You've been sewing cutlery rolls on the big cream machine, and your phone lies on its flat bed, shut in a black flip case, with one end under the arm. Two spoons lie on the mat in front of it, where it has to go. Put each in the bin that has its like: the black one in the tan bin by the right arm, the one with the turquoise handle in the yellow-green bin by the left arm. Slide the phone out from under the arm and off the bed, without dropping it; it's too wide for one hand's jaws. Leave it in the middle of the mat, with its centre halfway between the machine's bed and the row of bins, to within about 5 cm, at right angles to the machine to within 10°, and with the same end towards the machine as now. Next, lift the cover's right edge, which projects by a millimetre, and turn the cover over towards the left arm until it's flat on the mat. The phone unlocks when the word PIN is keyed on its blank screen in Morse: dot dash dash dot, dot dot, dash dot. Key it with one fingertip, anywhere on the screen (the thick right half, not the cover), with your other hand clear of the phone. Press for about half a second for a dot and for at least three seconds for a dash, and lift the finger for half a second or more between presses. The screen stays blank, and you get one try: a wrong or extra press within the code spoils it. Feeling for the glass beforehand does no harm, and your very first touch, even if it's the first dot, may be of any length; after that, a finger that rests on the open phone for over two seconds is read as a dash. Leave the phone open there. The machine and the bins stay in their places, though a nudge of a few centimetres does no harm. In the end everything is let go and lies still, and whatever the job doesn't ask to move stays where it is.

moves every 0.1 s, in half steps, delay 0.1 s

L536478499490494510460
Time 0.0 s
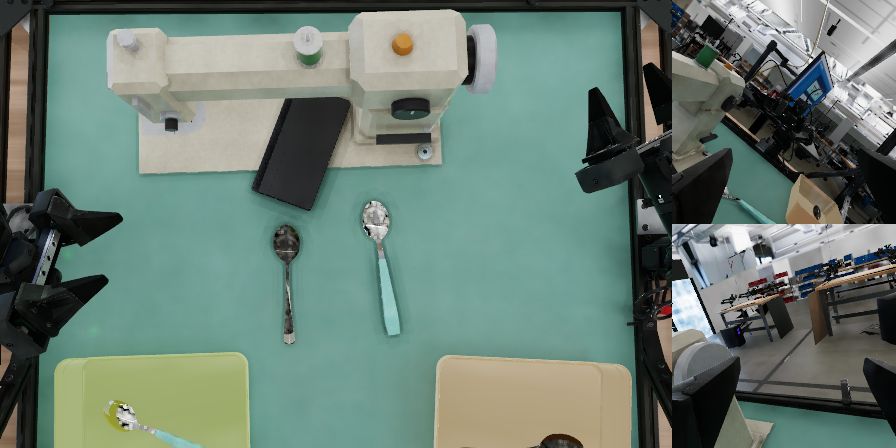C586 R581657302455495589585529544080 L445649253595481525508437423080

L540478498489494512460
L560460498483490514470
L583456494481486524489
L598436497472482526500
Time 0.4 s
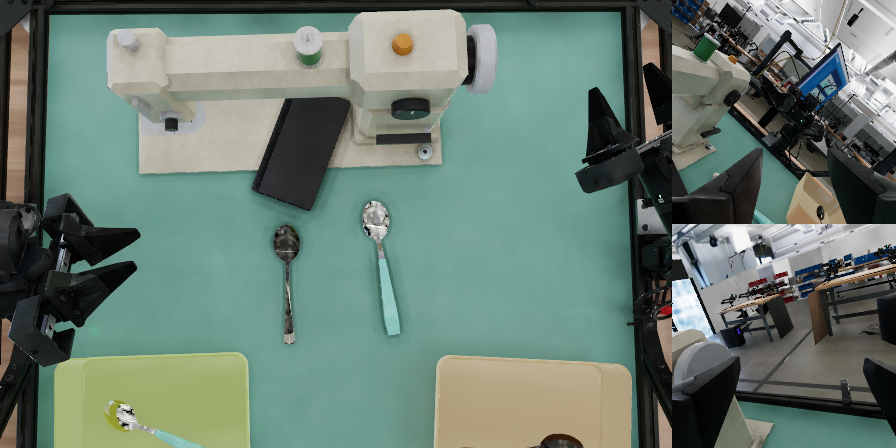C586 R581657302455495589585529544080 L454643252595493531518432429040

L597440496473482527500
L597442496474484529500
L597444493474484529500
L597442496473484527500
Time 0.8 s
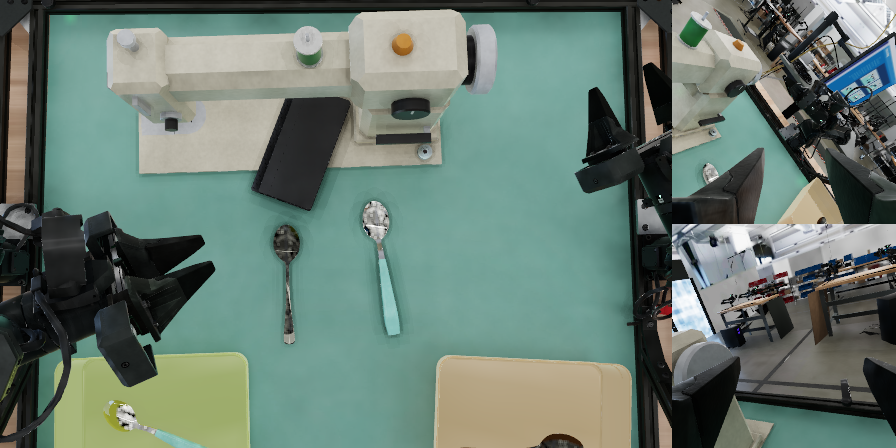C586 R581657302455495589585529544080 L475633251589519542541427445038

L597442493473484527500
L596440494473484527500
L557466495485490517500
L518490500494496505500
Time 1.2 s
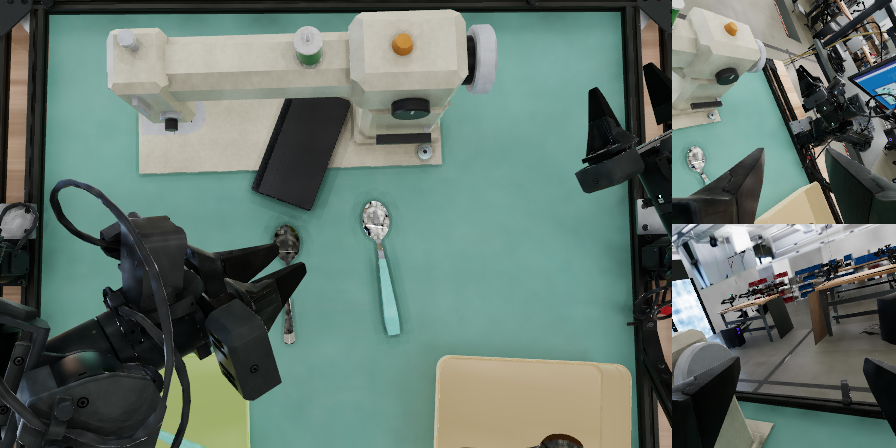C586 R581657302455495589585529544080 L493622250578542546560428464038

hold
hold
hold
L507508499500500503500
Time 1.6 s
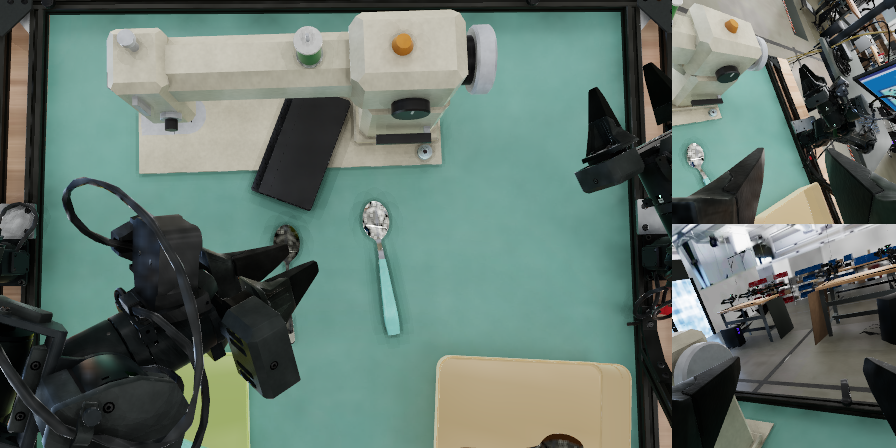C586 R581657302455495589585529544080 L494622250577544546561429466038

L523534494494500508500
L545570492485498517500
L561604492477494526500
L566630493470488532500
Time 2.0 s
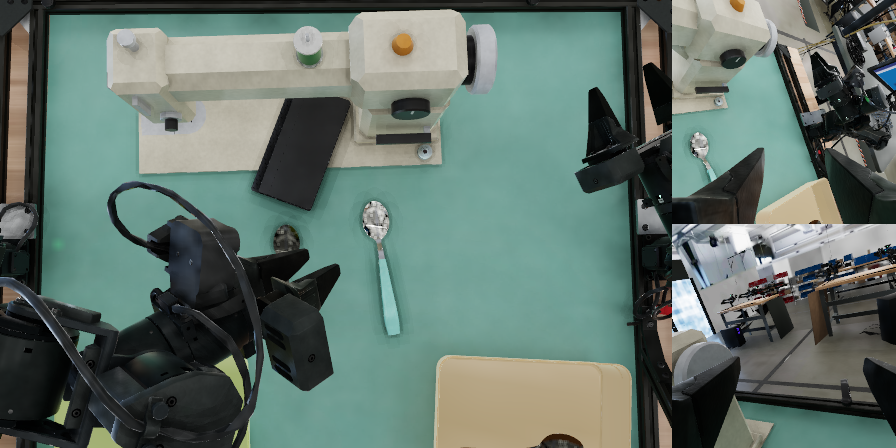C586 R581657302455495589585529544080 L500631249573553544567432471038

L561650499465482536500
L552664501465478539500
L538666502465476539500
L524658504468474537500
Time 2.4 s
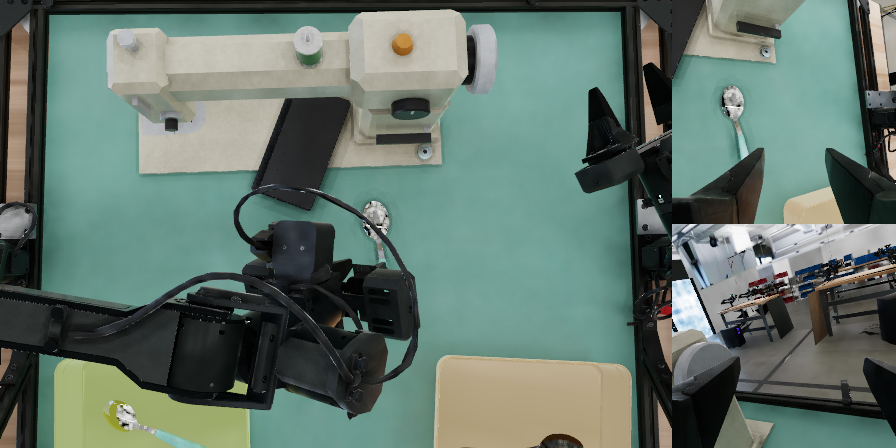C586 R581657302455495589585529544080 L511662248550578537585448496038

L511634507472474533500
L505604506479478525500
L501562504487486516500
L500524503494494505500
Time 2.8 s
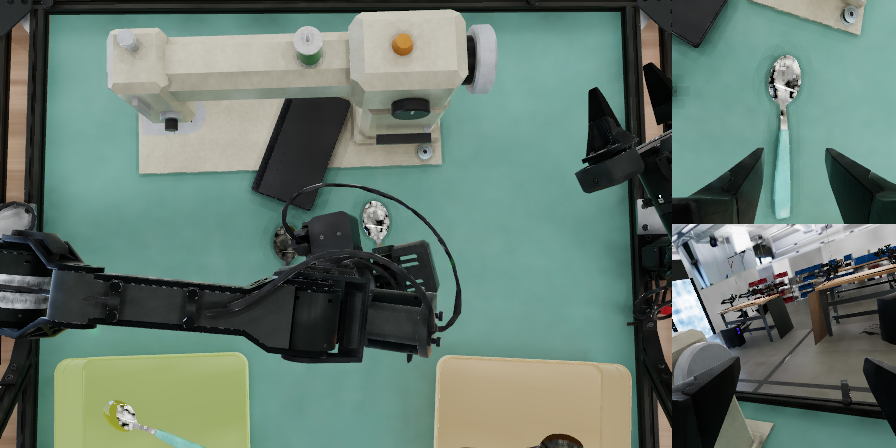C586 R581657302455495589585529544080 L512686250527592529593467519038

hold
hold
hold
hold
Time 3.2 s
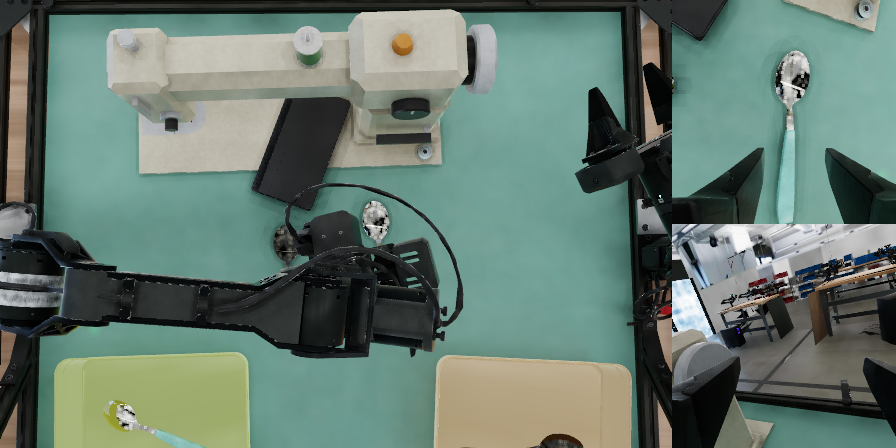C586 R581657302455495589585529544080 L512688249525593528593468520038

L512524496493504503500
L532574489475514510500
L546614483457520514500
L537600485462518510500
L518546493480508504500
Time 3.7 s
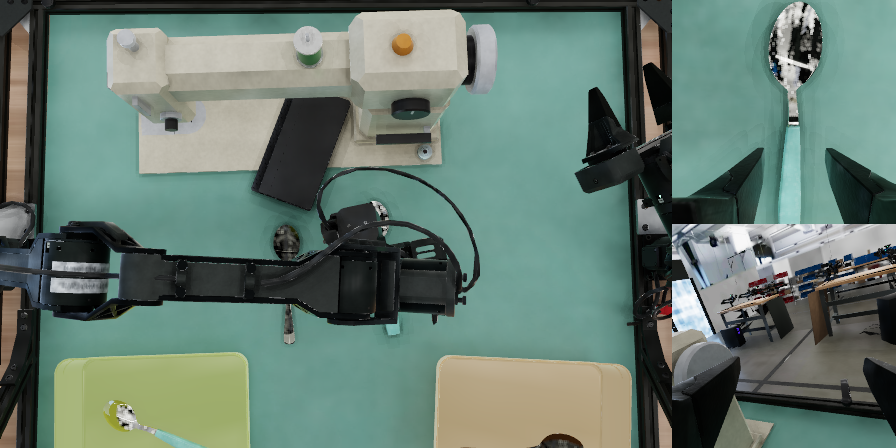C586 R581657302455495589585529544080 L517703247520598508596479518038

L506506498
hold
hold
hold
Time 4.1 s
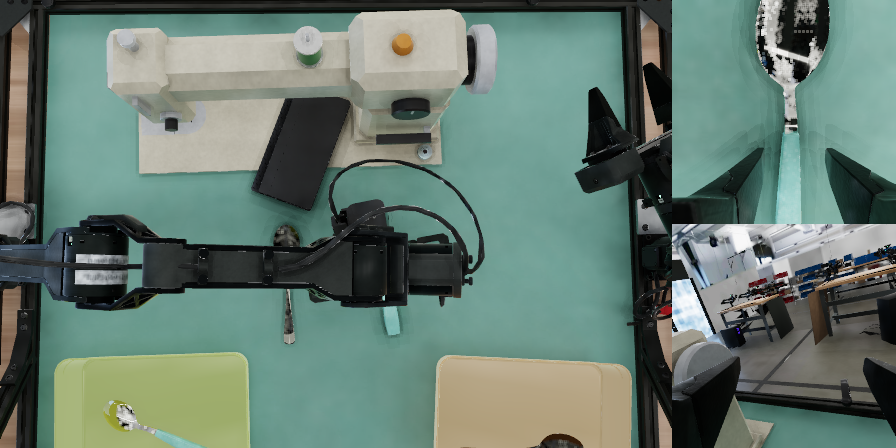C586 R581657302455495589585529544080 L519707247520598502597480517038

L500504500500500500461
L498508501501500502461
L498510501501500502474
L500508500500500500492
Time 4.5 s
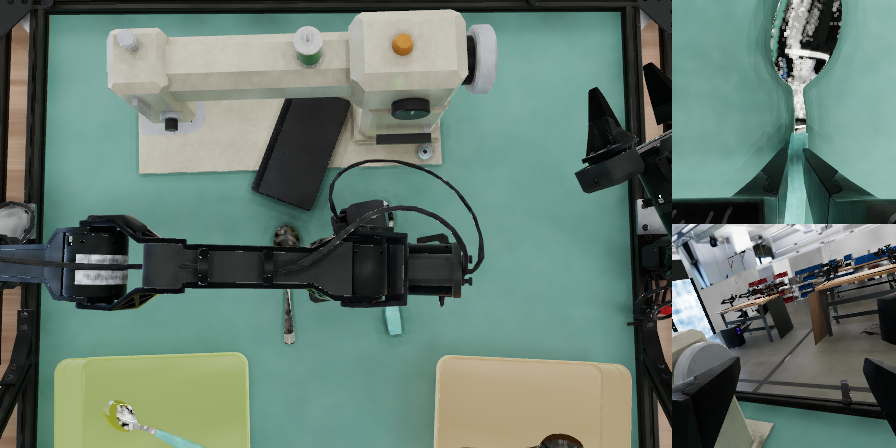C586 R581657302455495589585529544080 L519706247520598502597480517004

L502506499
L499506498
L490480498503512500500
L479454496506522501500
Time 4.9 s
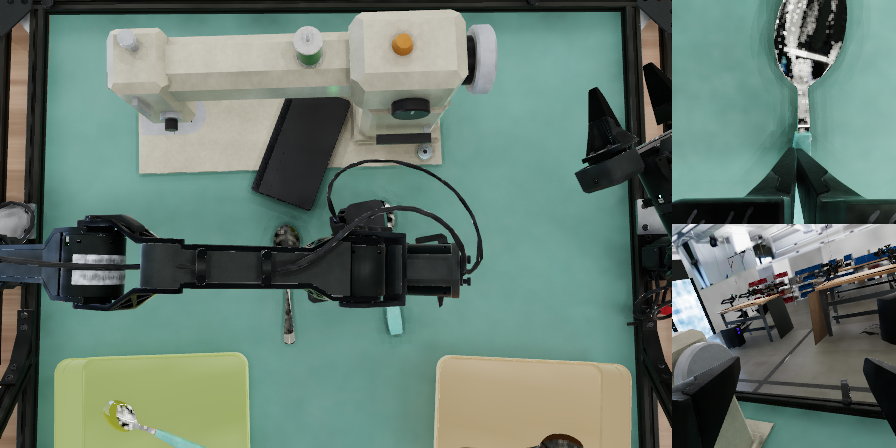C586 R581657302455495589585529544080 L518706247520598502597480517000

L473460496507524502500
L476474489506520501500
L476488489504516502500
L474488490503516500500
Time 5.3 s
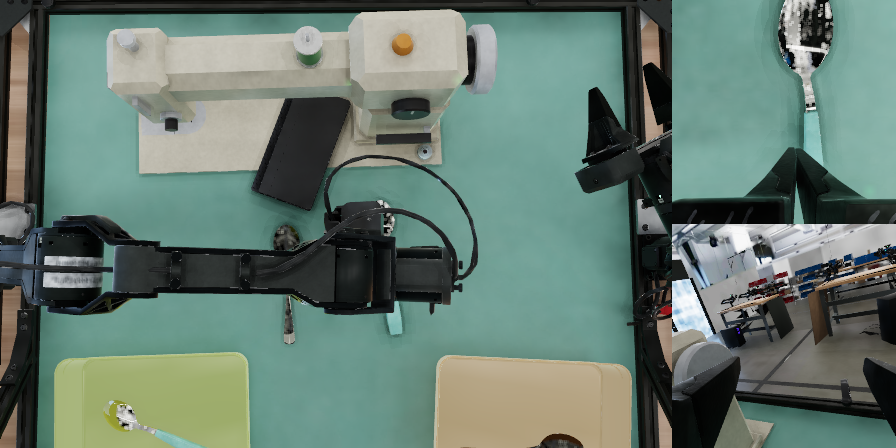C586 R581657302455495589585529544080 L513700245519598502598481502000

L478486492504514499500
L477490491503514500500
L476488489503516500500
L474490490503516500500
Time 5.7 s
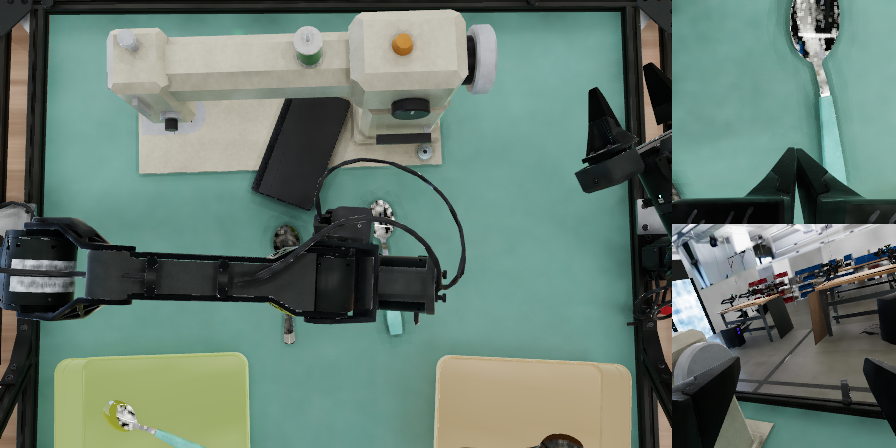C586 R581657302455495589585529544080 L509697244519598502598481492000

L474488490506516501500
L477488491504514499500
L476490489503516500500
L476490489504516502500
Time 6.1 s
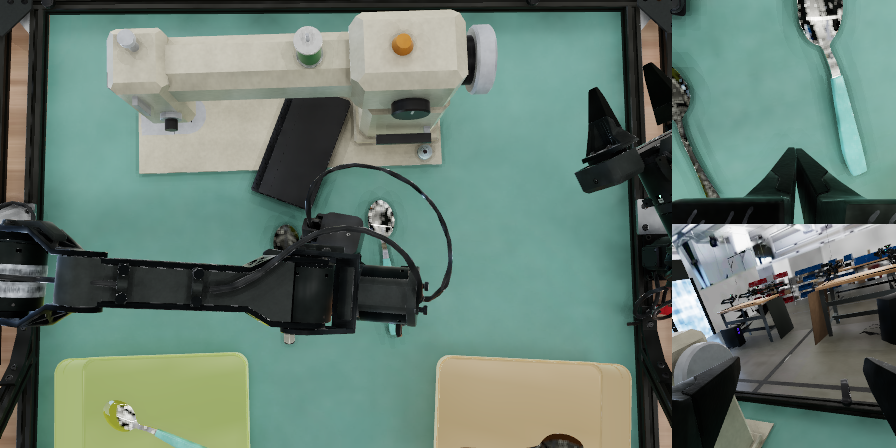C586 R581657302455495589585529544080 L504694242520598502596481481000

L476488489504516502500
L474488487503516500500
L475490492504514499500
L477490493504514499500
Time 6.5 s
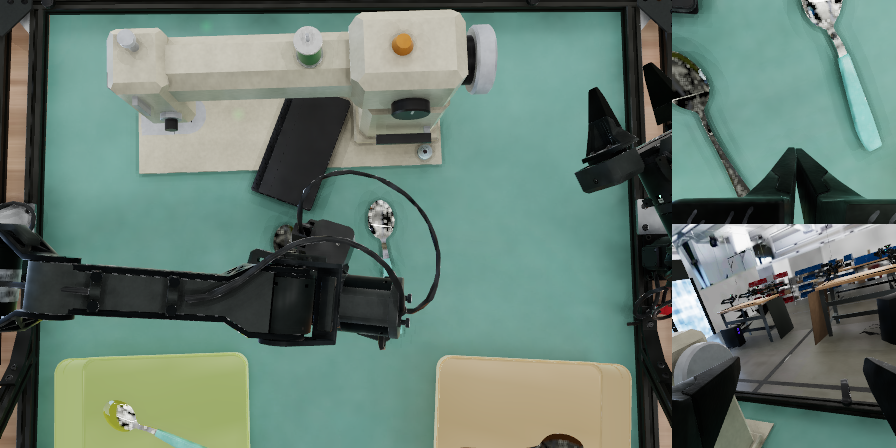C586 R581657302455495589585529544080 L499692240519598501594482470000

L477488491503514500500
L474488490504516502500
L474490490504516502500
L474490490503516500500
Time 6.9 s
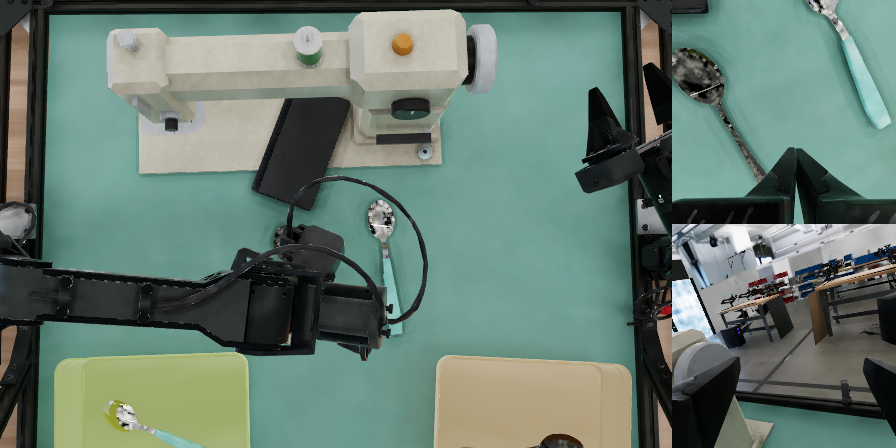C586 R581657302455495589585529544080 L494689238520598502590483460000

L475490492503514500500
L475488492506514501500
L477486491504514499500
L476486489503514500500
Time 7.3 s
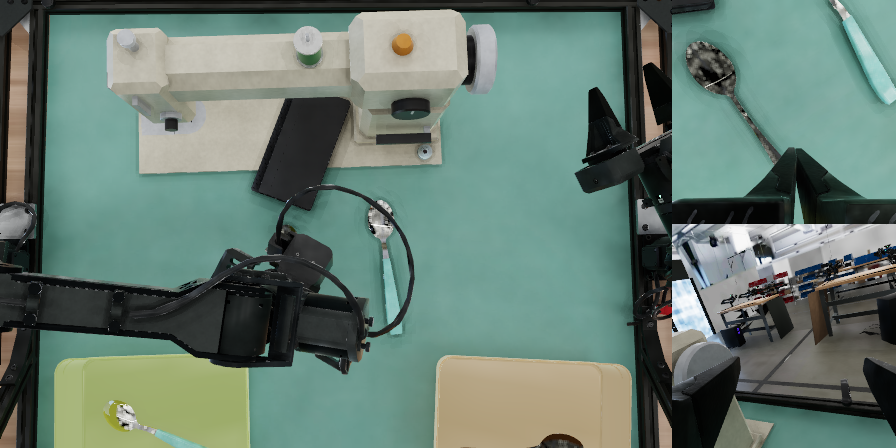C586 R581657302455495589585529544080 L489687236520598502586484451000

L474488490504516502500
L483492495503510500500
L466478487506520501500
L444466479508530501500
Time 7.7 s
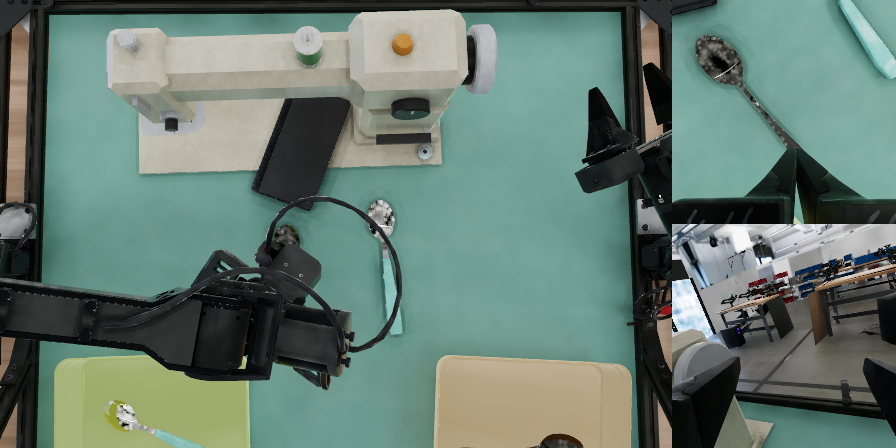C586 R581657302455495589585529544080 L485684234520598502580485443000

L432456473508538501500
L430456474508538501500
L431454476508538501500
L430452474508538501500
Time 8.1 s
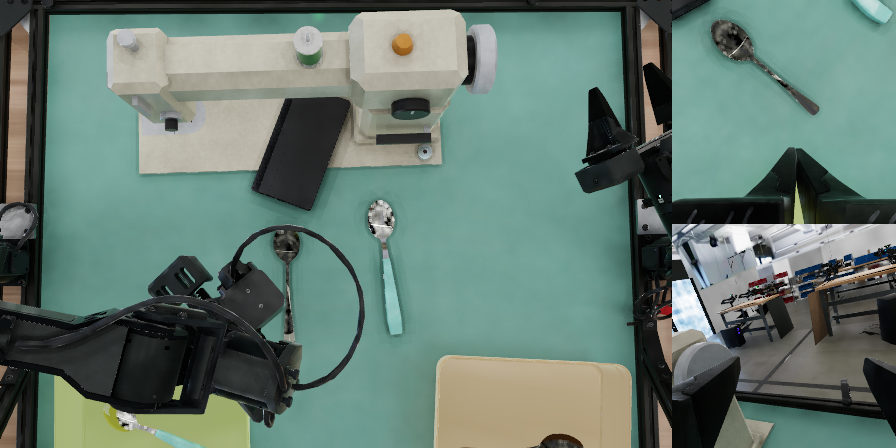C586 R581657302455495589585529544080 L472675229519598502564489424000

L429454473508538501500
L430454474510536500500
L430454474510536500500
L430454474510538502500
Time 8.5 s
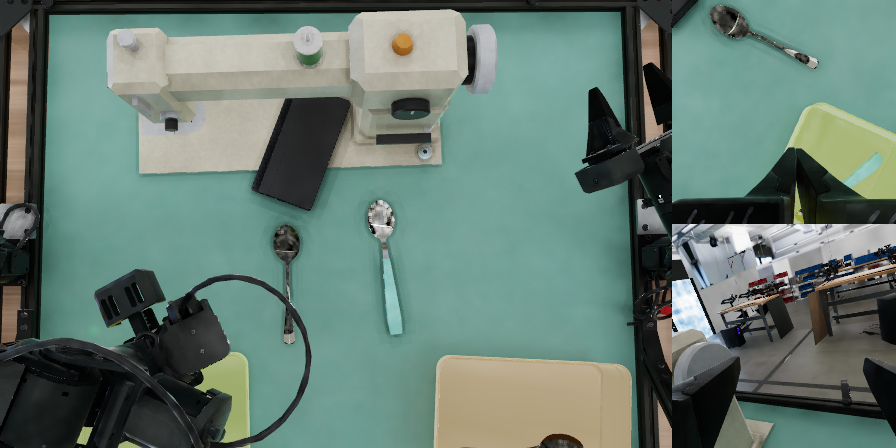C586 R581657302455495589585529544080 L458665224519598502542494409000

L430452474510538502500
L430452474508538501500
L440458477507532499500
L451464481507526499500
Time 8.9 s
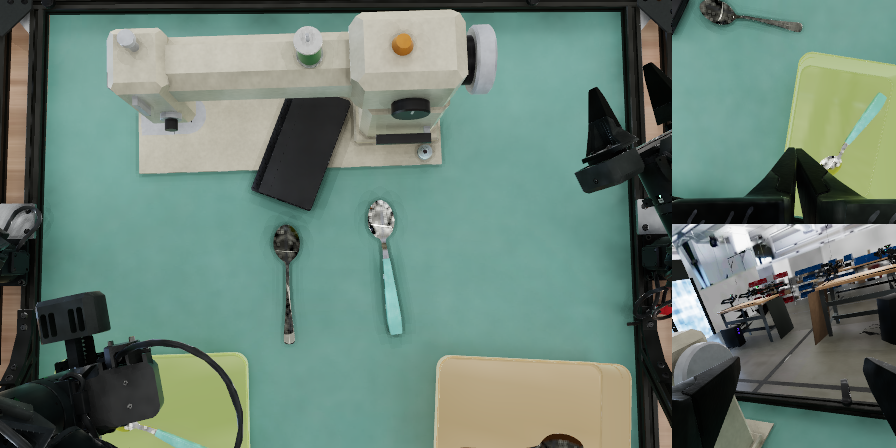C586 R581657302455495589585529544080 L444655219519598503517499401000

L473482489504516499500
L490494498503506500500
hold
hold
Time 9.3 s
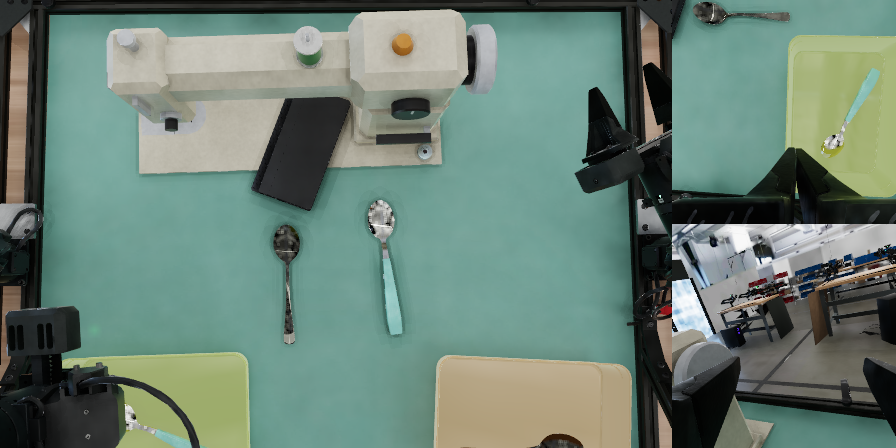C586 R581657302455495589585529544080 L439652217519598503508502400000

hold
hold
L504502502499494498538
L508500504497488497538
L510500502497486497529
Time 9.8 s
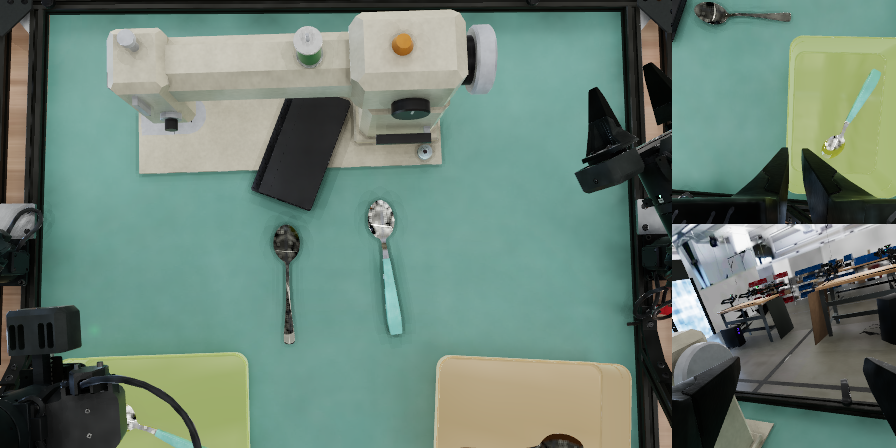C586 R581657302455495589585529544080 L440652218520598504510502400018

L508500504497486497510
L507500502497488497500
L508500504499488498500
L505500503499492498500
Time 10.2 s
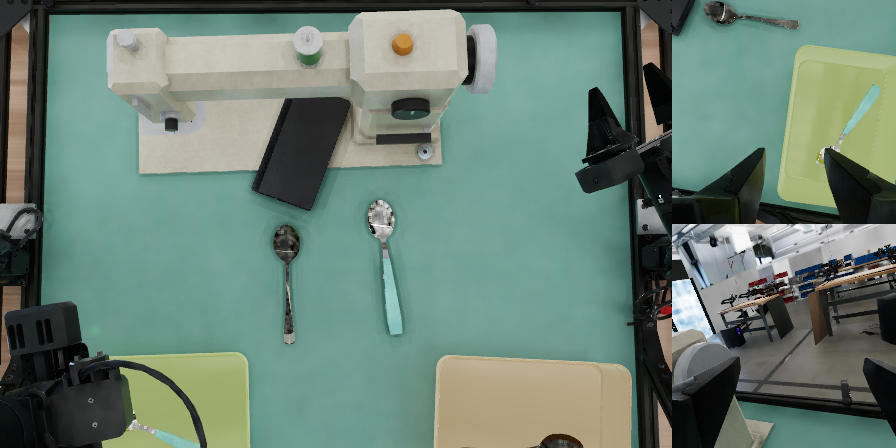C586 R581657302455495589585529544080 L441652218522598504519500402037

L505500503499492498500
L507500502499490498500
L508500504499488498500
L507500502497490497500
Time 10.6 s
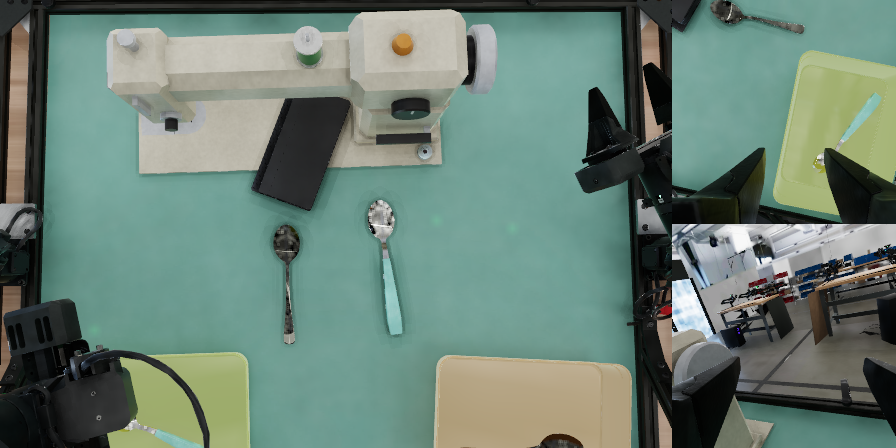C586 R581657302455495589585529544080 L443652219522597505525499403037

L507500502497490497500
L508500504499488498500
L508500504499488498500
L506500501499492498500
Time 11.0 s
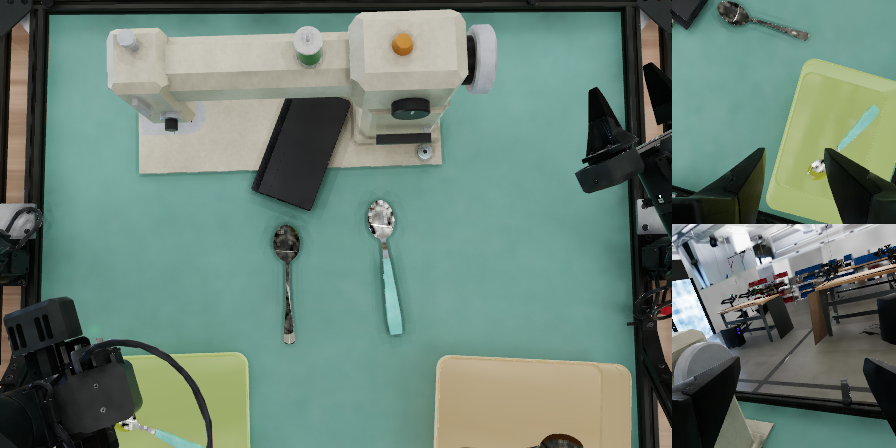C586 R581657302455495589585529544080 L444652219524597506532498405037

hold
hold
hold
hold
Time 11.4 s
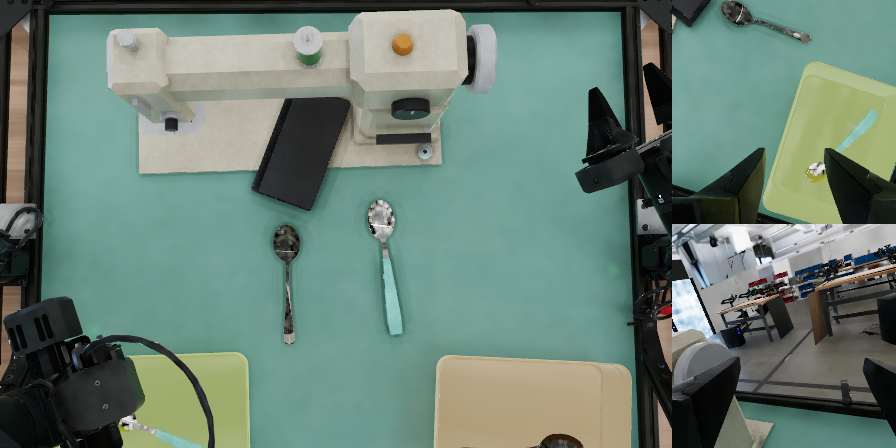C586 R581657302455495589585529544080 L445652219524597506535497406037

L508500501500496500500
L528504500496484498500
L554510500495470497500
L582516503494454492500
L604524511492442491500
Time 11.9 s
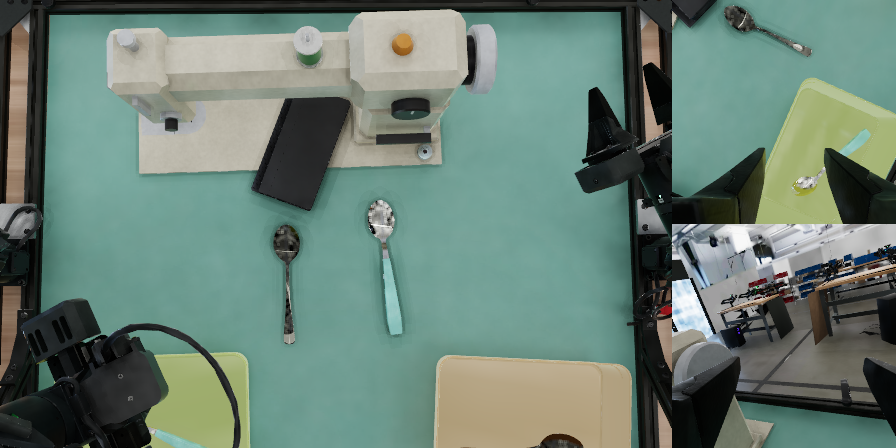C586 R581657302455495589585529544080 L452653219525597508548495412037

L621534522491432489500
L632544532488426489500
L636552544489424486500
L634560556489424486500
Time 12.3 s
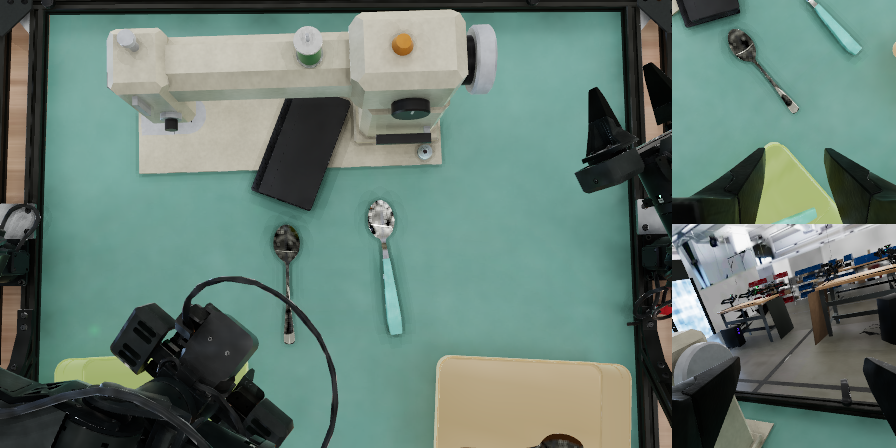C586 R581657302455495589585529544080 L477662224527595515582486445037

L626564565489426483500
L612566571490430485500
L595564572491438486500
L574558566493448488500
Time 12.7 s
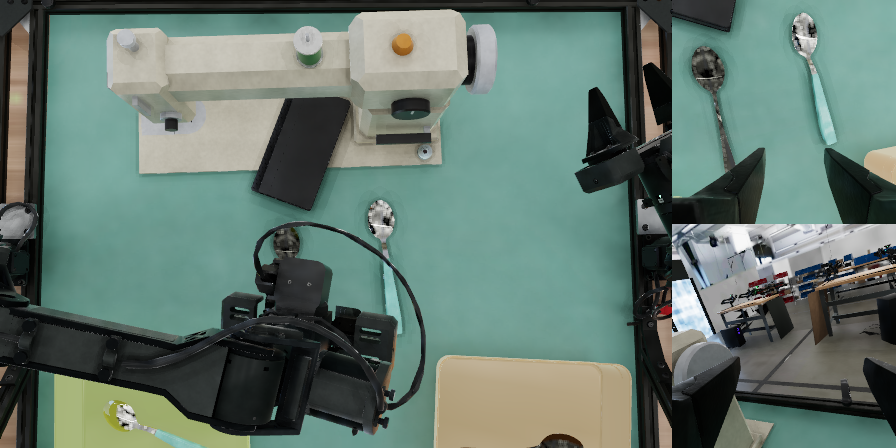C586 R581657302455495589585529544080 L501676236527593524596474492037

L553544552494460489500
L532526533495476494500
L513510513499492498500
hold
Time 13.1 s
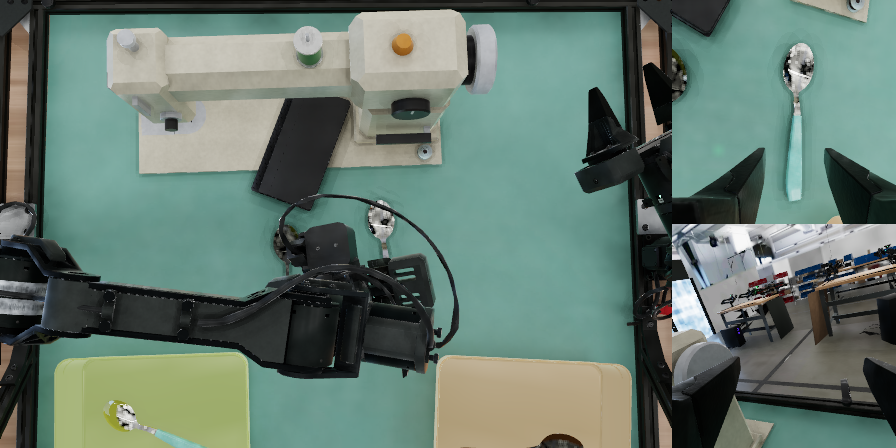C586 R581657302455495589585529544080 L510684246526592528594468516037

hold
hold
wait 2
L514530499493504503500
L545590502473512511500
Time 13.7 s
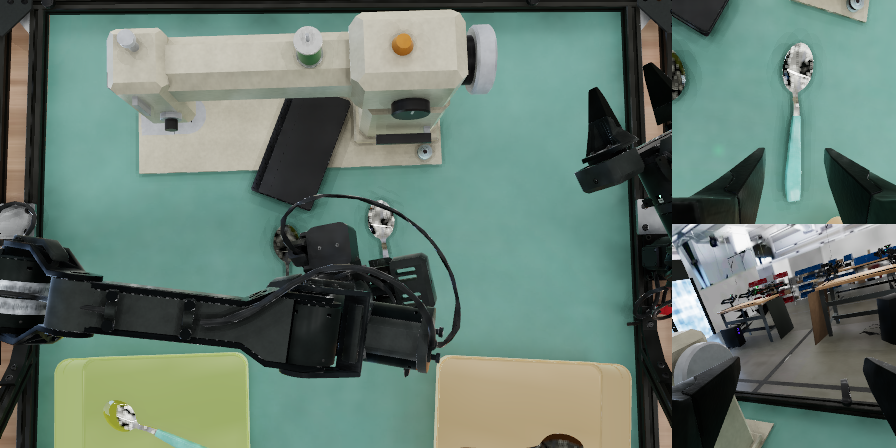C586 R581657302455495589585529544080 L511684246526593527594469516037

L566640508457518514500
L552622510462516510500
L524556504483508504500
L506510498
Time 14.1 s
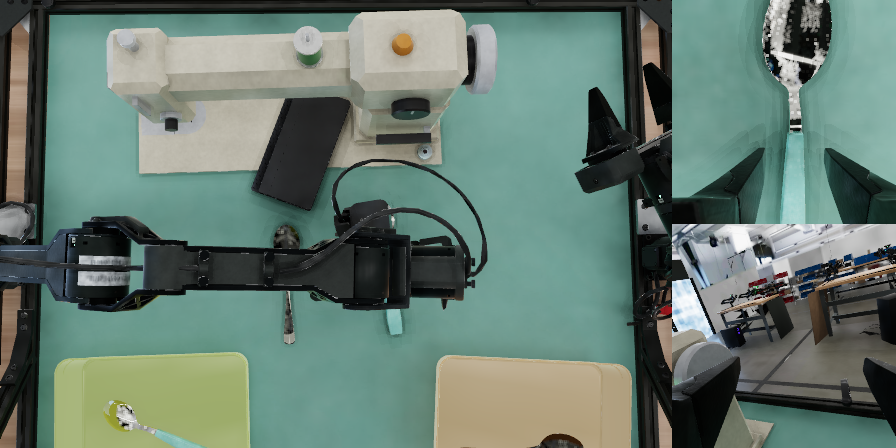C586 R581657302455495589585529544080 L519707247520598503597480514037

L502496499
hold
hold
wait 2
L502502499500500500482
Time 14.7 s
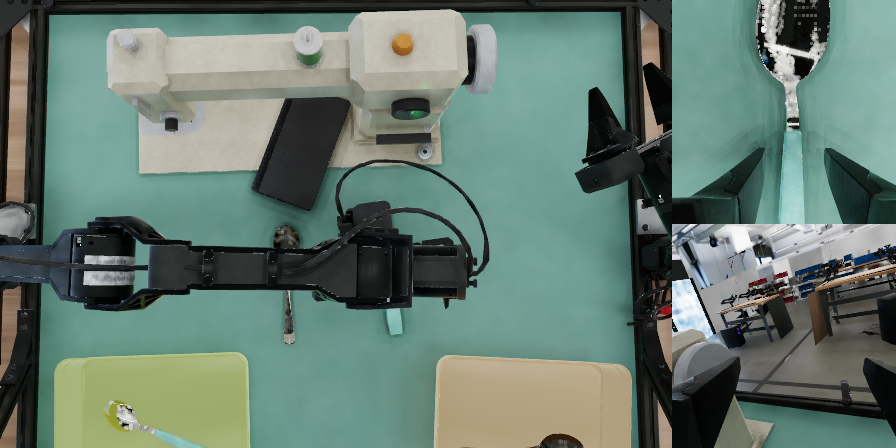C586 R581657302455495589585529544080 L520707247520598502597480513037

L502506499500500500482
L500508500500498500489
L500508500
L500506500
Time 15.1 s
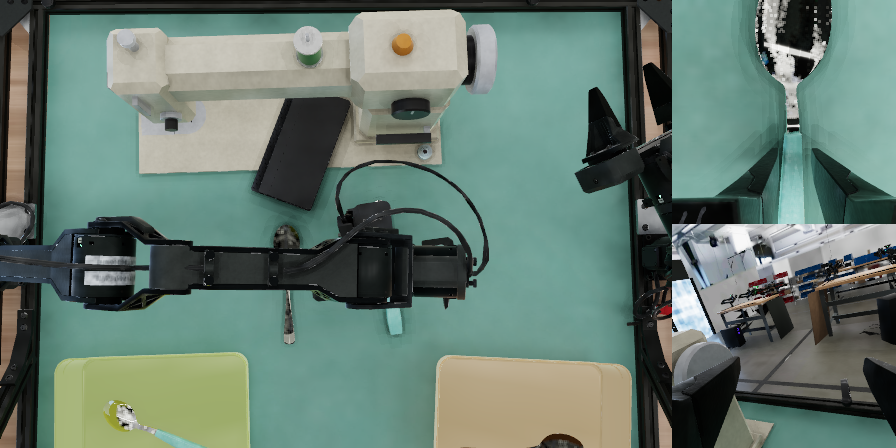C586 R581657302455495589585529544080 L520708247520598502597480514020

hold
hold
hold
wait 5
L501502502500500500479
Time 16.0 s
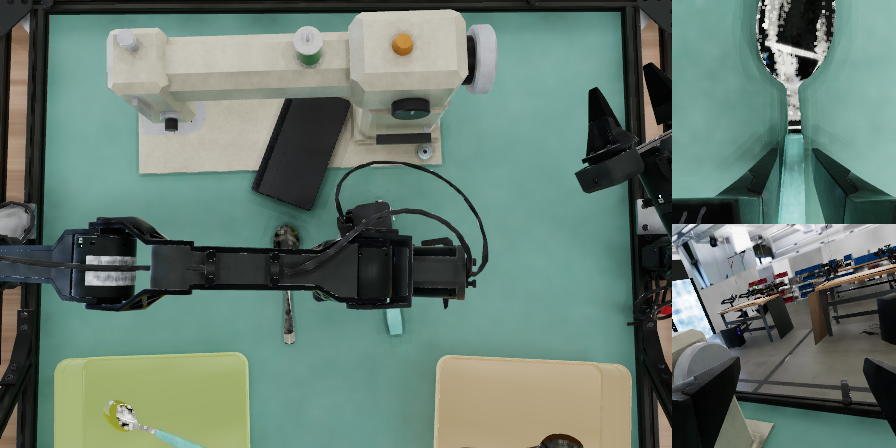C586 R581657302455495589585529544080 L520708247520598502597480514020

L498504501500500500479
L500502500500500500488
L499502498498500501488
L489474499503514500488
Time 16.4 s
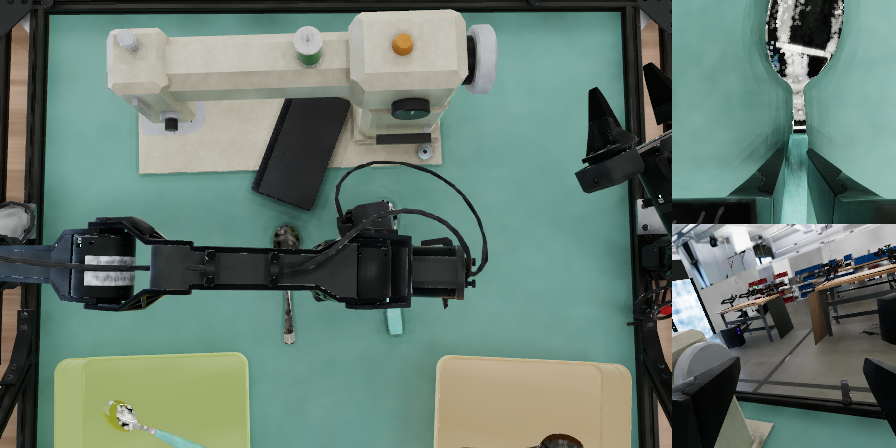C586 R581657302455495589585529544080 L520708247520598502597480514013

L479450496507526499490
L460442486509536498490
L445446477510536500490
L436454475510536500490
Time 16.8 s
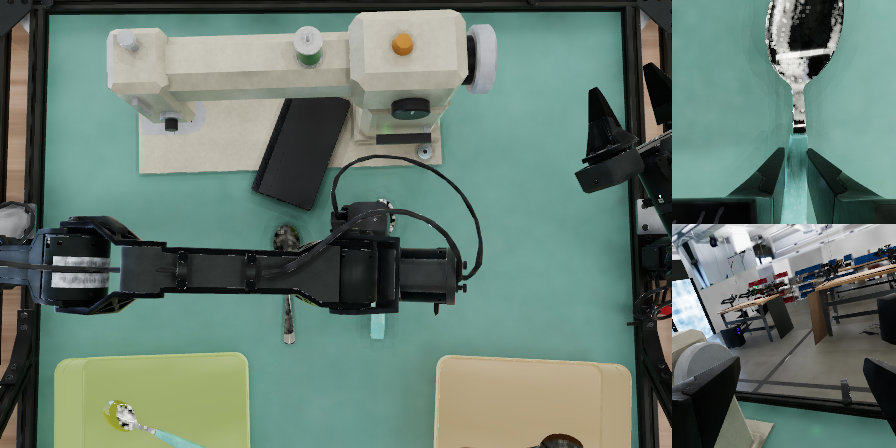C586 R581657302455495589585529544080 L514700245520598502598480496013

L434454473510538500490
L433456475510538500490
L433456472510538500490
L432456473510538500490
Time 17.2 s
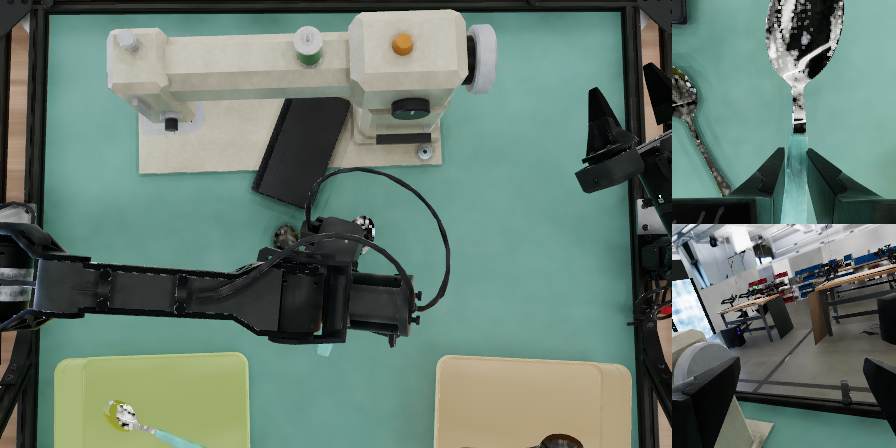C586 R581657302455495589585529544080 L501690240521598503593481469013

L433454472510538500490
L432456473510538500490
L433456475510536500490
L434456473510536500490
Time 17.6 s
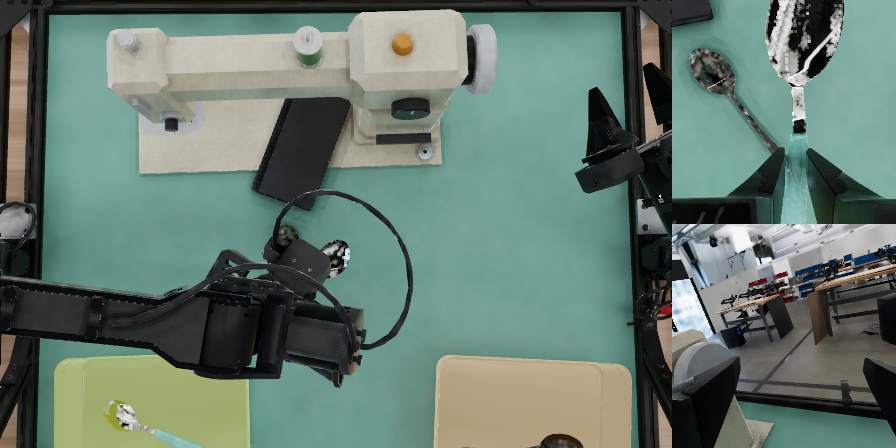C586 R581657302455495589585529544080 L488681235522597503582483445013

L434454473510538500490
L433454472510538500490
L432456473510538500490
L433456475510538500490
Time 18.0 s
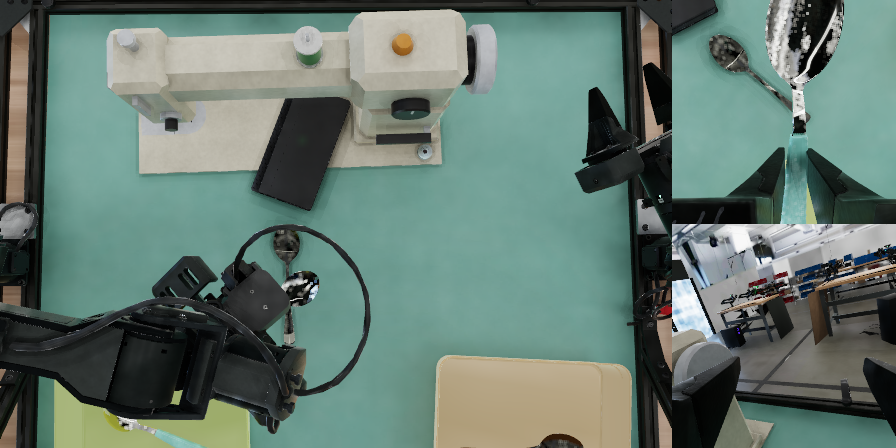C586 R581657302455495589585529544080 L475672230523597503564487425013

L433456475512538498490
L433454475510538500490
L433456475510538500490
L434454473509536498490
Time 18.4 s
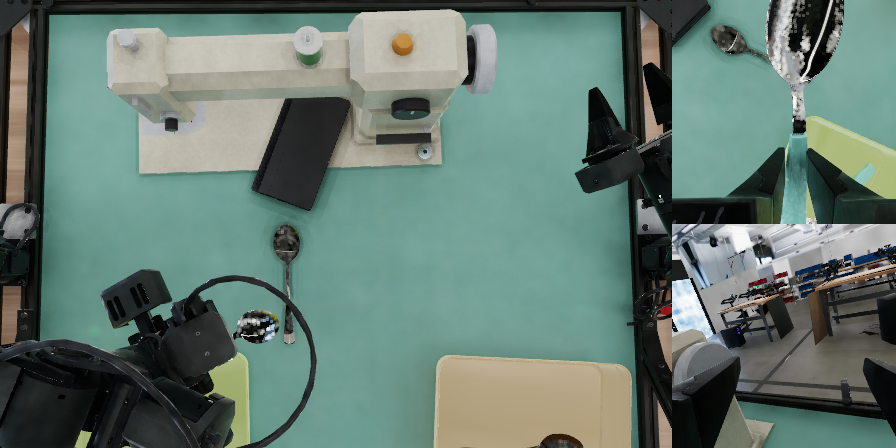C586 R581657302455495589585529544080 L461663225524597503542492410013

L434456473510536500490
L433454475510538500490
L432454473510538500490
L447462479509530498490
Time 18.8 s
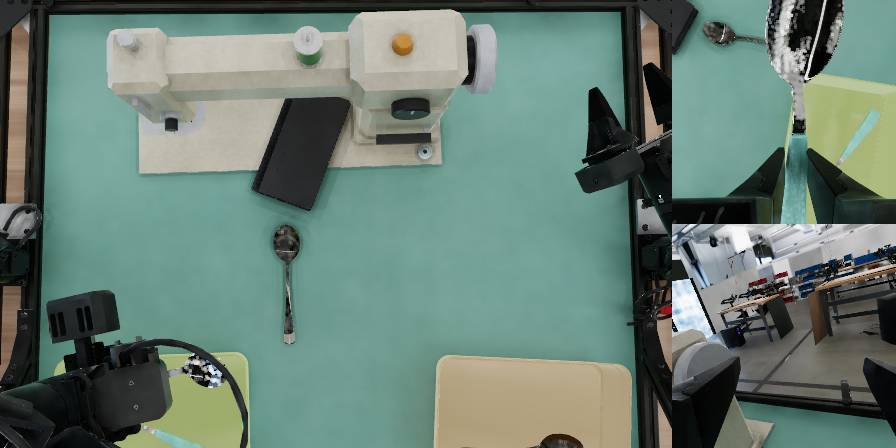C586 R581657302455495589585529544080 L448653219525597503517498401013

L459472484507522499490
L479484494503512500490
L493494498
hold
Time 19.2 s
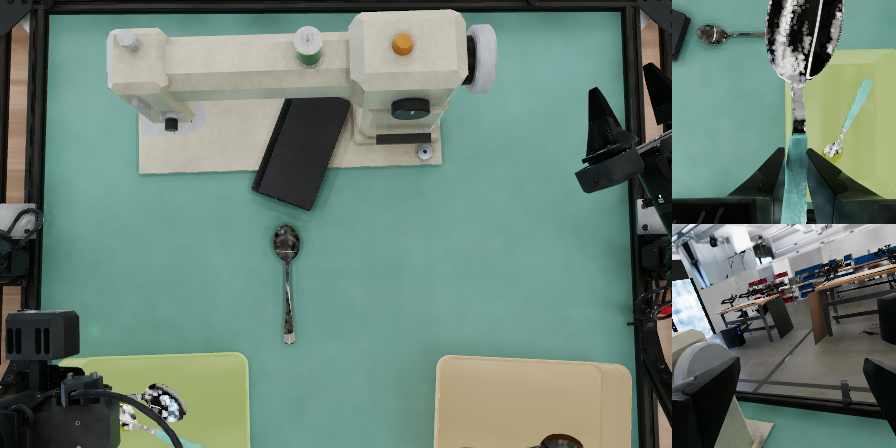C586 R581657302455495589585529544080 L441648217526597503504502400013

hold
hold
L504510492
L514544476499504506490
L526590459500508513490
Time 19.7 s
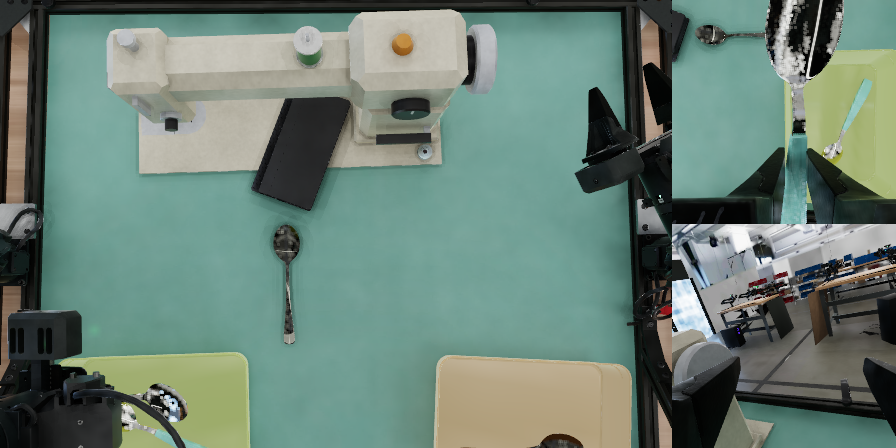C586 R581657302455495589585529544080 L442650216526597503503502400013

L525634449502512519490
L517662448502512522490
L502676458502512524490
L484672471501512523490
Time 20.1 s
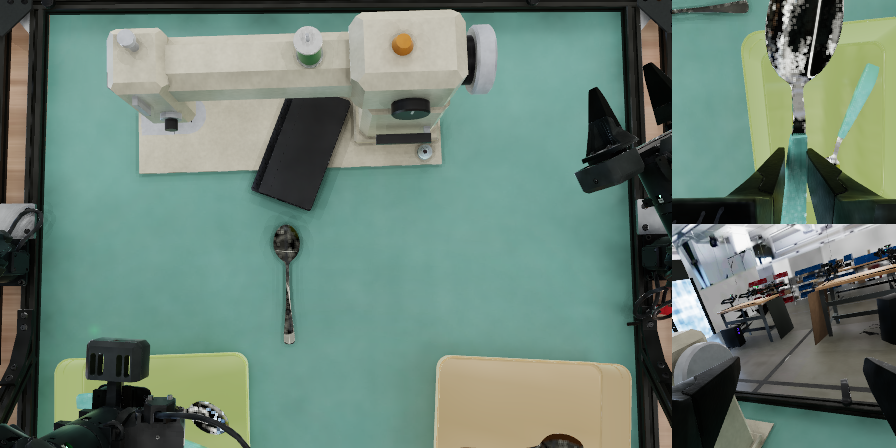C586 R581657302455495589585529544080 L446677207513599502496503400013

L470650486501512520490
L469616497500508516490
L478572502500504510490
L488530502
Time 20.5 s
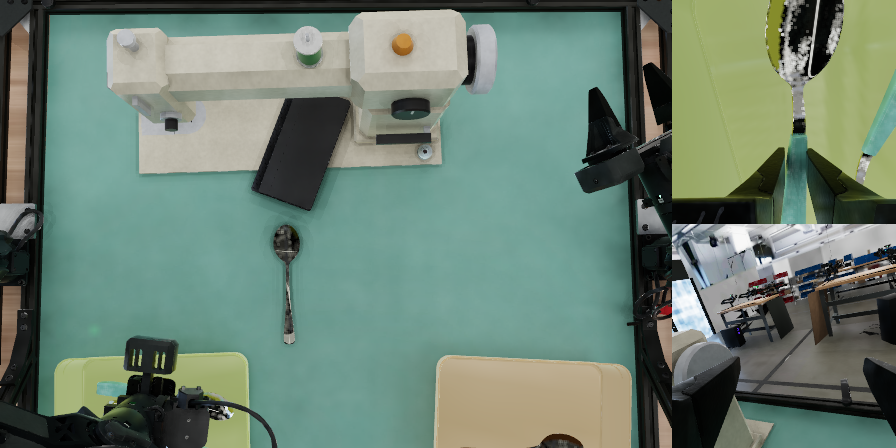C586 R581657302455495589585529544080 L440704205500600502489502401013

L500506500
L500500500
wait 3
L502498499500500500516
L500498500500500500516
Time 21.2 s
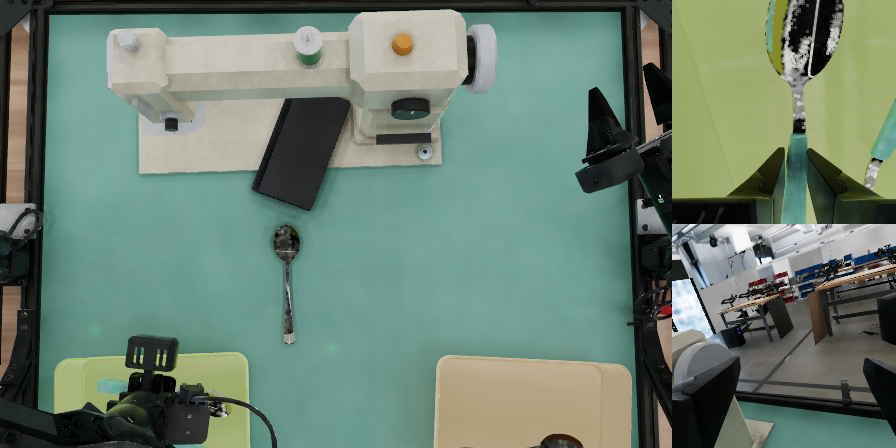C586 R581657302455495589585529544080 L439707205499600502489502401013

L502484499499498496513
L500472500501496492500
L501456502503492482500
L503446500504486473500
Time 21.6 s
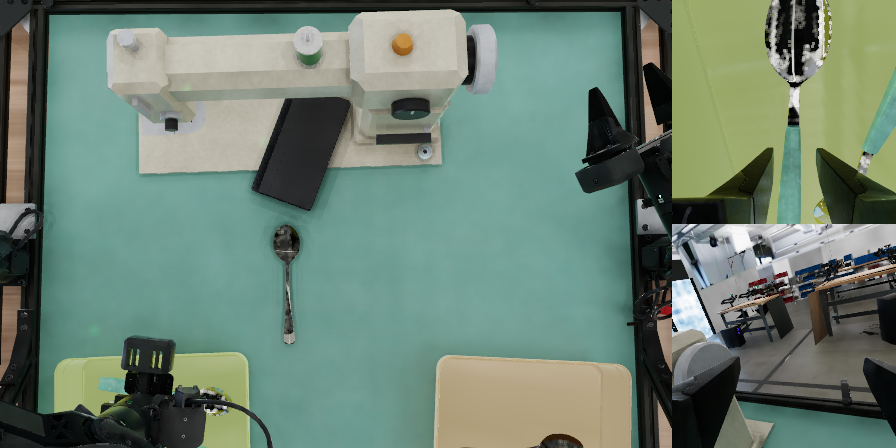C586 R581657302455495589585529544080 L440703205503600502490502401027

L503440500504484471500
L504438502503482469500
L506438511505482468500
L507442518505482468500
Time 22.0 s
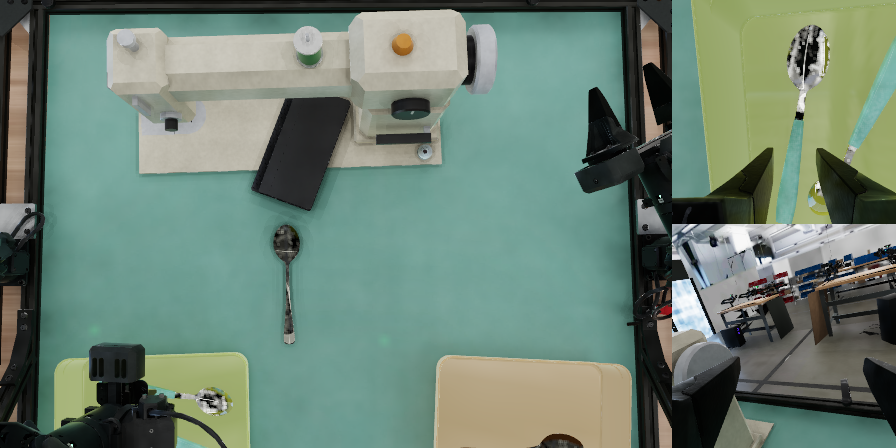C586 R581657302455495589585529544080 L440691205523597507502507400027

L513446535505482468500
L516450551505482468500
L518454563505482468500
L517456566503482469500
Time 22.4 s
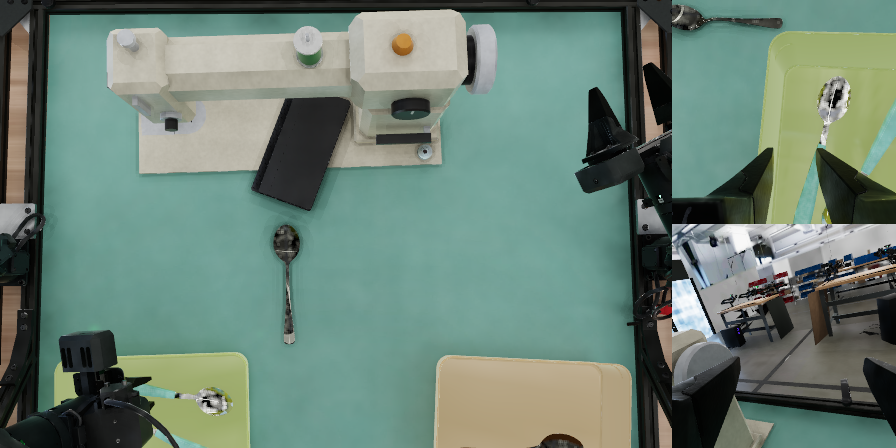C586 R581657302455495589585529544080 L443681213543589514515509401027

L517458566503482469500
L519456564505484468500
L519456567505482468500
L519454567505482468500
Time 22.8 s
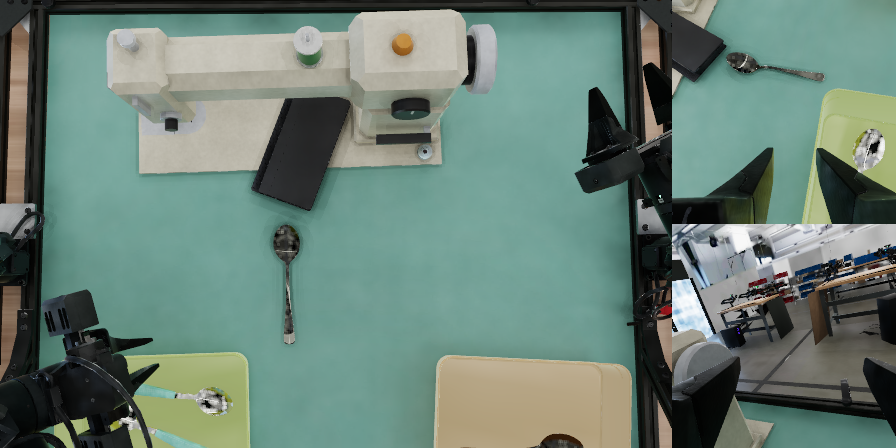C586 R581657302455495589585529544080 L447672225560577523528507404027

L518458560504484471500
L515464553504486473500
L507482531501492486500
L503494510
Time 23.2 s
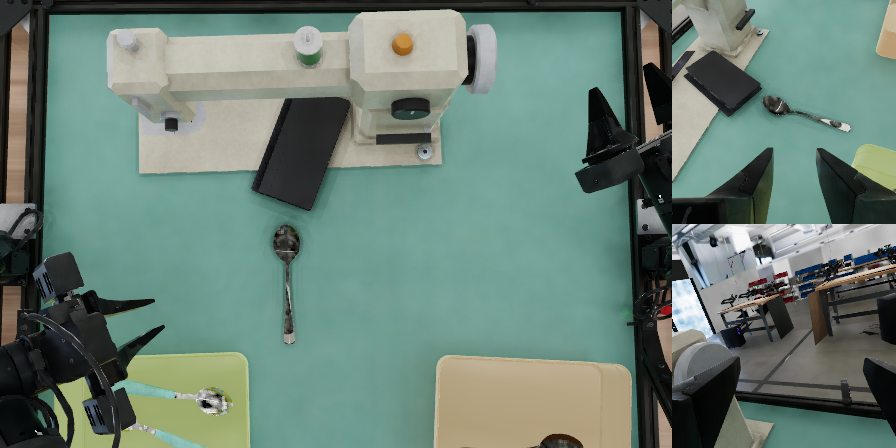C586 R581657302455495589585529544080 L450665236571564531538503407027

hold
hold
hold
R471478474483500495460
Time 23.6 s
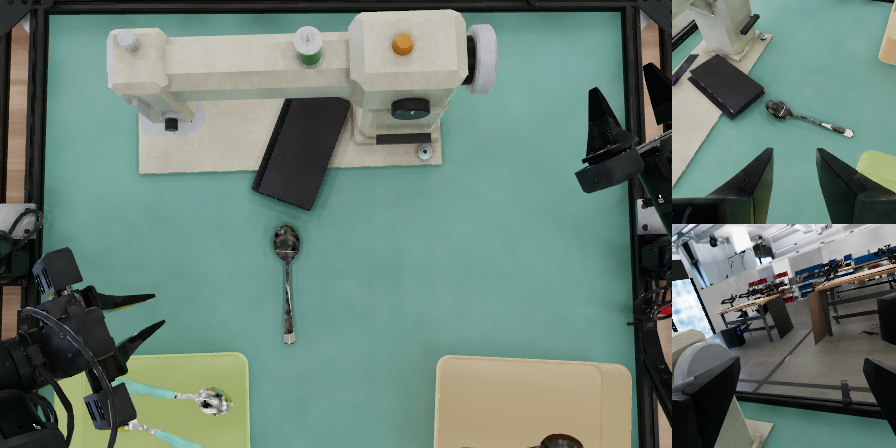C586 R581657302455495589585529544080 L451665237571563531538503408027

R441456450468500492460
R430440436461500493470
R431444437460500492489
R428444437461498490500
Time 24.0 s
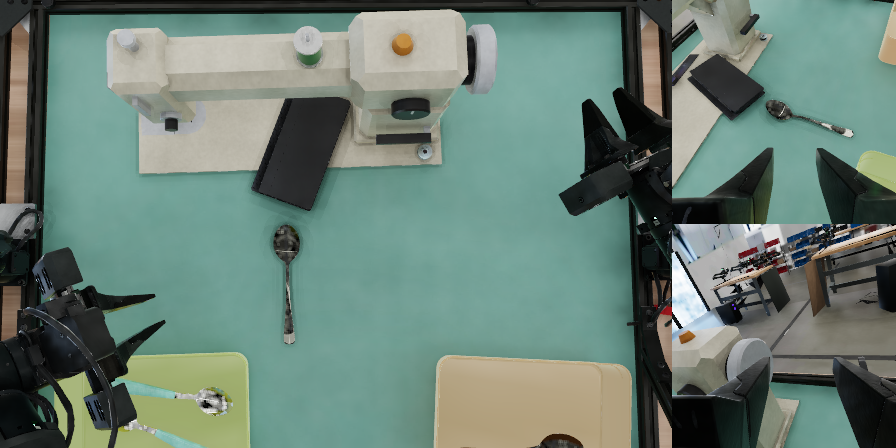C586 R570648293455516588586534538039 L451665237571563531538503408027

R431444437461500490500
R427444436461500490500
R427446436458500490500
R458466462475500495500
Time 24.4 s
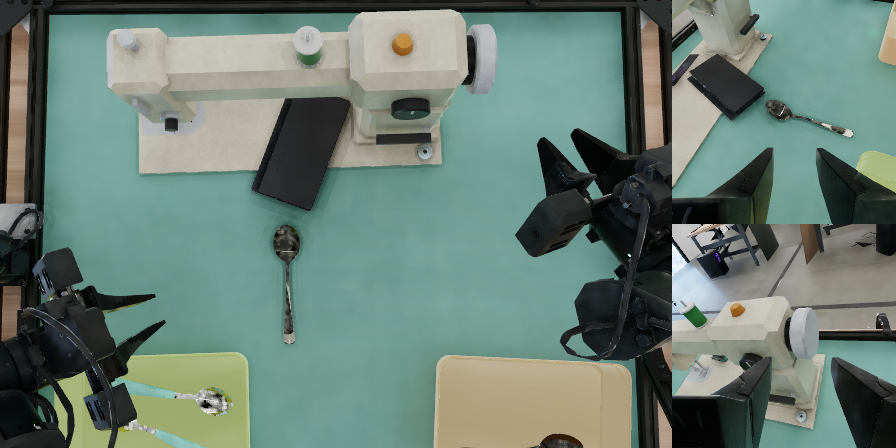C586 R554638279457543579589535529038 L451665237571563531538503408027

R487490487493500498500
hold
hold
hold
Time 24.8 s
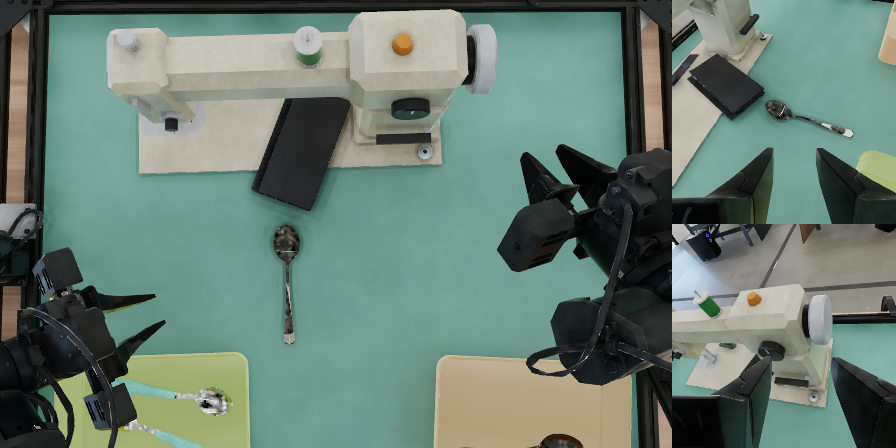C586 R551636276458549576590536526038 L451665237571563531538503408027

hold
R495502497497500500500
R477506488492498499500
R453516477486498499500
R431524466479496496500
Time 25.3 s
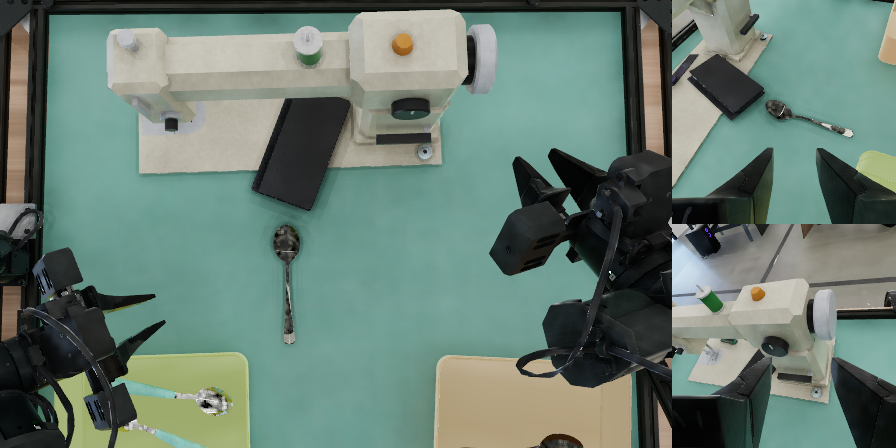C586 R548637275458552574590536526038 L451665237571563531538503408027

R412534455475496495500
R399544446469496494500
R390560438467496491500
R384572434462498492500
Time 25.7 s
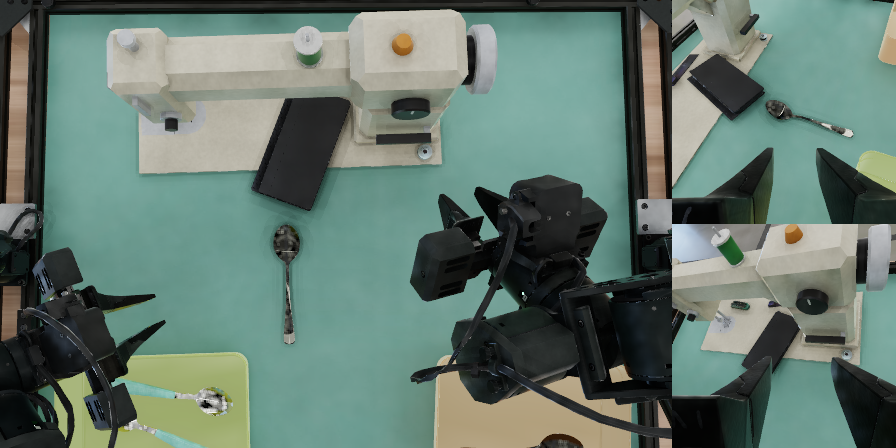C586 R530645265459566563591536521038 L451665237571563531538503408027

R386584433462500492500
R392592431463500489500
R402598433466500489500
R412596440467502491500
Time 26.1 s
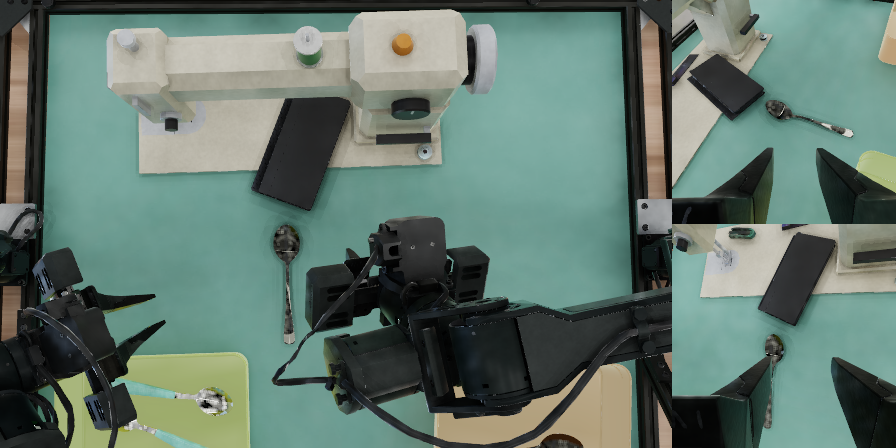C586 R508663251464583543593534512038 L451665237571563531538503408027

R429590447470502491500
R443576456475502492500
R461558468482502494500
R476536481490502498500
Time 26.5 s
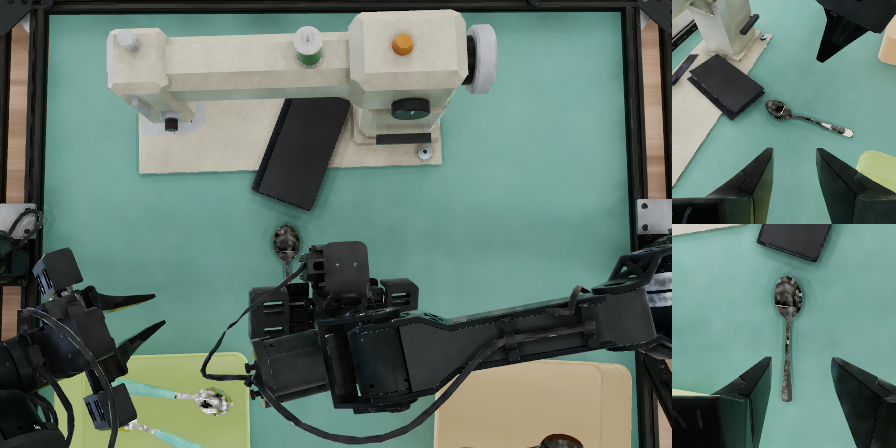C586 R495680241471592527595530504038 L451665237571563531538503408027

R492516494
hold
hold
hold
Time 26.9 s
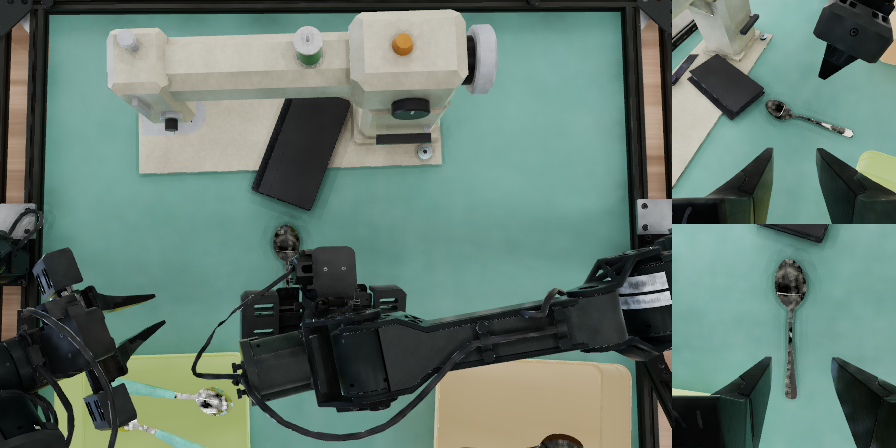C586 R493683240472593525596529502038 L451665237571563531538503408027

hold
R486530501491498495500
R461594506472494484500
R445640511457490479500
R456622513462492485500
R479558506481496495500
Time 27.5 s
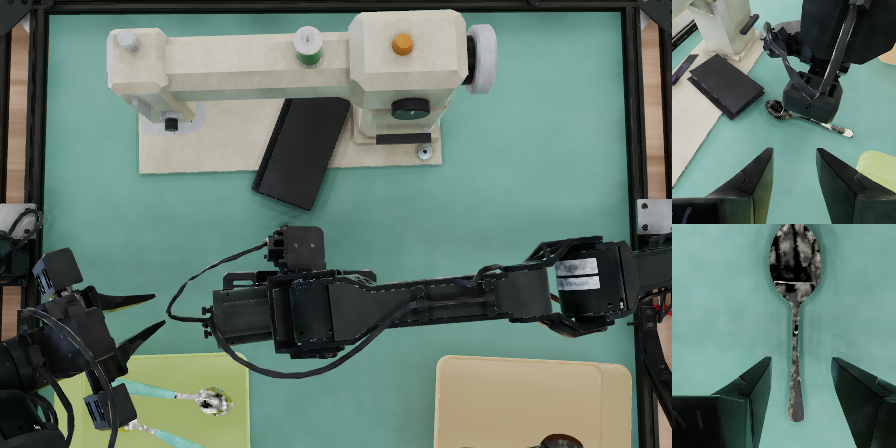C586 R487702241481598505598519500038 L451665237571563531538503408027

R494510499
hold
hold
hold
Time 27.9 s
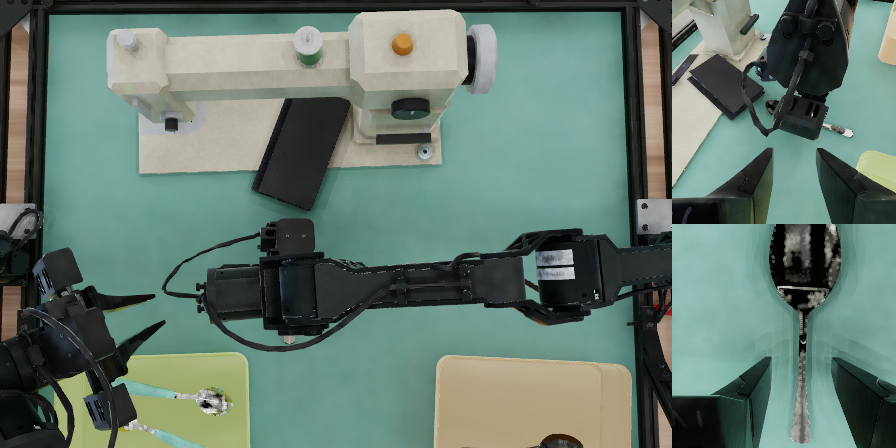C586 R485706242482598499598518501038 L451665237571563531538503408027

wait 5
R500502500500500500480
R500508500502500499480
R500508500500500500488
R498508501
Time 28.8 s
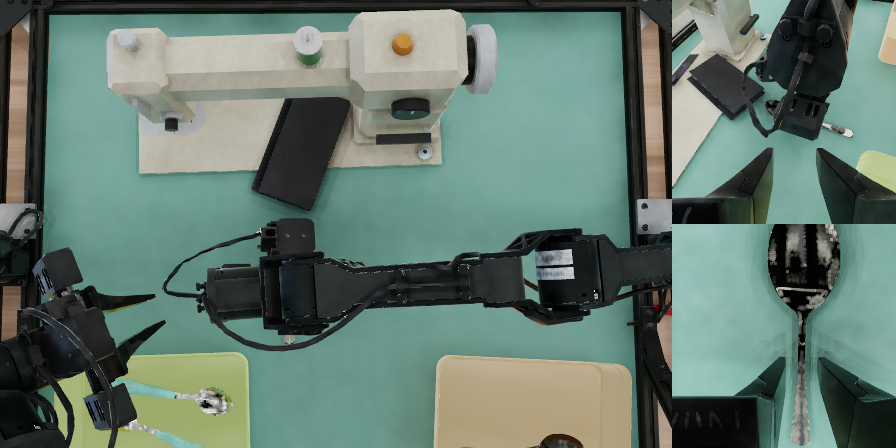C586 R485707242482598500598518500020 L451665237571563531538503408027

R500508500
R500504500
hold
hold
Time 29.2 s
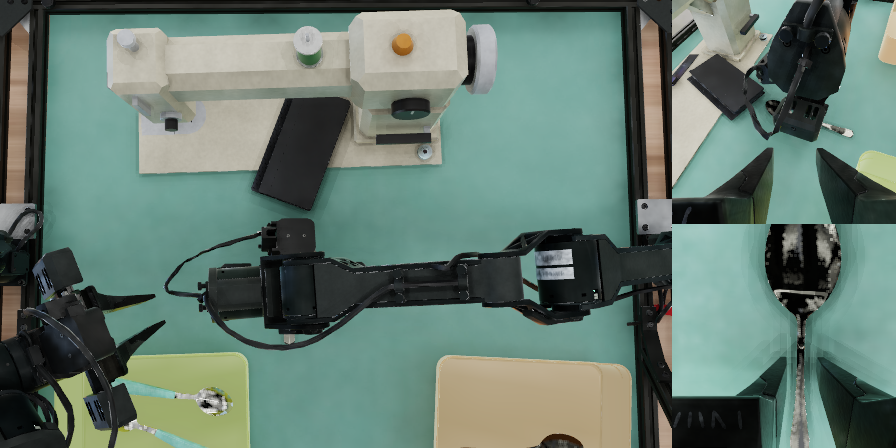C586 R485708242482598500598518500019 L451665237571563531538503408027

hold
R500502500500500500481
R500504500502500499481
R500502500500500500492
hold
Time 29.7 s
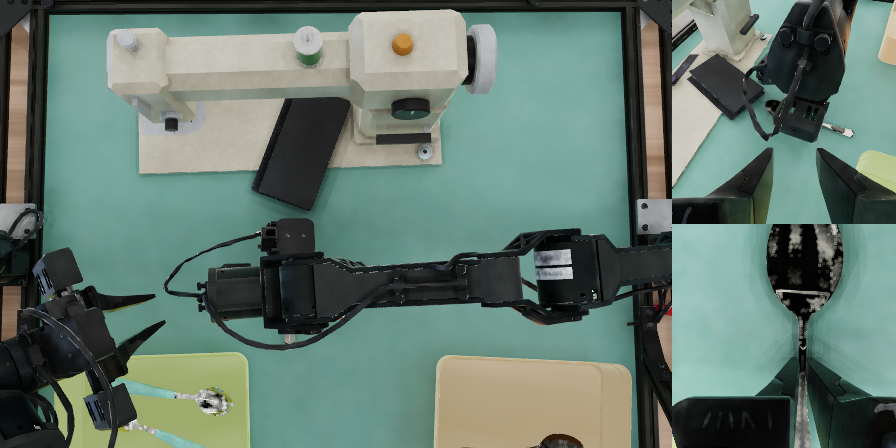C586 R485708242482598500598518500005 L451665237571563531538503408027

R513474500502488499500
R523446497507474499500
R544438487508464501496
R560446479508462501496
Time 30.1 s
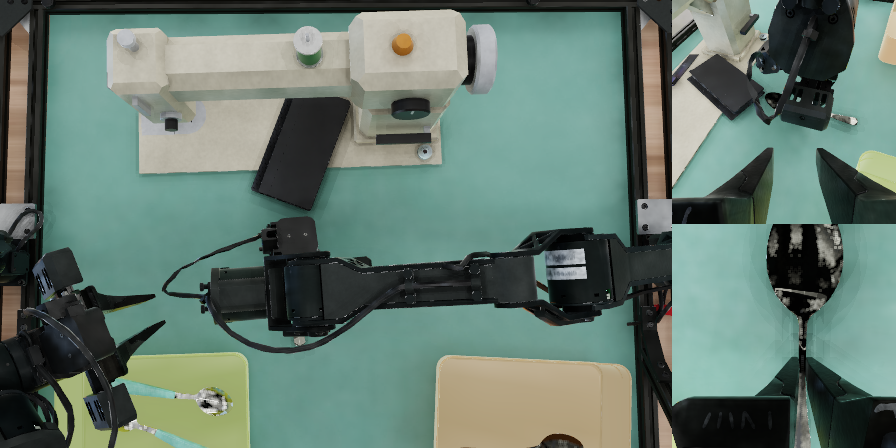C586 R489702241482598500598518512005 L451665237571563531538503408027

R569454477510462500496
R568454476510460500496
R569454477508460501496
R569452477508460501496
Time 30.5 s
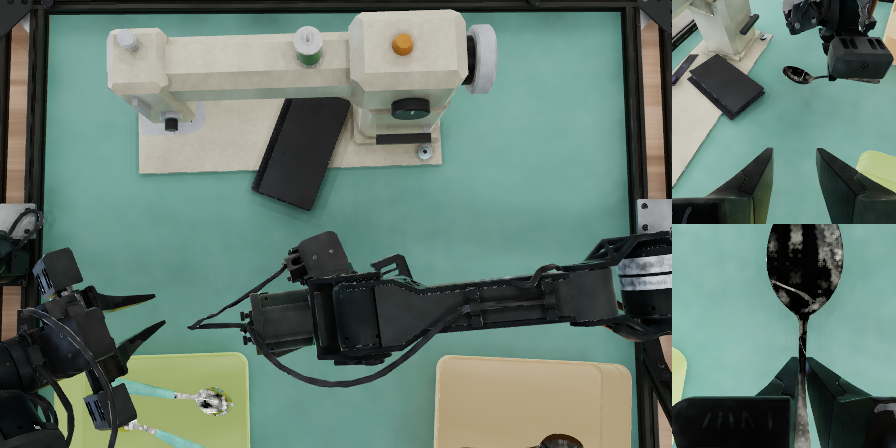C586 R501692237482598500591516539005 L451665237571563531538503408027

R571454476508462501496
R569454474508462501496
R571454476510460500496
R569454477510460500496
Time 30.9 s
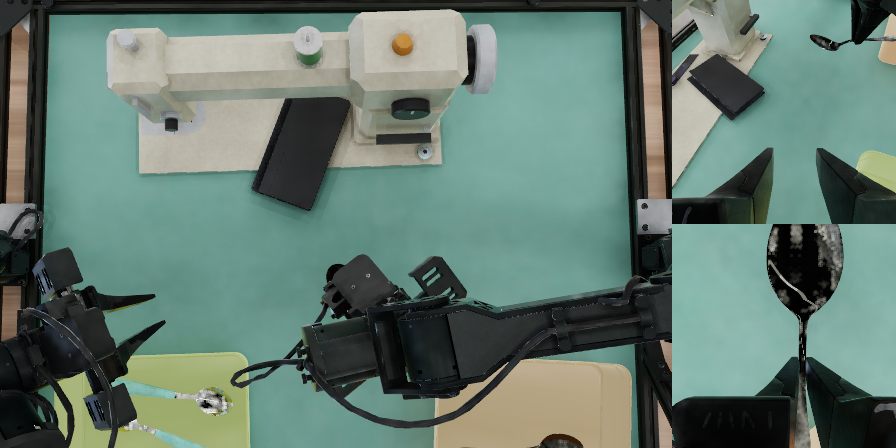C586 R515682232482598500577514563005 L451665237571563531538503408027

R569454477508460501496
R571454476508460501496
R571454476510462502496
R569454477510462502496
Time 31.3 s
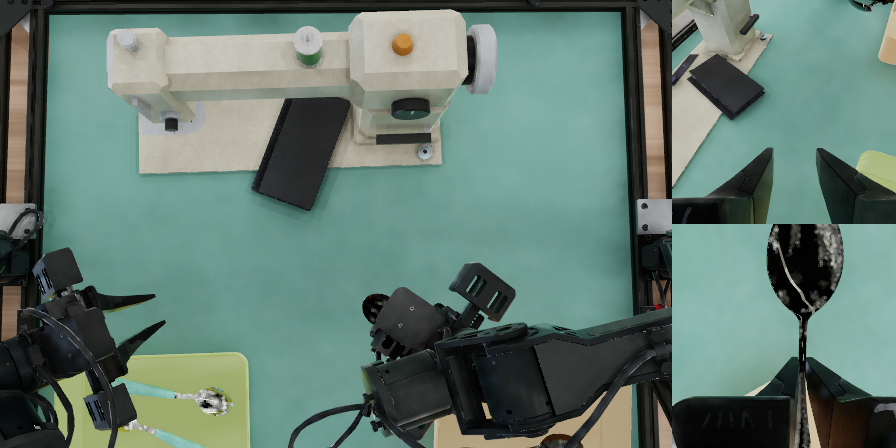C586 R529672228482598500556510582005 L451665237571563531538503408027

R569454477510460500496
R569454477510460500496
R571454476508460501496
R571452476508460501496
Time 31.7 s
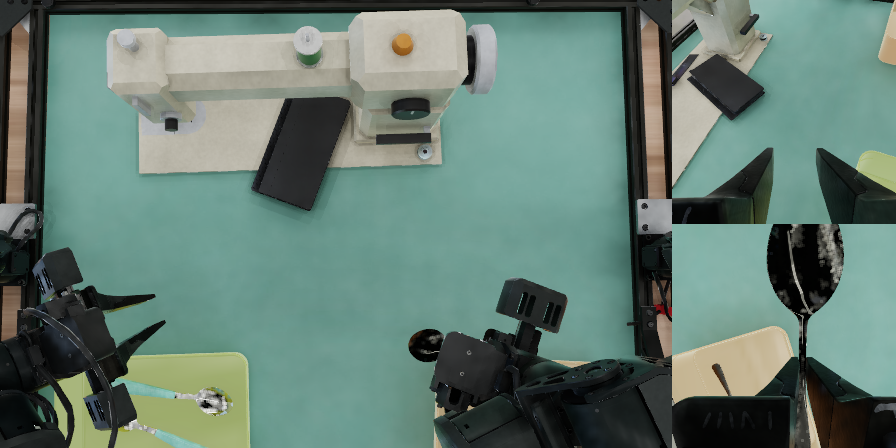C586 R542662223482598502531504595005 L451665237571563531538503408027

R559462480508468501496
R547468485506474501496
R524482491503486500496
R507492497
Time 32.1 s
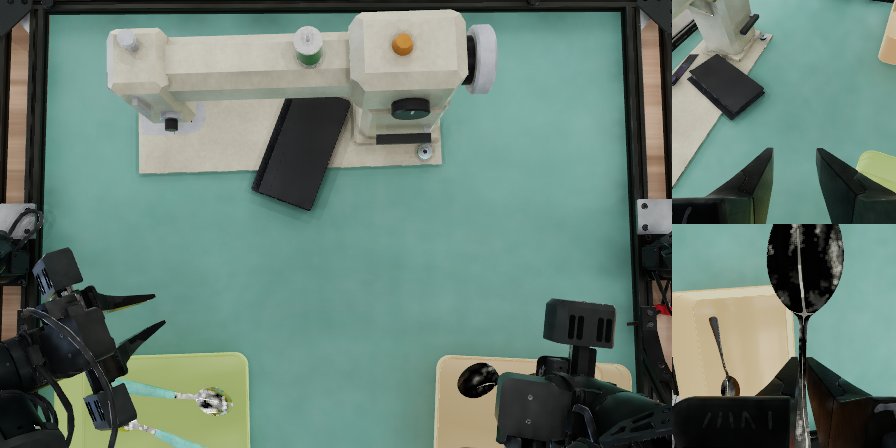C586 R553655219481598502511500599005 L451665237571563531538503408027

hold
hold
hold
R498512494
R495542478499498496496
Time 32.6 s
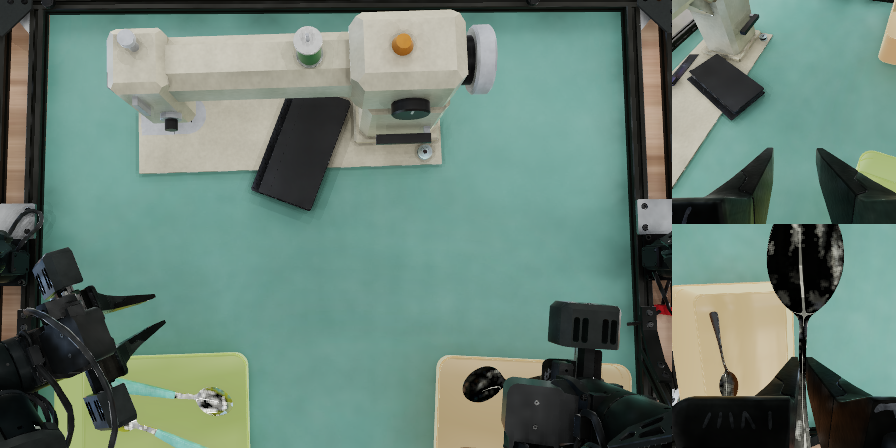C586 R553655219481598502509500600005 L451665237571563531538503408027

R496584460497496490496
R502620449499496486496
R517646445499496483496
R533656452499496483496
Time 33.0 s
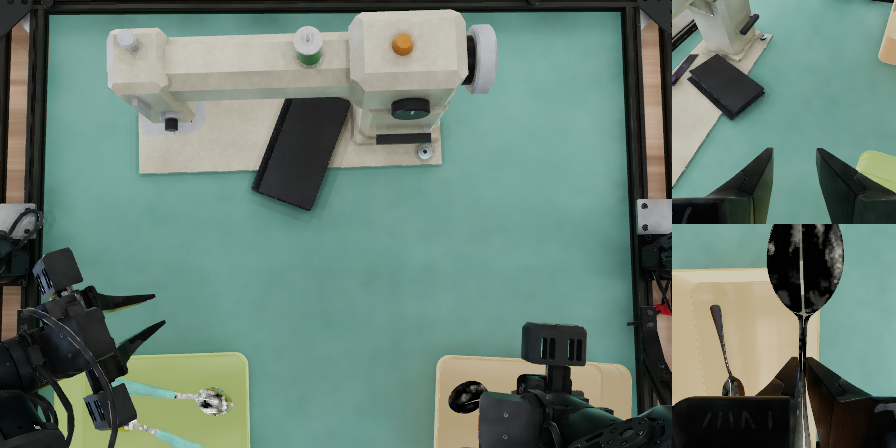C586 R554673212488599501507500600005 L451665237571563531538503408027

R546650465499496483496
R552632478500496484496
R549602491500498487496
R533562499499498493496
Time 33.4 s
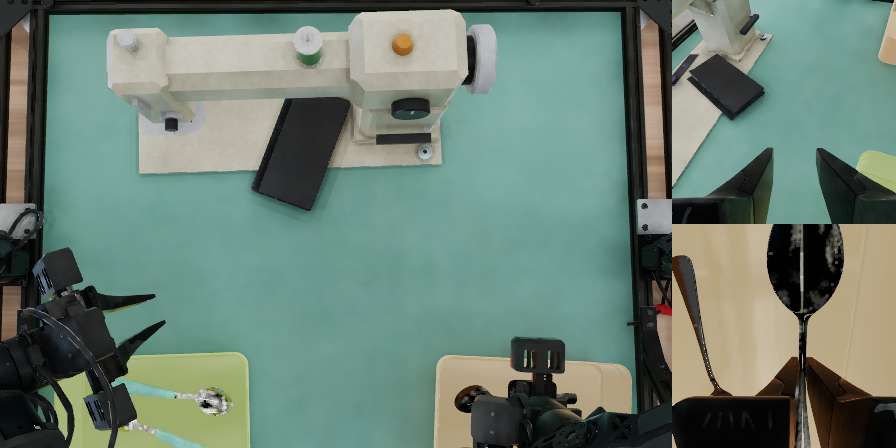C586 R563701206499600501504499600005 L451665237571563531538503408027

R513524500
R502504499
hold
hold
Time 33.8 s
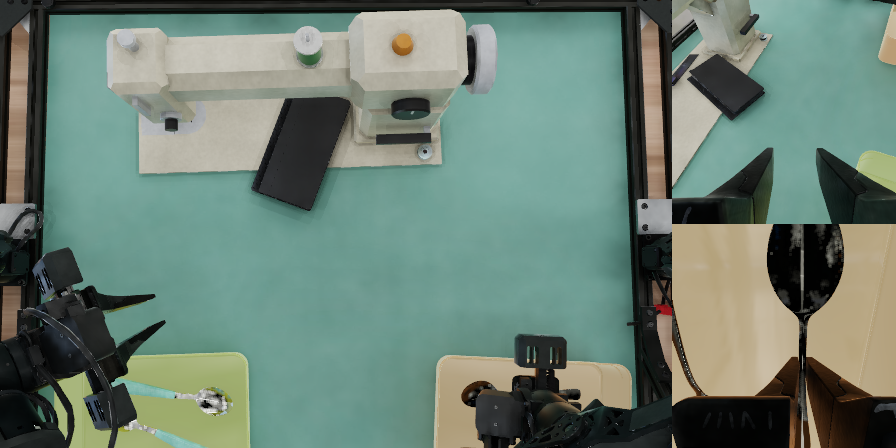C586 R566706206501600501504499600005 L451665237571563531538503408027

hold
R500500500500500500524
R500498500500500500524
R500484500501502504518
R500470500502504506500
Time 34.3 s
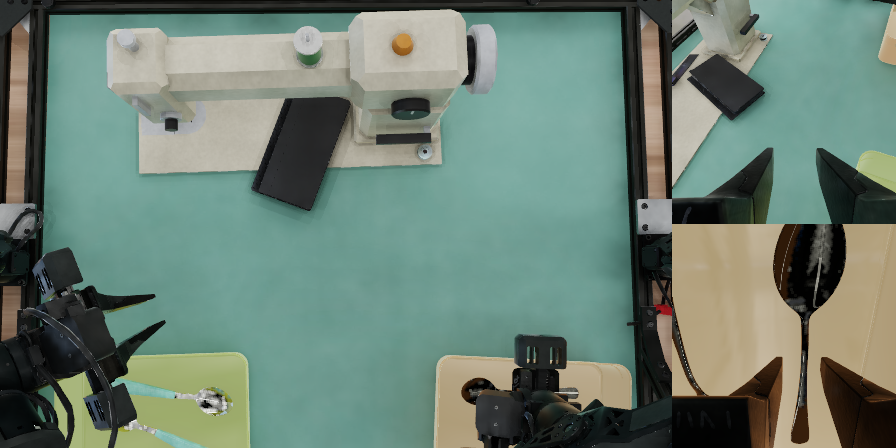C586 R566706206501600501504499600025 L451665237571563531538503408027

R497450500504510517500
R497436503507514528500
R495424504508518535500
R491422505509518536500
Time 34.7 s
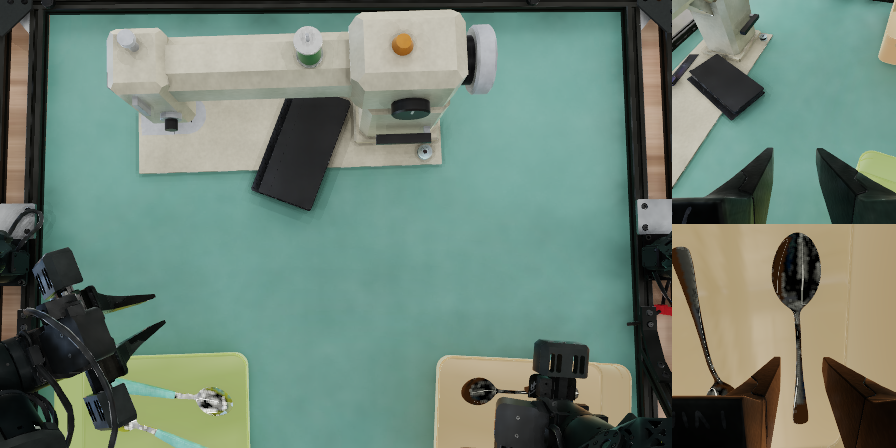C586 R565695206487599505511496599027 L451665237571563531538503408027

R468422518508518535500
R445426534508518535500
R427430549508518532500
R418432554508516532500
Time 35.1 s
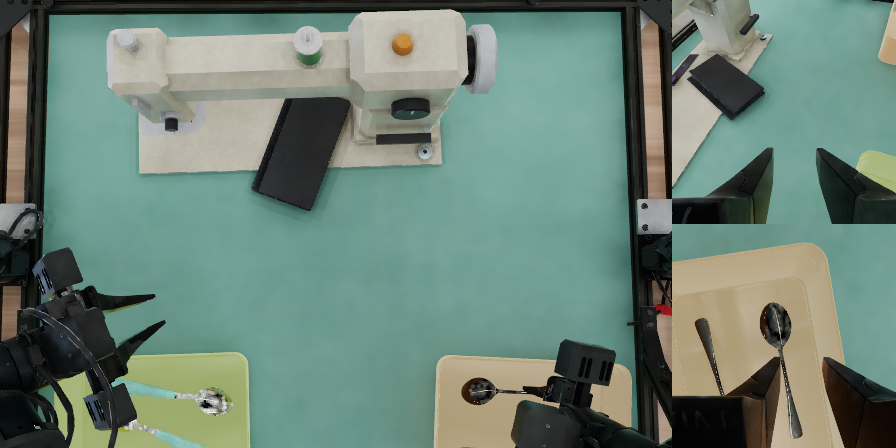C586 R558680210465592514524495597027 L451665237571563531538503408027

R413434555508516532500
R415434557508516532500
R415434557508516532500
R415434557508516532500
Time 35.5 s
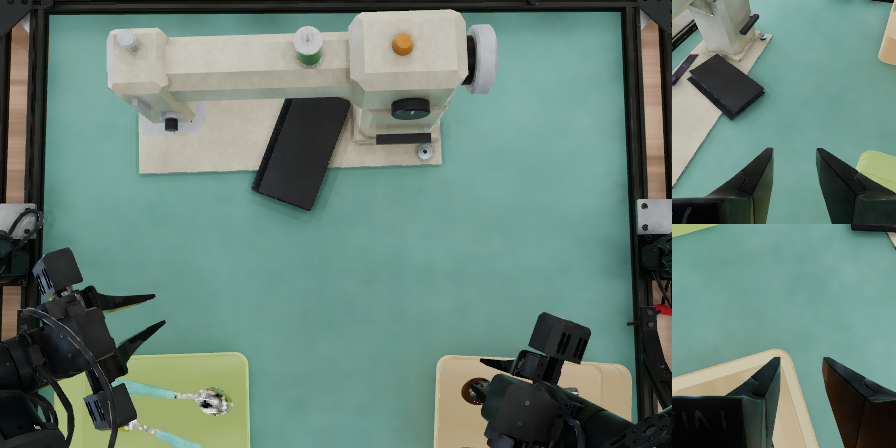C586 R541667221447582523535496593027 L451665237571563531538503408027

R429446545506512526500
R444456535504510520500
R471478518503506510500
R491492508
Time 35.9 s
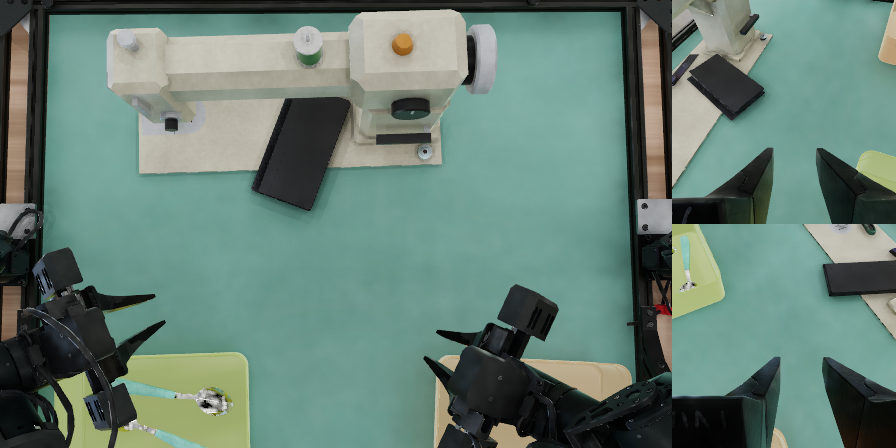C586 R527658229437571531543499590027 L451665237571563531538503408027

hold
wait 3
L501502502501500502500
L507510505505502509500
L516518510507504518500
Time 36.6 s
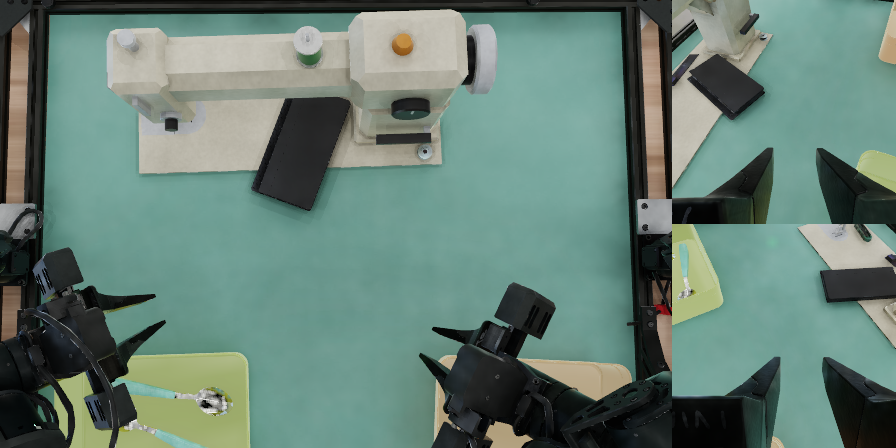C586 R527657230436570532543499590027 L451665237570564532538504408027

L524526517510504525500
L530534524511506532500
L535542531509508536500
L539550538506510542500
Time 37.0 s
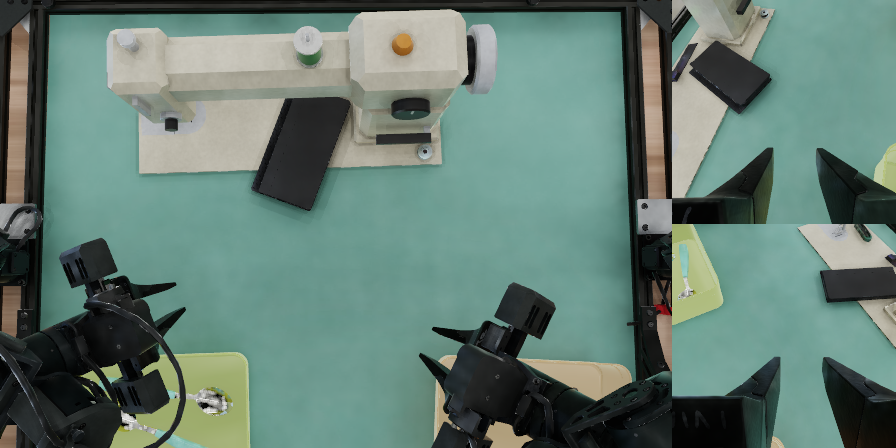C586 R527657230436570532543499590027 L455671241558574534533516407027

L539556545501512543500
L539560554496514542500
L535564559490516542500
L533564563486516537500
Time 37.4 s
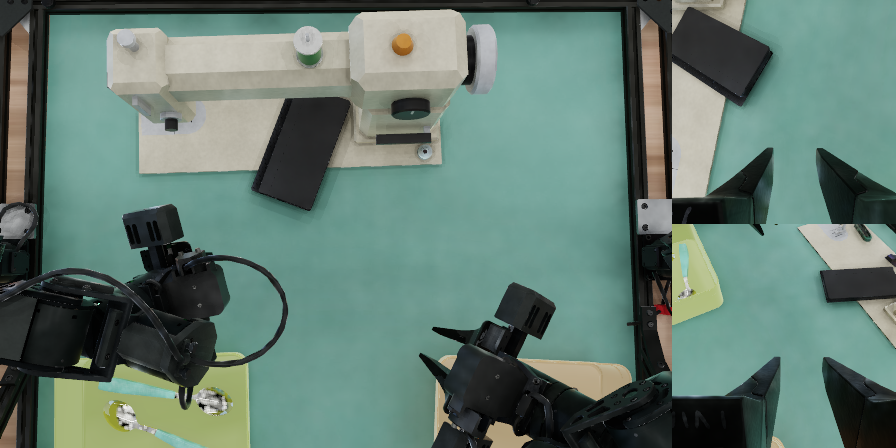C586 R527657230436570532543499590027 L462682251535589528519523405027

L529562564481514531500
L525558565479514525500
L518554563477512519500
L513548557479510515500
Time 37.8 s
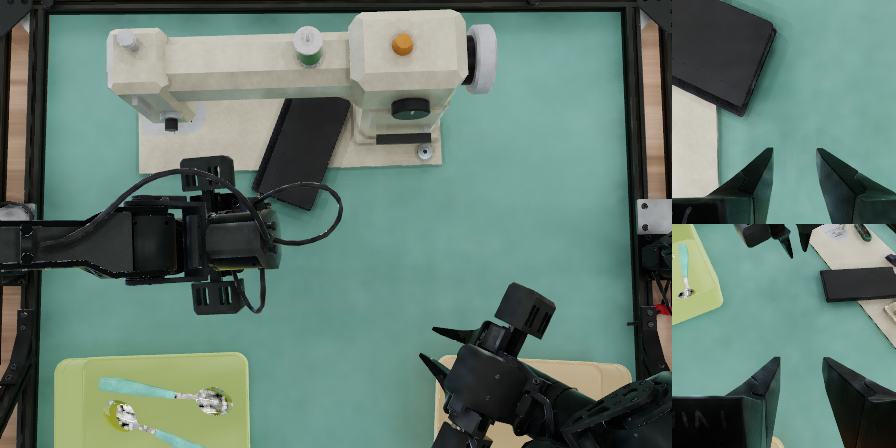C586 R527657230436570532543499590027 L466695263517598512506511401027

L508538548482508510500
L505528535487508506500
L502516522491504502500
L503506507
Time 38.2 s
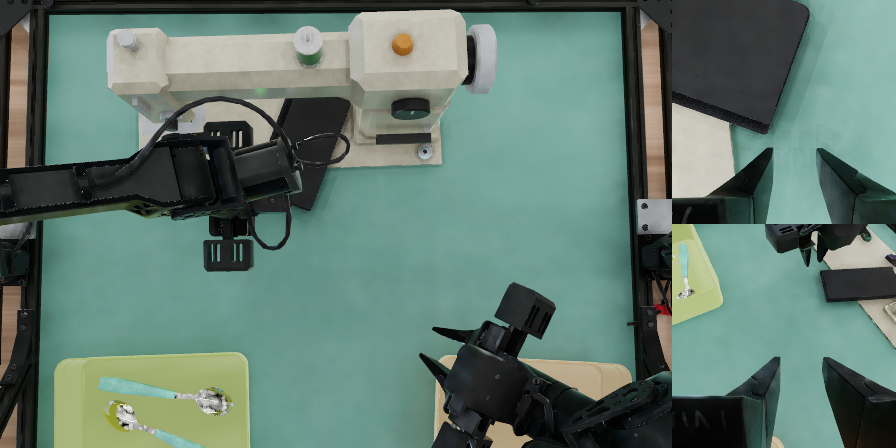C586 R527657230436570532543499590027 L467702272511599500501500400027

hold
hold
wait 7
R494504502
R479516512502508499500
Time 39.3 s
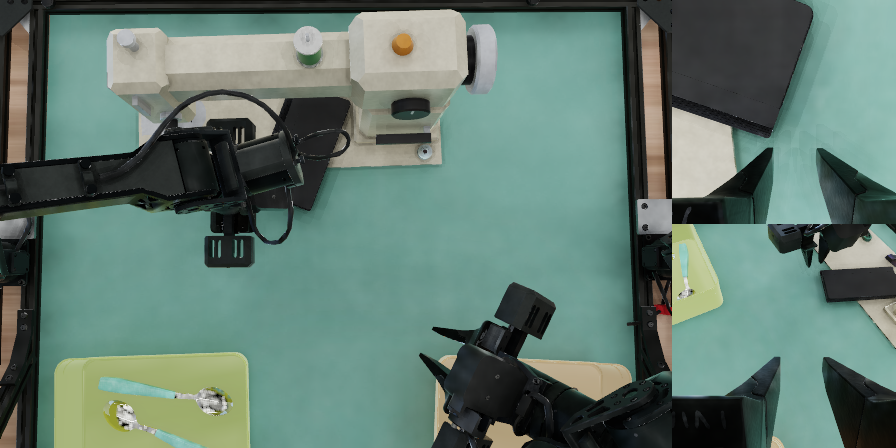C586 R527657230436570532543499590027 L468702272511599499500499400027

R455532527505520496500
R436548542509530495500
R423562558509534495500
R420580573511538494500
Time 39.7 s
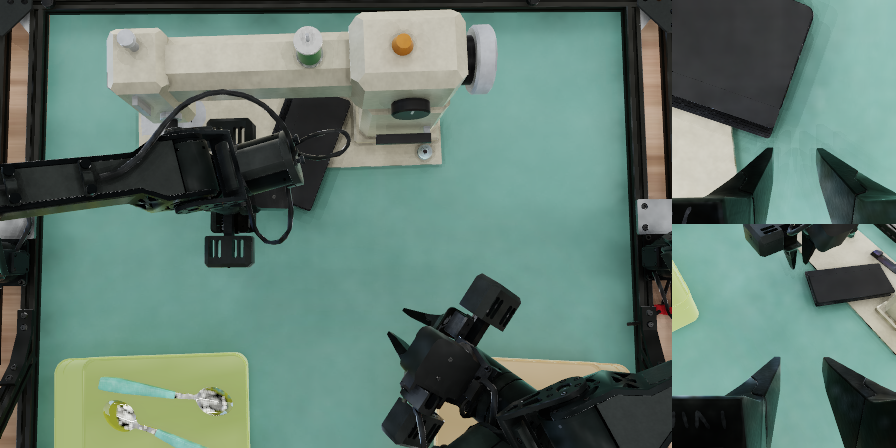C586 R517665236444570543556493583027 L468702272511599499500499400027

R423592586512540493500
R432602597512542493500
R443604601512540493500
R457602597511536494500
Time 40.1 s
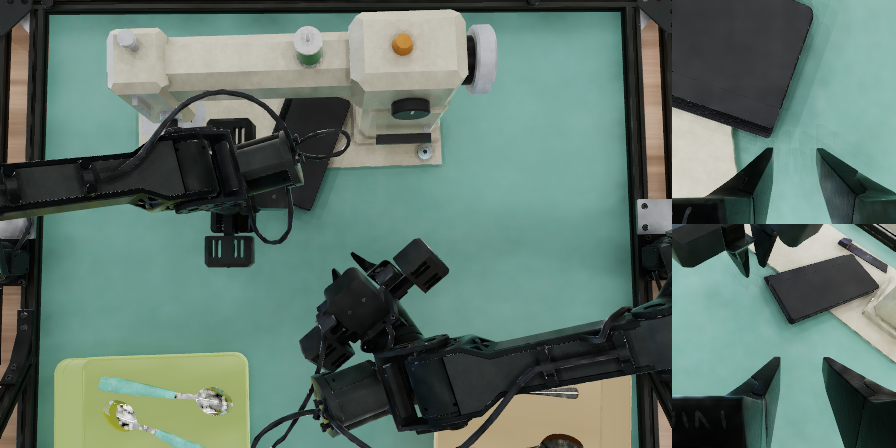C586 R504684253462568562576484563027 L468702272511599499500499400027

R471588588509530495500
R483568568507522497500
R492542540506514498500
R496518514
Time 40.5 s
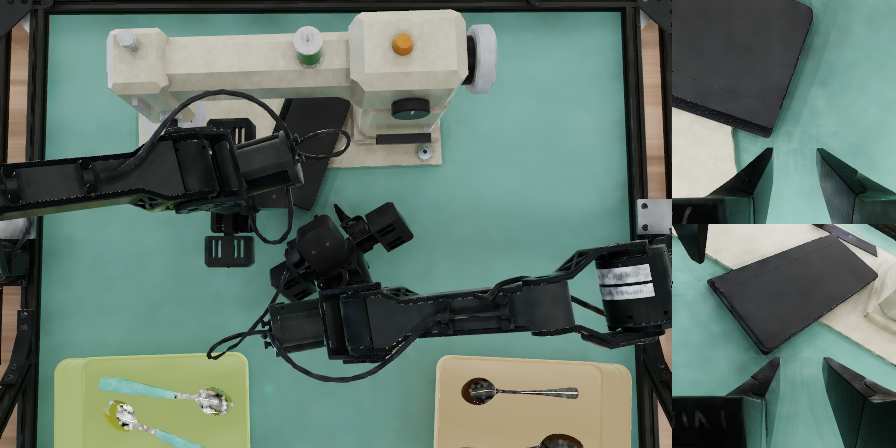C586 R499701269478565572585477547027 L468702272511599499500499400027

R497502503
hold
hold
hold
R501506502500500500473 L500504510502500499473
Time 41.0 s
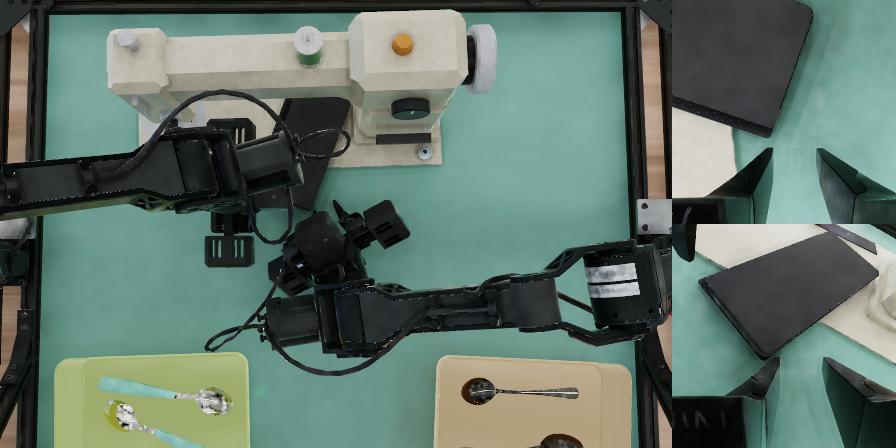C586 R499702270479565573586477545027 L468702272511599499500499400027

R500506503500500500473 L500508518502500496473
R499508506500500500485 L498510523502498496484
R499508506 L498510520
R501508504 L499506514
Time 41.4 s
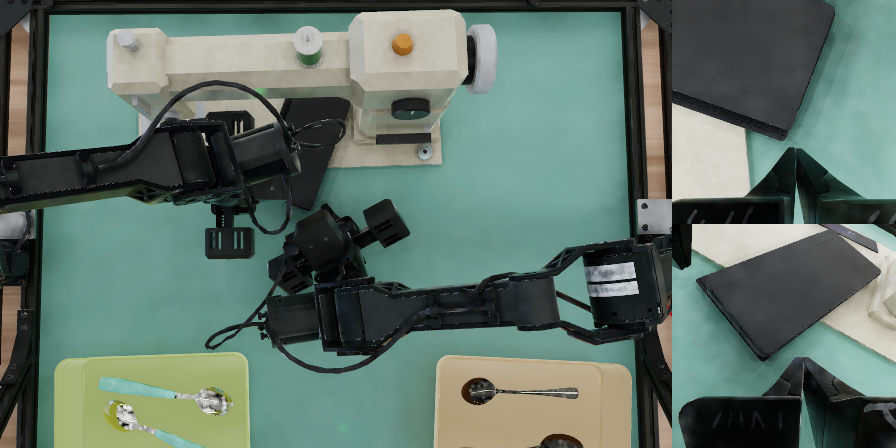C586 R499703270479565573586477545000 L468704276513599500502499400000

R500510503 L502508512
R498510504 L506508511
R499510506 L506506511
R498508504 L508504509
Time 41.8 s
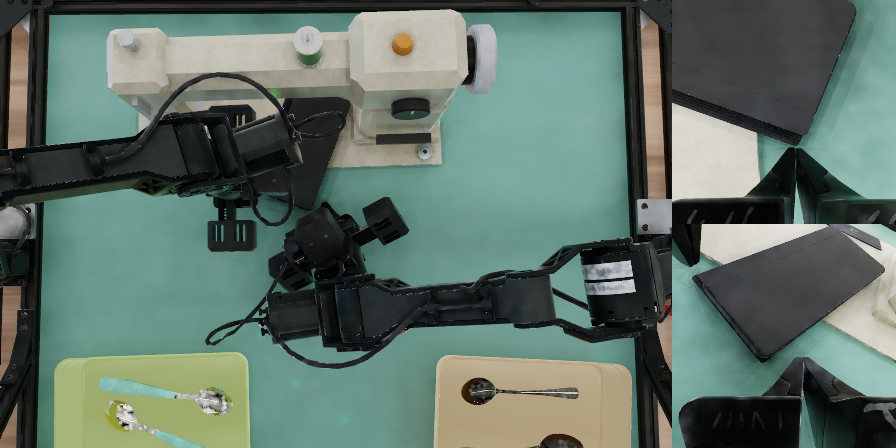C586 R499704271479564573586477545000 L468705278513599500502500400000

R498508504 L506506508
R498506501 L505504506
R497504503 L505502506
R494504502 L507500505
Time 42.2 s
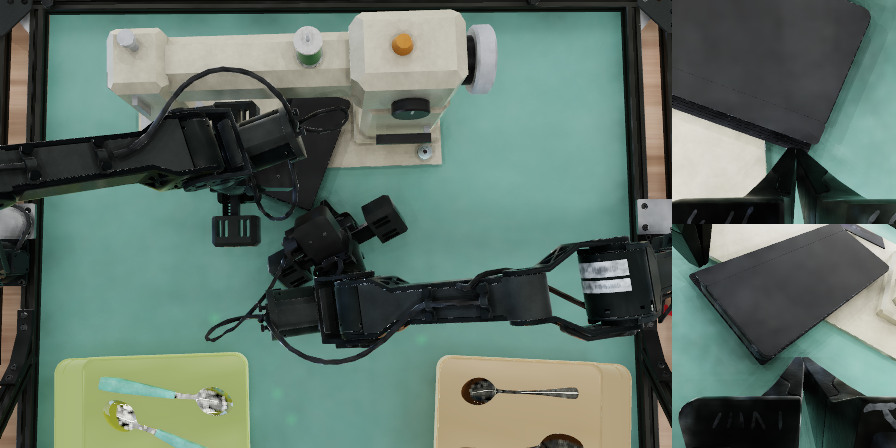C586 R498706272479564573586477545000 L469706279513599500502499400000

R493504503 L508502504
R493504503 L505504503
R494502502 L505502503
R493502501 L504502502
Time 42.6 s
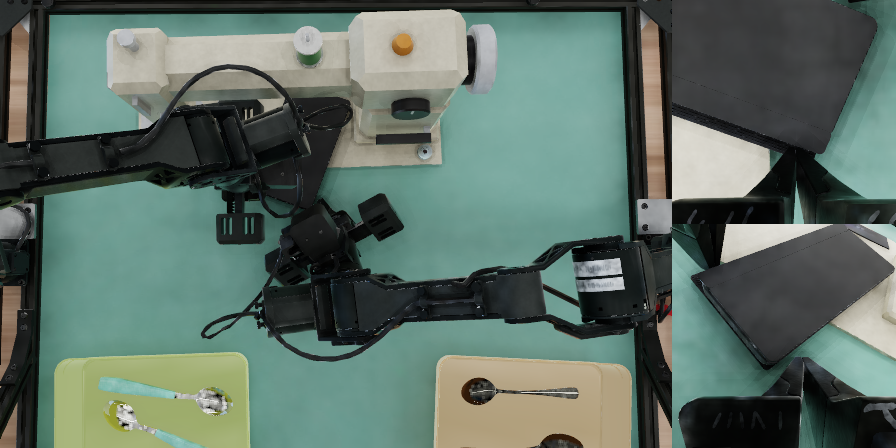C586 R497706273479564573586477545000 L471707280513599500502499400000

R494498502 L507496502
R494496502 L508494501
R491494505 L510494500
R491494505 L512492498
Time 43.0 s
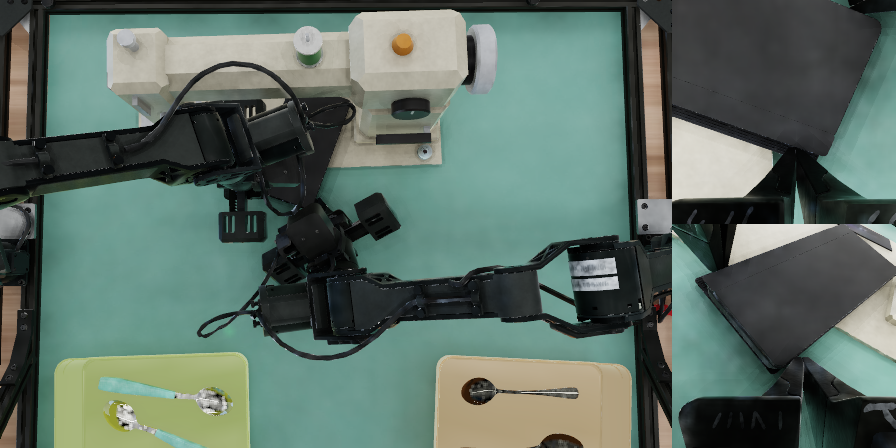C586 R496706273479565573586476545000 L471707281512599500502499400000

R493494503 L512494498
R494494502 L509494498
R496496501 L509496498
R494494502 L510496497
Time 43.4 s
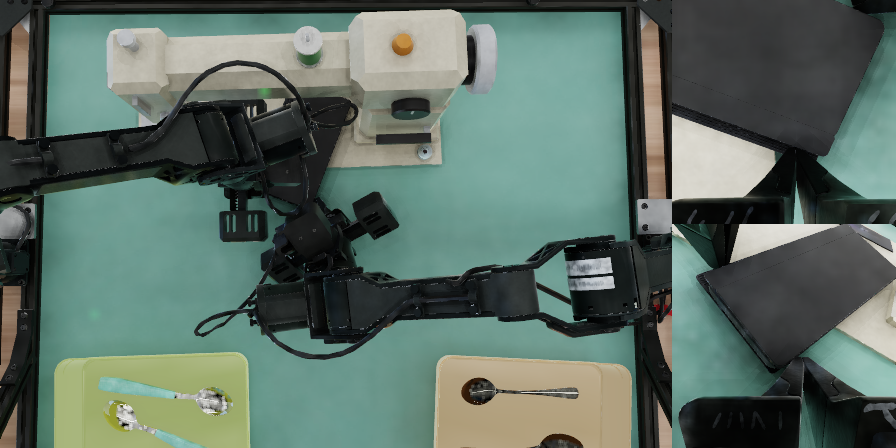C586 R496706273480565573585475546000 L471707281510600500502500400000

R494496502 L507496497
R496496501 L509494498
R496496501 L507496497
R494496502 L510496497
R497494497500498503500 L511494491
R501492492 L511492486501498494500
R505494483500496503500 L514492476501496494500
R506494479500494503500 L516492472499496496500
R505496481500494503500 L514496473497496497500
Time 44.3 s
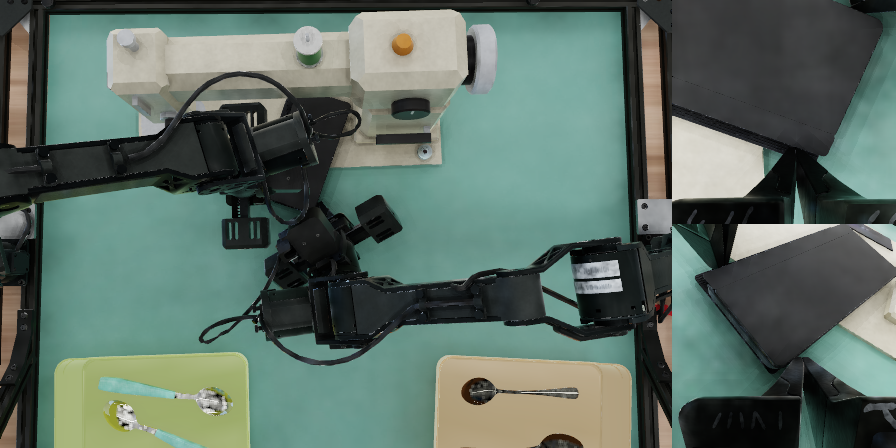C586 R497706271479565572584475548000 L472706278511599501504501400000

R502494480498496504500 L515496475498496494500
R504496476 L516494472498496494500
R504494479495498504500 L514496473498498494500
R504496479495498504500 L517494473498498494500
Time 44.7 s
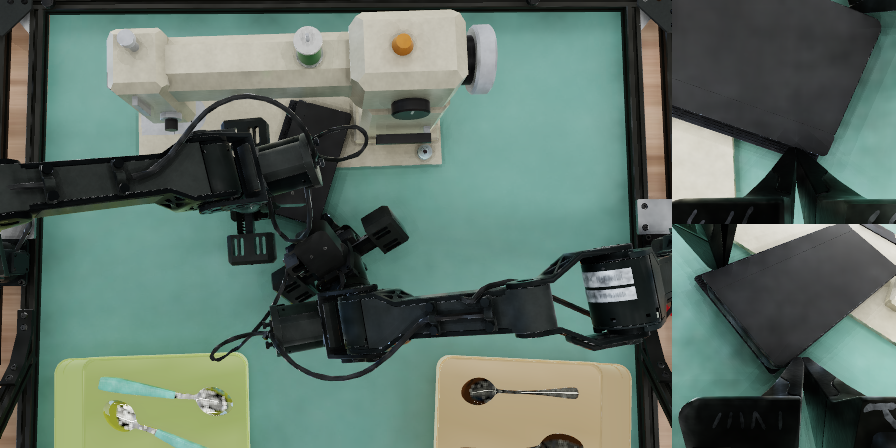C586 R499706267476566571583476550000 L473706273512599501507500400000

R504496479495498504500 L516496472498498494500
R504496479497498505500 L515494475497498493500
R504494479497498505500 L516494472497498493500
R504496476 L516494472497496493500
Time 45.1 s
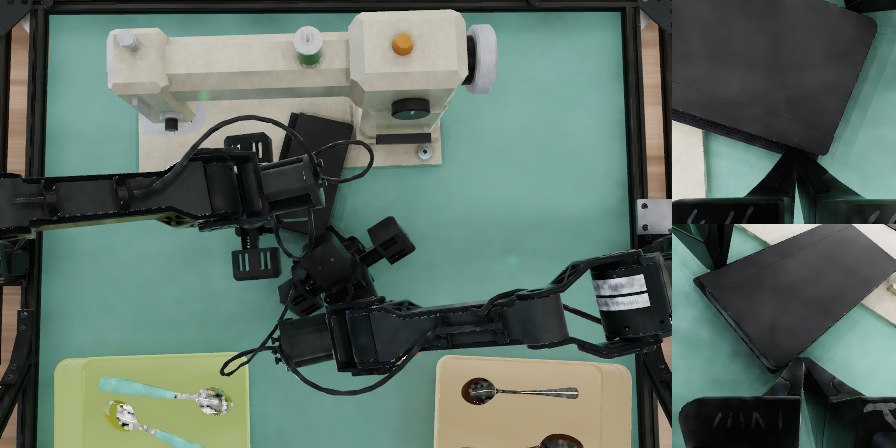C586 R501706263474568569582478552000 L475707268514599500509499400000

R502496480497498503500 L515494475498498494500
R504496479495498504500 L515494475498498494500
R505496478495498504500 L517494473498498494500
R505496481 L515494475498496494500
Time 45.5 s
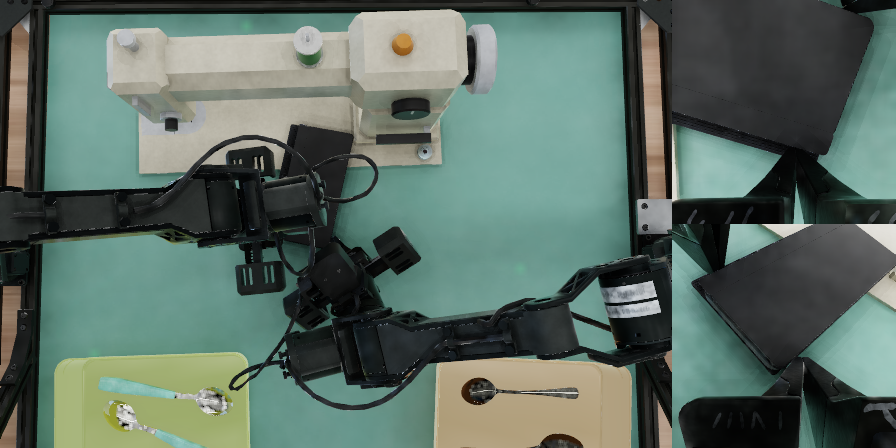C586 R502706258473569567582479554000 L476707263515599499511497401000

R504496479495498504500 L514494473497498493500
R505496478495498504500 L516494472497498493500
R504496479495498504500 L514494476498498494500
R504498479497498503500 L514494476498496494500
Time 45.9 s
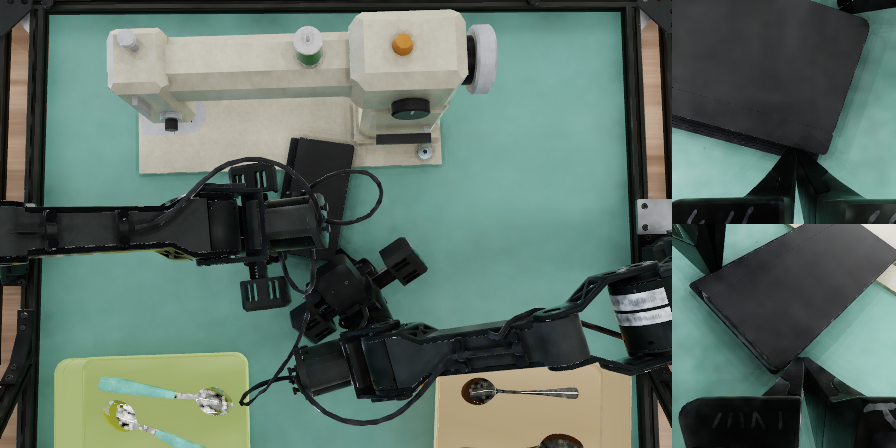C586 R504706254472570565581481556000 L478707258518598498513496401000

R505496478497496503500 L517494473497496493500
R503496482 L515494475498498494500
R504496479495498504500 L517494476498498494500
R504496476495498504500 L517494473499496493500
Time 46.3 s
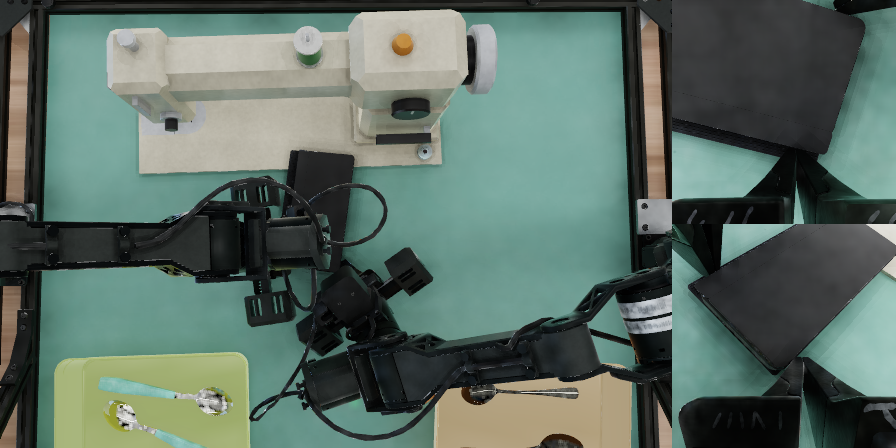C586 R506706250470571563580482558000 L480707253520598497515494401000

R504496479 L515494477499498493500
R503496482497498503500 L514494476498498494500
R504496479495498504500 L515494475497496493500
R504496479495498504500 L517492476497496493500
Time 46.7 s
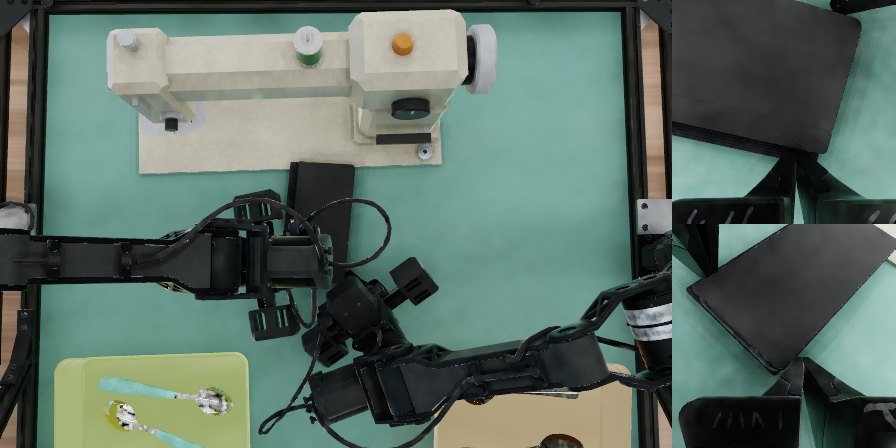C586 R507706247469573562579484559000 L481707249522597497517493402000

R502496480 L514494479498498494500
R502496483495498504500 L513494481501498494500
R502498483 L515494480499498493500
R503498485 L515494483498498494500
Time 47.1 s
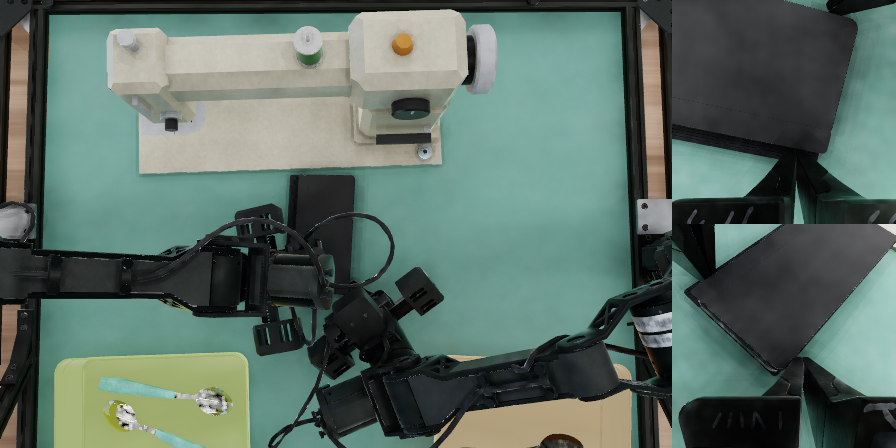C586 R509706243468574559578486560000 L483707244525597496518492402000

R501498486498498501500 L513496484
R500498487 L513496487499498496500
R498498488497498503500 L511496488
R500498490 L511496488499496496500
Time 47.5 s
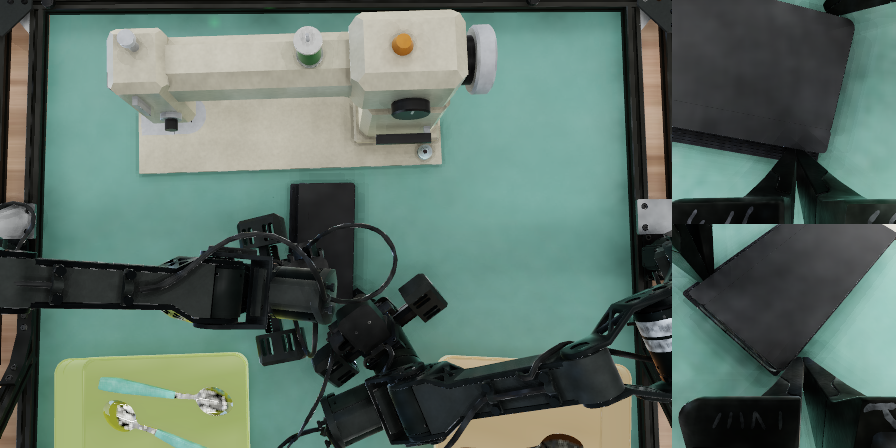C586 R510706240467574558578486561000 L484707241526597496519491402000

R500498490 L512496490
R498498491 L511494491
R497498493 L509494492
R496498495498498501500 L511494494
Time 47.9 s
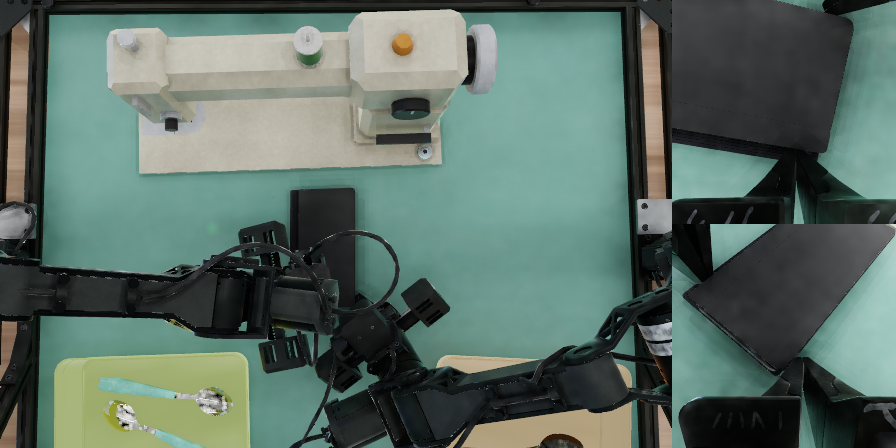C586 R510706239467575558577487562000 L485708239526596496520490403000

R498498494 L511494494501498494500
R499498493 L511494494
R498498491500498503500 L509496492500498497500
R498498494 L511494494
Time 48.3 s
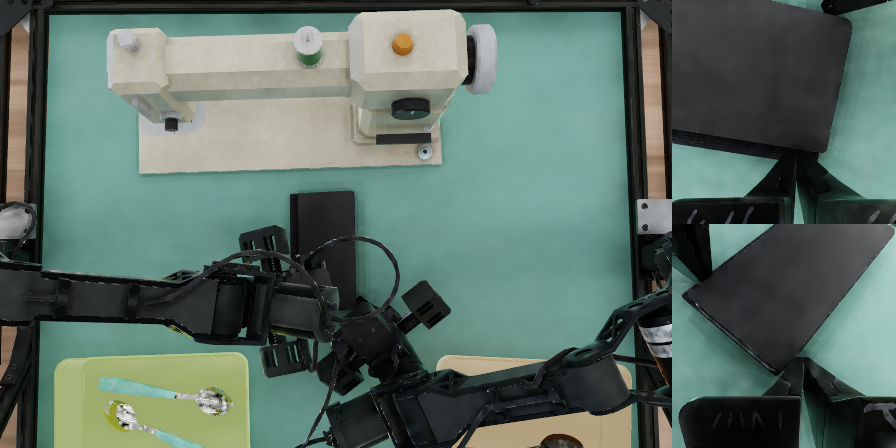C586 R511707238466575557577487563000 L485708237527596497521491403000

R498498494 L509496492500496497500
R498498494498498504500 L509496495
R497498493 L511494494
R499498493 L511496494
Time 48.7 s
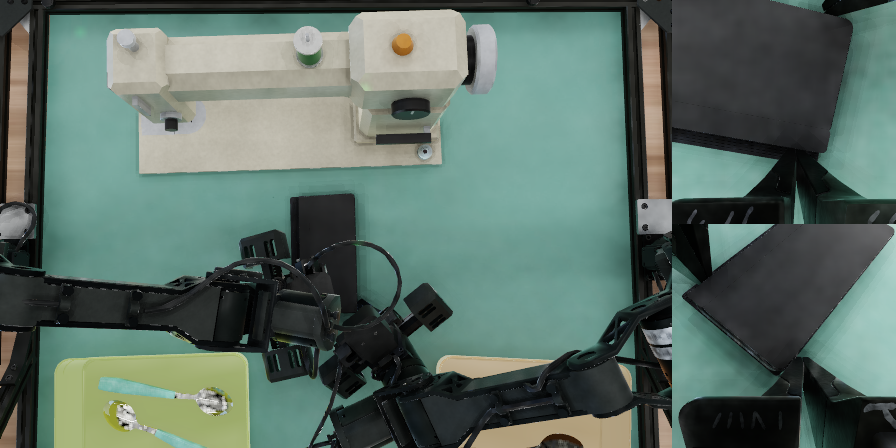C586 R511707237465575557576487564000 L486708236527596498523491403000

R498498491498498501500 L509496492499498496500
R497498493 L509494495
R496498498 L507496499
R496496498 L507496499
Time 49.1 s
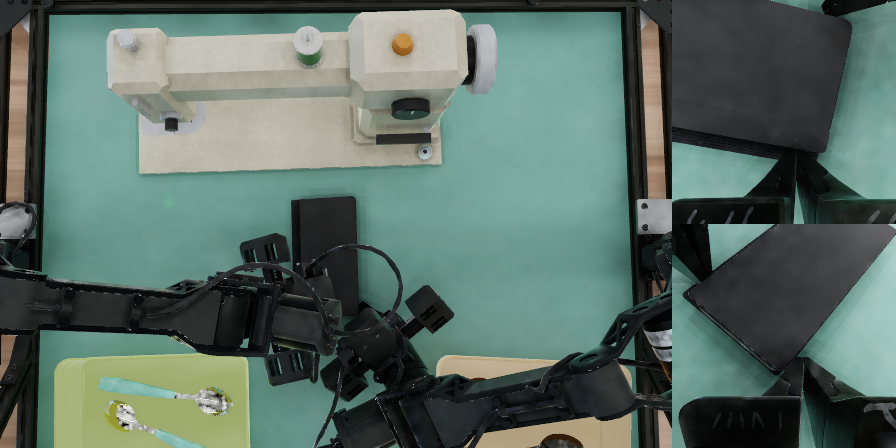C586 R512707236465575556576487564000 L486708235527596498524491403000

R496496498 L507496499
R496496498 L507494499
R494496499 L506496501
R494496499 L507496499
R495496497 L506496501
R496498498 L506496501
R496498498 L507494499
R494492499500490503500 L507494499
R494484499500480503500 L506496501
R493476501498476501500 L504496499
R492472499498476501500 L504496499
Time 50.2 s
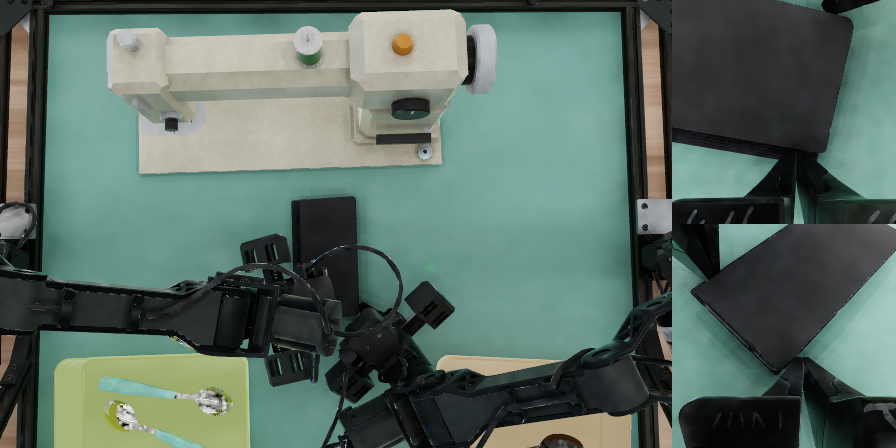C586 R512706236460575553570487571000 L486708235528596498523491403000

R489470499500476503500 L503496500
R487468500500476503500 L500496500
R489472499500476503500 L498498501
R489474499498476501500 L496500501
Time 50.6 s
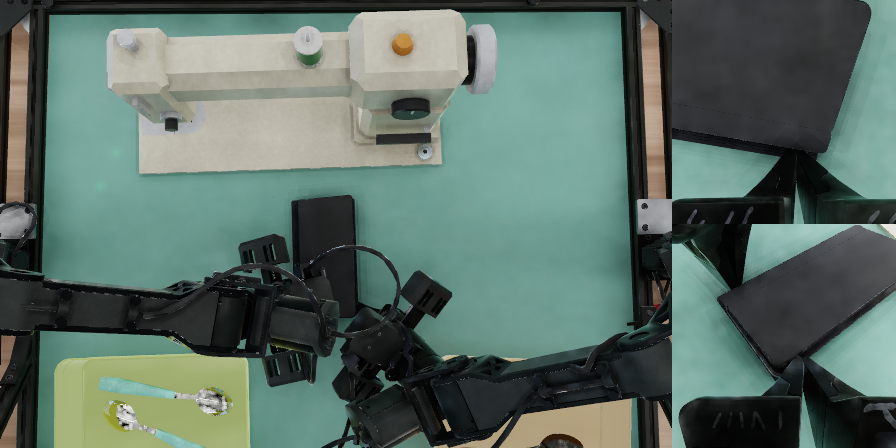C586 R510700236452575545557488581000 L486708235528596497523491403000

R497488500498474501500 L496498501
R507496499498474501500 L496498501
R510508510500478500500 L494494499
R507512518500482500500 L493494501
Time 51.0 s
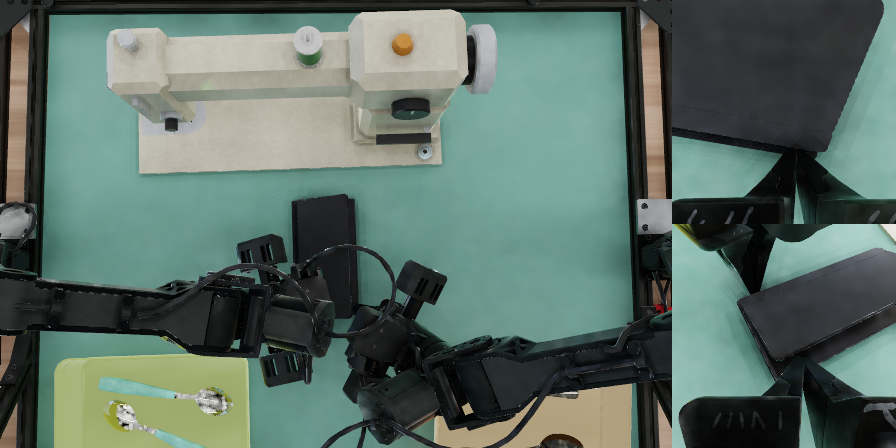C586 R509698236444576534542490590000 L485708235530595497523490403000

R505512522500484500500 L494492502
R497504518500490500500 L493488501
R489496514 L490488500
R487494513 L490488500
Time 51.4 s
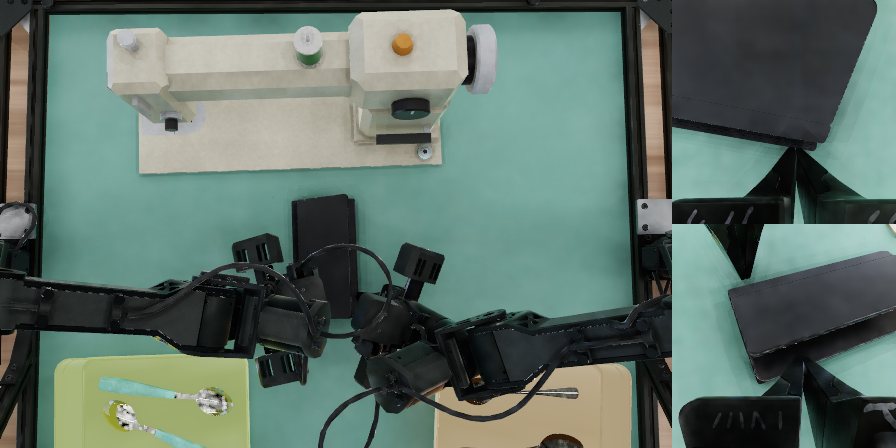C586 R509699240442576529534490594000 L484706235530595497523490403000

R489496512 L493492501
R484488505 L490486500
R477478501 L484478500
R473476499 L480474501
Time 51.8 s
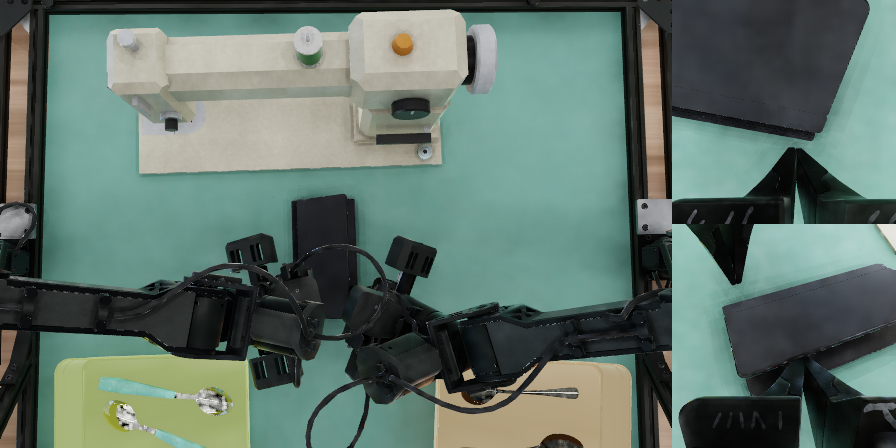C586 R506697242442576529534490594000 L482703235530595497523490403000

R473478499 L480472501
R482488500 L487482500
R494498499 L496494501
hold
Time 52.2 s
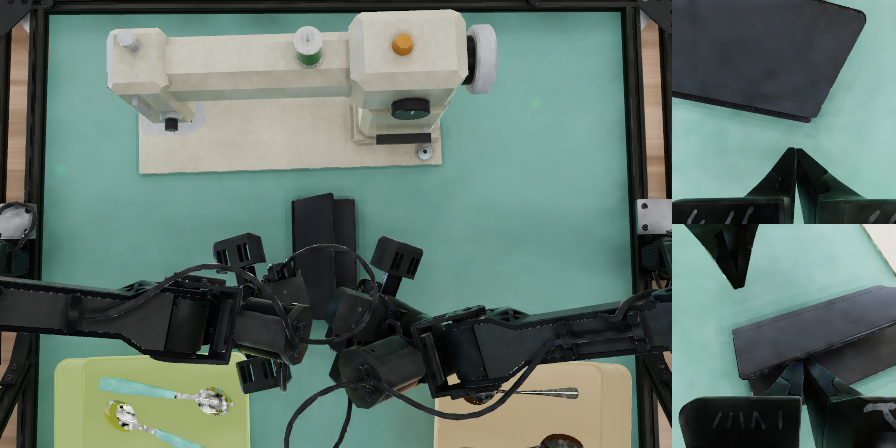C586 R502694242442576529534491594000 L480699235530595497523490403000

hold
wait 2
R496496501500498497535 L488496504502502496540
R493492501502496496535 L481488508504502492540
R492492499501496494526 L480484511505502491540
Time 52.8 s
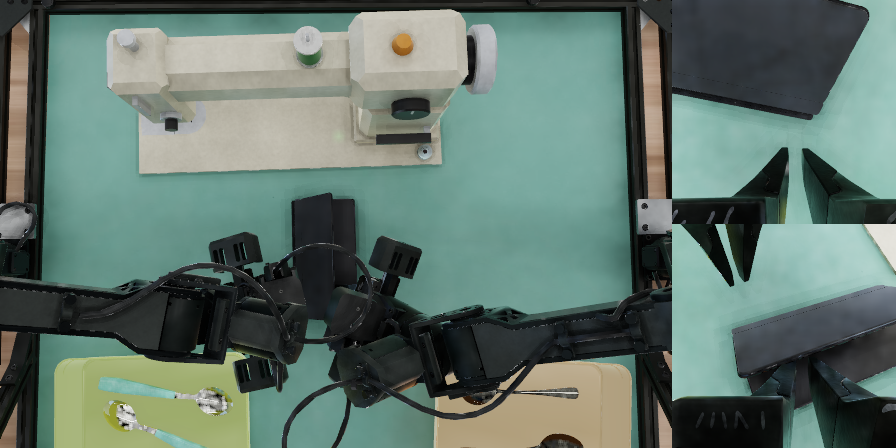C586 R502694242442576529533490594018 L478698235532595498523490403018

R483492501501496494508 L480484511505502491540
R477488503501496494500 L479484512506502488538
R477490503502496496500 L482486510504502489525
R477492503501496494500 L482486510504504489510
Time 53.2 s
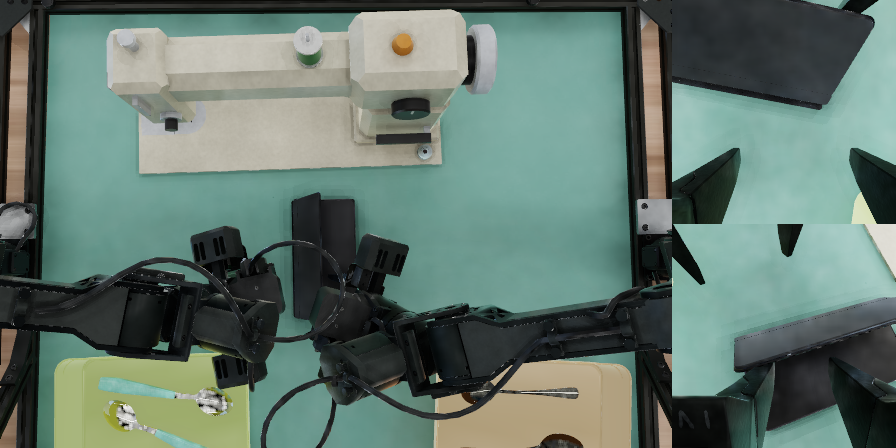C586 R498692242444578527530488595034 L474695238539592501521492403073

R474496503501494494500 L480484511506504488500
R474494503499496496500 L482486510507502489500
R475498505501496494500 L484486508505502491500
R474500506501494494500 L482484510506504488500
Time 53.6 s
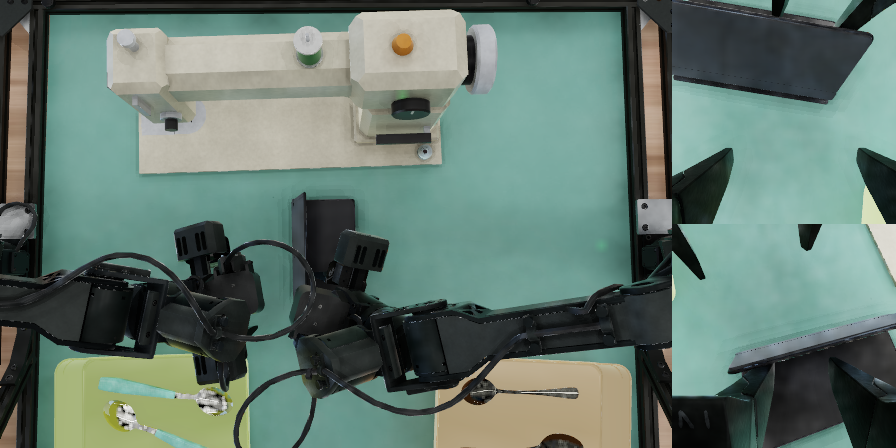C586 R493691243447581526526487596035 L471692239546589503518494402079

R475500505502496496500 L484486508504504489500
R477502506502496496500 L483488511505502491500
R475506507501494494500 L483486511506502488500
R477508506501496494500 L485488510506502488500
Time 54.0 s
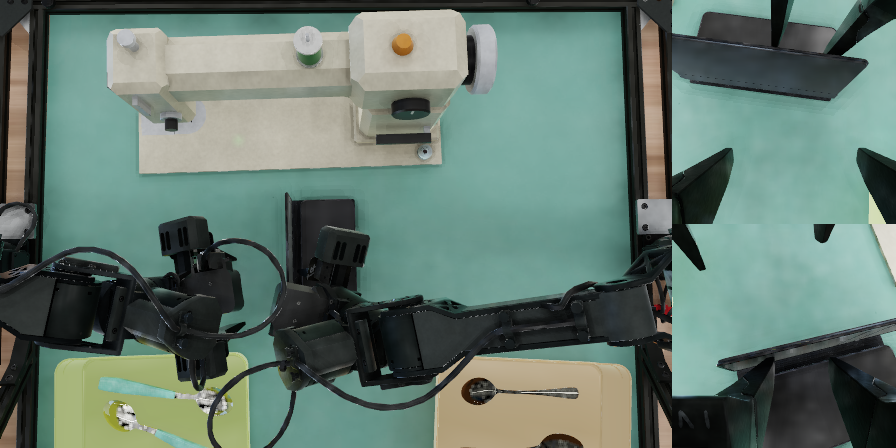C586 R488692244449582525523486596035 L468690241552585505516496401079

R478510508501496494500 L485488507504502489500
R478512508501494494500 L485486507506504488500
R478514508501496494500 L485488507505504491500
R479514506502494493500 L486488509505502491500
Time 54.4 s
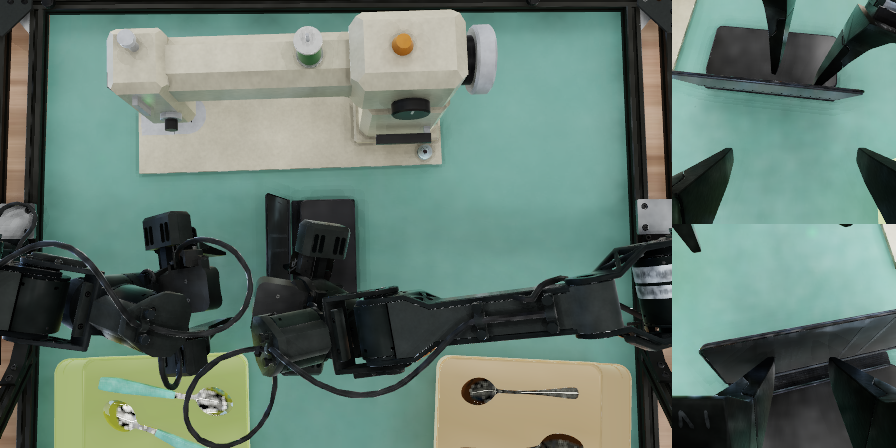C586 R484694246451584523519485597035 L465687243559581506513498401079

R481518508501494492500 L484488508506502488500
R484518505499494493500 L486488509505502491500
R485520507501496494500 L487490506503502495500
R485522507502494493500 L486488509
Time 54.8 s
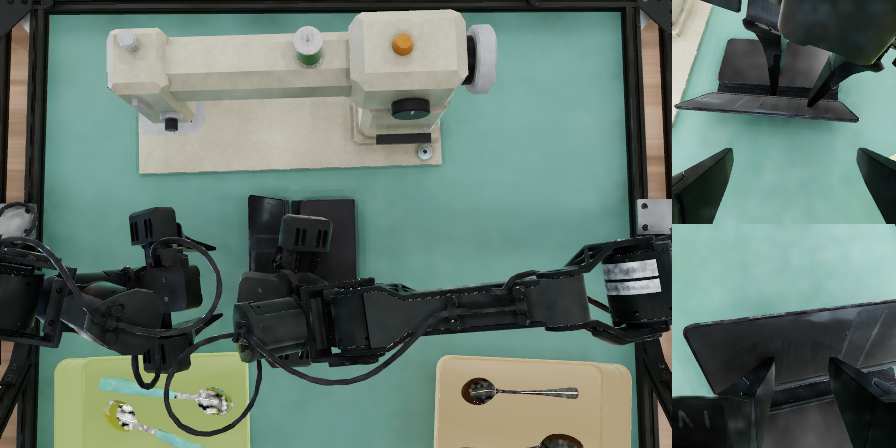C586 R480697247455586521514483598035 L462685244564576508512500401079

R488522504502494493500 L485492507
R483512504501494494500 L485490507
R476508502501496494500 L482488507
R483500501 L489492506
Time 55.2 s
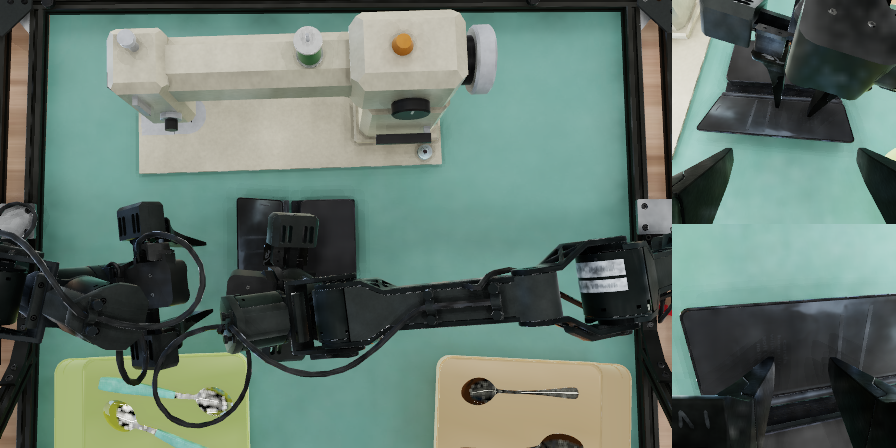C586 R477701248458588520510482598035 L459683246565576508512501401079

R492512499500496497500 L492494506
R494526499501494494500 L490494503
R492526499501494494500 L490492503
R496520498 L489492506
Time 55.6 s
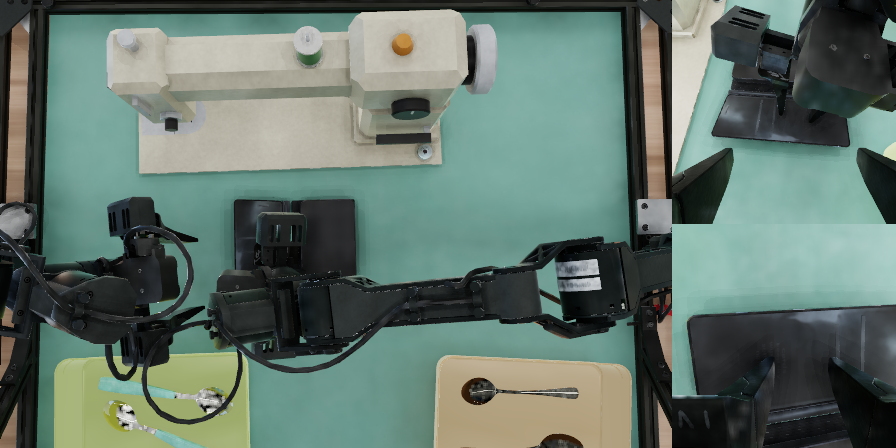C586 R475704248460590519506482598035 L457681247565576508512501401079

R500520500 L489490506
R500514500 L489492506
R500508500 L493494503
R504490499 L488486502
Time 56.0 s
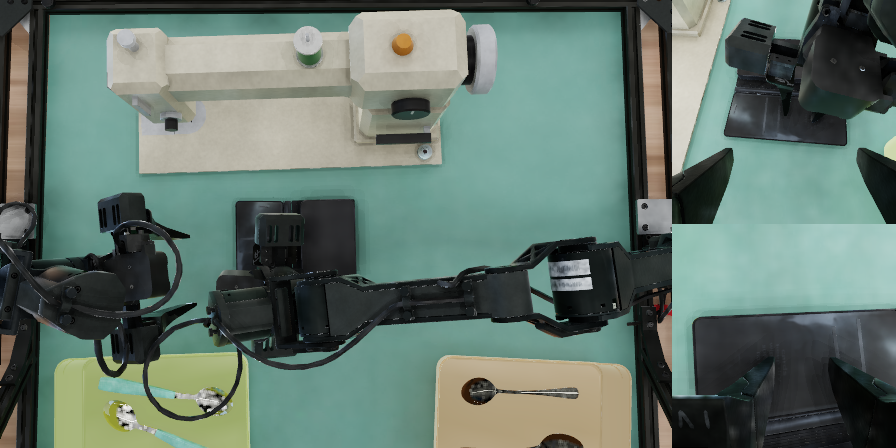C586 R474707248460590519506482598035 L455680248565576508512501401079

R508476501 L483478501
R537460501 L477462501
R564448502 L473452499
R579446502 L473446499
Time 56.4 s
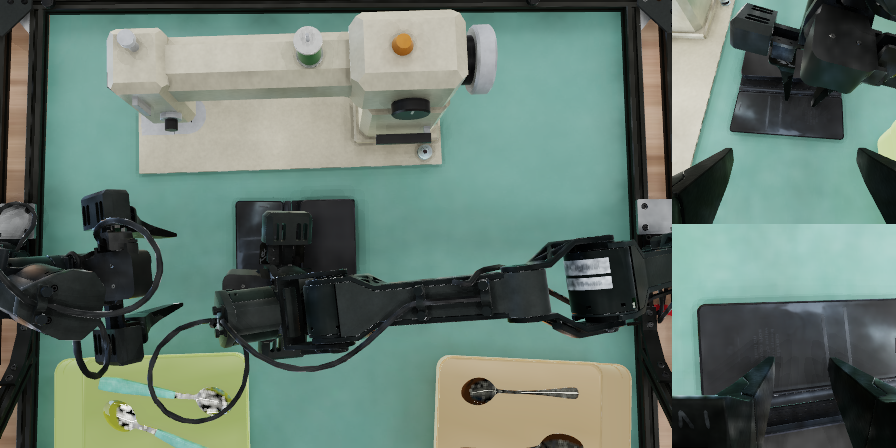C586 R479701248461590519505482598035 L452674248565576508511501401079

R579448502 L473446501
R547468503 L483468501
R516490500 L494488499
hold
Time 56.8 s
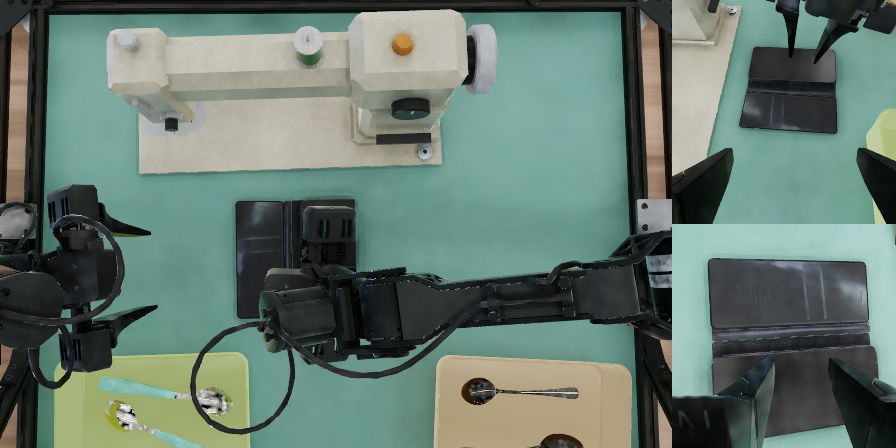C586 R491692249460590519505481598035 L448666248565576508511501401079

hold
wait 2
R504514502
R516542510
R527562514500502500500
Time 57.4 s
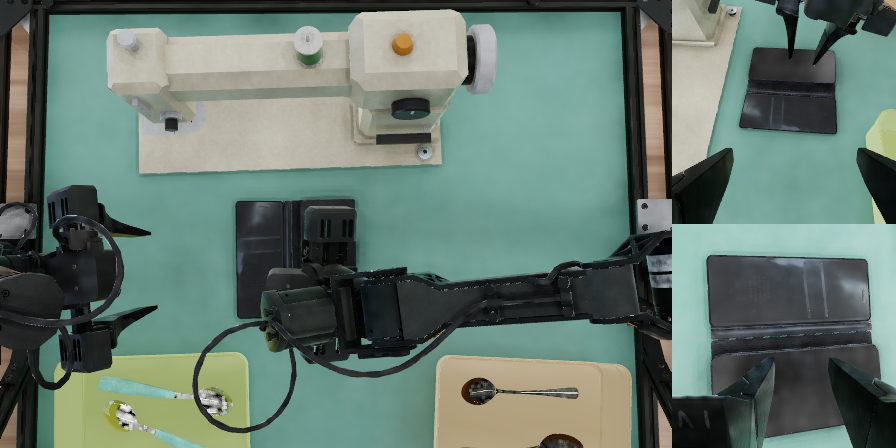C586 R492694249460590519505481598035 L448666248565576508511501401079

R526554513
R512524506
R503504500
hold
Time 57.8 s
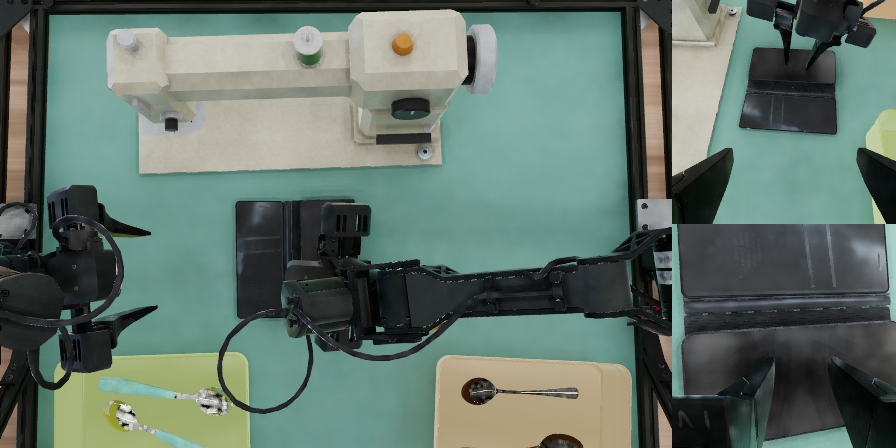C586 R495703251461590520506481598035 L448666248565576508511501401079

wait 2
R500502500
R500506500
R500506500
R500508500
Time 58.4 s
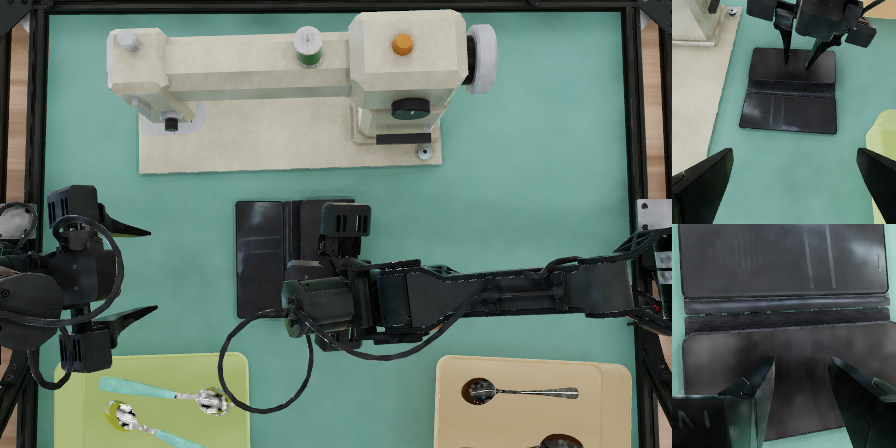C586 R495703251460590519506482598035 L448666248565576508511501401079

R500508500
R500508500
R500508500
R502508499
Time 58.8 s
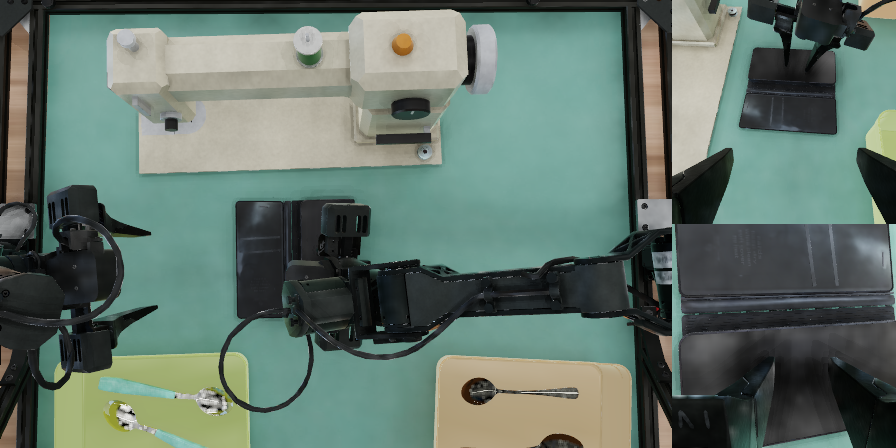C586 R495704251460590519506482598035 L448666248565576508511501401079

R502508499
R500500500
hold
hold
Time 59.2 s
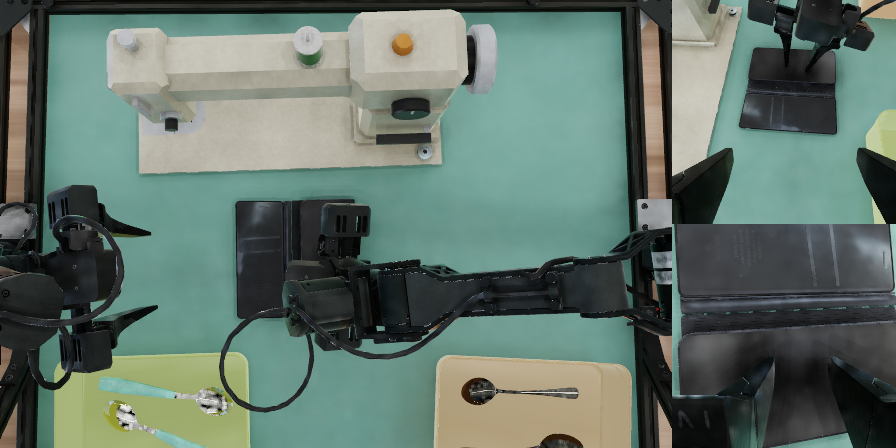C586 R495704251460590519506482598035 L448666248565576508511501401079

hold
R500490497
R500478500
R499482498
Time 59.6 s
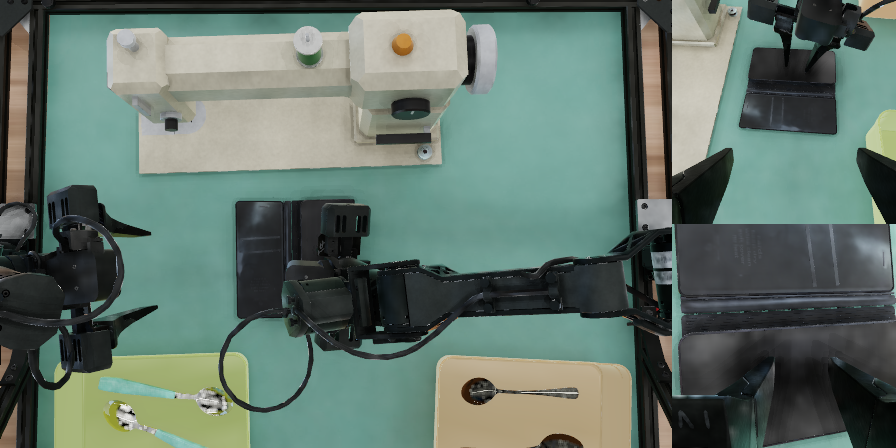C586 R495704251461590519506481598035 L448666248565576508511501401079

R499490498
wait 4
R500502500
R501506502
R502510499
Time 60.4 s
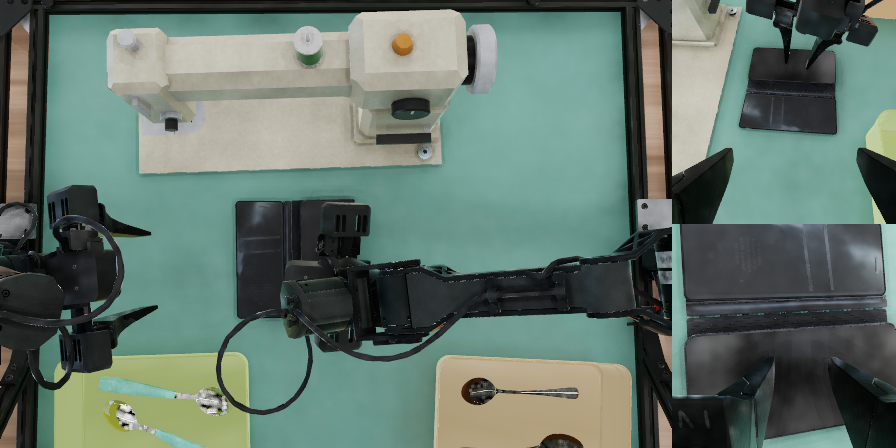C586 R495702251460590519506482598035 L448666248565576508511501401079

R500508500
R500510500
R502510499
R500510500
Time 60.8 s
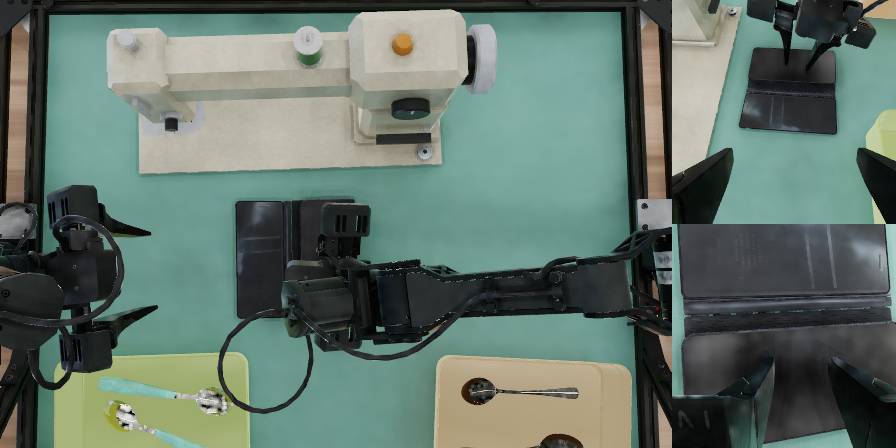C586 R495703251460590519506482598035 L448666248565576508511501401079

R500508500
R502508499
R502504499
hold
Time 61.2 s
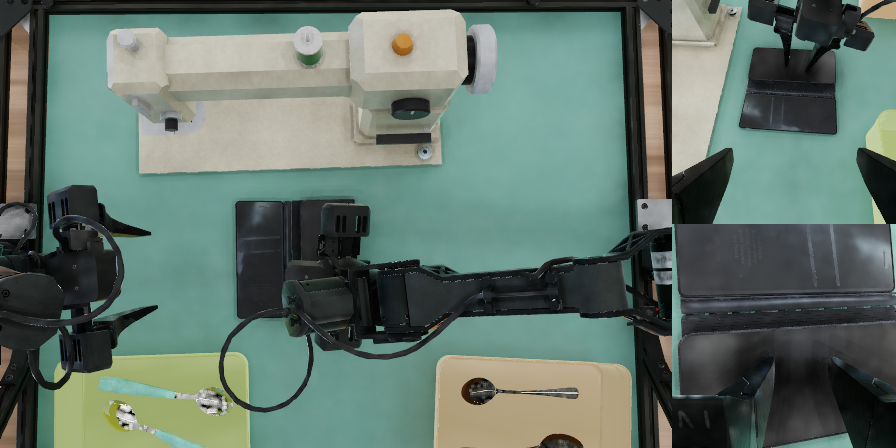C586 R495704251460590519506482598035 L448666248565576508511501401079

hold
R501504502
R501504502
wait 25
R500490500
R500478500
R500482500
R499490498
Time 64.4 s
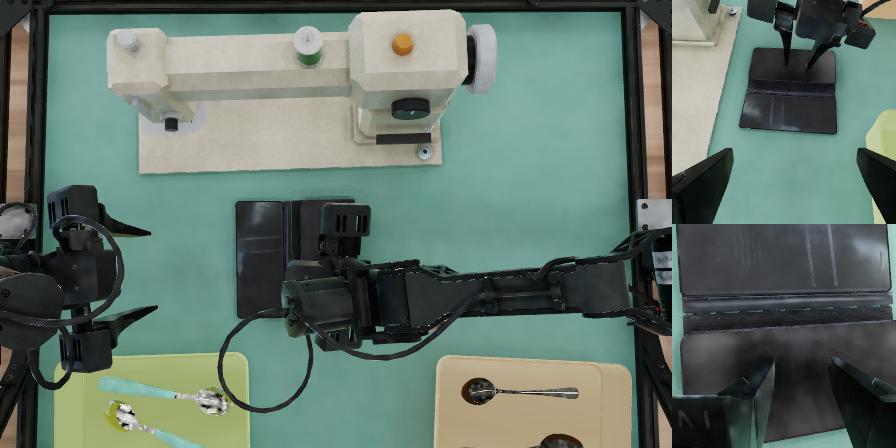C586 R495703251461590519506482598035 L448666248565576508511501401079

R500502500
R500508500
R500506500
R500506500
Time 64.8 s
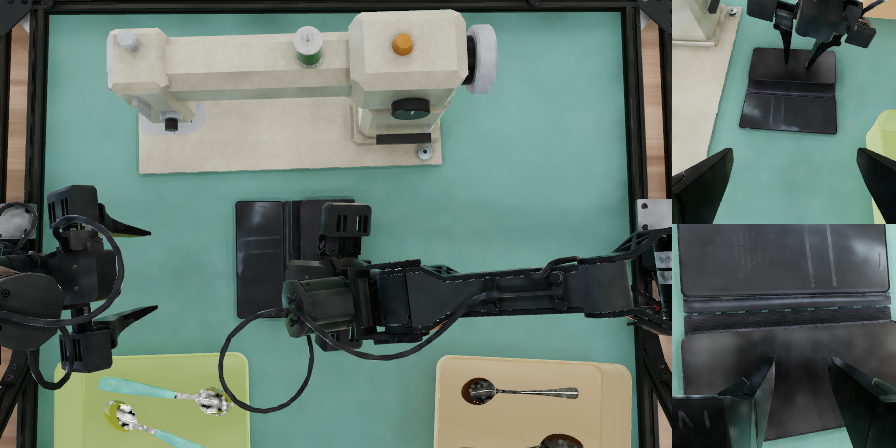C586 R496703251461590519506482598035 L448666248565576508511501401079

R500506500
R499508498
R499506498
R500504500
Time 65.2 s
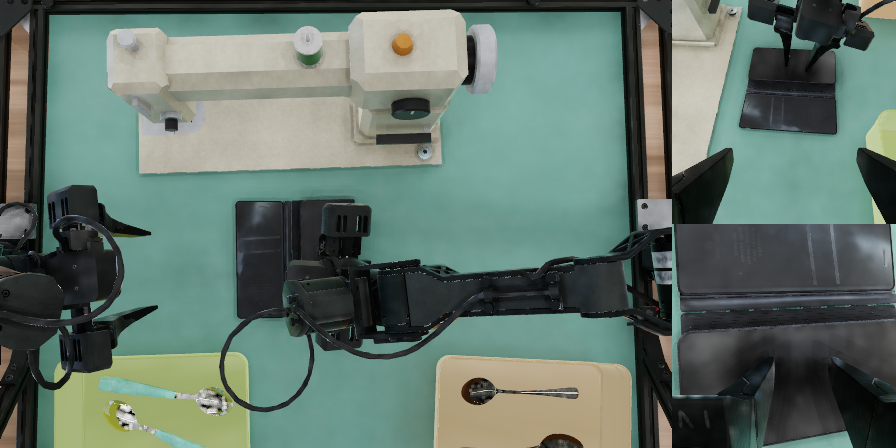C586 R496704251460590519506482598035 L448666248565576508511501401079

R500504500
hold
hold
hold
R500504500
hold
hold
R502504499
R502504499
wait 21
R501490502
R501476502
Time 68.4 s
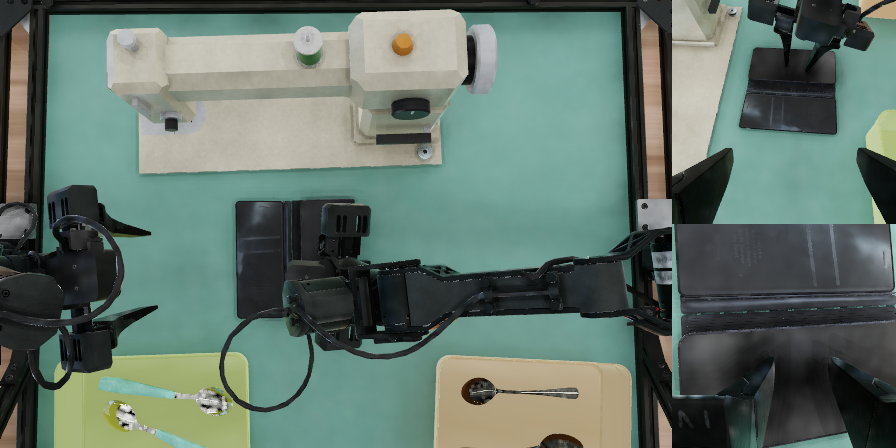C586 R495704251460590519506482598035 L448666248565576508511501401079

R500482500
R499490498
hold
hold
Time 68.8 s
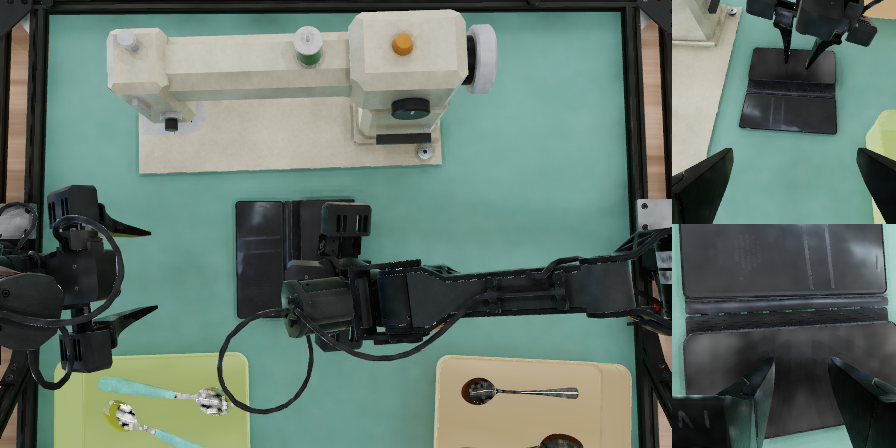C586 R495702251460590519506482598035 L448666248565576508511501401079

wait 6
R498504501
R498510501
R501516502
R501520502
R500512500
R502504499
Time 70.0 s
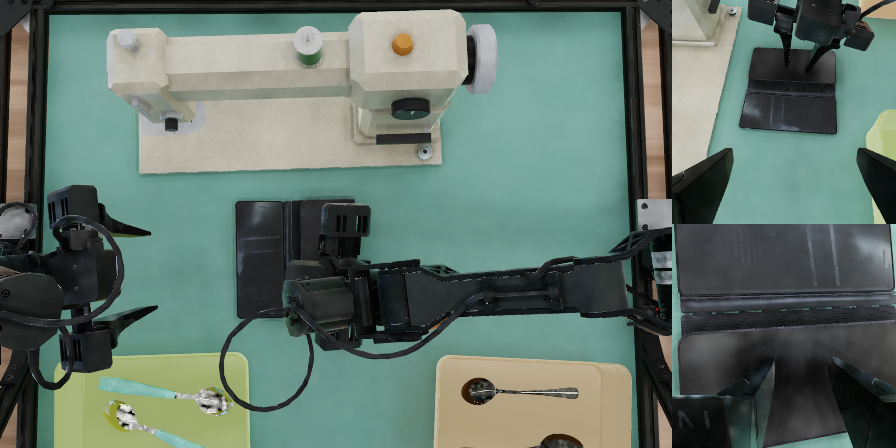C586 R495704251460590519506482598035 L448666248565576508511501401079

hold
R503504500
R501492502
R500478500
R500482500
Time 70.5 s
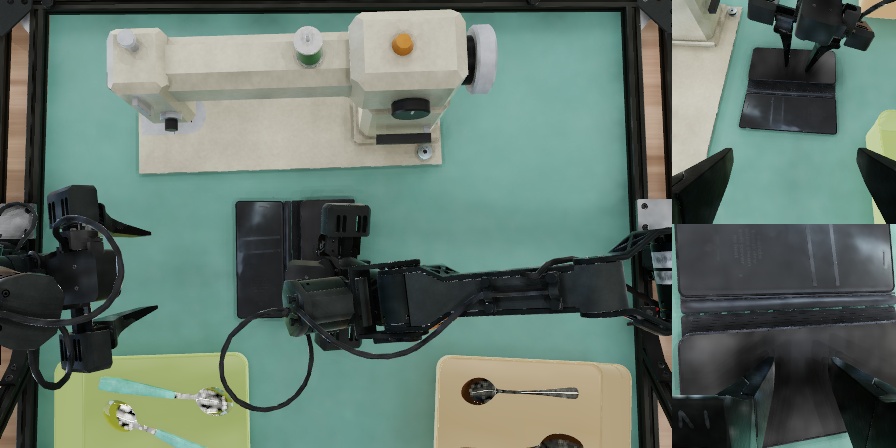C586 R495704251460590519506482598035 L448666248565576508511501401079

R500490500
R501504502
R500510500
R500516500
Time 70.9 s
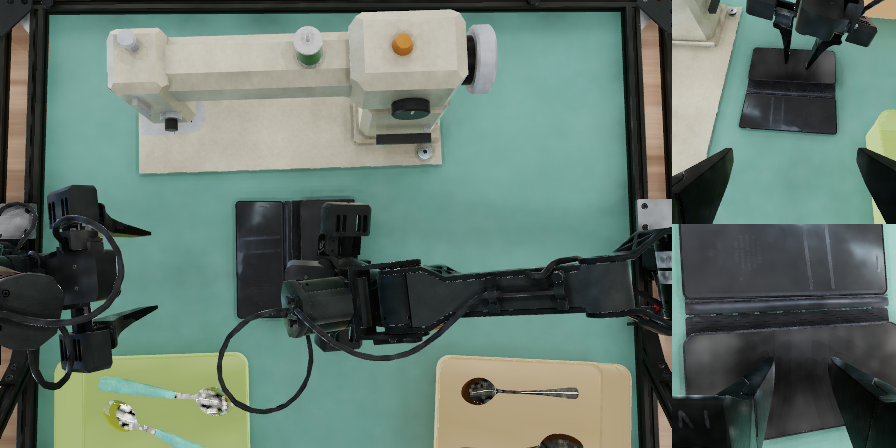C586 R495703251460590519506482598035 L448666248565576508511501401079

R500518500
R500512500
R502504499
hold
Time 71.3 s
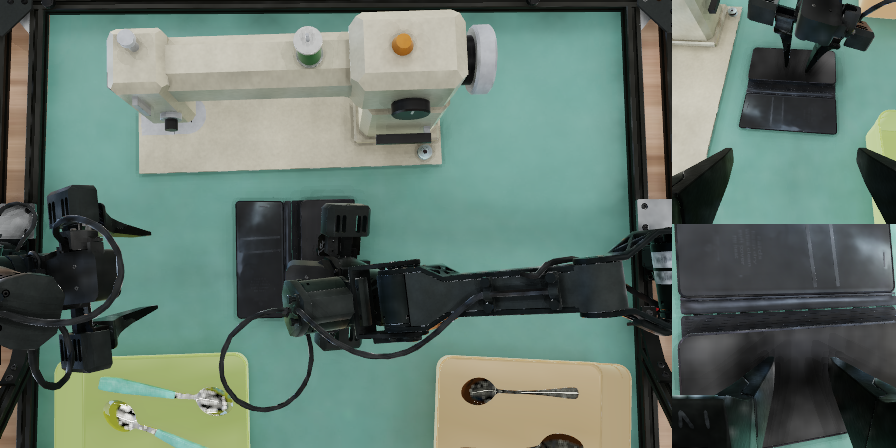C586 R495704251460590519506482598035 L448666248565576508511501401079

hold
R500490500
R501478502
R500482500
R500490500
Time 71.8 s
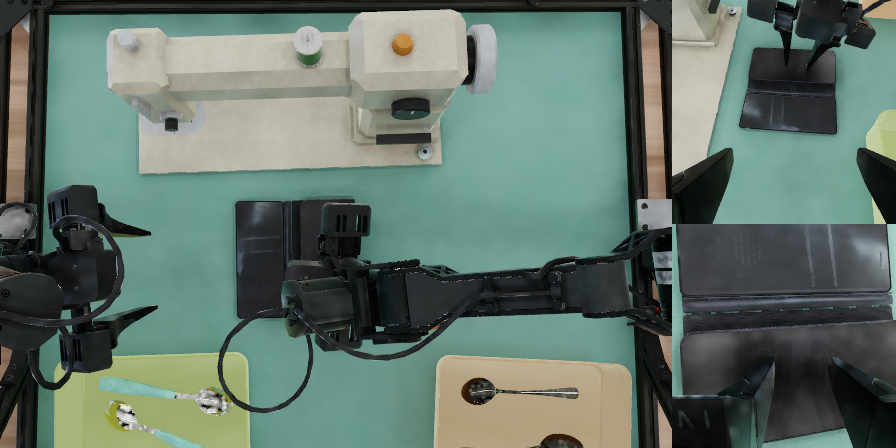C586 R496703251461590519506482598035 L448666248565576508511501401079

R500502500
R500508500
R500514500
R500516500
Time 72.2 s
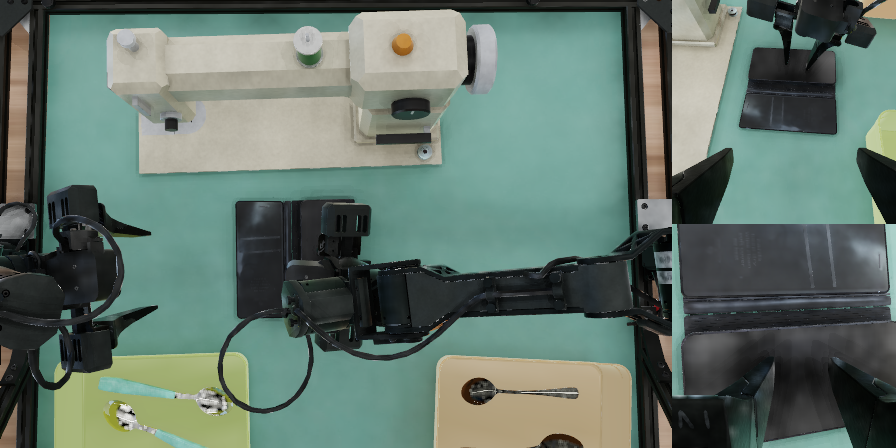C586 R496703251461590519506482598035 L448666248565576508511501401079

R500510500
hold
R501504502
R500504500
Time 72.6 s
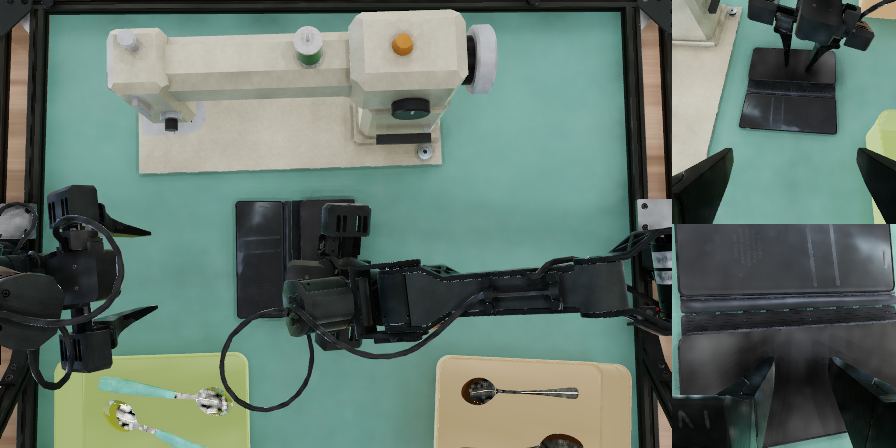C586 R495704251460590519506482598035 L448666248565576508511501401079

R502504499
R500490500
R500476500
R500482500
R500490500
R500500500
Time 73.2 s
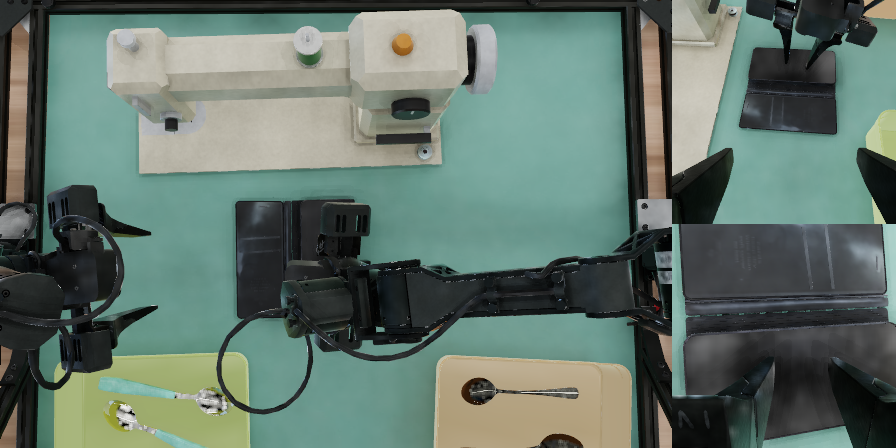C586 R495702251461590519506482598035 L448666248565576508511501401079

R500504500
R500506500
R500506500
R500506500
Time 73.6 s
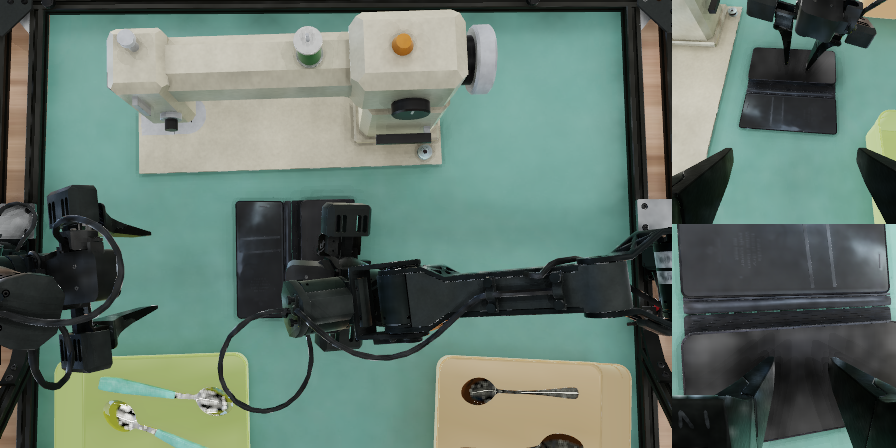C586 R496703251461590519506482598035 L448666248565576508511501401079

R500506500
R500508500
R500506500
R500504500
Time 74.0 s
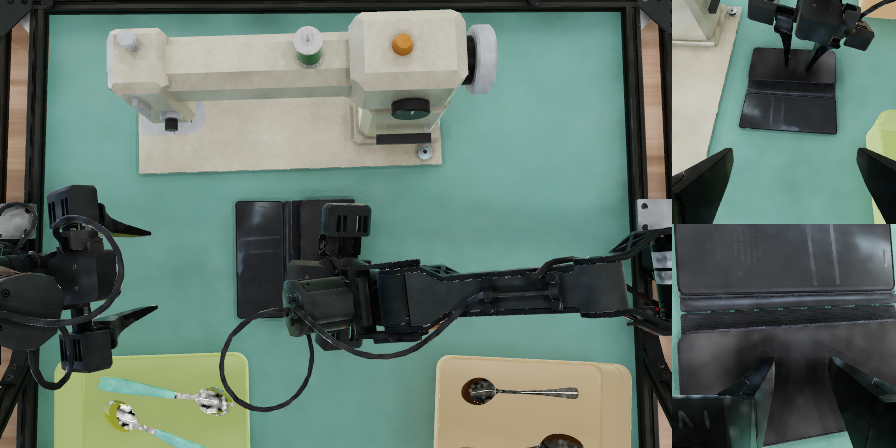C586 R496704251460590519506482598035 L448666248565576508511501401079

R500504500
hold
hold
hold
R501504502
hold
hold
hold
hold
R501504502
R502504499
hold
R502504499
hold
hold
hold
hold
hold
hold
hold
hold
hold
hold
R501504502
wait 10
R500490500
R500478500
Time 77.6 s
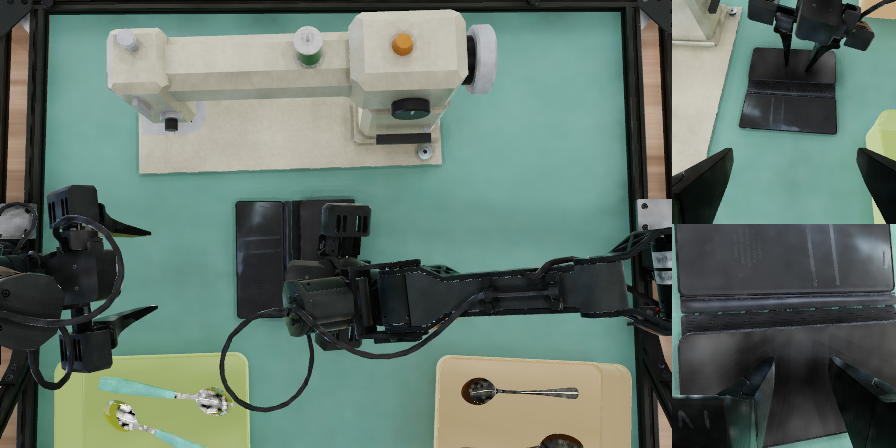C586 R495704251460590519506482598035 L448666248565576508511501401079

R500480500
R500490500
R500504500
R500508500
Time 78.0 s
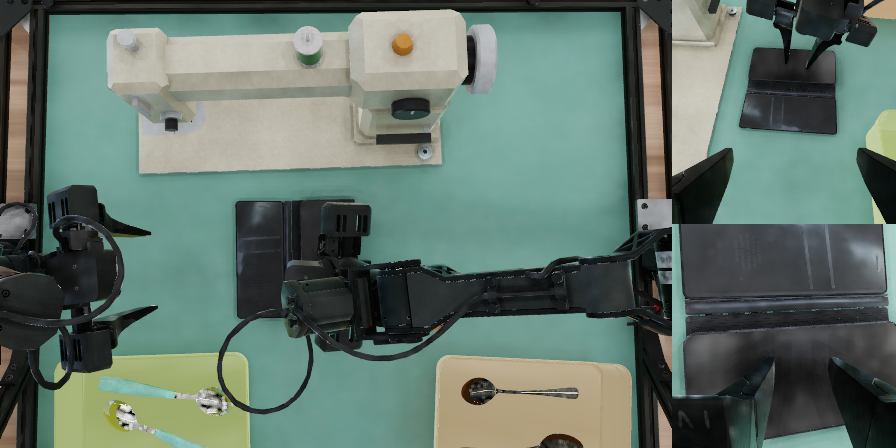C586 R496702251461590519506482598035 L448666248565576508511501401079

R500508500
R500506500
R498506501
R500508500
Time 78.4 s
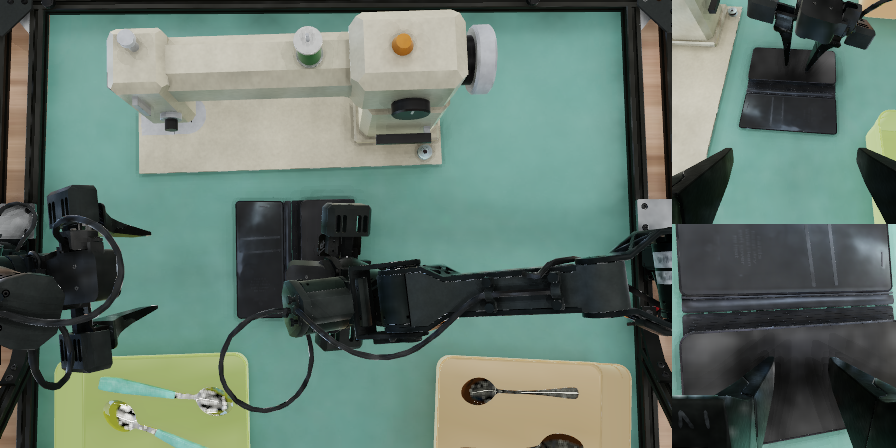C586 R496704251461590519506482598035 L448666248565576508511501401079

R499508498
R500504500
R501504502
hold
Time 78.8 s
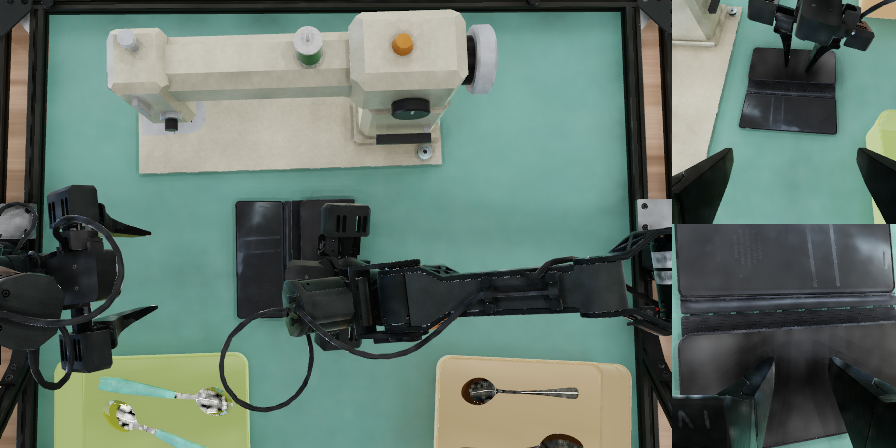C586 R495704251460590519506482598035 L448666248565576508511501401079

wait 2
R502490499
R502478499
R500482500
R500488500
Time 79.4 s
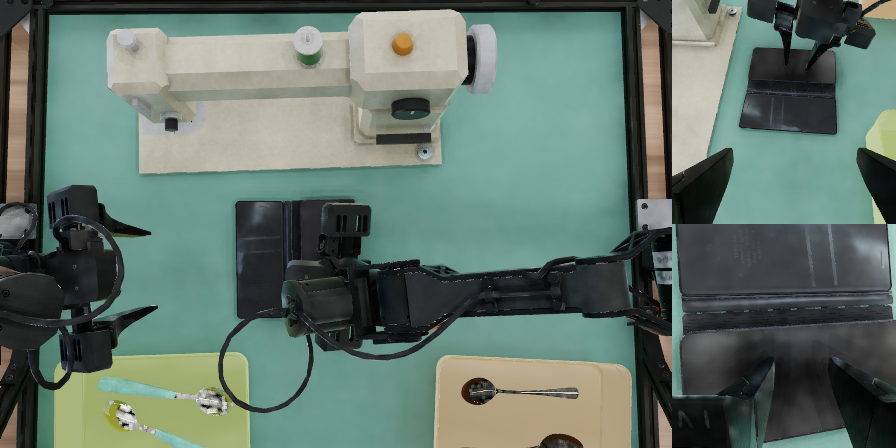C586 R496703251461590519506482598035 L448666248565576508511501401079

R500496500
hold
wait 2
R504466499500500500540
R507436499498502501540
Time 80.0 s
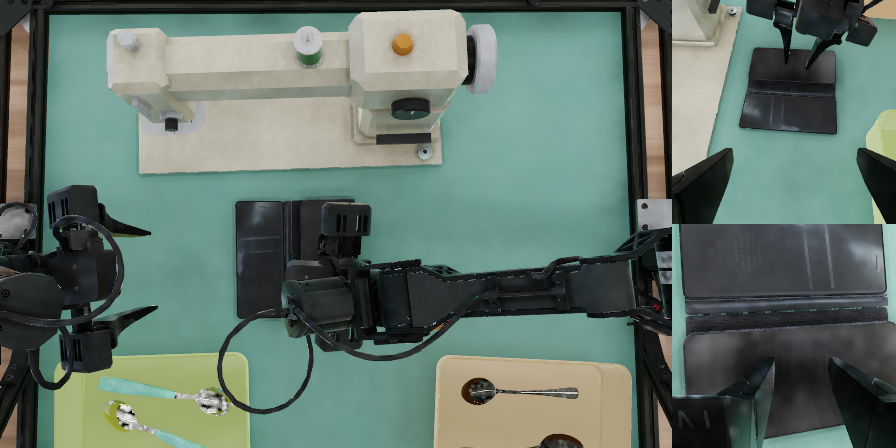C586 R496701251461590519506482598041 L448666248565576508511501401079

R532416495495502507532
R555414491493504511513
R571416492492506512500
R572418490489506512500
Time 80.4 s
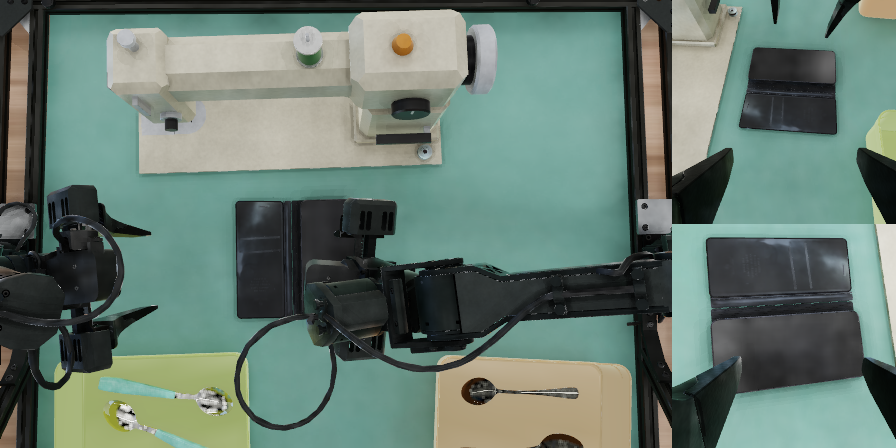C586 R503685250457588517509485598078 L448666248565576508511501401079

R563430492490504510500
R552442491494504508500
R527468496
R508490501
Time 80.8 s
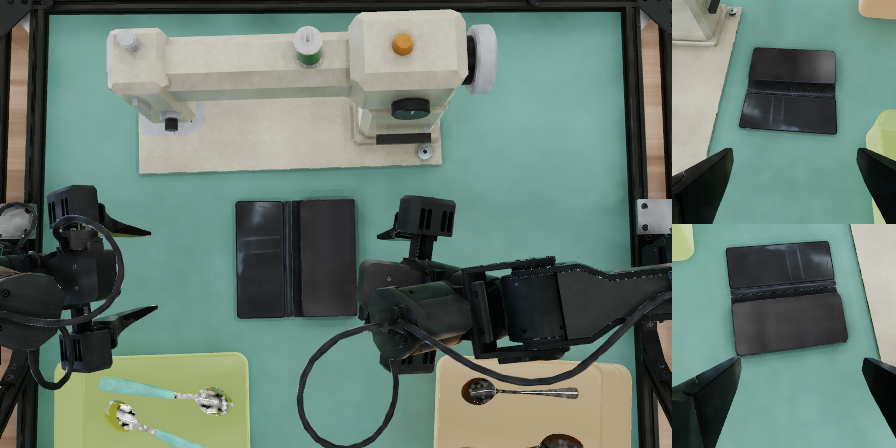C586 R514672248451586514513491599079 L448666248565576508511501401079

hold
hold
hold
hold
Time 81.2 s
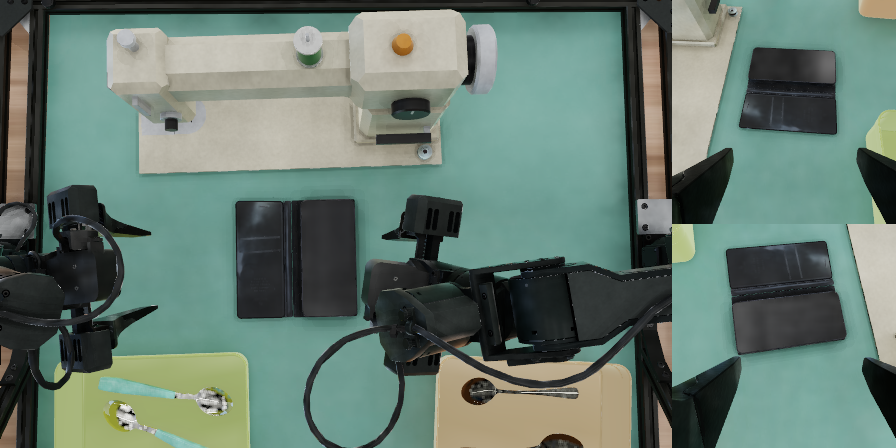C586 R515671248451586514514491599079 L448666248565576508511501401079

hold
hold
hold
hold
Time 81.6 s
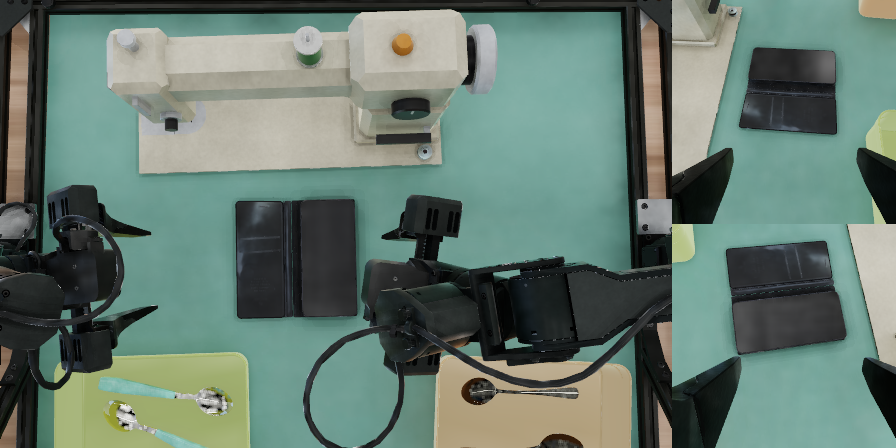C586 R515671248451586514514491599079 L448666248565576508511501401079

hold
hold
hold
hold
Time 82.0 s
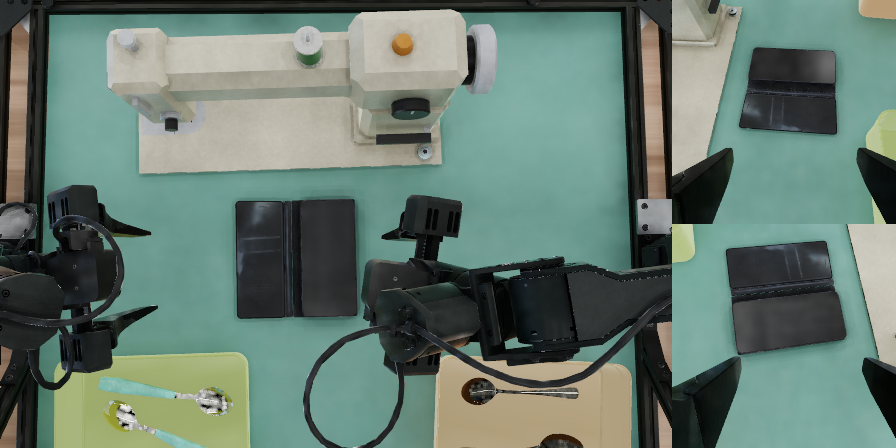C586 R515671248451586514514491599079 L448666248565576508511501401079

hold
hold
hold
hold
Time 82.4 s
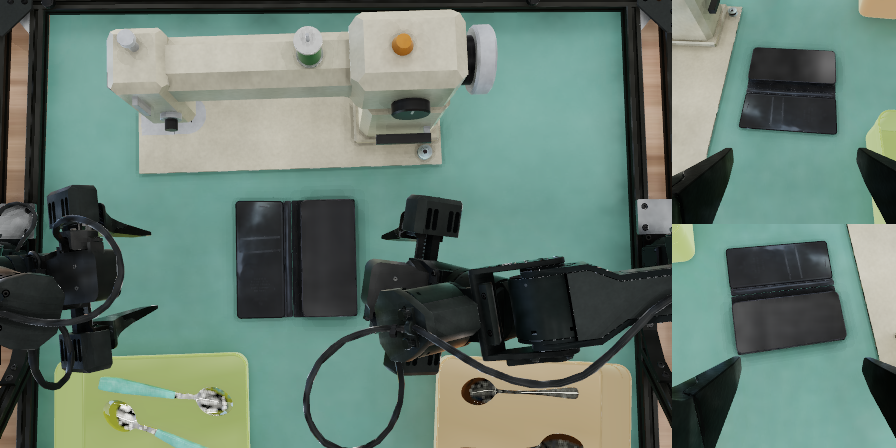C586 R515671248451586514514491599079 L448666248565576508511501401079

done
